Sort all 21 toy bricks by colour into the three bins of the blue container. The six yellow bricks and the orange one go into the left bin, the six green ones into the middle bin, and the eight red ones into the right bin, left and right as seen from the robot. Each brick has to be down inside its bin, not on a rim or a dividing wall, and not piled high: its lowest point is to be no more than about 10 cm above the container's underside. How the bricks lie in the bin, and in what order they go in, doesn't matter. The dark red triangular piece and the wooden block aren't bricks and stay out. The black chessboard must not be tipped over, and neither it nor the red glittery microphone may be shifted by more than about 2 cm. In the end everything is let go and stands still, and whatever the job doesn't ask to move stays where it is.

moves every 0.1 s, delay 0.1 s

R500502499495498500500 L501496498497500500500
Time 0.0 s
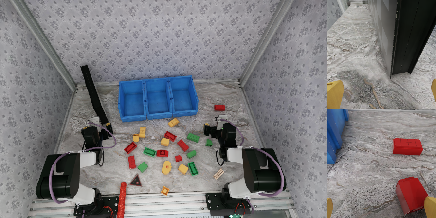C556 R576721373497547588600498505094 L412720367477543587597504524095

R500504498490496501500 L502492497494500500500
R503508493482493501491 L514491483488502500500
R503505492479490501491 L525488472485503500500
R504503492477487501488 L543489460483505500493
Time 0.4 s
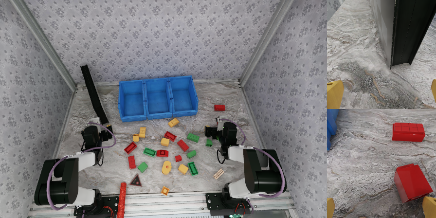C556 R578725371496558581600499506088 L414720363478551583597505522095

R502506489475485501492 L553495451481505500493
R504503489474484501488 L557497446481505500492
R504501488473484501492 L556495444482503500495
R506501488472484500487 L554496444482502501493
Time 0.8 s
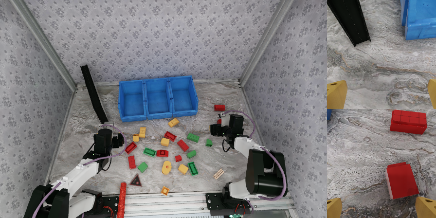C556 R582723371490573567599500514073 L436716351491563577600507506086

R507503485471484499490 L553498445482501503495
R508503483471485499488 L552499445482501503493
R508502483472487499493 L552498446482501503495
R506501488478490499493 L553499446481502504493
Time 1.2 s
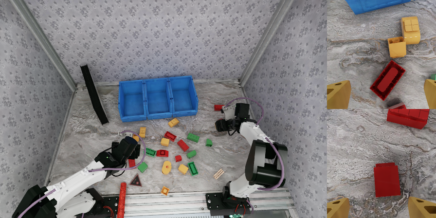C556 R587721372488587548597500525058 L461715335502575566599506490078

R505499493484493499500 L556498446481504504495
R505496501494496499500 L558499447481505504492
R506492510503498499500 L561499447481506504495
R505493509504499499500 L562505454483507501494
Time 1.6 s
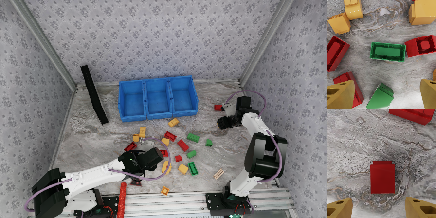C556 R588720373486592537595502531053 L485714320508585551597505477069

R504494509503499499500 L563509461487507499500
R503495507503499499500 L542515476492504498500
R503495507 L526518488496502498500
R503495507 L510511496
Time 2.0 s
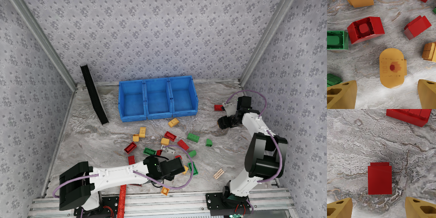C556 R589720374487591538595501530053 L505718310513591540594501467065

R502495506 L506505499
R502496505 L502504499
R502496505 L500504499
R502497504 L499504498
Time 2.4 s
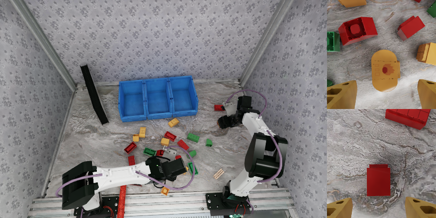C556 R589719374487591539595500531053 L507718310516590540594499467065

R501499502 L498505498
R500501501 L498505498
R499502500 L498504499
R499502499 L498503499
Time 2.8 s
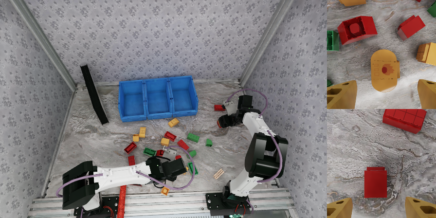C556 R590718375487591541595499531053 L507719310515590540595498468065

hold
hold
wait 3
R499504508501500500500 L505505503
R499507517502501500500 L509511507501501499500
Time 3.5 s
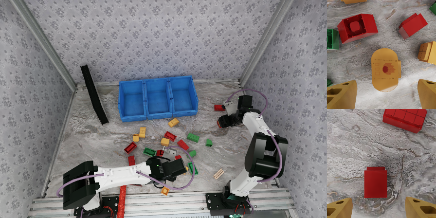C556 R590719375487591540595499531053 L507720310515591540595499468065

R497517521503501499500 L513519511501501497500
R495523522504502499500 L516523514502501495500
R494525513503501500500 L510523512502501496500
R494527504 L505522510502501498500
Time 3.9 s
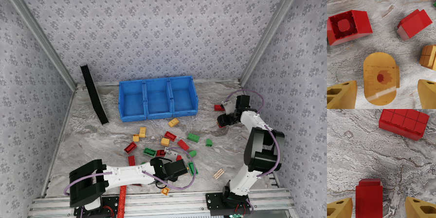C556 R590724381487590542595499532053 L509727311515591539595498468065

R495524494497502501500 L500513506501501500500
R495524487494502501500 L499507504501501501500
R494524483492502501500 L499502504
R494524482491502501500 L499501504
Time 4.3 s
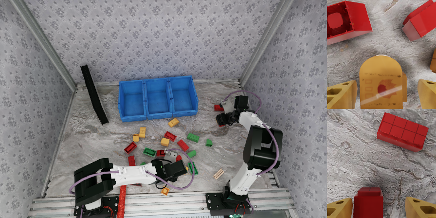C556 R589725384487587547595497532053 L508732312514591539595499469065

R494524482491502501500 L499500504
R494524482491502501500 L500500504
R494524482491502501500 L500500504
R494524482491502501500 L500500504
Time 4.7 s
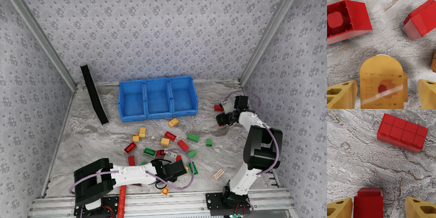C556 R589725384487587547595497532053 L508732312514591539595499468065

R495522482491502501500 L499500504
R496518484492502501500 L499499503
R499503493496502500500
R501494501
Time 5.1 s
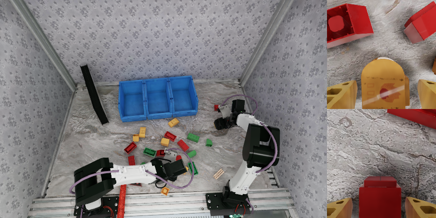C556 R588733379486591539595501531053 L508732313514591540595499468065

R501492502
R501492503
R501492504
R501491505
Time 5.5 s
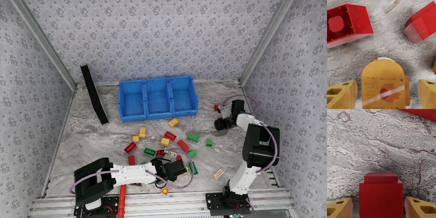C556 R588733378487592538595501530053 L508732313514591540595499467065

R501492505503499500500
R501491505503499499500
R501492505503499499500
R501493504
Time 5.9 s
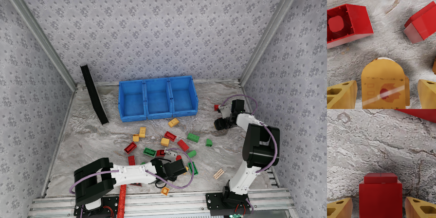C556 R588733378487592538595501530053 L508732313514591540595499467065

R501494503
R500497502
hold
hold
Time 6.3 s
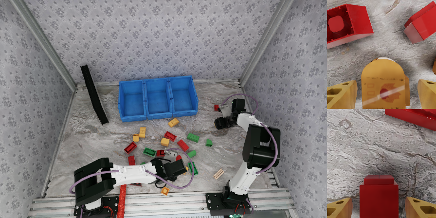C556 R588731379487591540595500530053 L508732313514591540595499467065

hold
R500500501500500500460 L500500500500500500460
R500500501500500500460 L500500500500500500460
R500500501500500500466 L500500500500500500460
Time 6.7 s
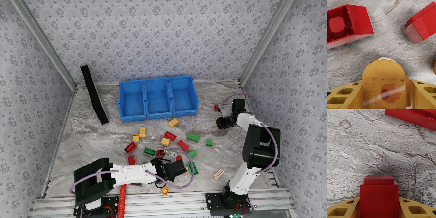C556 R588731379487591540595500530033 L508732313514591540595499468044

R500500501500500500469 L500500500500500500460
R500500501500500500469 L500500500500500500460
R500501500500500500469 L500500500500500500460
R499484495498500501490 L496484498499500502490
R498467491496500501490 L492468497498500503490
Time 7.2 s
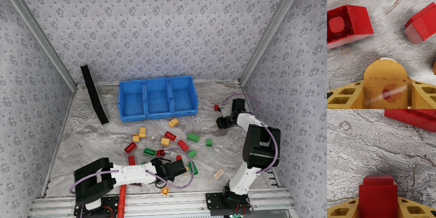C556 R588731379487591540595500530032 L508732313514591540595499468042

R491452487496501501490 L483451500498499506490
R484445484495503502490 L477437504497499507490
R461455497504509503490 L472438525499496502490
R443467512512516504490 L465448542500493500490
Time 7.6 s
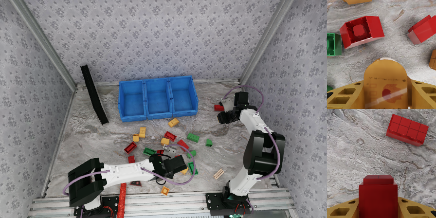C556 R585715380488590543595499531032 L505721315510591539595503469042

R425477523519521506490 L461465561502491497490
R419481531524525508490 L466475572504491493490
R424486533523526508490 L468480576504492493490
R429486533522526507490 L470482579504492493490
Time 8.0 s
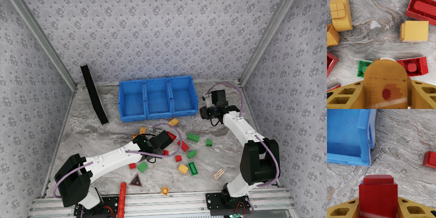C556 R556705383487581557597499524032 L488713335502591542599504486042

R451495524515521505490 L468480577504492494490
R469504516509516502490 L466483577504492495490
R490510506502509500490 L463488568502492497490
R501512499498504498490 L463491562501491497490
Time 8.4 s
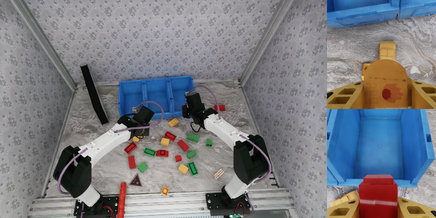C556 R536703386490573568599500514032 L470709359495589545600503504042

R504512500497502499490 L477490548501494496490
R505512500498503499490 L488490535502496496490
R505512501498503499490 L501492518501500496490
R505511501498503499490 L507494508500503496490
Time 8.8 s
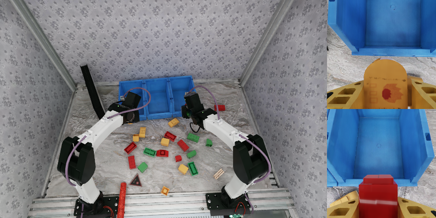C556 R536703385491573568599500513033 L457708373490588546599503516042

R505511501498503499490 L510495504500504497490
R505511501498503499490 L511496503500504497490
R504511501498502499490 L511495503500503497490
R504510501498502499490 L511496503500503496490
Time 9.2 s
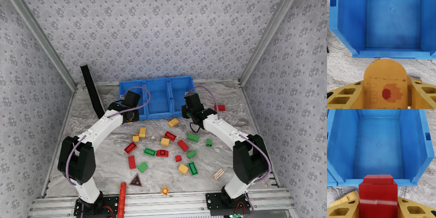C556 R536703385491573568599500513033 L457708374490588547599503515042

R503509500 L509496503500502497490
R502505500 L506498501
R501502499 L504500500
R501502499 L501501499
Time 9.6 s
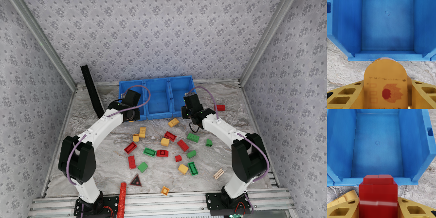C556 R536705386493574567599499512033 L459706375493588547599500514042

hold
hold
R500502499
hold
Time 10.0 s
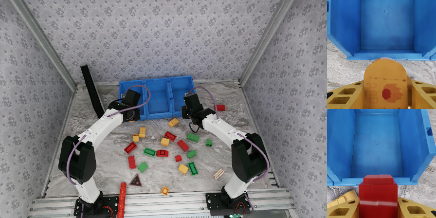C556 R536705386493574567599499511033 L459707375493588547599500514042

hold
hold
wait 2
R498502512499500500490 L500503511498501501490
R496505524498499499490 L500506521496501501490
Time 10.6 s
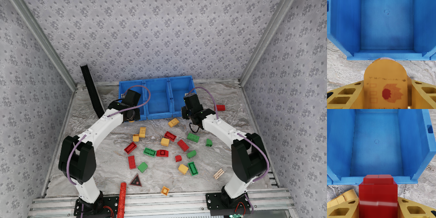C556 R537706385493575566599499511033 L459707375493588547599500514042

R495507547496498499490 L497508541495502501490
R495503563496498499490 L491510552493502502490
R495505573496497499490 L486515560494501502490
R494513572495496498490 L485522561494501502490
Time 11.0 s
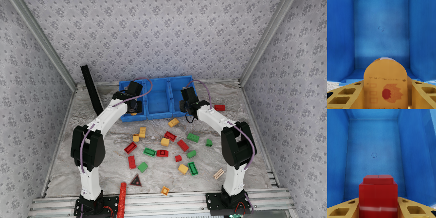C556 R535710401497576565600498508033 L460709390493590544599501512042

R494525566497496498490 L490531559499501501490
R496534560499497498490 L494537560504500500490
R497533547502498498490 L495540546506499500490
R496527542505498499490 L496538539507499499490
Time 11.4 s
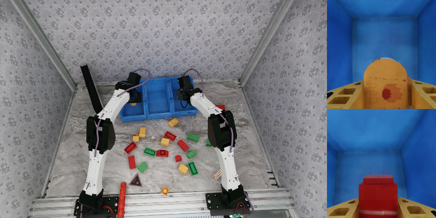C556 R533719425499576566600496506033 L457719410492589544599503513042

R496519530504497500490 L496529528506499499490
R497510525505498500490 L496520525506498499490
R499501518504498500490 L495508518505498499490
R500501512502497500490 L494501512504498499490
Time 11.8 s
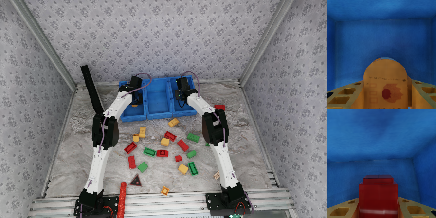C556 R532729432500575566600496505033 L457731416491589544599503513042

R500496507501497500514 L493496507503498499514
R499492504501497500509 L492493505503498500510
R496493503501497500519 L494494505503498500516
R493494503501497500509 L497495505503499500506
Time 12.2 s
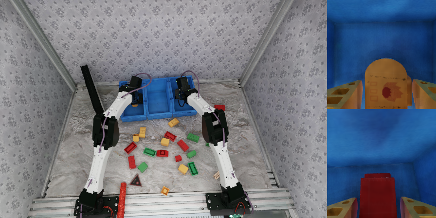C556 R532729433500574567600496505044 L457731416491589544599503513053

R493494503501497500506 L497495505
R494494503 L498495505
R496494504 L497495505
R497494504 L497495505
R497494504 L498495505
R497494504 L498495505
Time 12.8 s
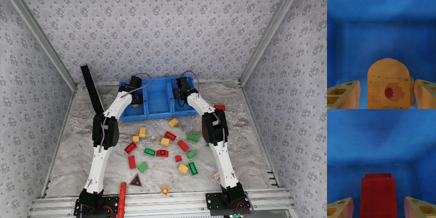C556 R532729433500574567600496505051 L456731416491589544599503513057

R497496503 L498495504
R497500500 L498495504
R498505498498498499500 L498496504
R499506497497498499500 L499496502
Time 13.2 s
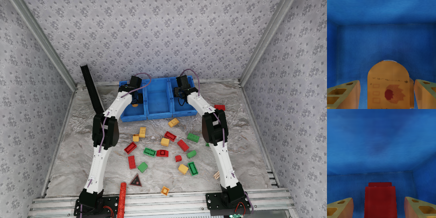C556 R532726435499573569600496506051 L456731417491589545599503513058

R499505498 L499497501
R499501498 L499497500
R499499499 L499497499
R499497500 L499496499
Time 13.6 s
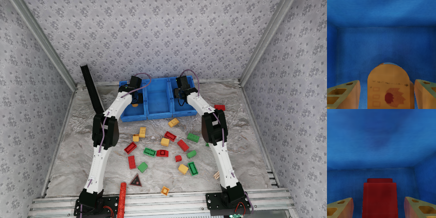C556 R532728434500574567600494507051 L456731418491588546599503514058

R499497500 L499496499
R499497500 L499494500
R500497501 L499494500
R500480493501500502500 L499477491499500499500
R500462485501499502500 L498460482498500499500
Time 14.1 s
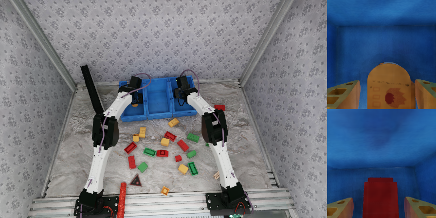C556 R532728434499574567600495507051 L456731417491588546599503514058

R501447466500498503500 L499447465496500499500
R501430451500497504500 L500443451493500499500
R500421444507498506500 L507452448498500497500
R497422443514499507500 L513462451504499495500
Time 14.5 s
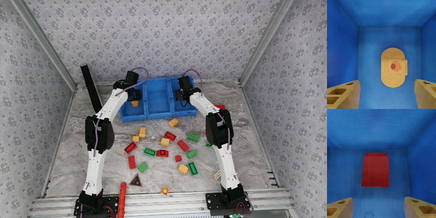C556 R534720423498578563599495509051 L454712410491587548599502514058

R497447434514501506500 L519483441505499495500
R498467430513503506500 L523492439508498495500
R499490415503503503500 L512496423501499498500
R503502405496504500500 L501495410495499501500
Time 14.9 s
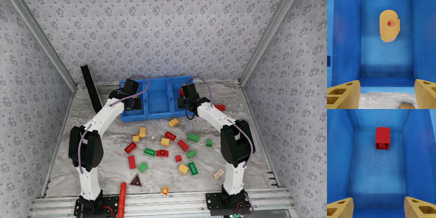C556 R534708398492575565599498514051 L458705387494587549599500512058

R501504399491503498500 L488483406490501503500
R500509394486503496500 L480476401485503506500
R499510394484503495500 L484479402483511506500
R501512394483504494500 L491487402482518506500
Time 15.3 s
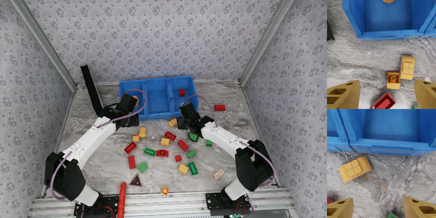C556 R531710367490582556598499519051 L458695359496588547600500508058

R503512397484505493500 L512509409483532504500
R505511400486506492500 L530524419485543501500
R503514415490506495500 L545543429487551501496
R501518428493507497500 L553551438490554500500
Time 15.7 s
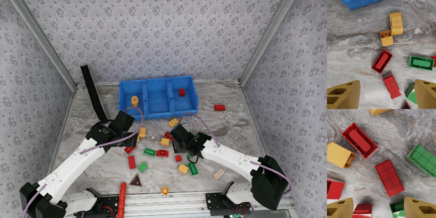C556 R525712335490590542596499526051 L462693333507592539598502478057

R499521459498506501500 L549559448491547501500
R494521484503505504500 L542562456492540502500
R499512500505505503500 L525552469493525503500
R501504505505504502500 L512543480493514504500
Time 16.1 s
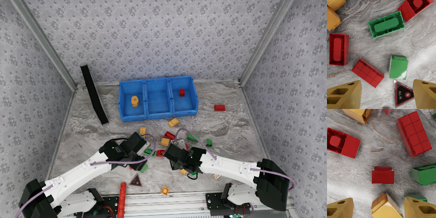C556 R522718320489592536596500528051 L474711316518595524578501437055

R503501504504503501500 L506527490495506503500
R506502503504503499500 L505516494496503502500
R506502503504503499500 L506511494496503501500
R507502502504503499500 L504511494495503502500
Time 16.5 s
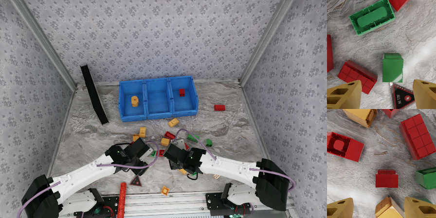C556 R521718320487592537596502528051 L475717314518596522574501432055

R507502502503503499500 L503511493495503503500
R507502502503503499500 L502511493495502503500
R505500501502502499500 L502509493495502502500
R503498501 L502505495497501501500
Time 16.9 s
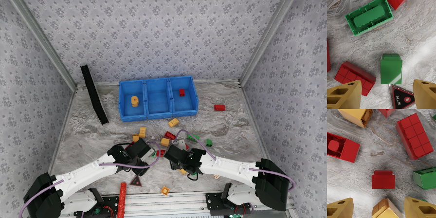C556 R522719321489591539596501526051 L476719314517597520573501432055

R501497501 L501503497
R501498500 L500502498
hold
hold
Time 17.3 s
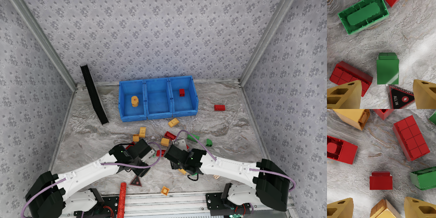C556 R522719321489591541597500525051 L476720313517597518572500431055

hold
hold
R496504505500500501500 L502505502500500499500
R492507511501499503500 L506510503501499499500
R489516519502498504500 L510517506502499497500
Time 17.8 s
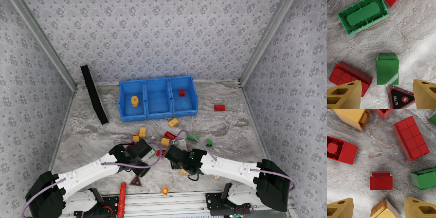C556 R522719322488590541597501525051 L476720313517597517572500431055

R487524523502497504500 L514521508504499495500
R492531517501497501500 L510521506503499496500
R495532509499497500500 L506519504502499497500
R499525501498497499500 L502512502501499499500
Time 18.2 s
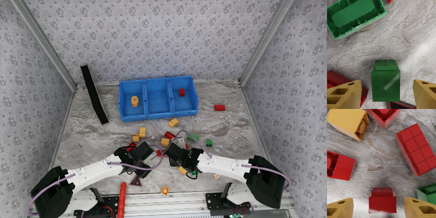C556 R521725326487589544597503524051 L478728313517597517571500430055

R503520499496498497500 L499508499500499500500
R502513499497498498500 L499503500
R500510500497498498500
R500509500497498498500
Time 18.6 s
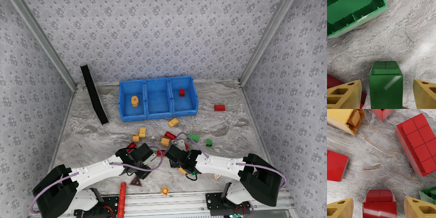C556 R522729326488589543597502524051 L477731313517597517571500430055

R500508500497498498500
R500508500497498498500
R499507500497498499500
R499506500497498499500
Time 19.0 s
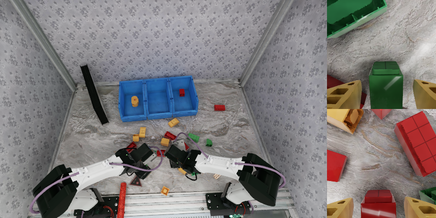C556 R522730326489590542597501524051 L477731313517597517571500430055

R498503499
R497501499
R497499500
R498499500
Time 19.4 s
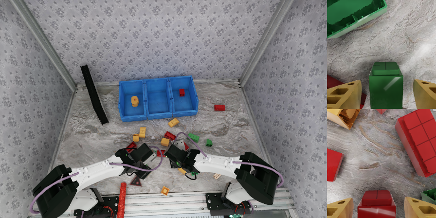C556 R522731326489591540597500526051 L477731313517597517572500430055

R498499501
R498498501
R498498501
R498498501
R498498501
R499498501
R499498501
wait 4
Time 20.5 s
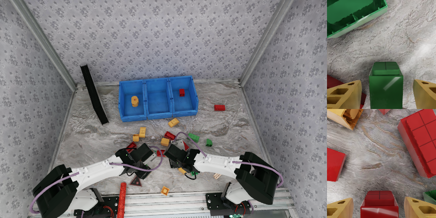C556 R522731326489591540597501526051 L477731313517597517572499431055

hold
R500500500501500500460 L500500500500499501460
R500500500501500500460 L500500500500499501460
R500500500501500500467 L500500500500500500465
R501500501500501500469 L500500500500500500469
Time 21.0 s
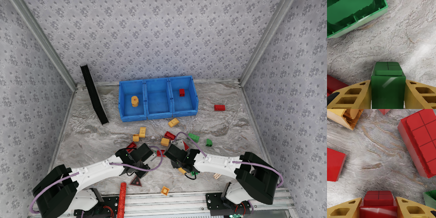C556 R522731326489591540597501526032 L477731313517597517572499431033

R501500501500501500469 L500500500500500500469
R500500501501500500469 L500501500500500501469
R504487497499500498490 L496487496498500503490
R509474495498500496490 L492474493497500504490
R517458495496500493490 L491457497497497504490
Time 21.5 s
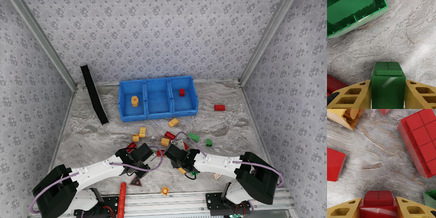C556 R522730326489591540597500526032 L477730312516597517572500431033

R525447494494500491490 L492445502499494503490
R528454518495500492490 L515443537509484492490
R529465539496500493490 L535448568519474483490
R526475567501500498490 L546453594527464477490
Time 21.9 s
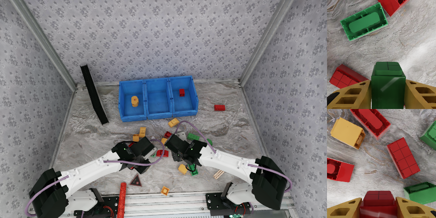C556 R524714332491591541597500522032 L480716317518596520577499436033

R518479584506498502490 L553455609533458472490
R518487587505498502490 L549459610535456475490
R517490588505498502490 L542460608536455478490
R515496582501498500490 L532465603533458485490
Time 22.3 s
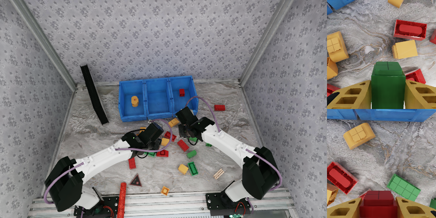C556 R533707359495589546599499513032 L493709344520584551594497467033

R514502576497498498490 L523470599530461490490
R505508572494497498490 L512479596522471496490
R500514566490496498490 L503487595516480500490
R497521559489496498490 L492498592506491504490
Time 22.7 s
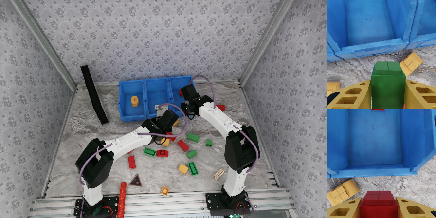C556 R536706389498588548600497509032 L502707372505569572600496497033

R498527554489496497490 L488506587499499506490
R500538549492498497490 L488514583496505506490
R501547549496499497490 L492521578494509505490
R501549541500500498490 L501527572499511501490
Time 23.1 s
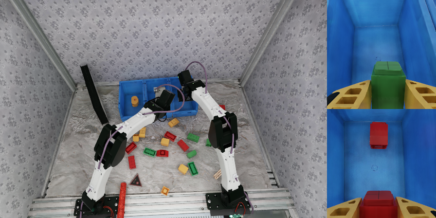C556 R534712413499588547600496509032 L497709402498567574600497505033

R500546538504500499490 L510529568504513496490
R500538527504499499490 L512530552505513495490
R500528524505499499490 L515525545508512493490
R502517515503499499490 L511517534507509495490
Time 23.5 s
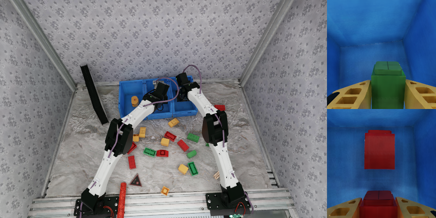C556 R533727422500589546600495508032 L497722420505569573600495498033

R503510508 L508510528507507496490
R504503503500500499514 L504502521506505497490
R503500501500500498509 L499502514504503499490
R501504499499500498519 L496495510503502500514
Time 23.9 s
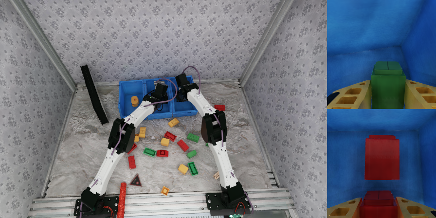C556 R532728424500588548600496508037 L498727426510567574599492493033

R499509497497500498509 L494489509504501500509
R499507497498500498506 L491492508503501500519
R500504498 L491495507503501500509
R502507497 L493495507503501500506
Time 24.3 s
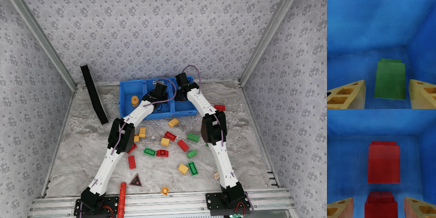C556 R532727424499587549600496508050 L497728426510567573600493494048

R502507497 L496488508504502499500
R503510497498500498500 L499482510505502499500
R503514495497500497500 L499482510505502499500
R503515495497500497500 L498482510506502499500
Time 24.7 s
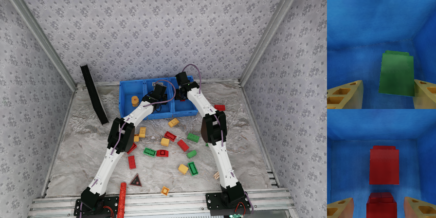C556 R532725425499587550600496508050 L496731425509569572600493494051

R503513495497500498500 L498481510506502499500
R502513496497500498500 L499482509505501498500
R501510497 L499484507504501498500
R500507498 L501486504503500498500
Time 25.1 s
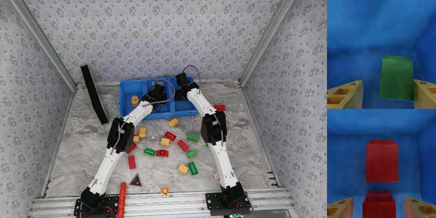C556 R533728424501588548600495508050 L495730427510567573600494493051

R500503499 L502487503503500499500
L503488502
L503488501
L502489501
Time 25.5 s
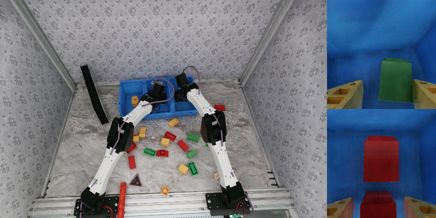C556 R533729424501588548600494508050 L495729427510567574599494492051

L502490501
L503492500
L502497500
hold
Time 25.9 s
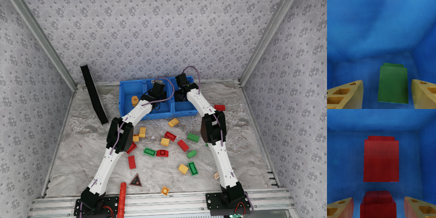C556 R533729424501588548600494508050 L495726428511565575599493492051

L500503499
L499504499
L499503499
L499504499
L499504499
L499503499
L499503499
L499503499
R500483492499499501500 L495487490498497502500
R501467484498499502500 L492471481498494503500
R501451470497498503500 L488457461496489506500
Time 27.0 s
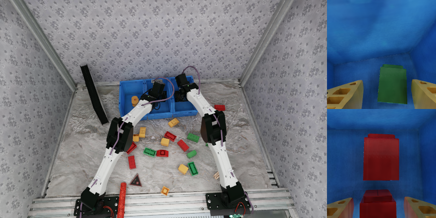C556 R533730423502589546599494508050 L495724427510565575599493493051

R500431460497497505500 L488450444495485509500
R495413462507497509500 L499453433500486504500
R490407469516498512500 L508462430505488499500
R490428463518499511500 L510485422504495497500
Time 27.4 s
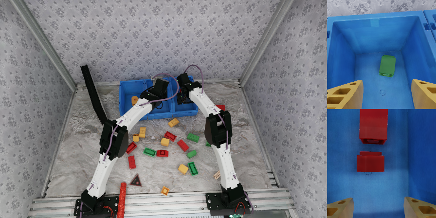C556 R536719410503592540599492510050 L495704412502564577600496501051

R489448462519500511500 L512496424505500494500
R488469448514495510500 L510505423501521497500
R486477438510490510500 L509507425498540499500
R483479430507480509500 L500514426492557505500
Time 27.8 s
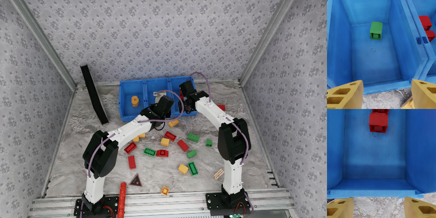C556 R536712390499590544599494515050 L500703384510565576600495492051

R479479425506472509500 L493521426487568510500
R478485419503465507500 L483528425484572513500
R478492413500461506500 L475535418481573515500
R478498426501465507500 L473534417482573515500
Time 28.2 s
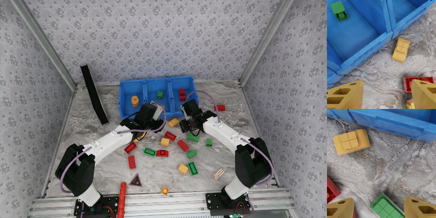C556 R535714358486592538590496543050 L494704363545575549575499433051

R478503440504469508500 L474528418483572514500
R483508466505481508500 L472526421486571514500
R486511487506490508500 L471523424488570514500
R490501499505497507500 L471528435492564514500
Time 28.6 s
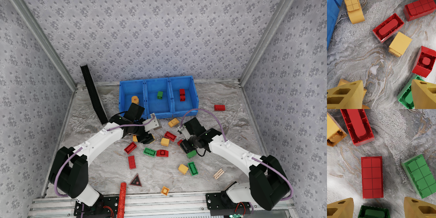C556 R534720341479593530578497562050 L488708347551585515528500404051

R493492501503499506500 L470537443494558515500
R493487502503499506500 L479539462496540510500
R493487502503500506500 L489536479497524505500
R493487502503500506500 L493532485495512504500
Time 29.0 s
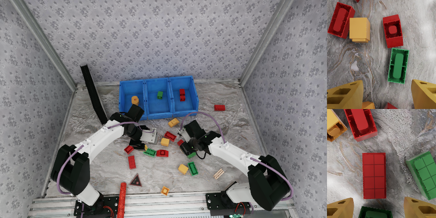C556 R534722340478593531577497563050 L483712337544590496478506403051

R493487502503500506500 L494528486493506504500
R493487502503500506500 L494524487492504504500
R493487502503500506500 L494522486491503504500
R493488502503500506500 L493523485490502505500
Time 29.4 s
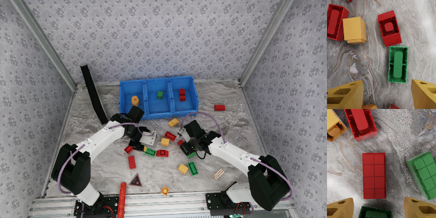C556 R534722340478593531577497563050 L483714337543590496472509404051

R494489502502499505500 L494522485490501505500
R495494502501500504500 L494519486491501504500
R496497502 L496511490494501502500
R497498503 L497504494496500501500
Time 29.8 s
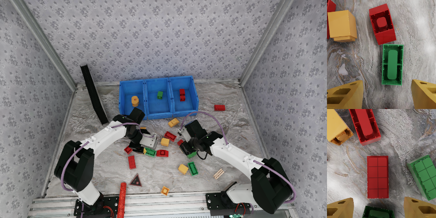C556 R533719340475591532577499564050 L482719335540591490471503404051

R498498503 L499501495
R499498503 L499500495
R499498503 L500500496
R500498502 L500499497
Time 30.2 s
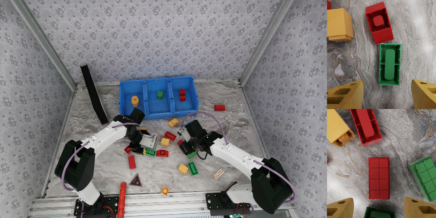C556 R532719340474591532577500564050 L482720335540591489471501404051

R500499502 L501499498
R500499502 L501499499
R500499502 L501498500
hold
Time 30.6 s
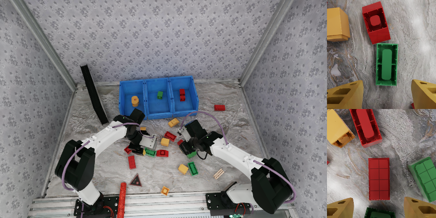C556 R532719340473591532577500564050 L481720334539591487471500404051

hold
hold
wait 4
R496502505501500501500 L505507502501501499500
R493504511503500501500 L509514503502502499500
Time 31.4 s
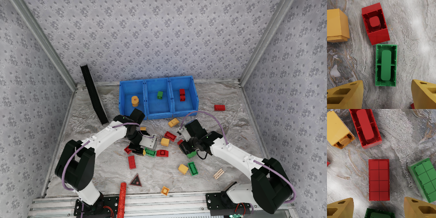C556 R532719341473591532577500564050 L482720334540591487471499404051

R488510517504499502500 L515524504504503498500
R486516520504499502500 L520531505506504497500
R488525516503499502500 L517534504505503497500
R491530511 L512532506505501497500
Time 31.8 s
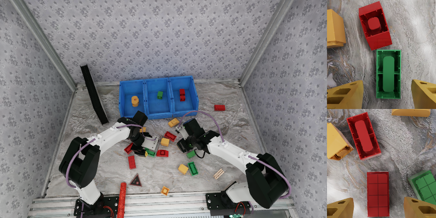C556 R529721345471589535577500564050 L485726333540591486468500405051

R497531502500499500500 L505524505503499498500
R503534492496499497500 L501516501502499499500
R507530487494499496500 L500507499501499500500
R508525485494499496500 L499504497500499500500
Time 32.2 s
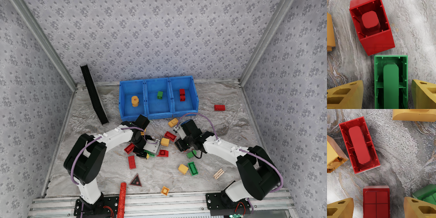C556 R527727348470588537577500564050 L485733333540591486467500406051

R508521486495499496500 L500502498
R507519487495499496500 L500502498
R506517488495499497500 L500502498
R506517488495499497500 L500502498
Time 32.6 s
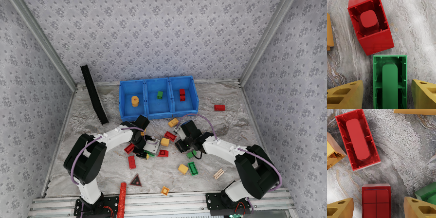C556 R527728347471589536577500564050 L485733333540591486467500406051

R506517488496499497500 L500502499
R506517488496499497500
R505514490496499497500
R503508494497499498500 L502500501
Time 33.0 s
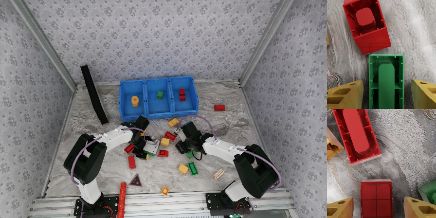C556 R528731345472590534577500564050 L485734332539591485468499405051

R500503497 L501499501
R500501498
R500501498 L501498502
L501498501
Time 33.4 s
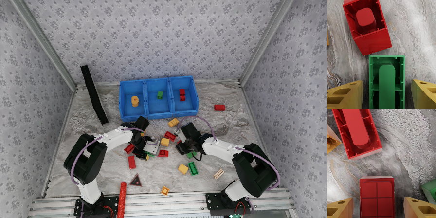C556 R529732345473591533577500564050 L485734332540591486468499405051

hold
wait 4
R501500499500500500460 L500499501500500500460
R501500499500500500460 L500498501500500500460
R501500499500500500468 L500499501500500500468
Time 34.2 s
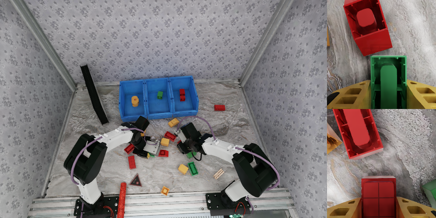C556 R529732345473591532577500564032 L485734332540591486468500405033

R501500499500500499469 L500498501500500500469
R501500499500500500469 L500499501500500500469
hold
R503488495498500498490 L498482498499500501490
R506475491496500497490 L496466495498500502490
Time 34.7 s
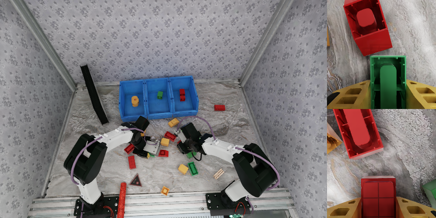C556 R529732345473591532577500564032 L485734332540591486468499405033

R511457491494503496490 L495449494495494503490
R514442494495506496490 L494441493493488503490
R509433536509520505490 L504451513495468498490
R508435572521533512490 L513464533498451492490
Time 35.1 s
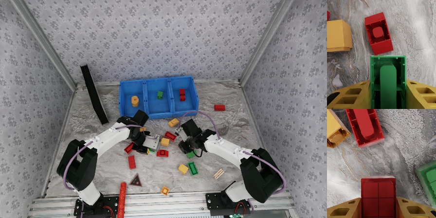C556 R530723342476593528577501563032 L486719334542590489474501403033

R515441602531545516490 L520473551502439486490
R519441621538553519490 L526474565507433482490
R516455622533545514490 L521483565507430484490
R514465616527535509490 L519489563507429485490
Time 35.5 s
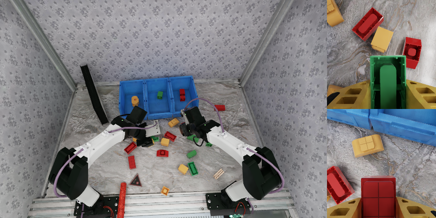C556 R532711366480583553594502533032 L490710344550585515526501404033

R509482603513520503490 L514489562508428486490
R506497589502509499490 L510487563509426486490
R504502583497503498490 L499496557508426493490
R503508575494500497490 L491504552507426498490
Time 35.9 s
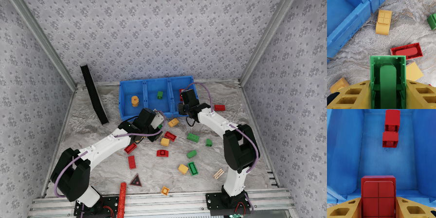C556 R532710397489577563599503514032 L496707356538580546578499438033

R500513569496499498490 L484505551509428503490
R498517565497498500490 L477509548508431508490
R496519556501498502490 L480512558506449509490
R495519551504498504490 L483514566503466509490
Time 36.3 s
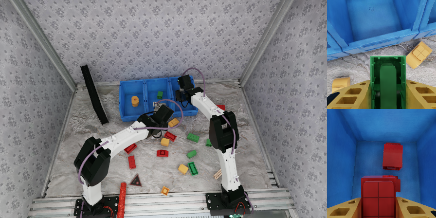C556 R529716420489579560599502515032 L498708370503579562600500494033

R496513540506499504490 L486521575501484507490
R496505537509499504490 L486527586500495506490
R500501527508500503490 L486536583503498505490
R503502520506501502490 L492544575505500504490
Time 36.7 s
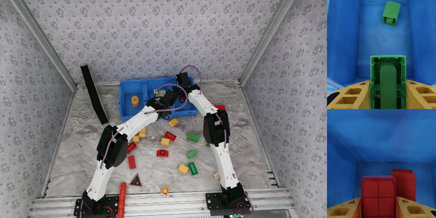C556 R526721430485577562598505517032 L497710394492577563599500513033

R506496515505501501514 L496548555505500504490
R508490512505502501509 L498545545507499503490
R510490512505501501519 L497538532506499504490
R511490512506501501509 L496531526505498504490
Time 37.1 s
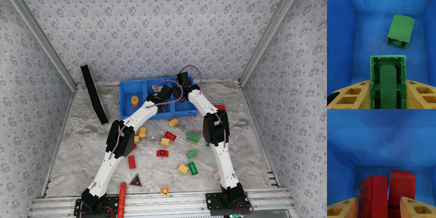C556 R526721431485576563598505517044 L494724409490577563599502514033

R510494511505501501506 L494521522504498503490
R508498510504501501500 L491516518504497503490
R506494511504501501500 L489510514503497504514
R506492512505501501500 L490507512503497504509
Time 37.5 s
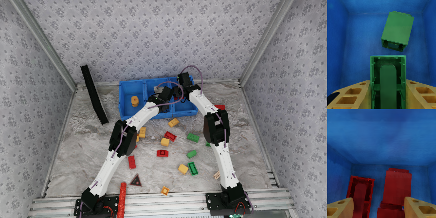C556 R527722431485577562598505517051 L495728411490576564599502514033

R506492512505501501500 L494507511503498504519
R506492512505501501500 L495511509502498504509
R506492512505502501500 L494514508501498505506
R506492512505502501500 L493518507501498505500
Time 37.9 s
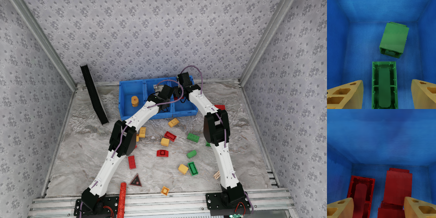C556 R527722431485577562598506517051 L496724413491575566599500514051

R506492512505502501500 L492520505500498506500
R504493510505501500500 L491521505500497506500
R501494508504501500500 L491521505500497506500
R499498504 L491521505500497506500
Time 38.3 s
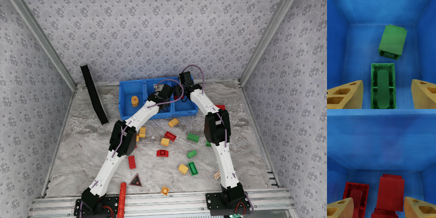C556 R529720434485575565599506516051 L496725413491575566599500514051

R498500502 L491518504500498506500
L493508504501498504500
R498501499 L495498504502499502500
L497494504
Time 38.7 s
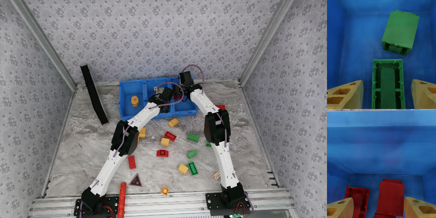C556 R529720434485574566599506516051 L494731413487575564599504515051

L498494504
L499495503
L500495503
L501495502
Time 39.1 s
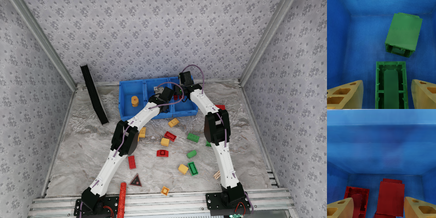C556 R529720434485574566599506516051 L494730413485575565599506516051

L502495502
L502496502
L502496501
L502496501
L501497500
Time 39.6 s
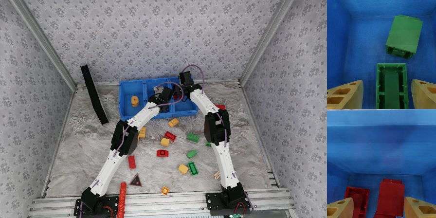C556 R529720434485574566599506516051 L494730414486574565599505516051

L501497500
L501498500
L500498500
L501498499
L501498499
L501498499
L500498500
L501498499
L501498500
L500498500
hold
R504485490499501499500 L501480494501500498500
R507469480499502497500 L502463488502501497500
R507454467503504497500 L502449470500502497500
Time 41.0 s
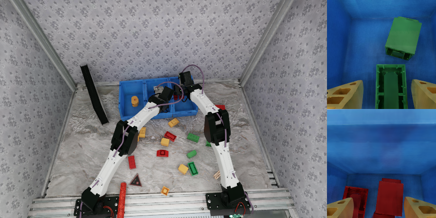C556 R530720434486575565599505515051 L493729414486574566599505516051

R506438456508505498500 L504442455498503497500
R500436447513504501500 L508446444501501495500
R494441446517503505500 L517456436503501493500
R497462435513503506500 L527478427502510493500
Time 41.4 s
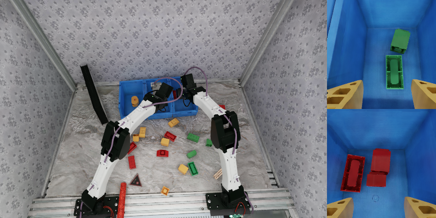C556 R533711418492576565599500513051 L493709403490573568599501514051

R501479426509503506500 L533490428503518493500
R517497412499507503500 L536499428502536496500
R529507403491510500500 L541499430501553498500
R544510402484515499500 L538502431498565502500
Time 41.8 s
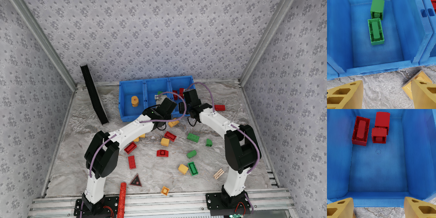C556 R537709391492576565599500511051 L501706378507574567600498492051

R555516398478518497500 L536504429497570505500
R560519398475519498500 L528512422493571508500
R561521397473520499500 L519522413489571511500
R556523412479519501500 L517524413488569513500
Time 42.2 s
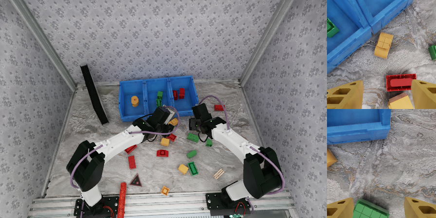C556 R552711364502586551600499498051 L508707359539578549577501436051

R545525426484516503500 L515524414488568513500
R525526458493510505500 L512522414488568513500
R509524486501505506500 L509518415489567512500
R499515497503502505500 L509518418491567512500
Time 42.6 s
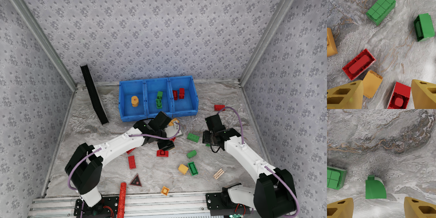C556 R567717347511591539598496483051 L514710339549586515525502403051

R497506499503501504500 L505522418491566513500
R497502498502501504500 L508527430494558511500
R498503496501501504500 L511528443496549508500
R498503495501501504500 L509531462497532505500
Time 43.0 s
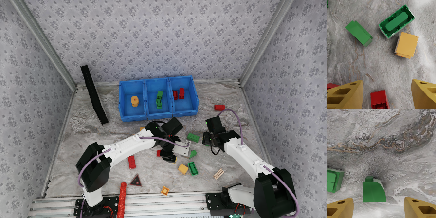C556 R567718347510591541598497482051 L521712321542590488466503406051

R498503495501501504500 L508531477497517503500
R498503495500501504500 L502525485495508503500
R498504495500501504500 L499521487494505503500
R498503495500501503500 L497521486493504504500
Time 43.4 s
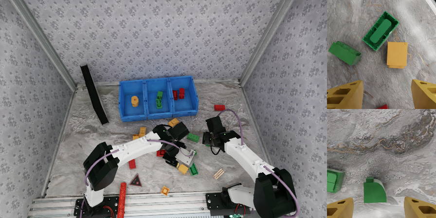C556 R567719347509591541598498482051 L524715318539591484450506414051

R498502496 L497521485493503505500
R499500498 L496521485493503505500
L496521485493503505500
L496519486493502504500
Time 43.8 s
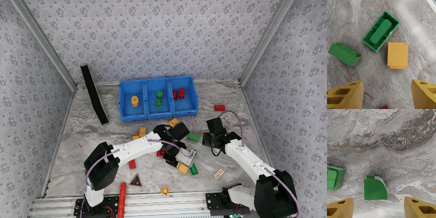C556 R567719346508591541598500481051 L524716317538591483449506414051

L497512489495502503500
L499504493497501501500
L500499497
L499499499
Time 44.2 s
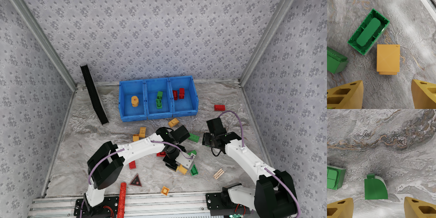C556 R566719346507591541598501481051 L524720314535591478447500415051

hold
hold
hold
R498505504501500500500 L504504500
R497510509503499501500 L509509500
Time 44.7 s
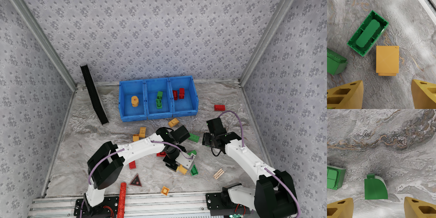C556 R566719346507591541598501481051 L524720314536591477447500415051

R495517514505499501500 L514516497501501499500
R493523518506498501500 L518520495
R494526515504498501500 L517522497502501497500
R495525512503498501500 L513524499502500497500
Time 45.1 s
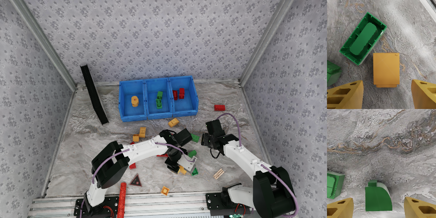C556 R566725348506589544598502481051 L526725312534591476444499417051

R497519505501499500500 L506522501
R499516499498498499500 L502519501
R500511496496499499500 L501511501500498500500
R500508495495499498500 L501505501
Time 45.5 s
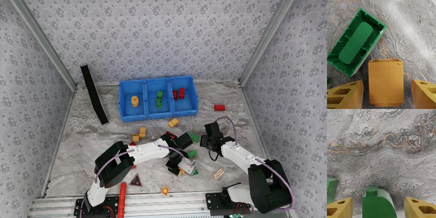C556 R566730349506589545598503481051 L527732311534591476443499418051

R500507495496498498500 L502502501
R500506495496499499500 L502501501
R501506496496499499500 L502501501
R500506495496499498500 L502501501
R500506496496498499500 L502501501
R500506496496499499500 L502501501
R500506496496499499500 L501501501
R500504496497499499500
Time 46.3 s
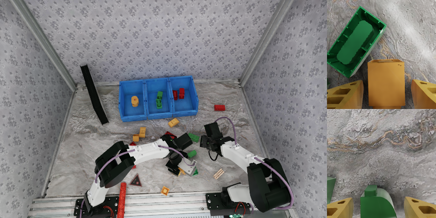C556 R566731348506590543598502481051 L527732311535591476444500417051

R500501498
hold
hold
hold
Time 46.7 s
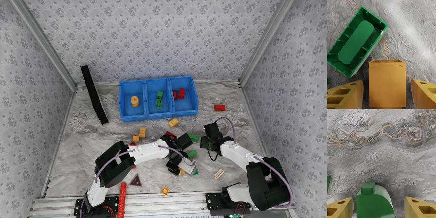C556 R566732347507591541598501481051 L527733311535591476445499417051

R499499502
R499498502
R499498502
R499498502
R499498502
R499498502
R500498502501500500460 L500500500500500501460
R500498502501500500460 L500501500500500501460
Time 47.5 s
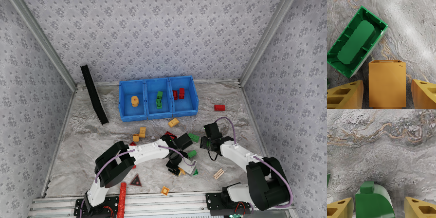C556 R566732347507591541598501482042 L527733311535591476445499417042

R500499502501500500467 L500500500500500501468
R500499501501500500470 L500500501500500501469
R500499501501500500470 L500500501500500500469
R500499501501500500470
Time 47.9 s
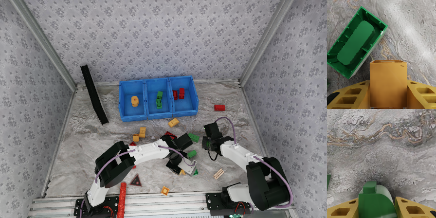C556 R566732347507591541598500482031 L527733311535591476445499417033

L498482500500500501490
L495464498
L489448500499496503490
L482437501498492504490
R501488496498500499490 L478437521500475497490
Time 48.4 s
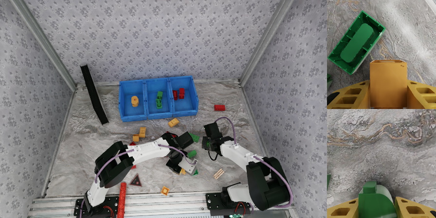C556 R566732347507591541598500482031 L527728310532591475446496416033

R503476492495500499490 L476443541502459489490
R501460486493500497490 L469453562504444484490
R500451480491499496490 L467462575505436480490
R478455497500497496490 L464468576506434480490
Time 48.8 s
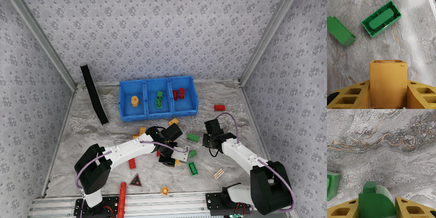C556 R565723348507591541598500482031 L516715319543590489480497402033

R458462517508496496490 L459470573507434480490
R432468537519495499490 L453471569508434482490
R420470553526496503490 L447471567509434484490
R414475556528496505490 L443472566511433486490
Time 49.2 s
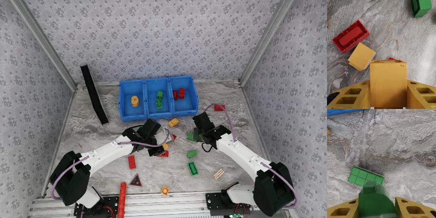C556 R547710353501587550600501496031 L499713336548585522543499410033

R413476556529495506490 L439474565512433487490
R414478553527494505490 L439474567514433489490
R415480550525493505490 L438474570515433491490
R423484555521492504490 L434475570515434495490
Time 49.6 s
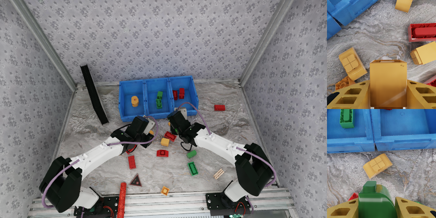C556 R518707365490574566599505510031 L481712351528582550588500452033

R430487559518491502490 L430479570514436498490
R457500564509493498490 L445482577511452499490
R479513564501495494490 L459486578508469501490
R495521569495496493490 L476492581504486501490
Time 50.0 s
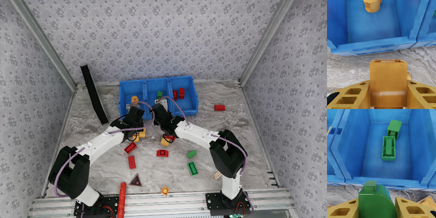C556 R496705381481565574598505521031 L464711371496578562600501504033

R505529573491498492490 L487496581501498501490
R501536570491495495490 L490499580499502502490
R493542563492492498490 L490501578498504502490
R485542550496489502490 L489506571499503503490
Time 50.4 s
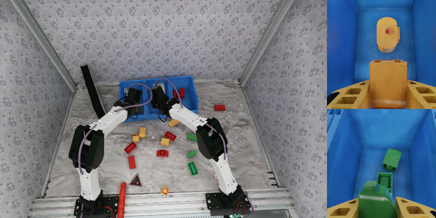C556 R494709408483566573598502521031 L459714397491579561599502513033

R480537543501488505490 L486511564500501504490
R484533529502490505490 L486514553503499504490
R485526524503492506490 L487513546506498504490
R491517517503495504490 L488508535507498503490
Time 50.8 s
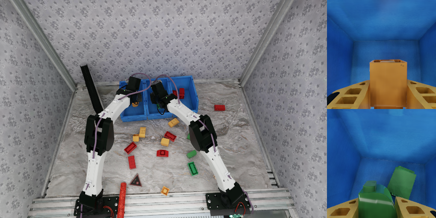C556 R490719421476567570596505528031 L456721418489579561599503513033

R495510513502497503490 L489501532509498503490
R499500508502499502514 L488498523507498503490
R501494506503500502509 L487498516505497503490
R504495505502500502518 L486496510503497503514
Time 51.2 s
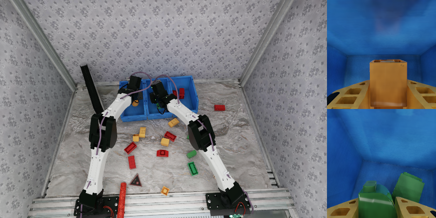C556 R489721423473566570595506531036 L456723424489576564599502513033

R506493505503500503509 L487494507503497503509
R507499504502501502506 L490494507503498503518
R506504503501501501500 L493492507503498503509
R503497504 L492492507503498503506
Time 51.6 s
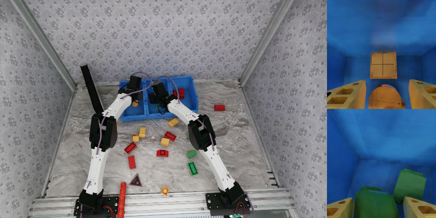C556 R491723423473567569595506531049 L456723425489576564599503514048

R501494504 L492492507504497503500
R501494504 L492491507504497503500
R501494504 L492491508504498502500
R501494504 L491491508504498502500
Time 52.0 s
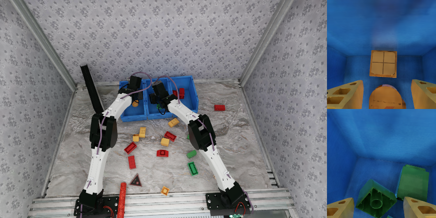C556 R491723423474567569595506530049 L456724425489577563599503514051

R501494504 L492491508504498502500
R501495504 L493491507504498502500
R501496503 L494492507503498502500
R501496501 L495494505503499501500
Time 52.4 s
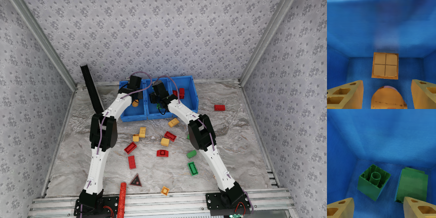C556 R491723424473566570595506530049 L455723425487576564599504515051

R500496500 L496496504
R499496499 L497499502
R499494500
R499494500
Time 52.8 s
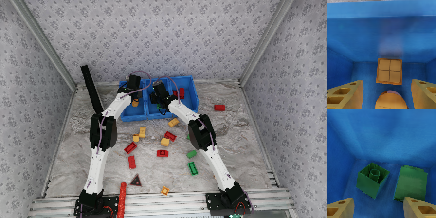C556 R491724424473566571595506530049 L454722426486574565599505516051

R499494500
R499495500 L501501499
R499497500 L501501498
L501502498
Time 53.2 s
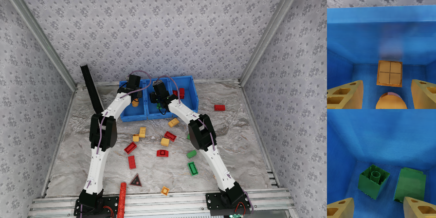C556 R491722424473565571595507530049 L454721427486574566599504516051

L501501498
hold
L501499499
L501499499
L502498499
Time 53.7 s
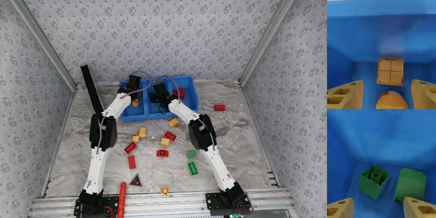C556 R491722424473565571595507530049 L454722426486574565599505516051

L502496500
L502496500
R505485490499503498500 L503480492501501498500
R510470481499507496500 L503465484501502497500
R514458461499512495500 L508450470504503495500
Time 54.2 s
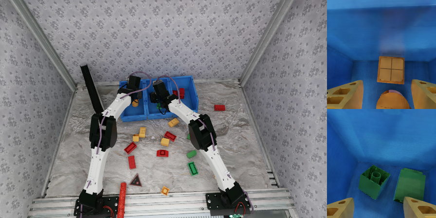C556 R491721424473565571595507530049 L454723425485575564599506516051

R518452447501517494500 L513433461508504492500
R512459435505516499500 L514437448511502492500
R503469432508513503500 L519447442513501491500
R505491425505509504500 L519471430509501493500
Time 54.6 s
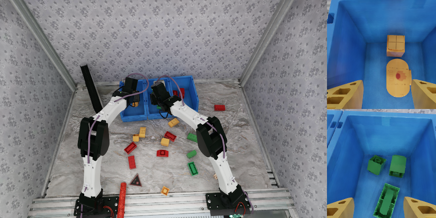C556 R495705406480564574597504523049 L454711410488574566599503514051

R509502423502506503500 L516486423505501495500
R527517414493504498500 L512502413492516498500
R540524409487502494500 L511510406480532501500
R550524407483501491500 L513504415474549502500
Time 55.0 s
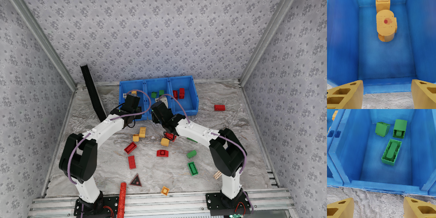C556 R499705378479567571597505524049 L459711382496577564600502504051

R556527405480500489500 L515501419470561504500
R558528404479499488500 L510512426466564507500
R559530402477499487500 L505522428464564510500
R562530401477499486500 L504519443472558511500
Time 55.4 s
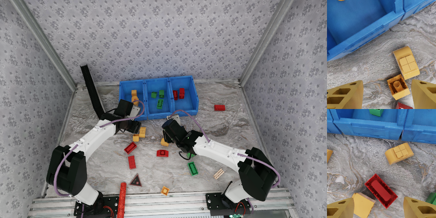C556 R515708350481577561596503526049 L462712362518591538589502454051

R564528401477500484500 L502520454478552512500
R567526403479501484500 L502524473488534508500
R569523406480502483500 L505525492497519504500
R560525419484503487505 L506514499499507500500
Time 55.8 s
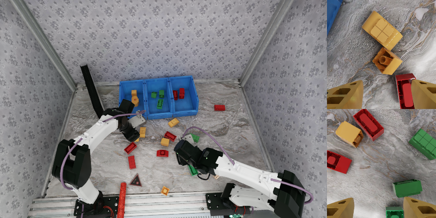C556 R530710323483586548595501532049 L462718354518597515561501421051

R551527432488503489505 L506506499499501499500
R532530457492502493500 L505501498
R516530478496502496500 L504501496497500499500
R510522493498504496500 L504502495497500499500
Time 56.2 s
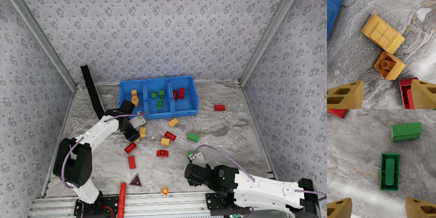C556 R539715304481590540593504537054 L463720355519597516559502419051

R507515498499504496500 L504502495497500499500
R506509499500503496500 L504502495497500499500
R507509498500502495500 L503502494496500499500
R508509498499502494500 L503502494496500499500
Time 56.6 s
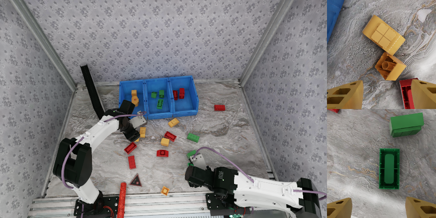C556 R540717303480590540594505535054 L463720355519597517559503419051

R509510499499502494500 L503502494496500499500
R510509500500502494500 L503502495496500499500
R508506500500501495500 L502501496497499499500
R506503501501501496500 L501499498
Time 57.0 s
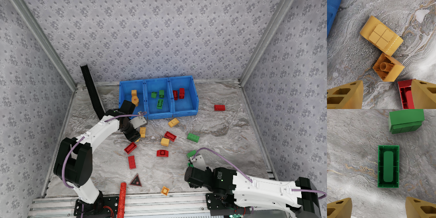C556 R540719302483591539594504534054 L464721355519597515558501419051

R505500501 L501498499
R504500501 L501498500
R504500501 L500498501
R503500501 L500498501
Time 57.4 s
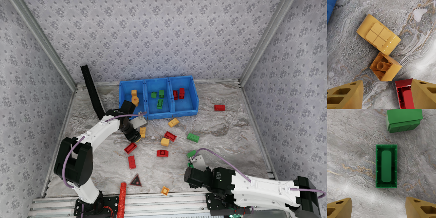C556 R541719303484590539594502533054 L464721354520597514559500419051

R502500500
hold
hold
hold
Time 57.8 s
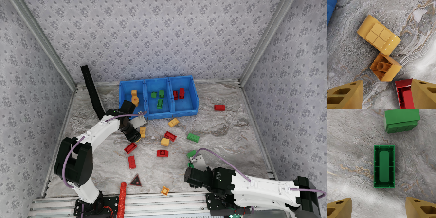C556 R541719303485590540594501533054 L464721354520597514559500419051

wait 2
L498498500499492502500
L497497500498484504500
L494500497494466508500
L490504494491450512500
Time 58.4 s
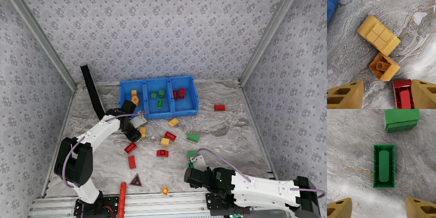C556 R541719303485590540594501533054 L465720354519597514566498424051

L486507490488440513500
L484508487486436514500
L487506490488442510500
L492504494490449507500
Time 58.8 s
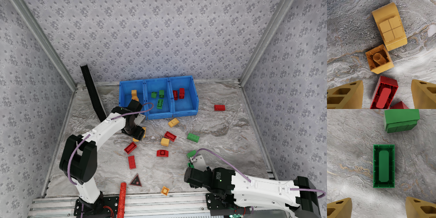C556 R541719303485590540594501533054 L465720352507599509594497466051

L495503499494464504500
L497503502498477503500
L496503501499487503500
L495504500499493503500
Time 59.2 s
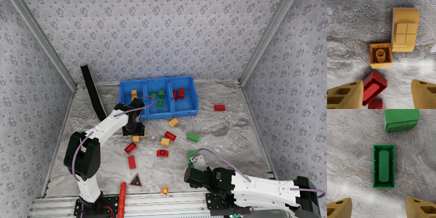C556 R541719303485590540594501533054 L465719352504600505600496501051

L495504500499496504500
L495504500499498504500
L495504500499499504500
L495505499499500504500
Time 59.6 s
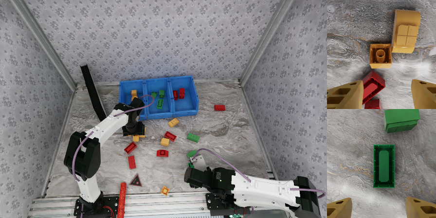C556 R541719303485590540594501533054 L466719352504600505600496505051

L495505499499500504500
L496503499500500503500
L497501500
L498500500
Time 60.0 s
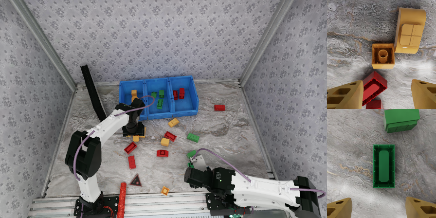C556 R541719303485590540594501533054 L465720352502600504600498505051

hold
hold
hold
hold
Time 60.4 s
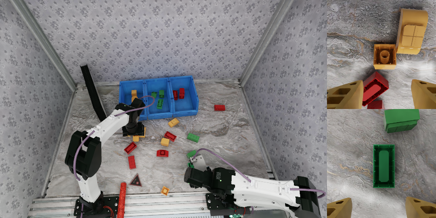C556 R541719303485590540594501533054 L464720352501600504600499505051

R496498504500500502500 L502499508509499498500
R493496508500499504500 L504497516518498497500
R492495512500499504500 L506502523528496496500
R491495514500498504500 L510499532536495494500
R490496511500498504500 L508510525527496495500
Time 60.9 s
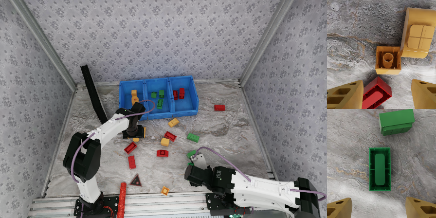C556 R542719305487590541595500531054 L464725352498599513600501506051

R490496509500497504500 L506522517516498496500
R490500508500497504500 L502519509507499497500
R489505508500497504500 L500516501503500498500
R485510512501497505500 L501509501
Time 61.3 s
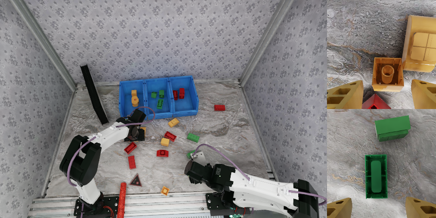C556 R542720308487590541595499531054 L464731353498597524600500507051

R482515515501496507500 L501505501502500498500
R485518513501497506500 L501504502502500498500
R486518509501497506500 L501505502501500499500
R489516504501497505500 L501504501
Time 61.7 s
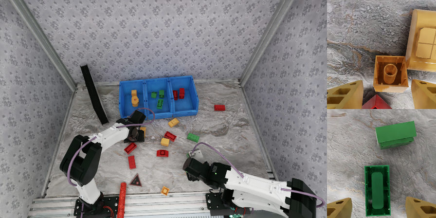C556 R541724311487590542595500530054 L463732352498597524600500507051

R494516502500498504500 L500503500
R497512500499498502500 L500503500
R499508499498498501500 L500504500
R499506499 L500503501
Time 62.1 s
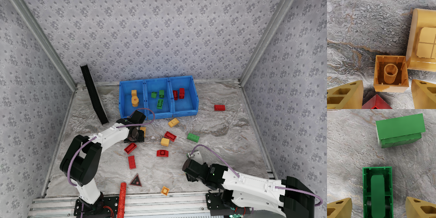C556 R541728311487590542595500530054 L463732352498597524600500507051

R500506498498498500500 L500503501
R499506498 L501503501
R498505498 L501503501
R498504498 L501502502
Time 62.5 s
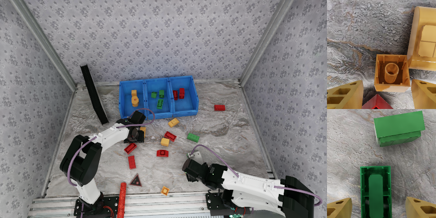C556 R541729311488590541595499530054 L463733351498597523600501507051

R497503499 L502500503
R498503499 L502499503
R498503499 L501499502
R497503499
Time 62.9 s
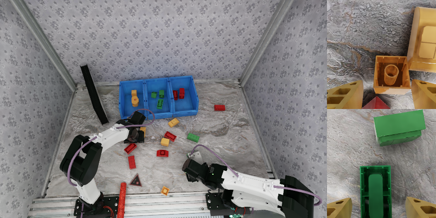C556 R541729311488590541595499531054 L463733352498597524600500507051

R498502499
R498501500
hold
hold
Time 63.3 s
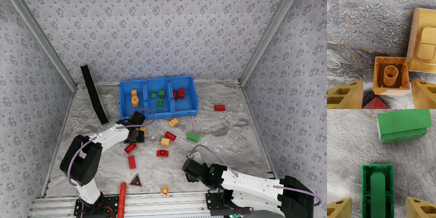C556 R541730311486591540595500532054 L463733352499597525600500507051

hold
hold
hold
R501500500500501500460 L500499500499500500460
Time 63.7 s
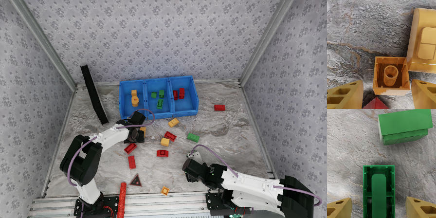C556 R540730311486591540595500532054 L463733352499597525600500507051

R500500500500501500460 L501499500499500500460
R500500500500501500464 L501499500499500500468
R500500500500500500469 L501499500499500500469
R500500500500500500469 L500499500499500500469
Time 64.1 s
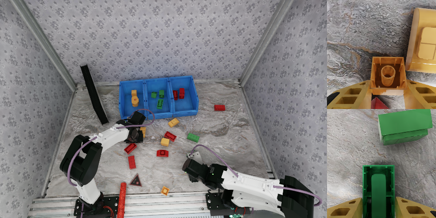C556 R540730311486591540595500532032 L463733352499597525600500507033

R500500500500501500469
R506490497498501497490 L499482497498500501490
R511479494497500495490 L497465493497500501490
R515458494495500492490 L491446489494500504490
R517439494494500490490 L485432485491499506490
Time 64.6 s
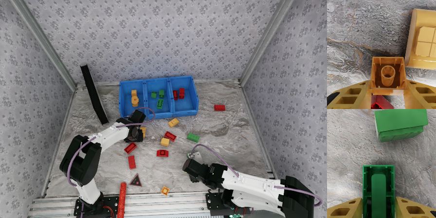C556 R542728310489592538595498532032 L463729352497597522600501507033

R492436519501500499490 L484444504491498507490
R471444539507498506490 L483464522490497507490
R452457565513500510490 L483485548492498506490
R435460584519500513490 L485500565492500504490
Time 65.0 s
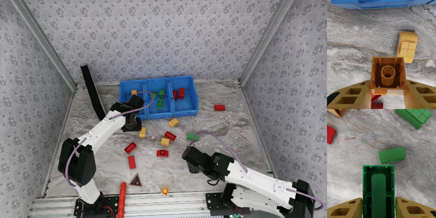C556 R537710318488590542596500529032 L462709359496598521599502511033

R430464593521502514490 L488511568494502503490
R432464595522503513490 L490514566495504502490
R439467592521504510490 L493527563501503502490
R445471590520505506490 L496539563505503502490
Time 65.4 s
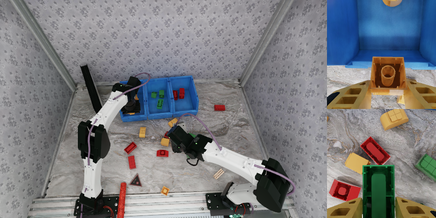C556 R518706342482584551597505526032 L458710385494598521599503514033

R451477588517506503490 L496553545505502503490
R456480587516506501490 L496559536506501503490
R468489585510503499490 L495547524506500503490
R480497582504501496490 L494536518505500503490
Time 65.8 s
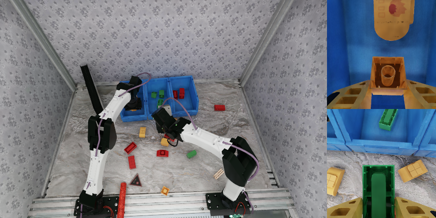C556 R501704367483578561598505521032 L458724396494597523599503513033

R491505583500498495490 L493523512503500503490
R495513580496496494490 L492515507502500503490
R490521573498492499490 L491512502499500504514
R482525569501489503490 L491511499498500504509
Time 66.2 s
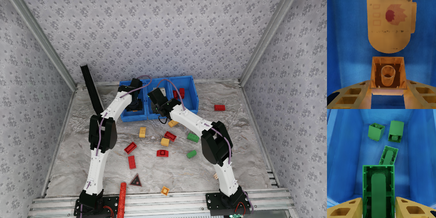C556 R496706396486576564598503518032 L458728399494597525599502513033

R478528553503487505490 L493514498497500505519
R475524545505487507490 L495518496495500505509
R479519531505489507490 L496513498497500505506
R481512525506491507490 L497507501499500504500
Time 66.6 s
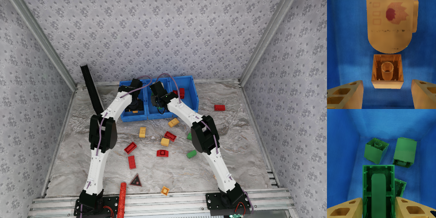C556 R493718412480576561597505525032 L458730399494597524599503513051

R488503517505494505490 L495504501500500503500
R493500512503497503490 L495503502500500503500
R497496508502498501514 L495503502500500503500
R499492506502499501509 L496503501500500503500
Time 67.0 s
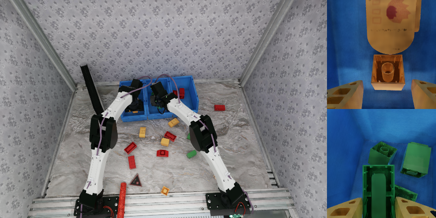C556 R491721415475575562595508529032 L458730398494597524599503513051

R502494505502499500519 L496503501500500503500
R504496504501499500510 L496503501500500503500
R504496504501499500507 L496503501500500503500
R502496503 L497503501
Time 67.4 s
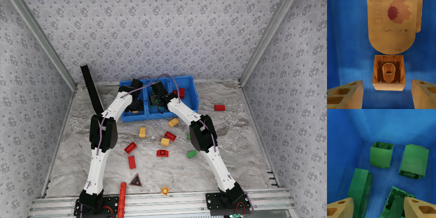C556 R492721416475575562596508528051 L458730399493597524599504514051

R500496502 L498504500
R499496501 L499504500
R498496501 L500505499
R498496501 L500503499
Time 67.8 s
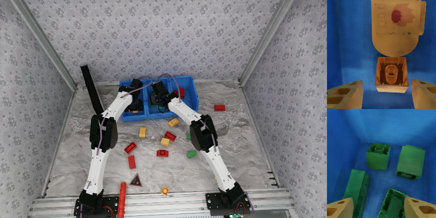C556 R492721416476575562596508528051 L457730399491597524599506514051

R498496501
R499496501
R499496501
R499496501
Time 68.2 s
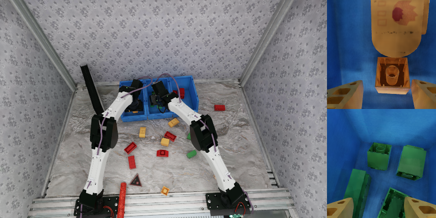C556 R492721416475575562595508529051 L457731399491597524599506514051

R499496502
R500496502
R500496502
R505482492501503499500 L500479495500501499500
R510468483500506497500 L500457490500501498500
R515455463499510494500 L500439478498501496500
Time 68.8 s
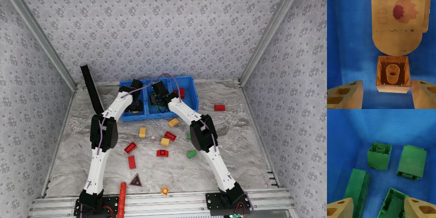C556 R492721416475575561595507529051 L457730398490597522599507514051

R519444449499515492500 L501424467496502495500
R512441439505515496500 L506429466502501493500
R502445438510513503500 L512439470509501491500
R506468434508501504500 L518459467514501491500
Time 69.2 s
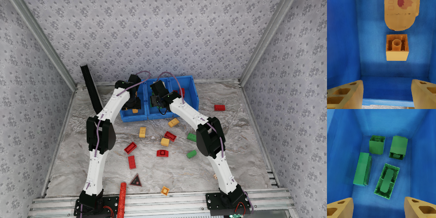C556 R496706401483576562597503523051 L456716391491598520599506513051

R509482439507491506500 L527473469519501491500
R531497443501473502500 L538482469524504490500
R545504446497458498500 L545483470529506489500
R561512441491448494500 L543489473530507489500
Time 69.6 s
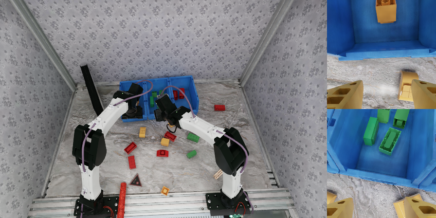C556 R504704378475577558593503536051 L462713374495596527600503507051

R569519433486444492500 L541494478530507489500
R567523425484443491500 L526510488520504492500
R566526418483444491500 L514523495511501495500
R559531433487451491500 L503512498505499496500
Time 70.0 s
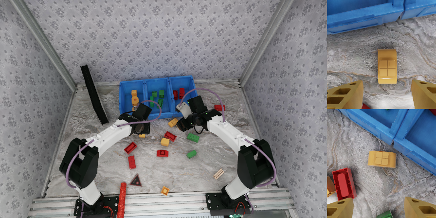C556 R531708365462586535570502572051 L473719361502591541600501495051

R552533450493458491500 L496502494501498498500
R531530472498472494500 L497496496
R515527486500485497500 L498495497501498498500
R502519491499492499500 L498495497501498498500
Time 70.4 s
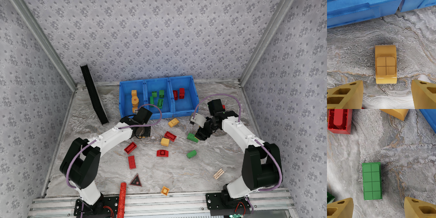C556 R549715356462591519544499590051 L473722360502591541600501494051

R498514493499495501500 L499495498501498498500
R496511493498497501500 L499494498501498498500
R496512491496498501500 L499494498502498498500
R496511490495498501500 L499494499502498498500
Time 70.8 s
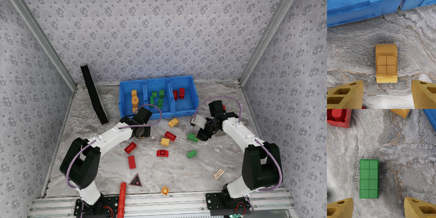C556 R550717357462590520540496592051 L472722360501591541600501494051

R496511489495499501500 L499494499502498498500
R497510490495499501500 L500494500
R498507493496499501500 L501496500
R498503497
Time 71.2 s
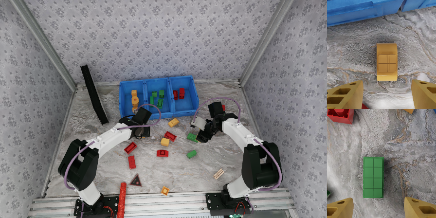C556 R550719355462591517539499592051 L472720359502591542600500496051

R499501498
R499500498
L500500502
L500500502
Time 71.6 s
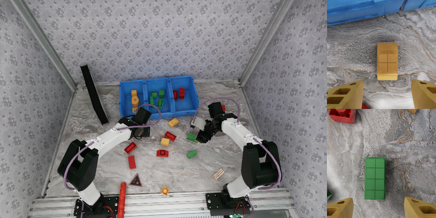C556 R549719355461591516539500592051 L472721359502591541600500497051

hold
L501500502
L501499502
hold
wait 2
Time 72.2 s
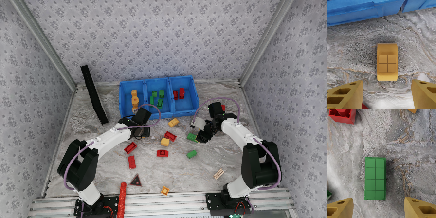C556 R549719355461591516539500592051 L472720359502591542600499497051

R497503503501501500500 L504504508501501499500
R494507507502502500500 L508507516502501498500
R489514510503503500500 L509517522503502498500
R485519515504505500500 L509528525502502498500
R487522517505506501500 L505537520
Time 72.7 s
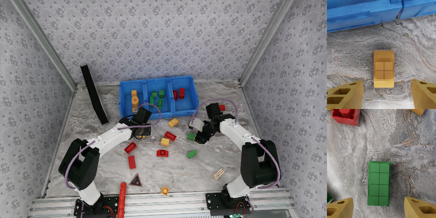C556 R546722354461591515537501593051 L473722362503589545600498497051

R490522518506506501500 L503540512500501500500
R497520514504506500500 L500533502498501501500
R500518509502504499500 L498527497496502502500
R503513506501504498500 L498518496496502502500
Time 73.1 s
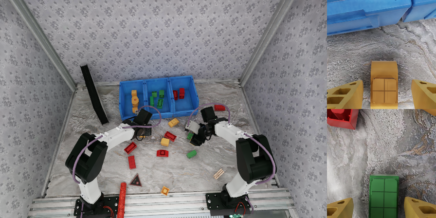C556 R543730354460590515538501593051 L473730365503589546600498497051

R504509503500504498500 L497514495495501502500
R504505504501504498500 L497514495495501502500
R503503505501504498500 L497514495495501502500
R503503506502504498500 L497514495495501502500
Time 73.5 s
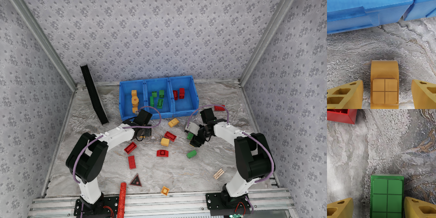C556 R543732354460591514538502593051 L473730365503589546600498497051

R503502506502504498500 L497514495495501502500
R503502507502504498500 L497514495495502502500
R504502507502504498500 L497513495495501502500
R504502507502503498500 L498511495496501502500
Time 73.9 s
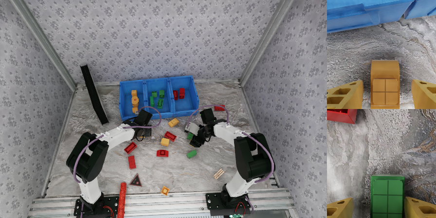C556 R543732354460591515538502592051 L473731365503589545600498497051

R503502505501502499500 L499506496497501501500
R502502502 L500502497
R502501501 L500501498
hold
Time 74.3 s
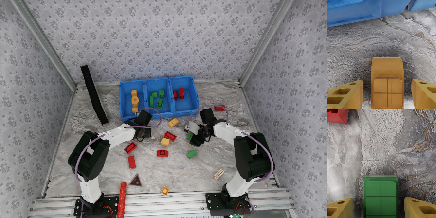C556 R543733355461591517540500592051 L473733364502590543600499497051

hold
hold
hold
hold
R500500499500500500460 L500499500500500500460
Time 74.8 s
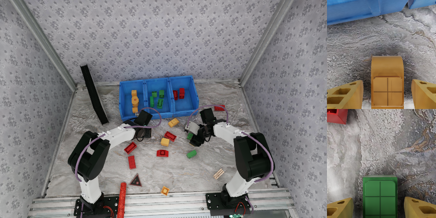C556 R543733355461591517540500592051 L473734364502591542600499496051

R500500499500500500460 L500499500500500500460
R500500499500500500467 L500499500500500500468
R500499500500500500469 L500499501500500500470
R500499500500500500469 L500499501500500500470
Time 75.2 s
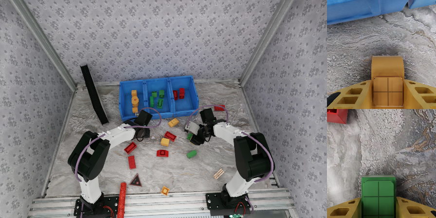C556 R543733355461591517540500592032 L473734364502591542600499496031

R500500500500500500469 L500499501500500500470
R501485496498500499490 L499484498499500501490
R501471492496500499490 L497468495
R500453489494504499490 L490448488495499503490
R497437489494508499490 L483429483494498505490
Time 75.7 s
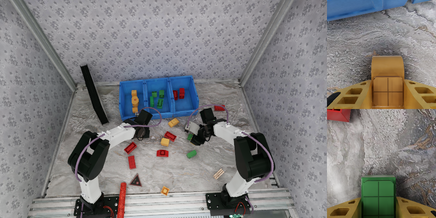C556 R544731354462592514541503591032 L471732362500592538600502496031

R478427515505524505490 L478419497500492501490
R459427538514537510490 L473421508507488498490
R444444549517549514490 L473452529506488498490
R438455560521556516490 L478478547505489498490
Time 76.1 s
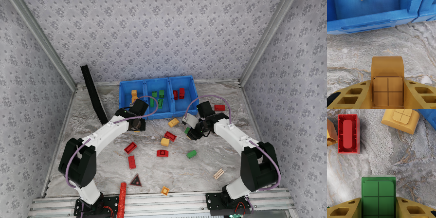C556 R536714357463590524557501582032 L466712364498592538600502502031

R440460559522562516490 L489492567505494498490
R444461556522565515490 L497503576504499498490
R456470551519563508490 L506510577507503495490
R467478547516561502490 L513511576511504493490
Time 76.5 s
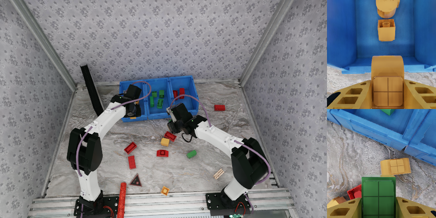C556 R513709366475582551589498546032 L460711384495591541599500511031

R479487553510544499490 L515518559511504492490
R490497556504527496490 L517523548511504492490
R497504564500511495490 L514521531509503494490
R499508574498501496490 L511517523507502495490
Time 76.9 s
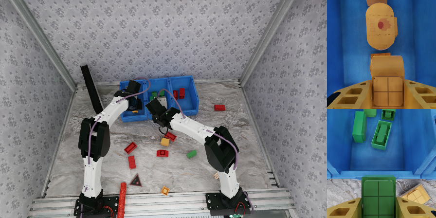C556 R499708382494578563599498512032 L461721399500590543600496509031

R501515573500499496490 L507505517507501497490
R500524565501498496490 L505498513506500498490
R497526549503498497490 L502494508504500498514
R494522542506499499490 L500492505504500499510
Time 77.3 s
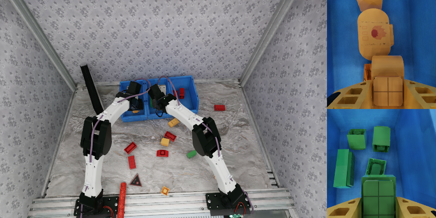C556 R499715406499577564600496506033 L462724401502589546599494508031

R494515530505499500490 L498491504504500499520
R494507526506499501490 L496491503504500498510
R495498519506499501490 L496494503503500499506
R499498514504499500490 L498494505503500499500
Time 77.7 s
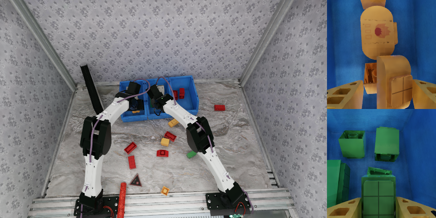C556 R497723413500576564600495506033 L460725401501590544599494508051

R500495511504499500514 L502490507504500499500
R500492509503500500508 L504490506504501498500
R497492508503500500518 L504490506505501498500
R494492508503499500509 L504490506505501498500
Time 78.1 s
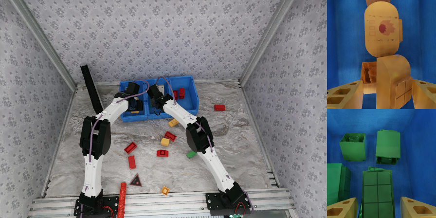C556 R497723414499576565600495506043 L459726401501590544599495509051

R496494506503500500507 L503490506504500499500
R498497504 L503490506504500498500
R500499503 L503490506504500498500
R501498504 L503490506504500498500
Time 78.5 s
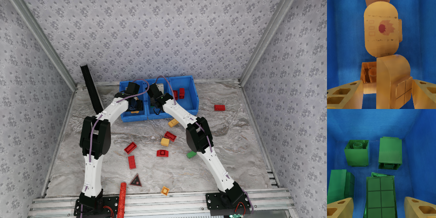C556 R496722415499575566600496506051 L459726401501590544599495508051

R501498504 L503491505504500499500
R501498504 L502492503503500499500
R500498503 L501493502
R500498503 L501493500
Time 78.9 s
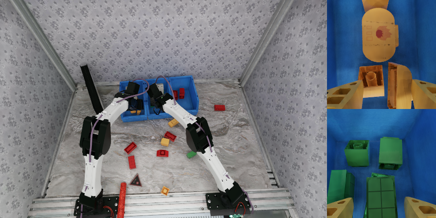C556 R496722415499575566600497506051 L460725402502589546599493508051

R501497502 L501494499
R502497502 L500495499
R502498501 L500496499
hold
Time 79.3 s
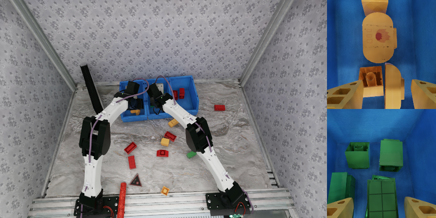C556 R496722416499574567600496506051 L460723403502588548599493508051

L500502499
L500503499
R501502499 L500503499
L500503499
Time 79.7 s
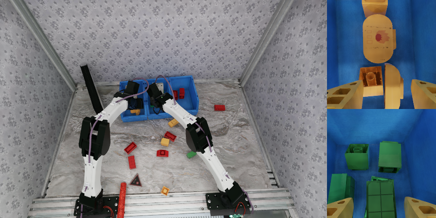C556 R496721416499574568600496506051 L460723403503588548599493508051

L500503499
R500502499 L500503499
L500503499
L500503499
R501484493500499501500 L498483491499499502500
R501467486500498503500 L495462483499498504500
R499449471502497505500 L491456460495497507500
R495424461505497509500 L488453441492495510500
R491416447509498512500 L496459438499495506500
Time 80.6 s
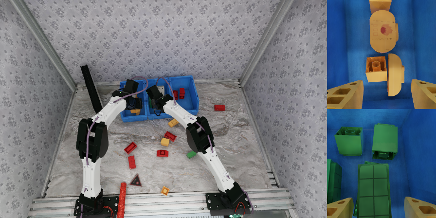C556 R499723410502577563599492507051 L459715397500589546599495509051

R489419442513500514500 L502471442504495502500
R488450426507502511500 L485486443504497500500
R487476417501503507500 L468490448505498498500
R480494413494502503500 L445494447501499500500
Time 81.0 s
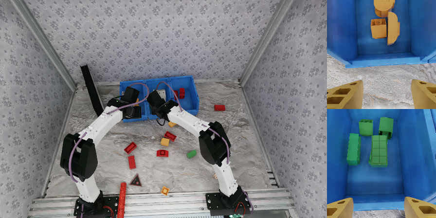C556 R498707388496576565599496511051 L459707375499589545600497508051

R475501412490501501500 L429496447497500501500
R470506415487501499500 L424499451496503501500
R469512416485501497500 L424505451494506502500
R470506418486502498500 L430510454494508502500
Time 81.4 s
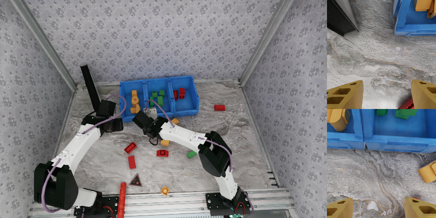C556 R488711360495582557598494517051 L435705356496589545599498514051

R467502421487502499500 L436511458494509501500
R466503421487502499500 L454509470495508500500
R466506421486502499500 L469507480497506500500
R465512430487501501500 L486503492498504500500
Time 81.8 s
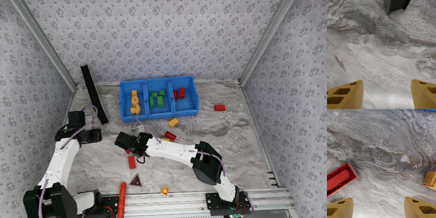C556 R474712336494587549597494523051 L413707344493590542599500516051

R464517439489500503500 L494500498499501500500
R475518461492500504500 L498498501
R484516479495501505500 L499498501
R492508491497502505500 L499498501
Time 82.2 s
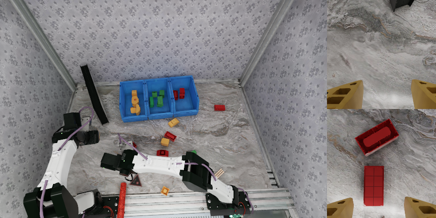C556 R463717318491590543596497528051 L411707343494591542599500514051

R496504495497503504500 L499498501
R499503496497503503500 L499498501
R500503496497503502500 L499498501
R500503496497502502500 L499498501
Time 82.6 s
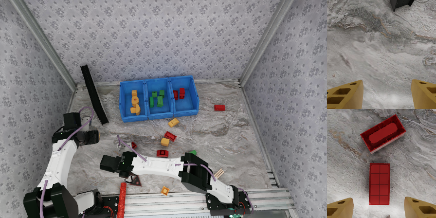C556 R462718317489590543596499528051 L411707343494591542599500514051

R501503496497502502500 L499498501
R501503496497502501500
R500500496497502501500
R499498498 L501502500
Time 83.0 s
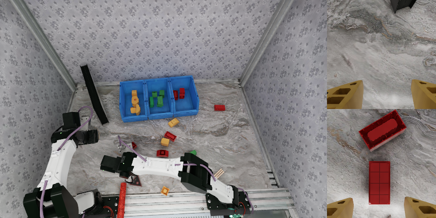C556 R462720317489590542597500526051 L410706343493591542599500515051

R500497499 L501502500
R500497500
R500497500
R499496500
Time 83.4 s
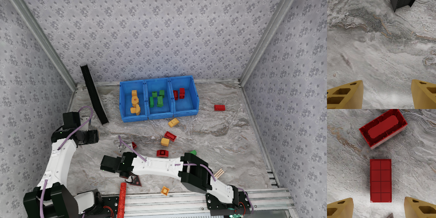C556 R462720316489591540597501525051 L411707343494591541599500515051

R498496500
R496505505
R495516509
R494528513501499501500
R493538518501499502500
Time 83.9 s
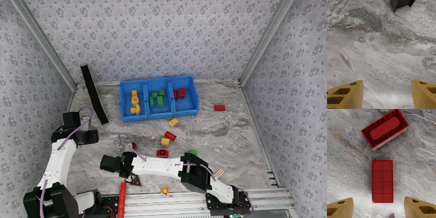C556 R461720317488591541597502525051 L411707343494591541599500515051

R496538515
R500535509501498499500
R502526502500498498500
R504518499500497497500
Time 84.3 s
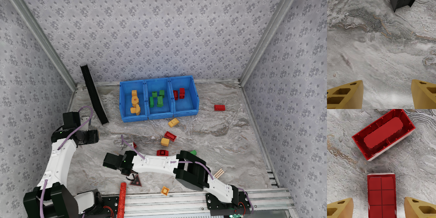C556 R460728321487590541597504523051 L411707343494591541599500515051

R505514499500497497500
R505513499500497496500
R505512499500497497500
R504511499500497497500
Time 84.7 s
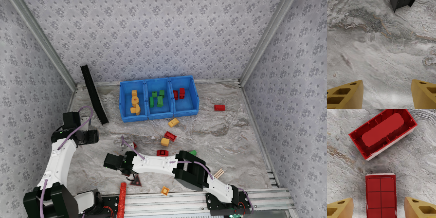C556 R461729321487590541597503523051 L411707343494591541599500515051

R504511499500497497500
R504511499500497497500
R503510499500498497500
R502507500
R500505500
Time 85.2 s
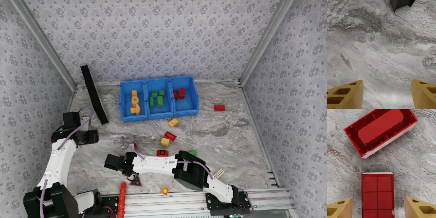C556 R462731321489591541597501524051 L411707343494591541599500515051

R500503500
hold
hold
hold
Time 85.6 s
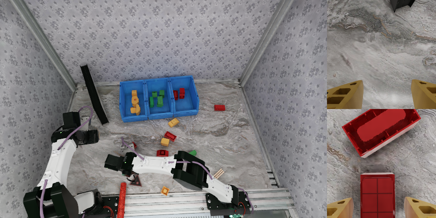C556 R462732321489591541597501525051 L411707343494591541599500515051

hold
R500499501500500500460
R500499501500500500460
R500499500500500500467
R500499500500500500469
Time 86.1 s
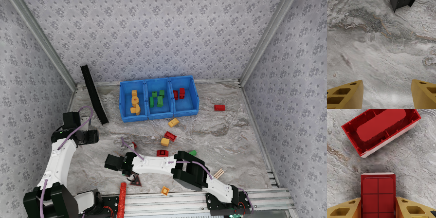C556 R462732321489591541597500525032 L411707343494591541599500515051

R500499500500500500469
R500499500500500500469
R504478499
R508457498500500499490
R517440500499500497490
R524425502499500496490
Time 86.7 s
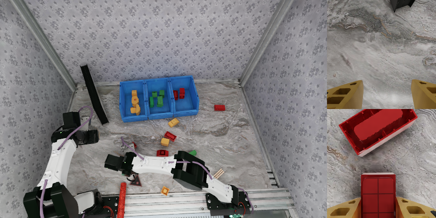C556 R463731320491591540597498525032 L411707343494591541599500515051

R533427518501500501490
R540436534503500507490
R552450550505501509490 L512501500501508499500
R556461558506500511490 L525502500501516499500
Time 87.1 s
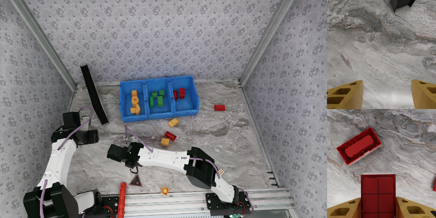C556 R472716327493591541597497524032 L411707343494591541599500514051

R559469558507499510490 L552504501501534499500
R561471555507498509490 L576506503502549500500
R564471552507497507490 L591504503503559500500
R566471551506496505490 L594502503504562500500
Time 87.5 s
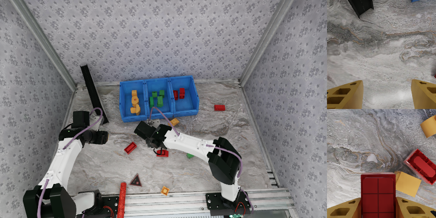C556 R496712346494590543598498518032 L427707345509591541598500480051

R568473549506496504490 L591503500503562499500
R568474548506496503490 L590503497503562499500
R563478555505496503490 L588506492501561499500
R557481563505495503490 L586509486498562499500
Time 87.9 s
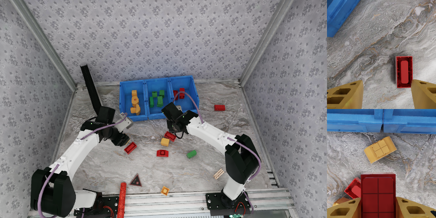C556 R522709364497590544599497514032 L456709346531591528566500425051

R541484563503495503490 L582510483496562499500
R525487562501496502490 L579511479494562500500
R506499566500496501490 L569518481495556500500
R495510566498497501490 L561523483496549500500
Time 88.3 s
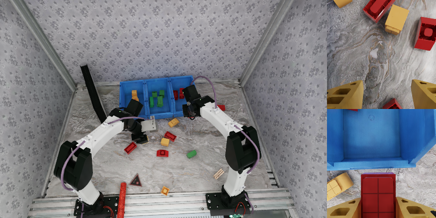C556 R539708386500589545599496510032 L485712348541591504509500400051

R492523570503499501490 L538531489497531500500
R492530570509501502490 L522534497499516500500
R498536552509502501490 L507519497499505500500
R498534543510502501490 L503504499499500499500
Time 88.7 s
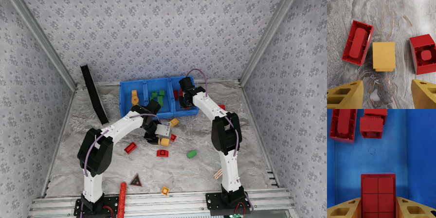C556 R537720406501590543599494511032 L499720348540591491477500403051

R498521532510501501490 L500499498
R498509529510501501490 L499500497
R500500521507501501490 L500500496
R502501512504501500490 L500500496
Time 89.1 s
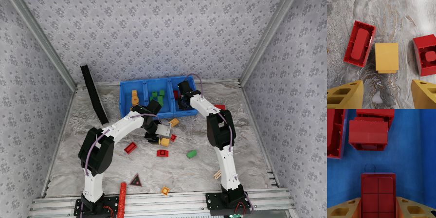C556 R536731412500589546599495510032 L499721349540591491477501403051

R502498506502501500514 L500500496
R502495503501501500509 L499500496
R499496503501501500519 L499500496
R497496503501501500509 L500500496
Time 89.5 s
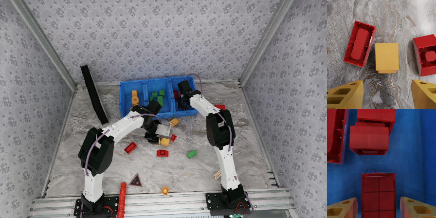C556 R535731413500588547599495510044 L499721349540591491477501403051

R497496503501501500506 L500500496
R498495503 L499500496
R499493504 L499500497
R499492505 L499500498
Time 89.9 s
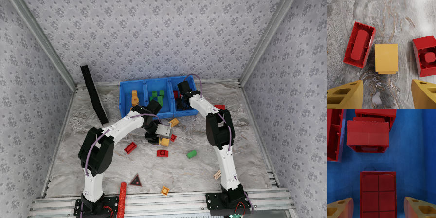C556 R536732412500589546599494510051 L500721349541591491477500403051

R499492505 L499500498
R499492505 L499500499
R500492505 L499501499
R500495503
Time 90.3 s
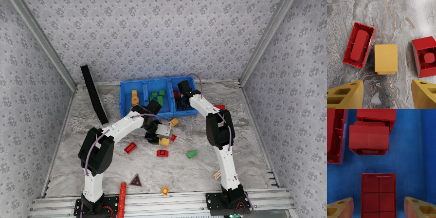C556 R535731413500589546599495510051 L500721348541591490478500402051

R501498501
hold
hold
hold
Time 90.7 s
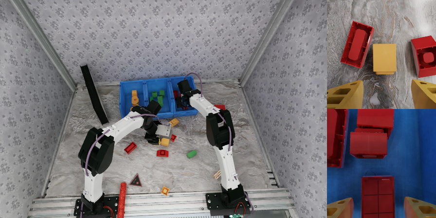C556 R535730414501588547599494509051 L499721348541591490478499402051

L503503502501500500495
L506508503501499499495
L509516503
L512523503501499500500
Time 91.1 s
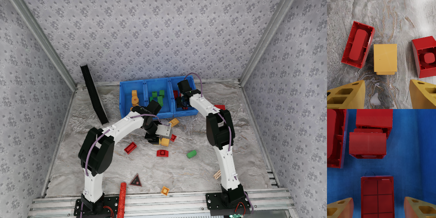C556 R535730414501588547599494509051 L500721348541591491479500402047

L513527502501500500500
L512531502501500500500
L506531500
L502527499499500502500
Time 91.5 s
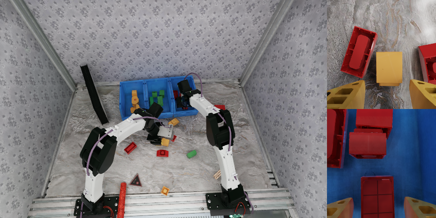C556 R535730414501588547599494509051 L502725348543590492479502402047

L501520499
L500516498498501502500
L500515498498501503500
L500515498498500503500
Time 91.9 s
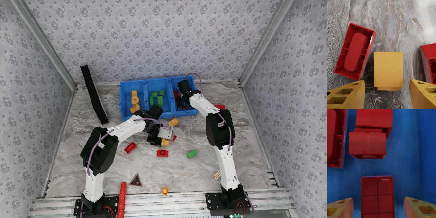C556 R535730414501588547599494509051 L502728348543590492479502402047

L500515498498500503500
L500515498498501503500
L500515498498501503500
L500514498498501503500
L500512498
L500506500
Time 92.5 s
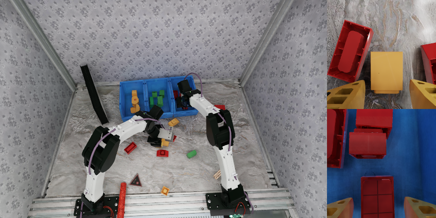C556 R535730414501588547599494509051 L502730347541591490479499402047

hold
L500500502
L500500502
L500500502
L500500502
hold
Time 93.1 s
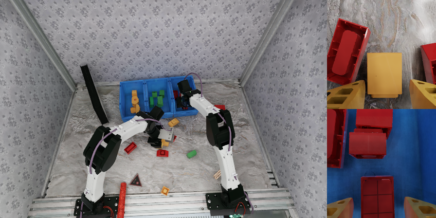C556 R535730414501588547599494509051 L502731347541591490479498402047

hold
hold
hold
hold
L501499501501500499460
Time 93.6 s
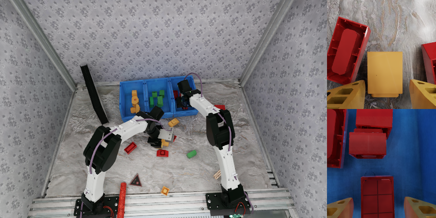C556 R535730414501588547599494509051 L502732347540591490479499402047

L501499501501500499460
L501499501500500499468
L500499500500500500468
L500499500500500500468
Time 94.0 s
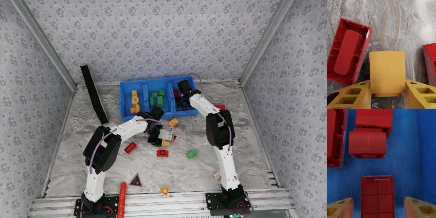C556 R536730413501588547599494509051 L502732348541591491479499402033

R501485492499499500500 L498481497
R502469484498499501500 L496463494499500501490
R503452469495498501500 L490448497497491501490
R503433459494497503500 L483436498496481501490
R501424454498497505500 L476439513499461496490
R500428450500498505500 L472446528502445491490
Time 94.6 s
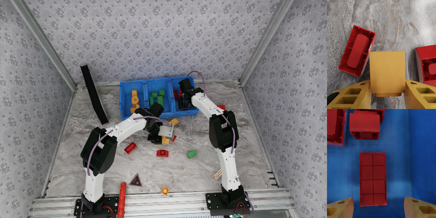C556 R538721406501591542599494510051 L502721348541591493486498401033

R492448449505494506500 L464457539504434488490
R483464453510490508500 L461465545505430486490
R465482446509472507500 L459470542506429486490
R449488446509455507500 L456471538507429487490
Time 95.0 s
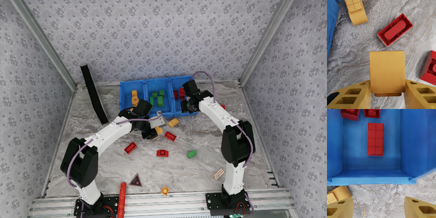C556 R539708387497590543599496515051 L491711355543588520542500409033

R438493442507441506500 L451474535507429488490
R435497438504433505500 L447475534507428489490
R440508445503437504500 L443481537507429493490
R446518452502443504500 L441486539506429497490
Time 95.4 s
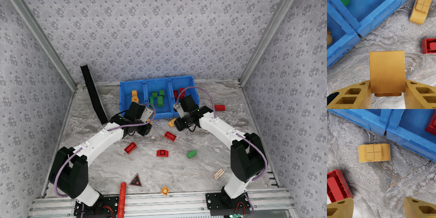C556 R526712366476591534579498561051 L478708361527585545588498452033

R463520472503463505500 L448488546505443499490
R476518488503479505500 L455489554504457501490
R487506498503492505500 L468496565501477501490
R492498500501497504500 L478501570498492501490
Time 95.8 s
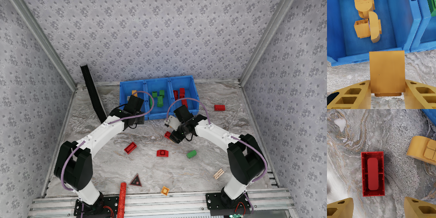C556 R518720355468592523555499584051 L466706375502584555600498499033

R493495499500498503500 L485506573496499501490
R492494499500498503500 L488509571494504501490
R492494499500498503500 L493515564496506499490
R493494499500498503500 L496520559498508498490
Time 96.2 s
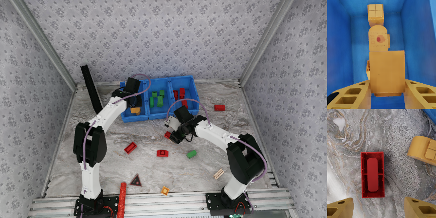C556 R518721355467592523554498584051 L461708401499584554600498505033

R493494500500498503500 L501521550502508496490
R493494500500498503500 L505518548506509494490
R493494500500498503500 L504515536507507494490
R493494500500498503500 L503509531508506494490
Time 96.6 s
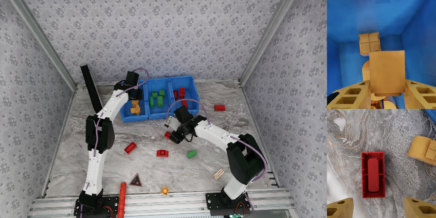C556 R518721355467592523554499584051 L461717417506584553600494498033

R494495501500498503500 L499501521507503496490
R496495502 L497494516506502497490
R497496502 L494490510504500498514
R499498501 L493489508504499499508
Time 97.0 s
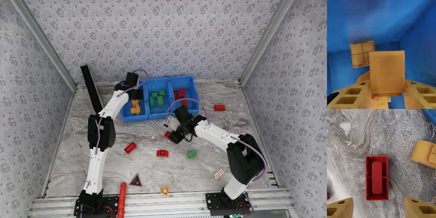C556 R516720354465591522553500585051 L462721420510583554600492495033

L491490508504499499518
L493490507503500499509
L493490506503500499506
L496490506503500499500
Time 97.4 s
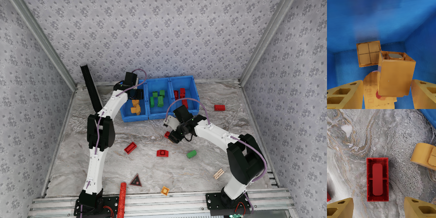C556 R516719355464591522553501585051 L460721421509583555600492495051

L495490506503500499500
L495490506503500499500
L496490506503500499500
L496490506503500499500
L496490506503500499500
L496492505503499499500
L497494503
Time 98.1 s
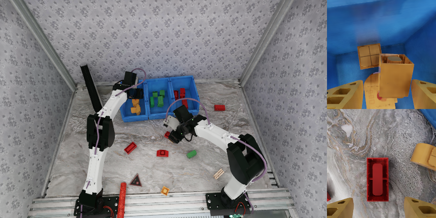C556 R516719355464591522553500585051 L460719421510583555600492495051

L499495502
L501495501
L501496501
L501497500
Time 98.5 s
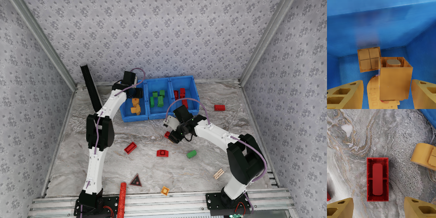C556 R516719355464591522553500585051 L459719422510582556600492495051

L501497499
L500498498
L500498498
L500498498
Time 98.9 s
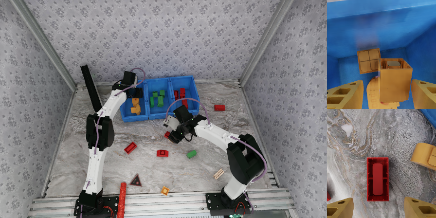C556 R516719354464591522553500585051 L459719422510582557600492495051

L500495499
L500494499
L500495500
L501496500
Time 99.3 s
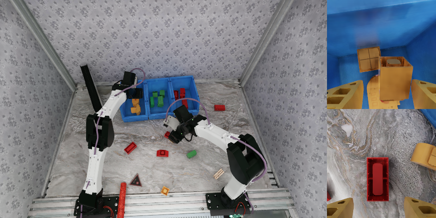C556 R516719354464591522553500585051 L459719422510582557600492495051

hold
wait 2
R494503507502501501500
R488506513503501501500
R481515518504501502500
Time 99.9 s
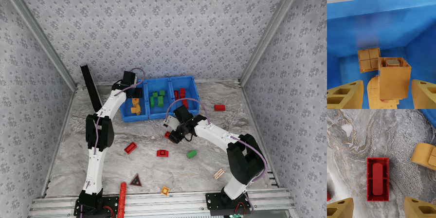C556 R516719355464591522553500585051 L459718422510582557600491495051

R476523521506501503500
R483530513504501502500
R491533506502502501500
R499528500500503500500
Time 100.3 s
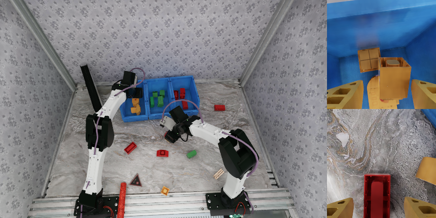C556 R511725358463590522551500586051 L459718422510582557600491495051

R504525495498503498500
R503518495498503498500
R502513497499503499500
R502513498
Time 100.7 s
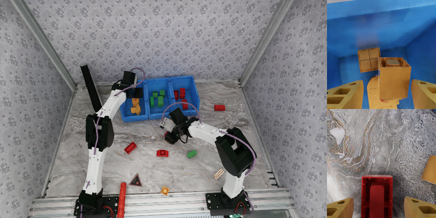C556 R511729357463590522551500586051 L459718422510582557600491495051

R502513498
R502513498
R502513497
R502512497
R501507499
R500502501 L499502499
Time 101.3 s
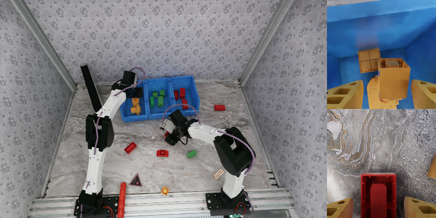C556 R512732356464591521552501585051 L459718422510581557600491495051

R500499502 L500502500
hold
hold
L500502500
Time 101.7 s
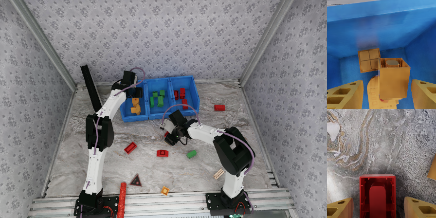C556 R511732357464591522553501585051 L459718422510581557600491495051

L499503500
L500502500
R500500499500499500460 L500502500
R500500499500499500460 L500502499
R500500499500499500467 L500502500
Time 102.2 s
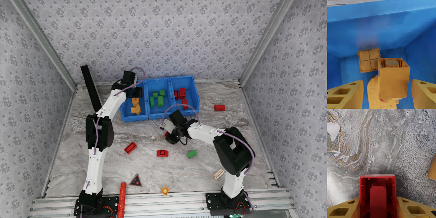C556 R511732357464591522553501585032 L459718422510581557600491495051

R500500500500500500469 L500502500
R500500500500500500469 L500502500
R500500500500500500469 L500502500
R502483496499500499490 L496488489499497502500
R505466493497500498490 L492474479498494505500
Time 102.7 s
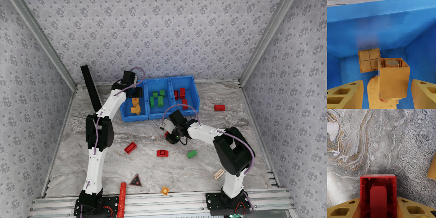C556 R511732357464591522553500585032 L459718422510581557600491495051

R515449490494506496490 L491463462498490507500
R523433491494512495490 L491453449500487508500
R538427513499533499490 L502454443506489504500
R552431531503551502490 L510461445511492500500
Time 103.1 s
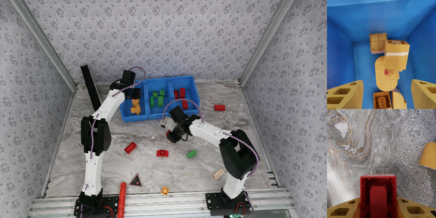C556 R514722355468593520557502582032 L457708411501583556600496503051

R566454548504566502490 L510479438510495498500
R572472557504573501490 L509490435509496497500
R557479563504559500490 L496502422501499499500
R543483567503545500490 L485509413494502501500
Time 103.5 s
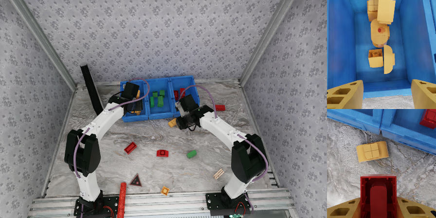C556 R530709370483591538593501538032 L462704387500582557600496505051

R521493572499523500490 L467512411488506503500
R507501571496508500490 L455516410483509504500
R497514571497500501490 L452518414481511505500
R491525567499497503490 L451520418480513505500
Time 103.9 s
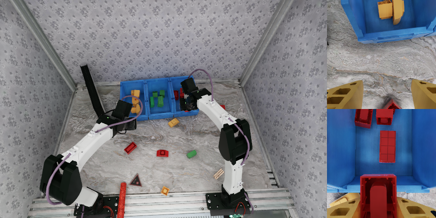C556 R534708396493590543599501513032 L454705359501587550600498501051

R489528557503496505490 L463516438485511504500
R487526552507496507490 L474513454489509503500
R490523536506496507490 L489507480496505501500
R492519529506497506490 L496503497501502500500
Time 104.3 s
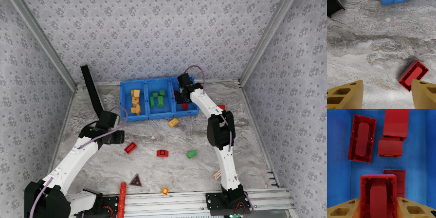C556 R530721413491590543599503514032 L443705343502591541600500496051

R496506520505498505490 L498504501
R499495515505498504490 L499504501
R502492509503498503514 L499504501
R503490506502499502509 L499505500
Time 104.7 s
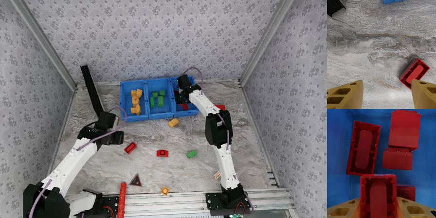C556 R529725416489589545599505514032 L442705343502591541600500495051

R506491506502499502519 L499504500
R508493506502499501509 L499504500
R508493505502499502506 L499505499
R504493504502498502500 L499504499
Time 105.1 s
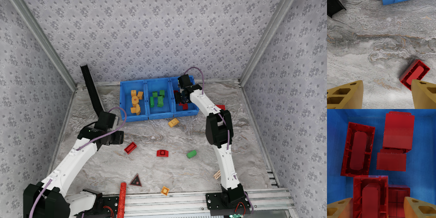C556 R531725416489589545599505514050 L442706343502591542600500495051

R503493504502498502500
R502491505502498502500
R502490505502498502500
R502490505502498502500
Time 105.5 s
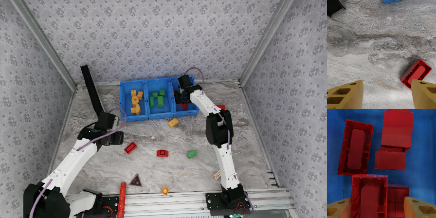C556 R531725416489589544599505514050 L442706343502591542600500494051

R502490505502499502500
R501491505
R499491504
R498491504
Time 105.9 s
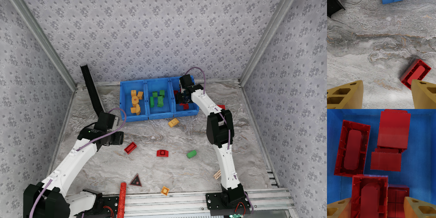C556 R532725417488589544599506515050 L442706343502591542600500494051

R498492503
R498494502
R499497500
R499497500
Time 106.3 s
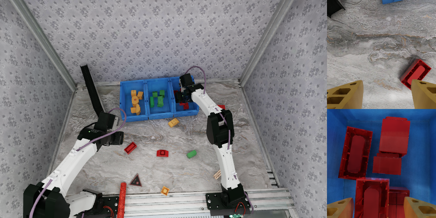C556 R532724417487588545599507515050 L442706343502591542600500494051

R499498500
R499498500
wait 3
R503479492500501498500
R506459484500502497500
R511451464497503494500
R515447448495504493500
R510455443501504495500
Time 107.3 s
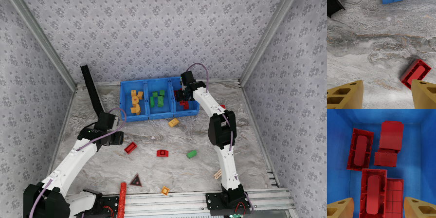C556 R533713414488588546599506515050 L442706343502591542600500494051

R504470444506504498500
R492493436506494499500
R481502435507483501500
R467510426504464499500
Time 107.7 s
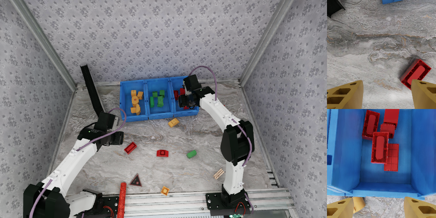C556 R534702392487587548598504519050 L442706343502591542600500494051

R455513421503447497500
R449518414499436495500
R450525406496431494500
R454527404495431493500
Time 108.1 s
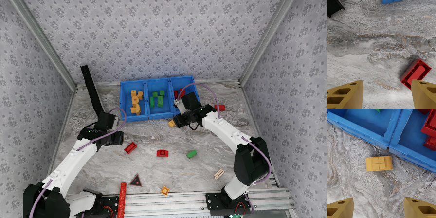C556 R523704366469587538579501562050 L442706343502591542600500494051

R460528401494432493500
R462534415496441494500
R464539429497449495500
R479539453497468496500
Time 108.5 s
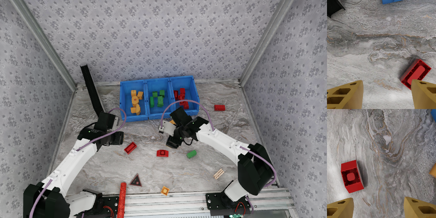C556 R509709340457589513526498597050 L442706343502591542600500494051

R491537473497483497500
R500532487496493497500
R502526491496497497500
R502521493496498497500
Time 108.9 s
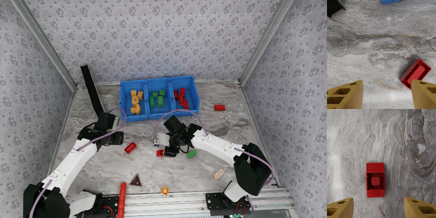C556 R504714333456590506506496600050 L442706343502591542600500494051

R504521492495498497500
R505521492495498497500
R505521491495499497500
R504519491495499497500
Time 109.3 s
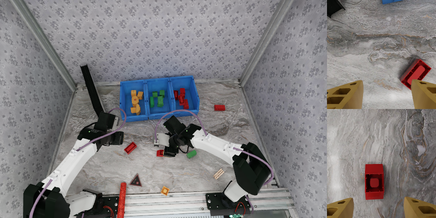C556 R504716333456590506506496600050 L442706343502591542600500494051

R503511494496499498500
R500504498
hold
hold
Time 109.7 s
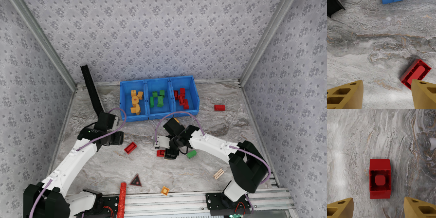C556 R505719331458591502505500600050 L442706343502591542600500494051

hold
hold
R494503505501500501500
R487507509502501502500
R481516511503501503500
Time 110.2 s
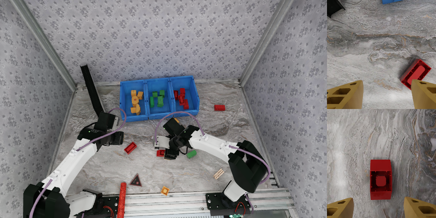C556 R505720331458591501505500600050 L442706343502591542600500494051

R477521512505501504500
R482524507504501503500
R491526502502501501500
R500520499499502499500
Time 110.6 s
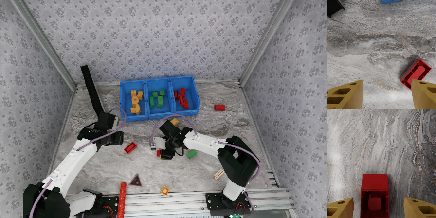C556 R500728333457590502502499600050 L442706343502591542600500494051

R503513498499503498500
R502506499
R501503499
hold
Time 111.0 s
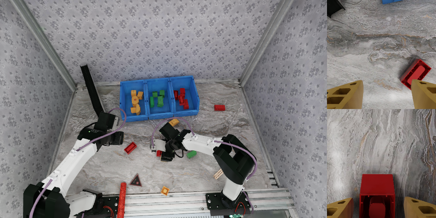C556 R500732332458591501502500600050 L442706343502591542600500494051

hold
hold
hold
hold
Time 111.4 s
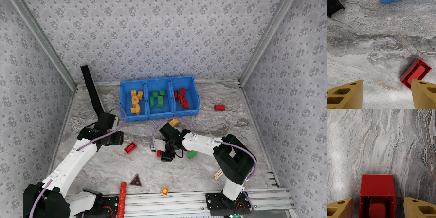C556 R500732332457590501503500600050 L442706343502591542600500494051

hold
R501500502
R502500502
R501500502
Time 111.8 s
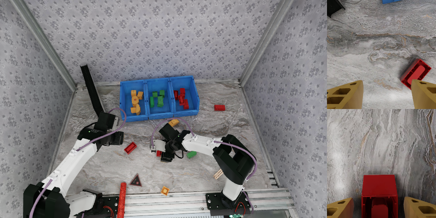C556 R500732331458591501505501600050 L442706343502591542600500494051

hold
hold
hold
hold
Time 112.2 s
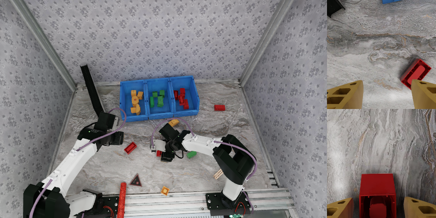C556 R501733332459591502505500600050 L442706343502591542600500494051

R500499500500499500460
R500499500500499500460
R500499500500499501468
R500499500500499500468
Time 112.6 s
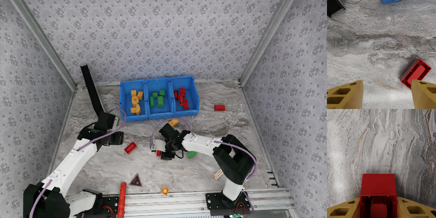C556 R501733332459591502505500600032 L442706343502591542600500494051

R500499500500499500468
R502484497498500499490
R505468494497500498490
R513451494495504497490
R518437496495508497490
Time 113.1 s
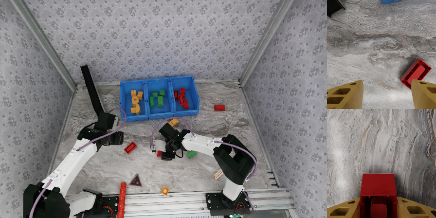C556 R502731331461592500505502600032 L442706343502591542600500494051

R526438521500525504490
R534447544503542510490
R546457567507558515490
R549462579511565519490
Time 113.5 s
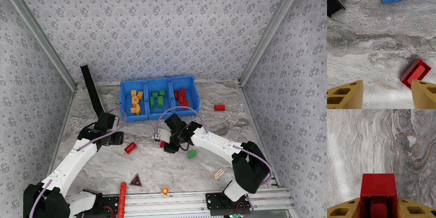C556 R508713339457589512528501596033 L442706343502591542600500494051

R553468579514568519490
R556469579517568518490
R557468584518567515490
R559467589519566512490
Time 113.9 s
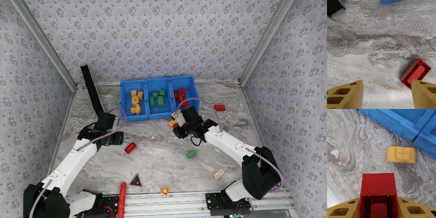C556 R523708360464582546580501560033 L442706343502591542600500494051

R547474589515552507490
R535483587510538503490
R518495582503519500490
R506504577497506499490
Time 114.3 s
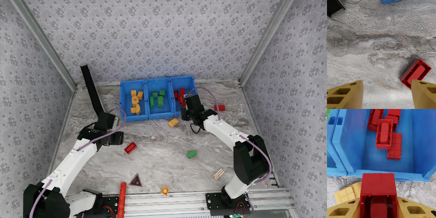C556 R535705386487576564598502518033 L442706343502591542600500494051

R500511574494501498490
R497515570492498498490
R495522564494496499490
R493527561496496501490
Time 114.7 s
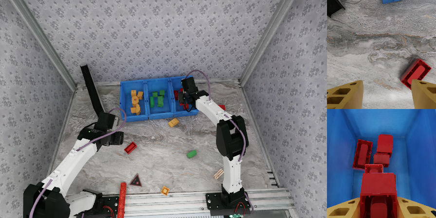C556 R533708413492577563599501512033 L442706343502591542600500494051

R493528552500496502490
R492526547504497503490
R495521533505497503490
R496514528506497503490
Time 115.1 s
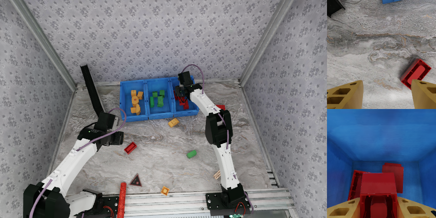C556 R529718429489577563599502514033 L442706343502591542600500494051

R499505521505498503490
R501500517505499502490
R503498510503499501514
R504496507503499501508
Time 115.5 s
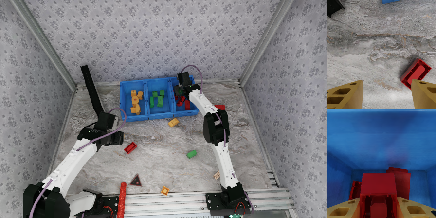C556 R528721433487576564599504515033 L442706343502591542600500494051

R506496507503499501518
R508496507503499501509
R508496507503499500507
R506496507
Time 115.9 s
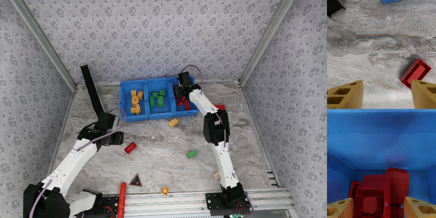C556 R529721433487576564599504515050 L442706343502591542600500494051

R504495506
R503495506
R503495506
R503495506
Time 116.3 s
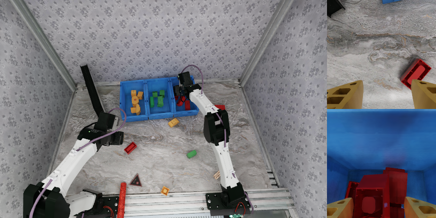C556 R529721433488576564599503515051 L442706343502591542600500494051

R503496506
R502497505
R501498503
hold
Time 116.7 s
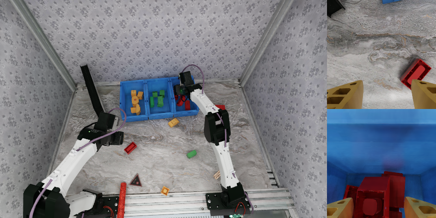C556 R530720435487574566599503516051 L442706343502591542600500494051

hold
hold
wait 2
R502484490499501500500 L506503487499501501500
R505469480499502499500 L511506475497502502500
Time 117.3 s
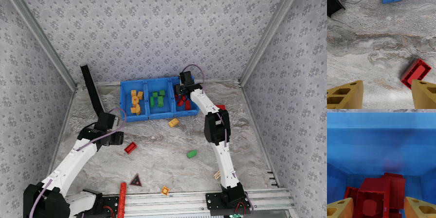C556 R530720435487574566599503516051 L442706343502591542600500494051

R506451466501503498500 L526508455497503502500
R506429457506505499500 L538508442497503503500
R505424448511505501500 L543507439499502503500
R502432443515505502500 L540506442501500502500
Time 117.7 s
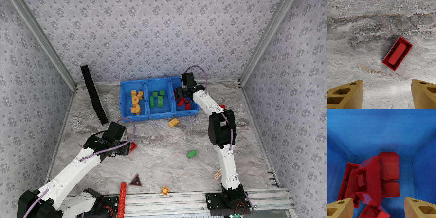C556 R534714424488577563599502516051 L454709330506592539599501484051

R503457433512507503500 L541502449503498501500
R507477427508509503500 L544498454504498499500
R530498420496523502500 L549497453505499497500
R551510416486537501500 L554497451504500496500
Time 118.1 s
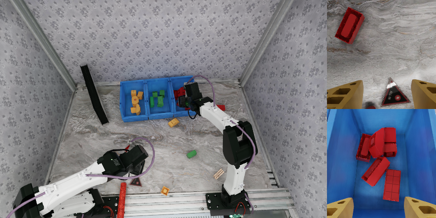C556 R536706399489574566599503514051 L472710311510592538596501472051

R568512433481554502500 L561497447504502495500
R579518443476565503500 L566498444504503494500
R579516461477569507500 L566505448503503493500
R579509475481571509500 L565511452503504491500
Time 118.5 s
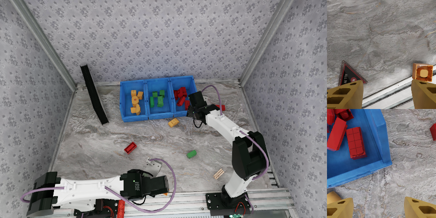C556 R551709382510585552595507471051 L492712291516592536592500460051

R571508494485570512500 L545520471502502493500
R563510502486568513500 L528527484503501495500
R554513514488564513500 L511516496503500498500
R547514518489560513500 L500508500503500501500
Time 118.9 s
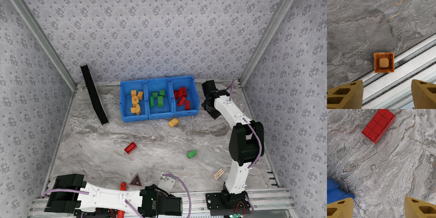C556 R573711389524592531555513418051 L504719281521591535589497454051

R538517524494549512500 L498501502503500502500
R533519528499541510500 L499500502503500502500
R523519518500527506500 L500500502503500501500
R514518512501516503500 L501500502503500501500
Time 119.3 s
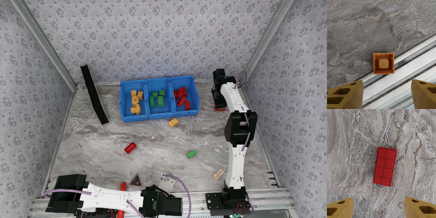C556 R588716408524594524507523403051 L504720281521591535589497454051

R505513498498508501500 L501500502503500501500
R502507496498505500500 L501500502503500501500
R501506494497504500500 L501500502503500501500
R501506492496504500500
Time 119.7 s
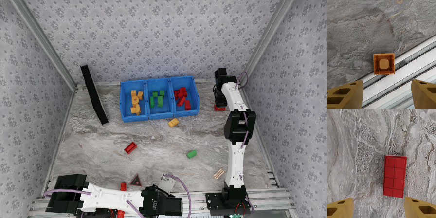C556 R589718410524594524503524403051 L504720281520591535589498455051

R501506491496504500500
R501507491496504499500
R501506491495503499500 L501498499
R501506492496502499500
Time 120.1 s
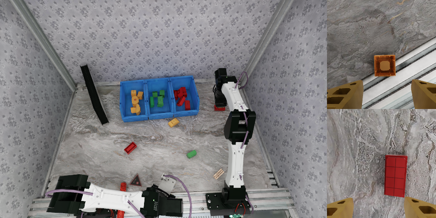C556 R589718410523594524501525403051 L504720282520591537589499454051

R501505493496501499500
R501502495497501499500
R501501495
R502500497
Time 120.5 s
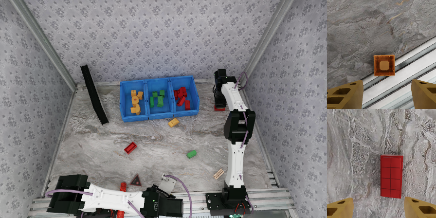C556 R589719408523595521499522403051 L504720282520591537589500454051

R502498500
R502497501
R501497502
R501497502
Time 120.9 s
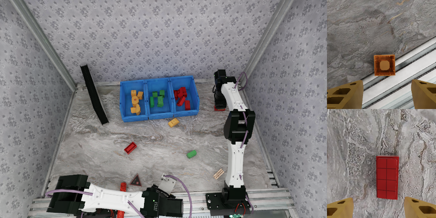C556 R589720408524595520499521402051 L504720282520591537589500454051

R501498502
hold
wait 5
R504503501501501495500 L504506502500500499500
R507507502501502491500 L507512505500499498500
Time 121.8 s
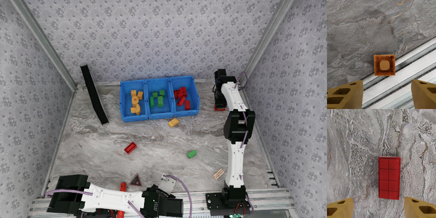C556 R589719408525595521499522402051 L504720282519591537589500454051

R512519501500504485500 L513520509500499496500
R514531499499506480500 L517526513500499493500
R509534501500505483500 L513530512500499494500
R504531504502504488500 L507531510500499496500
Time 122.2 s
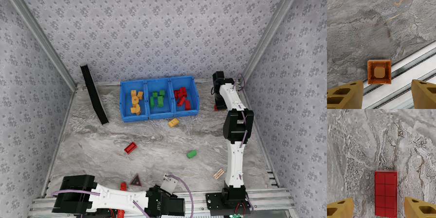C556 R593723407538591518498520402051 L507725283520590538590498456051

R501521504503502495500 L501523506500500498500
R499514502503501499500 L496517505500501500500
R498510499 L493511505500501502500
R497507497500500500500 L492508505
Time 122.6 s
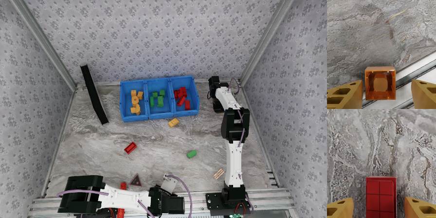C556 R593730407544588517498520402051 L507731284520590538590498457051

R497503498 L492507504
R497500500 L493507504
R497500500 L493506504
R497500500 L493506504
R497500500 L493506504
R497500500 L493506504
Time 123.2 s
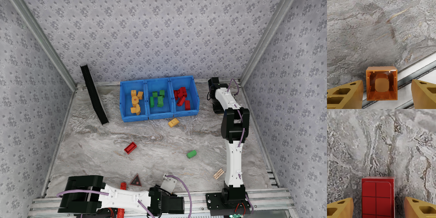C556 R593732407544589516498519402051 L506731284520590538590498457051

R498500500 L496504503
R498499500 L500501502
R499498501 L502499500
R500496501
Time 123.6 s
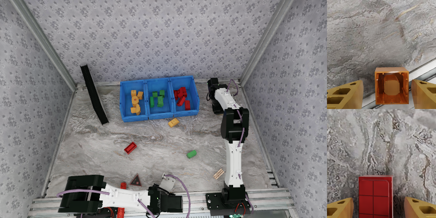C556 R593732406544588516498519402051 L505733285518591538590501456051

R500497500
R500497500 L501499499
R500497500
R500497500
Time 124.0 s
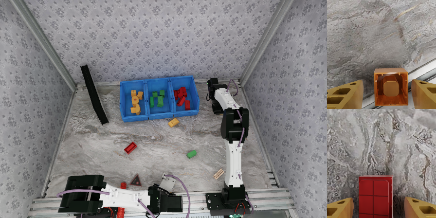C556 R593732406544588516498519402051 L505733285519590538590500456051

R500497500
R500497500501500501460 L500498500500500500460
R499497500501500501460 L500498500500500500460
R500496501501500501467 L500498500500500500468
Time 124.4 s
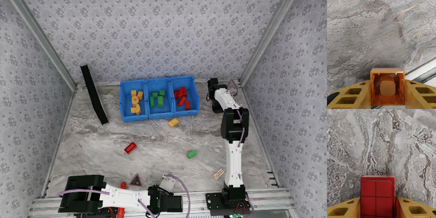C556 R593733406544588517498519402034 L505733285519591538590500456032

R500496501501500501467 L500498500500500500470
R499496501501500501467 L500499500500500500470
R499496501 L500499500500499500470
R499478495 L495484500500499503490
R499460488 L491468500500500505490
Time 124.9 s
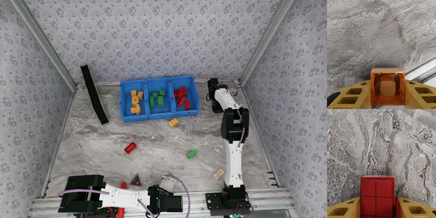C556 R593732406544588517498520402034 L505733285519591538590500456031

R495451469497499500490 L483452506500499508490
R492452451493499500490 L476444511500498510490
R476460453494484499490 L468453532500494509490
R460466466497468499490 L463465548500492507490
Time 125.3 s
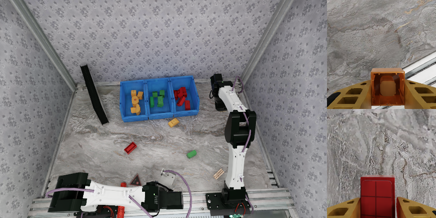C556 R592716399543588520498523403034 L503719287518591538591500458031

R444475479498450496490 L467479567501490502490
R435478493499438495490 L476485575503490497490
R434486496498433492490 L480488581504491496490
R435491496497431491490 L483489585504491496490
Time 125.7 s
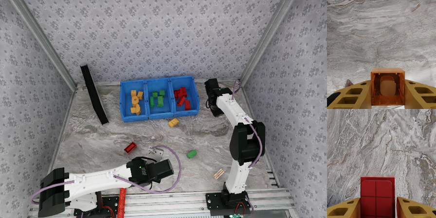C556 R576706386534588533540519410035 L491710310511590542597500475031

R436495492497432489490 L480489585504491497490
R436495490498432489490 L479487585504491497490
R435493493500433489490 L478490585504490498490
R434491496501433490490 L475493585503489499490
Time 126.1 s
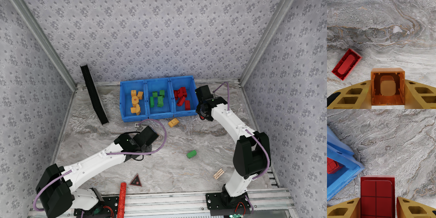C556 R557704379515588545587510452035 L477706337504589545600499494031

R440496510501441491490 L475496583501490500490
R446503519500449492490 L475498582499491501490
R463507535498466495490 L483503582498495501490
R476511548495480497490 L488508581496499502490
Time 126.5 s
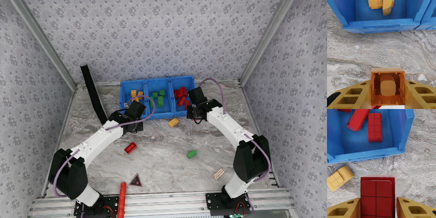C556 R542701378497588547600502503034 L464704363495588547599500511031

R487521560493491497490 L493516578493502502490
R493529565492496498490 L495521576491504502490
R494537570497498500490 L498530571494504501490
R491543569502497502490 L500538566496503501490
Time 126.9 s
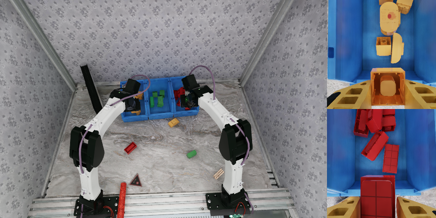C556 R535703398494589546599501511034 L458705391493589545599500514031

R489549553503496502490 L504543555501503499490
R488549544505496502490 L508542551505502498490
R491544532504496502490 L507542535504501498490
R493537526503497502490 L507539529504501498490
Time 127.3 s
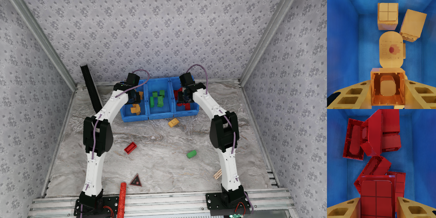C556 R534716411494589546599501511034 L456716407493589545599501514031

R495525520503497501490 L506525520504501498490
R497517515502497501490 L504514515503501498490
R498512512502497501514 L503509509502501499514
R499510509501497500509 L502508505500500499510
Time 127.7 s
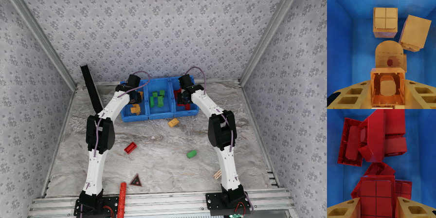C556 R533720413493588546599502511035 L457721410493588546599501514031

R499510509501497500519 L503509505500500499520
R499510509501497500510 L503509505500500499510
R499510509501497500507 L503509505500501499507
R499510509 L503509505
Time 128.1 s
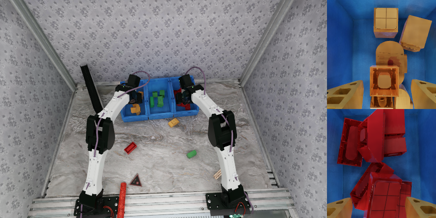C556 R533720413493588546599502511053 L457721410493588546599501514051

R499510509 L503509505
R498510508 L503508505
R498508505 L503508505
R498503502 L502507505
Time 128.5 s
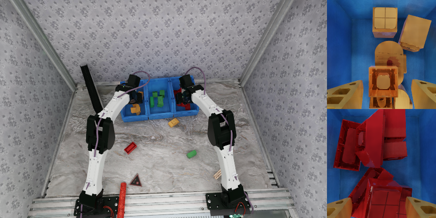C556 R533722415493588546599501513054 L457721411494589546599500513051

R499499501 L501503504
R499497501 L501499503
R499498500 L501497502
L500497502
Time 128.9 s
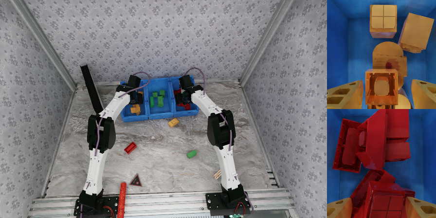C556 R533723415492588547599502514054 L457723411494589546599500513051

L500498500
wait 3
R502479492499501500500 L499479491
R504459484 L498459482499499501500
R509450462495502497500 L498450461497499502500
R512443442492502496500 L499441443496498502500
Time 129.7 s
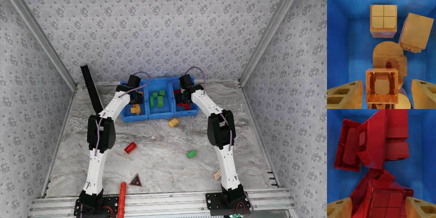C556 R534720413493589545599501514054 L457721409493590544599501513051

R509440439500502499500 L506439435504498499500
R503447441507501502500 L515448435511497496500
R496470434509482502500 L531468437514506497500
R491483433511463501500 L544479446518515498500
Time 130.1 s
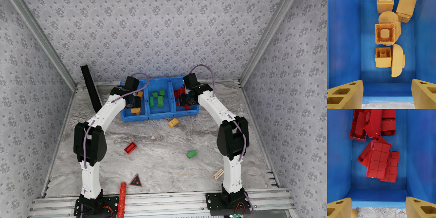C556 R536705397491589545599502516054 L459707391496589546599499511051

R494499424505444500500 L564485463523533500500
R494505419500432499500 L578485476527548501500
R497507418498428500495 L589497487528559501496
R502511413495428500495 L596509488526566500500
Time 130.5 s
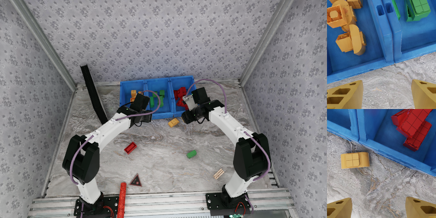C556 R537706374472588537580501560053 L478708378512581557597501477051

R504512409493428500495 L594510487525565495500
R505511407492428501500 L591510485524562491500
R507511408493428501500 L562521486515542493500
R509512409492429502500 L536528486507524495500
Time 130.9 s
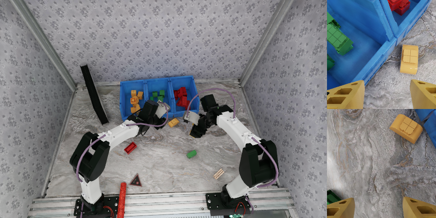C556 R540710354459590510526501596048 L503713377548569555569509428048

R509515422496435501500 L513522487500509499500
R509518436499442500500 L500515487495501502500
R505521455500460501500 L499507489496500502500
R503522470500477500500 L499506489496500502500
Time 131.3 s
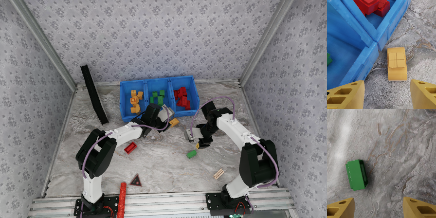C556 R543715339461591488468499595048 L508719376555567550560510421048

R502516478498488500500 L500505489496500502500
R501510483497493499500 L500505490497500501500
R502505485496496499500 L500504490497500501500
R502505483495497498500 L500503491
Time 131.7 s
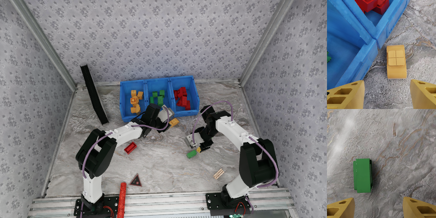C556 R543718337462591486456495589048 L508719375554568550560510421048

R503505482494497498500 L500503491
R503505481494498498500 L500503492
R503504482494498498500 L499501495
R503503485494499498500 L498499497
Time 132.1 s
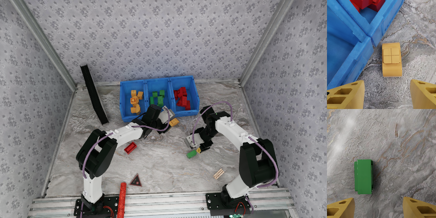C556 R543719336462591485454496589048 L508721373554569548560509420048

R503500490496499499500 L499496500
R502499493497500499500 L499495501
R502499495 L500494501
R501499497 L500494501
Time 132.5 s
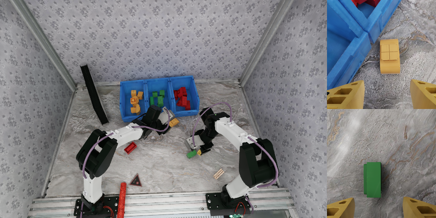C556 R544720333463591481453499588048 L508721373554570547560508420048

L500495501
L500497501
hold
hold
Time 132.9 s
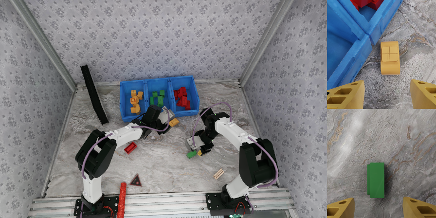C556 R544720333464591480453501588048 L508720373554569548560508420048

hold
R496502501503501501500 L504504503499500500500
R491505502504501501500 L508509505497500500500
R484516503506501502500 L514512507495500499500
R478524509508503503500 L520515508493500498500
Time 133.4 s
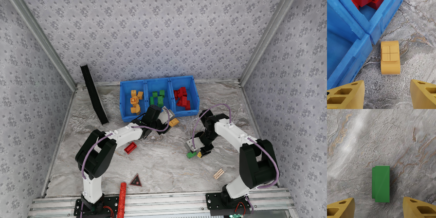C556 R543721330464591479452501588048 L508720373554569548561508421048

R482530511507503503500 L526521510493501497500
R488530515507503503500 L527526509492502496500
R493523515505503502500 L523532506494502496500
R496520509502502501500 L518535505496502496500
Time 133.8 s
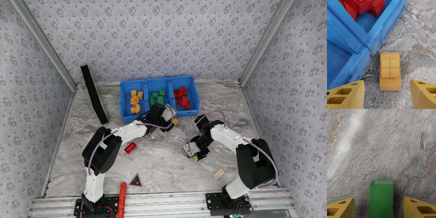C556 R540729329464591482452498587048 L513723377555569547562504422048

R498511505500502500500 L513532503498502497500
R499505501498502500500 L511528502499502497500
R499504501 L508522500499503498500
R499504502 L507519498498503499500
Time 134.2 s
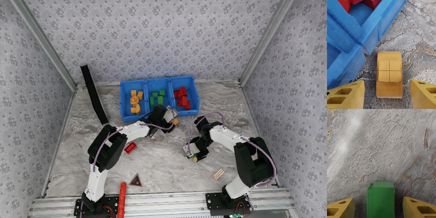C556 R540731329464591482452498588048 L515728378555570546562502422048

R499504502 L506520497498503500500
R498504502 L505520497497503500500
R499504502 L505520497497503500500
R499504502 L505520497497503500500
R498503502 L505520497497503500500
R498502502 L505517497498503500500
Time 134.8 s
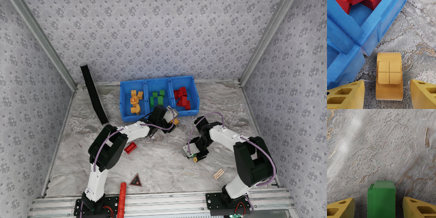C556 R540732328464591481452500588048 L515730378556570545562501422048

R498500503 L505508498
R498499503 L505499500
R498499503 L504496502
R498499503 L501497502
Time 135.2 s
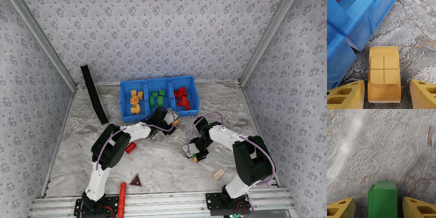C556 R540732328464591480453501588048 L516734377557571543561500420048

R498499503 L500498502
R498499503
R498499503
R498499503
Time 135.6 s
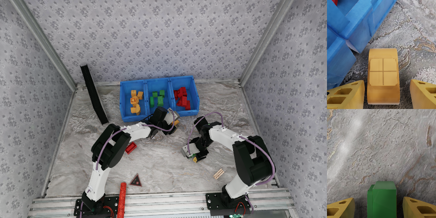C556 R540732328464591480453501588048 L517733377557570543560500420048

R499499502
R499499502
R499499502
R499499501
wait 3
R499499500500500500460 L500499501500499500460
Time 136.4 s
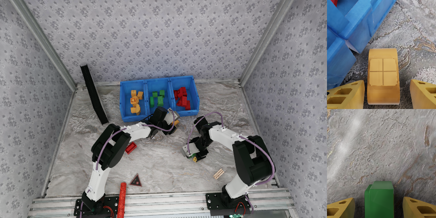C556 R540732329464591481453500588048 L517733377557570543560500420048

R499499500500500500460 L500500500500499500460
R500499500500500500472 L499500500500499500470
R500500500500500500478 L499501500500499500470
R500500499500500500478 L499501500500499500470
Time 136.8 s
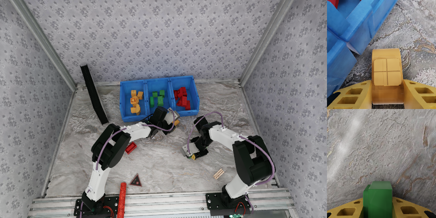C556 R540732329464591481453500588023 L517733377557570543560500420031

R500500499500500500478
R501484495497500499490 L496484498499499501490
R503467490495500499490 L494466496
R500449489492507499490 L480460484495498504490
R497437485489514500490 L467453474492498506490
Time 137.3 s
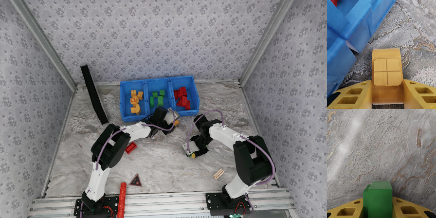C556 R539728330464591481454500589023 L516732376556571542560499420031

R481439513493533508490 L447445481495482505490
R465447540499549514490 L428449488497467505490
R460464553502558517490 L405465496496448506490
R458475560506560519490 L392475502497435505490
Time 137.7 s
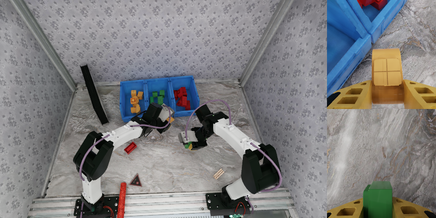C556 R533711337453588492482500598023 L505714371549573549571499430031

R462477561507562520490 L387478504497430504490
R467478560507565520490 L386476504497429503490
R469474567510569519490 L401488513496440504490
R470469573514573520490 L416501519493451506490
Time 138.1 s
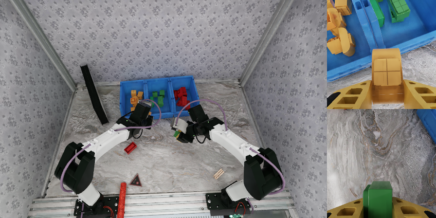C556 R519708349445581521536501593023 L476707373510575565599501484031

R476469572516574519490 L449499539496472503490
R483473569515574517490 L475500555498489500490
R493483567514573509490 L487506565497499501490
R500487564514571503490 L491510571496504501490
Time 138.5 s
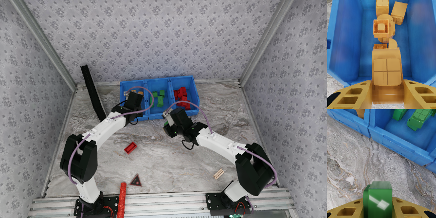C556 R506706362460574554582503557023 L461706388491576565599500514031

R502494572511554498490 L494518569497504501490
R506503575506537494490 L494526563498503501490
R506508581502518493490 L496529549500502501490
R505509584500505493490 L498527541502502500490
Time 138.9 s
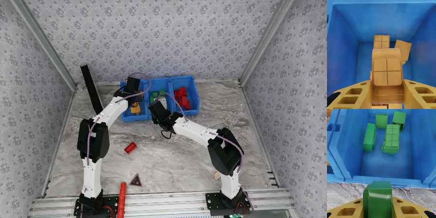C556 R497706383486571569598502518023 L458710413492574567599499513031

R507513581500501494490 L497523527
R503519573499498495490 L497517523503500500490
R499524557501498496490 L496509513
R498526547503499497490 L495506506500500501490
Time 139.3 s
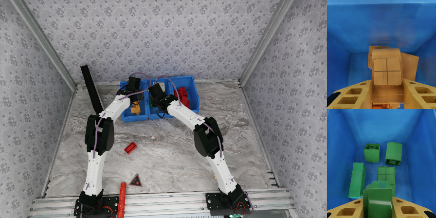C556 R495710410489571570599502514023 L458718421493574567599499513031

R500522535505500498490 L494504500499500501514
R500513532508501499490 L493503498498500502510
R503504524508502499490 L493503498498500502520
R506504520507503498490 L493503498498500502510
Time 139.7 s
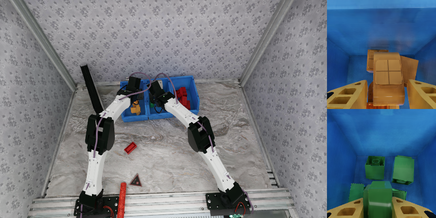C556 R492716419487570571599503515023 L458718422493573568599498513043

R508500515506503498514 L493503498498499501506
R510498512505503498510 L493503498
R510498511505503497520 L494503498
R510498511505503497510 L495503498
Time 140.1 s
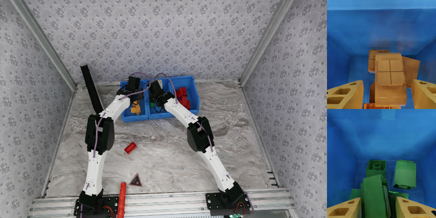C556 R492716420487569571599503515037 L457718422492573568599499513051

R510498511505503498506 L498503497
R509498511505503498500 L499502498
R509498511505503497500 L500501498
R509498510505503498500
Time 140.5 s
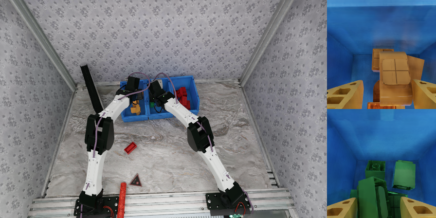C556 R492716420487569572599503515042 L456719421492574567599499513051

R507499508504503498500
R505501506503502498500
R504503502
R502505500
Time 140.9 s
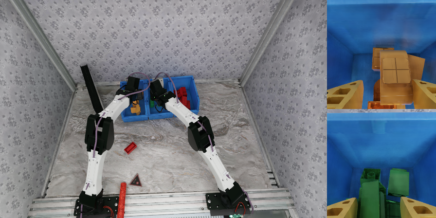C556 R493714423488565575599502514042 L456719421492575566599499513051

R501506499
R501505499
R500503499
R500502499
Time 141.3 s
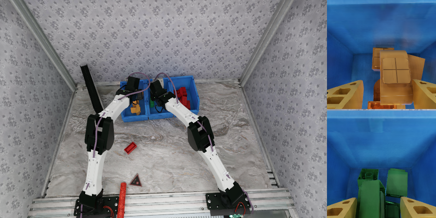C556 R494715423490565575599501513042 L456719421492575566599499513051

R499501499
R500501499
R502484491 L499486489499500501500
R504468482 L498473478498500501500
R503452468503501502500 L499461458498499502500
R499426459509502506500 L500446444
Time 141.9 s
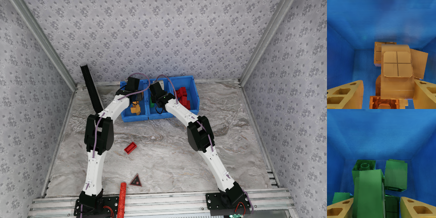C556 R496721420492569572599498513042 L455720418491577563599501513051

R495414448514503510500 L508440437507498498500
R488415442518503514500 L516444436514497495500
R482438430512493513500 L511465428511496495500
R478460423506483510500 L503481425508495495500
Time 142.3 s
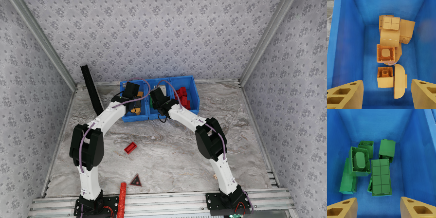C556 R498709401492567574599497514042 L458707396491576564599502512051

R469476426500464504500 L479495424498497497507
R460484429496447499500 L459503424490498498507
R453493438492435494500 L441505432486501498512
R452503441489429491500 L430509434481503498508
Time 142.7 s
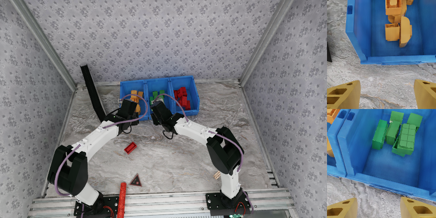C556 R494710379473572564590495543042 L453707370491579560599502512059

R456503440489428489505 L428510437480505497512
R462500438489428489505 L433509437480508496508
R466500440491430490500 L442506441483509495511
R471501438491431490500 L448503446485510495507
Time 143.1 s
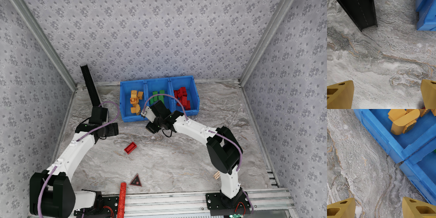C556 R484713366452581533546491588047 L426708352491588546599502516073

R472502438493432491500 L463499463490509496506
R472500438495432492500 L476497477495507497500
R472500439497432493500 L490496493500504498500
R475500441498432494500 L496493503505501499500
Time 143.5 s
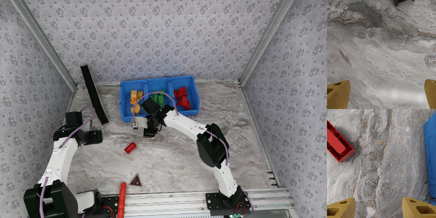C556 R475716356452588502485489598047 L411709342493592537599502515080

R475502449500440496505 L500492505505500499500
R477505456501448498505 L500492505505500499500
R481504468501466501500 L501492505505500499500
R483502479500480504500 L501492505505500499500
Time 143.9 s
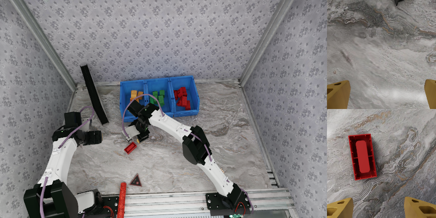C556 R464719348460591487435482574051 L410709342493593537599502515080

R491496484497490504500 L501492505505500499500
R494491487496494504500 L501492505505500499500
R495490486495496504500 L501493504505500499500
R495489486495497504500 L501495503504500499500
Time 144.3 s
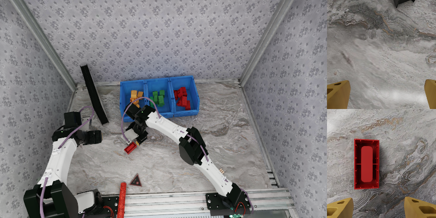C556 R463722347462591485428481566051 L410708342493592539599502515080

R495489486495497504500 L501497501
R496490486494497503500
R496490486494497503500 L501503499
R497491488495498502500 L500503499
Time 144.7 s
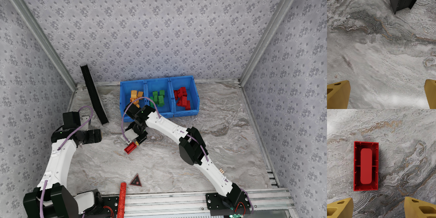C556 R462721346460590484427480566051 L410706343493590542599501514080

R498492491497499501500 L500503498
R500495494 L500503498
R501496497 L500503498
R501496500
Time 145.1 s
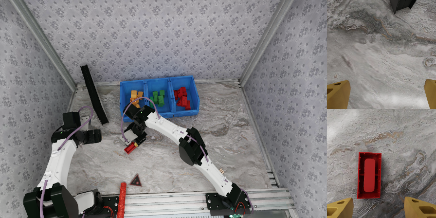C556 R461720344459589480426481565051 L410706343493590542599500514080

R501496501
R501497502
R501498502
R501498501
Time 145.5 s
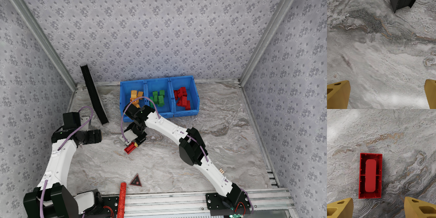C556 R461720343460589480426481565051 L410707343493591542599500514080

R500499502
R500499502
R500498502
R500499501
R501499501
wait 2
R496495501502501503500
R491490502504502505500
R485495498505503506500
R478498496506505507500
R479515493504504505500
R482529495503504503500
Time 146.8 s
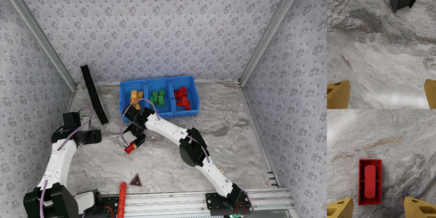C556 R459721341457588481428479566051 L410707343493591542599500514080

R492536498501503500500
R499536500500502498500
R502524501
R503518500500501497500
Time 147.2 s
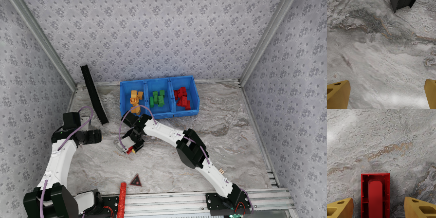C556 R457728338457588480429480567051 L410707343493591542599500514080

R503515500
R501511502
R501511502
R501511501
R501511502
R501510501
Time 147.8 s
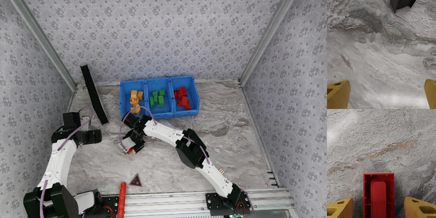C556 R458729338458588480429481568051 L410707343493591542599500514080

R501510501
R500509500
R500509500
R500508500
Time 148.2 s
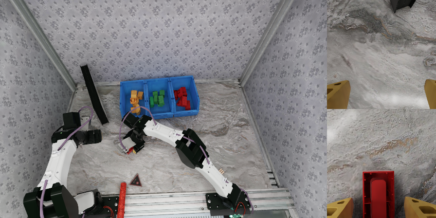C556 R458730338459589481429481568051 L410707343493591542599500514080

R499504499
hold
hold
hold
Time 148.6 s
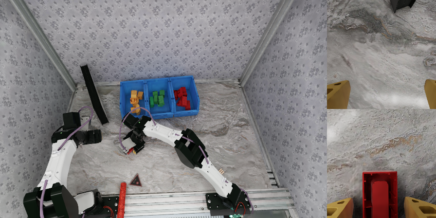C556 R458732338459589481429482568051 L410707343493591542599500514080

hold
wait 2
R501499500500500500460
R501499500500500500460
R501499500500500500467
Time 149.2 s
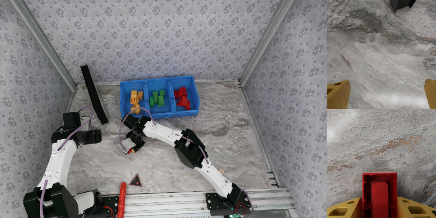C556 R458732338459589481429482568034 L410707343493591542599500514080

R501500499500499500468
R501500500500500500468
R501500500500500500468
R504480497
R507461495499499499490
R514443495498504498490
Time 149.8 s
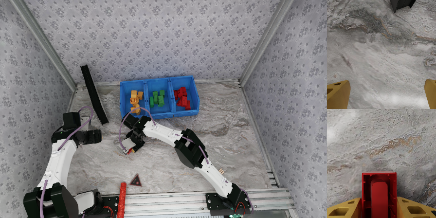C556 R458732338459589481429482568033 L410707343493591542599500514080

R520426496497508497490
R523425516499524505490
R525428535501538511490
R538439550501553516490
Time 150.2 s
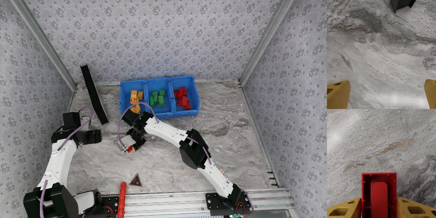C556 R462720337460590481436487575033 L410707343493591542599500514080

R543447565502563520490
R553457563501566520490
R557459559501566520490
R562462553501566520490
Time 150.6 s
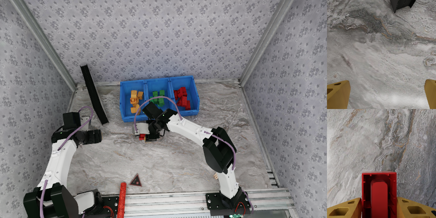C556 R481712349450586505489488599033 L410707343493591542599500514080

R567463550502566519490
R572465548504566518490
R575466547505565517490
R577467547508566516490
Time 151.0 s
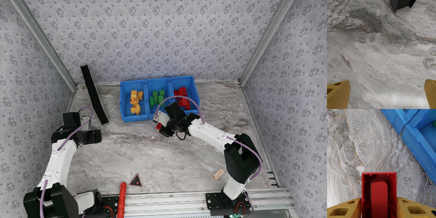C556 R504710360454583533551494586033 L410707343493591542599500514080

R580467546510566514490
R577469555512564512490
R574470564513562510490
R554476566510545506490
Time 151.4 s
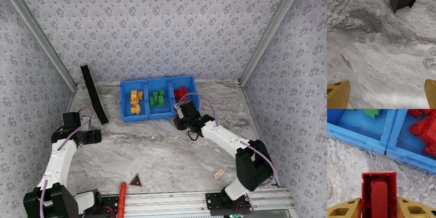C556 R527707372476579556592499540033 L410707343493591542599500514080

R534482566507528502490
R513490571503512500490
R502497573498502498490
R499501576497499498490
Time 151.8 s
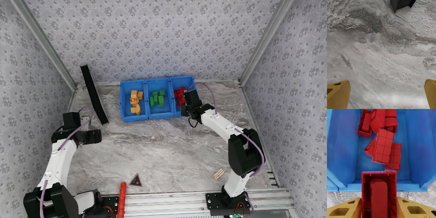C556 R535707392492578562599501513033 L410707343493591542599500514080

R499503573496497498490
R499508566497497498490
R499513562499497498490
R499516552502498499490
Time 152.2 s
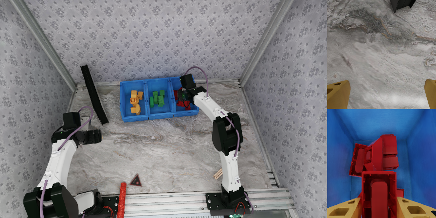C556 R533711417493579561599500511033 L410707343493591542599500514080

R499517545504498499490
R500511536506498500490
R501511531506499500490
R505513519503499500490
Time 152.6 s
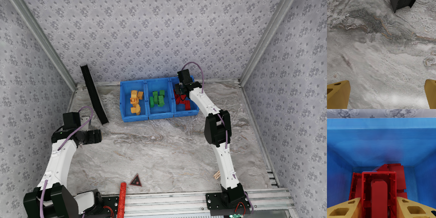C556 R530714431492576565599501511033 L410707343493591542599500515080

R507512514
R508510507500499498514
R507507505500499498511
R506506504500499498521
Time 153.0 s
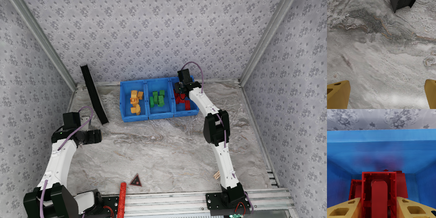C556 R530715433492574566599501511038 L410707343493591542599500515080

R506501504500499499511
R506500504500499499506
R506500504
R506500505
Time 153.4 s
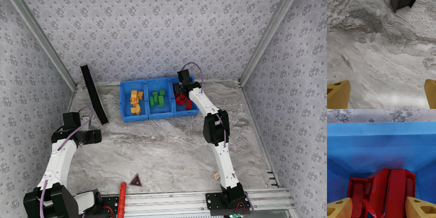C556 R530716433492575566599501511054 L410707343493591542599500515080

R506499506
R505498506
R503497504
R500497502
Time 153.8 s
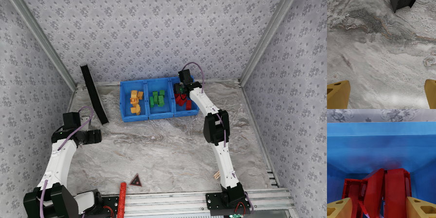C556 R531717434492575566599500511054 L410707343493591542599500515080

R498497501
R498497501
R498497501
R499499500
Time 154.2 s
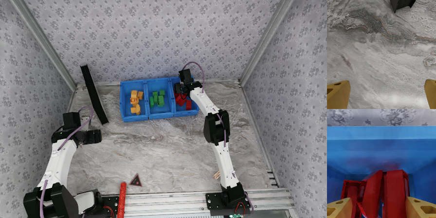C556 R531716434492575566599500512054 L410707343493591542599500515080

hold
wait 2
R501484490
R503467480
R504452465504501501500
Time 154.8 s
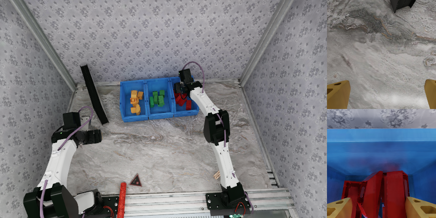C556 R532717434492575565599500512054 L410707343493591542599500515080

R503432455509501502500
R502430446514502504500
R497432446519502506500
R501453433516503505500
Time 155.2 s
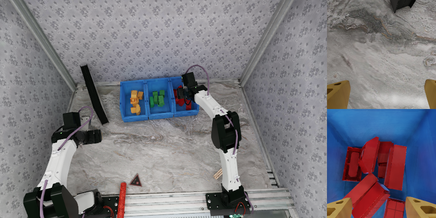C556 R535709416492578563599499514054 L410707343493591542599500515080

R507471425511504504500
R524490411498505501507
R537501402488504499507
R552504400481503497514
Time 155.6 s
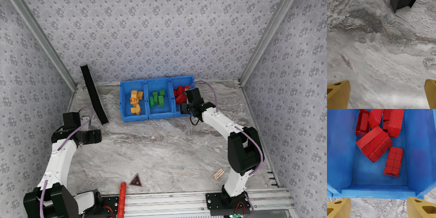C556 R538707389490578562599500516058 L410707343493591542599500515080

R560510395474502497510
R563507408476502498513
R558504418480501499508
R541497445490500500507
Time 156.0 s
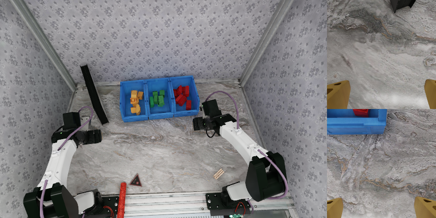C556 R558707363496589546599499511075 L410707343493591542599500515080

R527493466497500500500
R512494482
R505499487
R502501488
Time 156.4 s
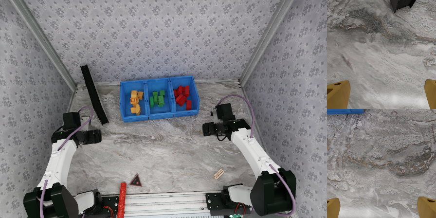C556 R567705355496590543600500509079 L410707343493591542599500515080

R502501488
R502501488
R502501488
R502500491
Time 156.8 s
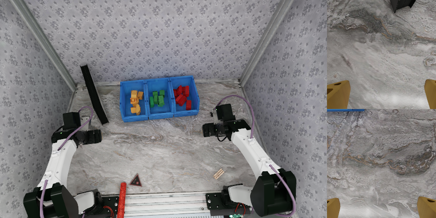C556 R567706354496591542599500510079 L410707343493591542599500515080

R502498495
R501499498
hold
hold
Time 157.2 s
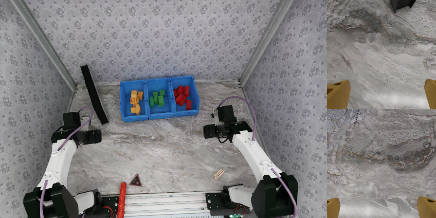C556 R568705352496591542599500510079 L410707343493591542599500515080

hold
hold
hold
hold
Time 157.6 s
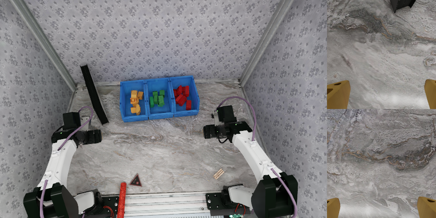C556 R568705352496591541599500510079 L410707343493591542599500515080

hold
hold
hold
hold
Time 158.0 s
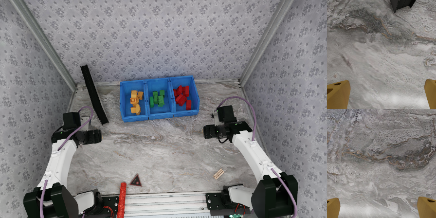C556 R568705352496591541599500510079 L410707343493591542599500515080

hold
hold
hold
hold
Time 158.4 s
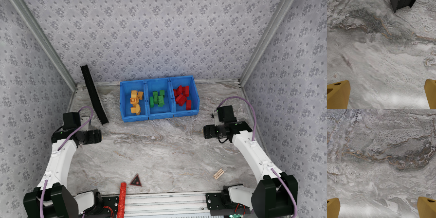C556 R568705352496591542599500510079 L410707343493591542599500515080

done
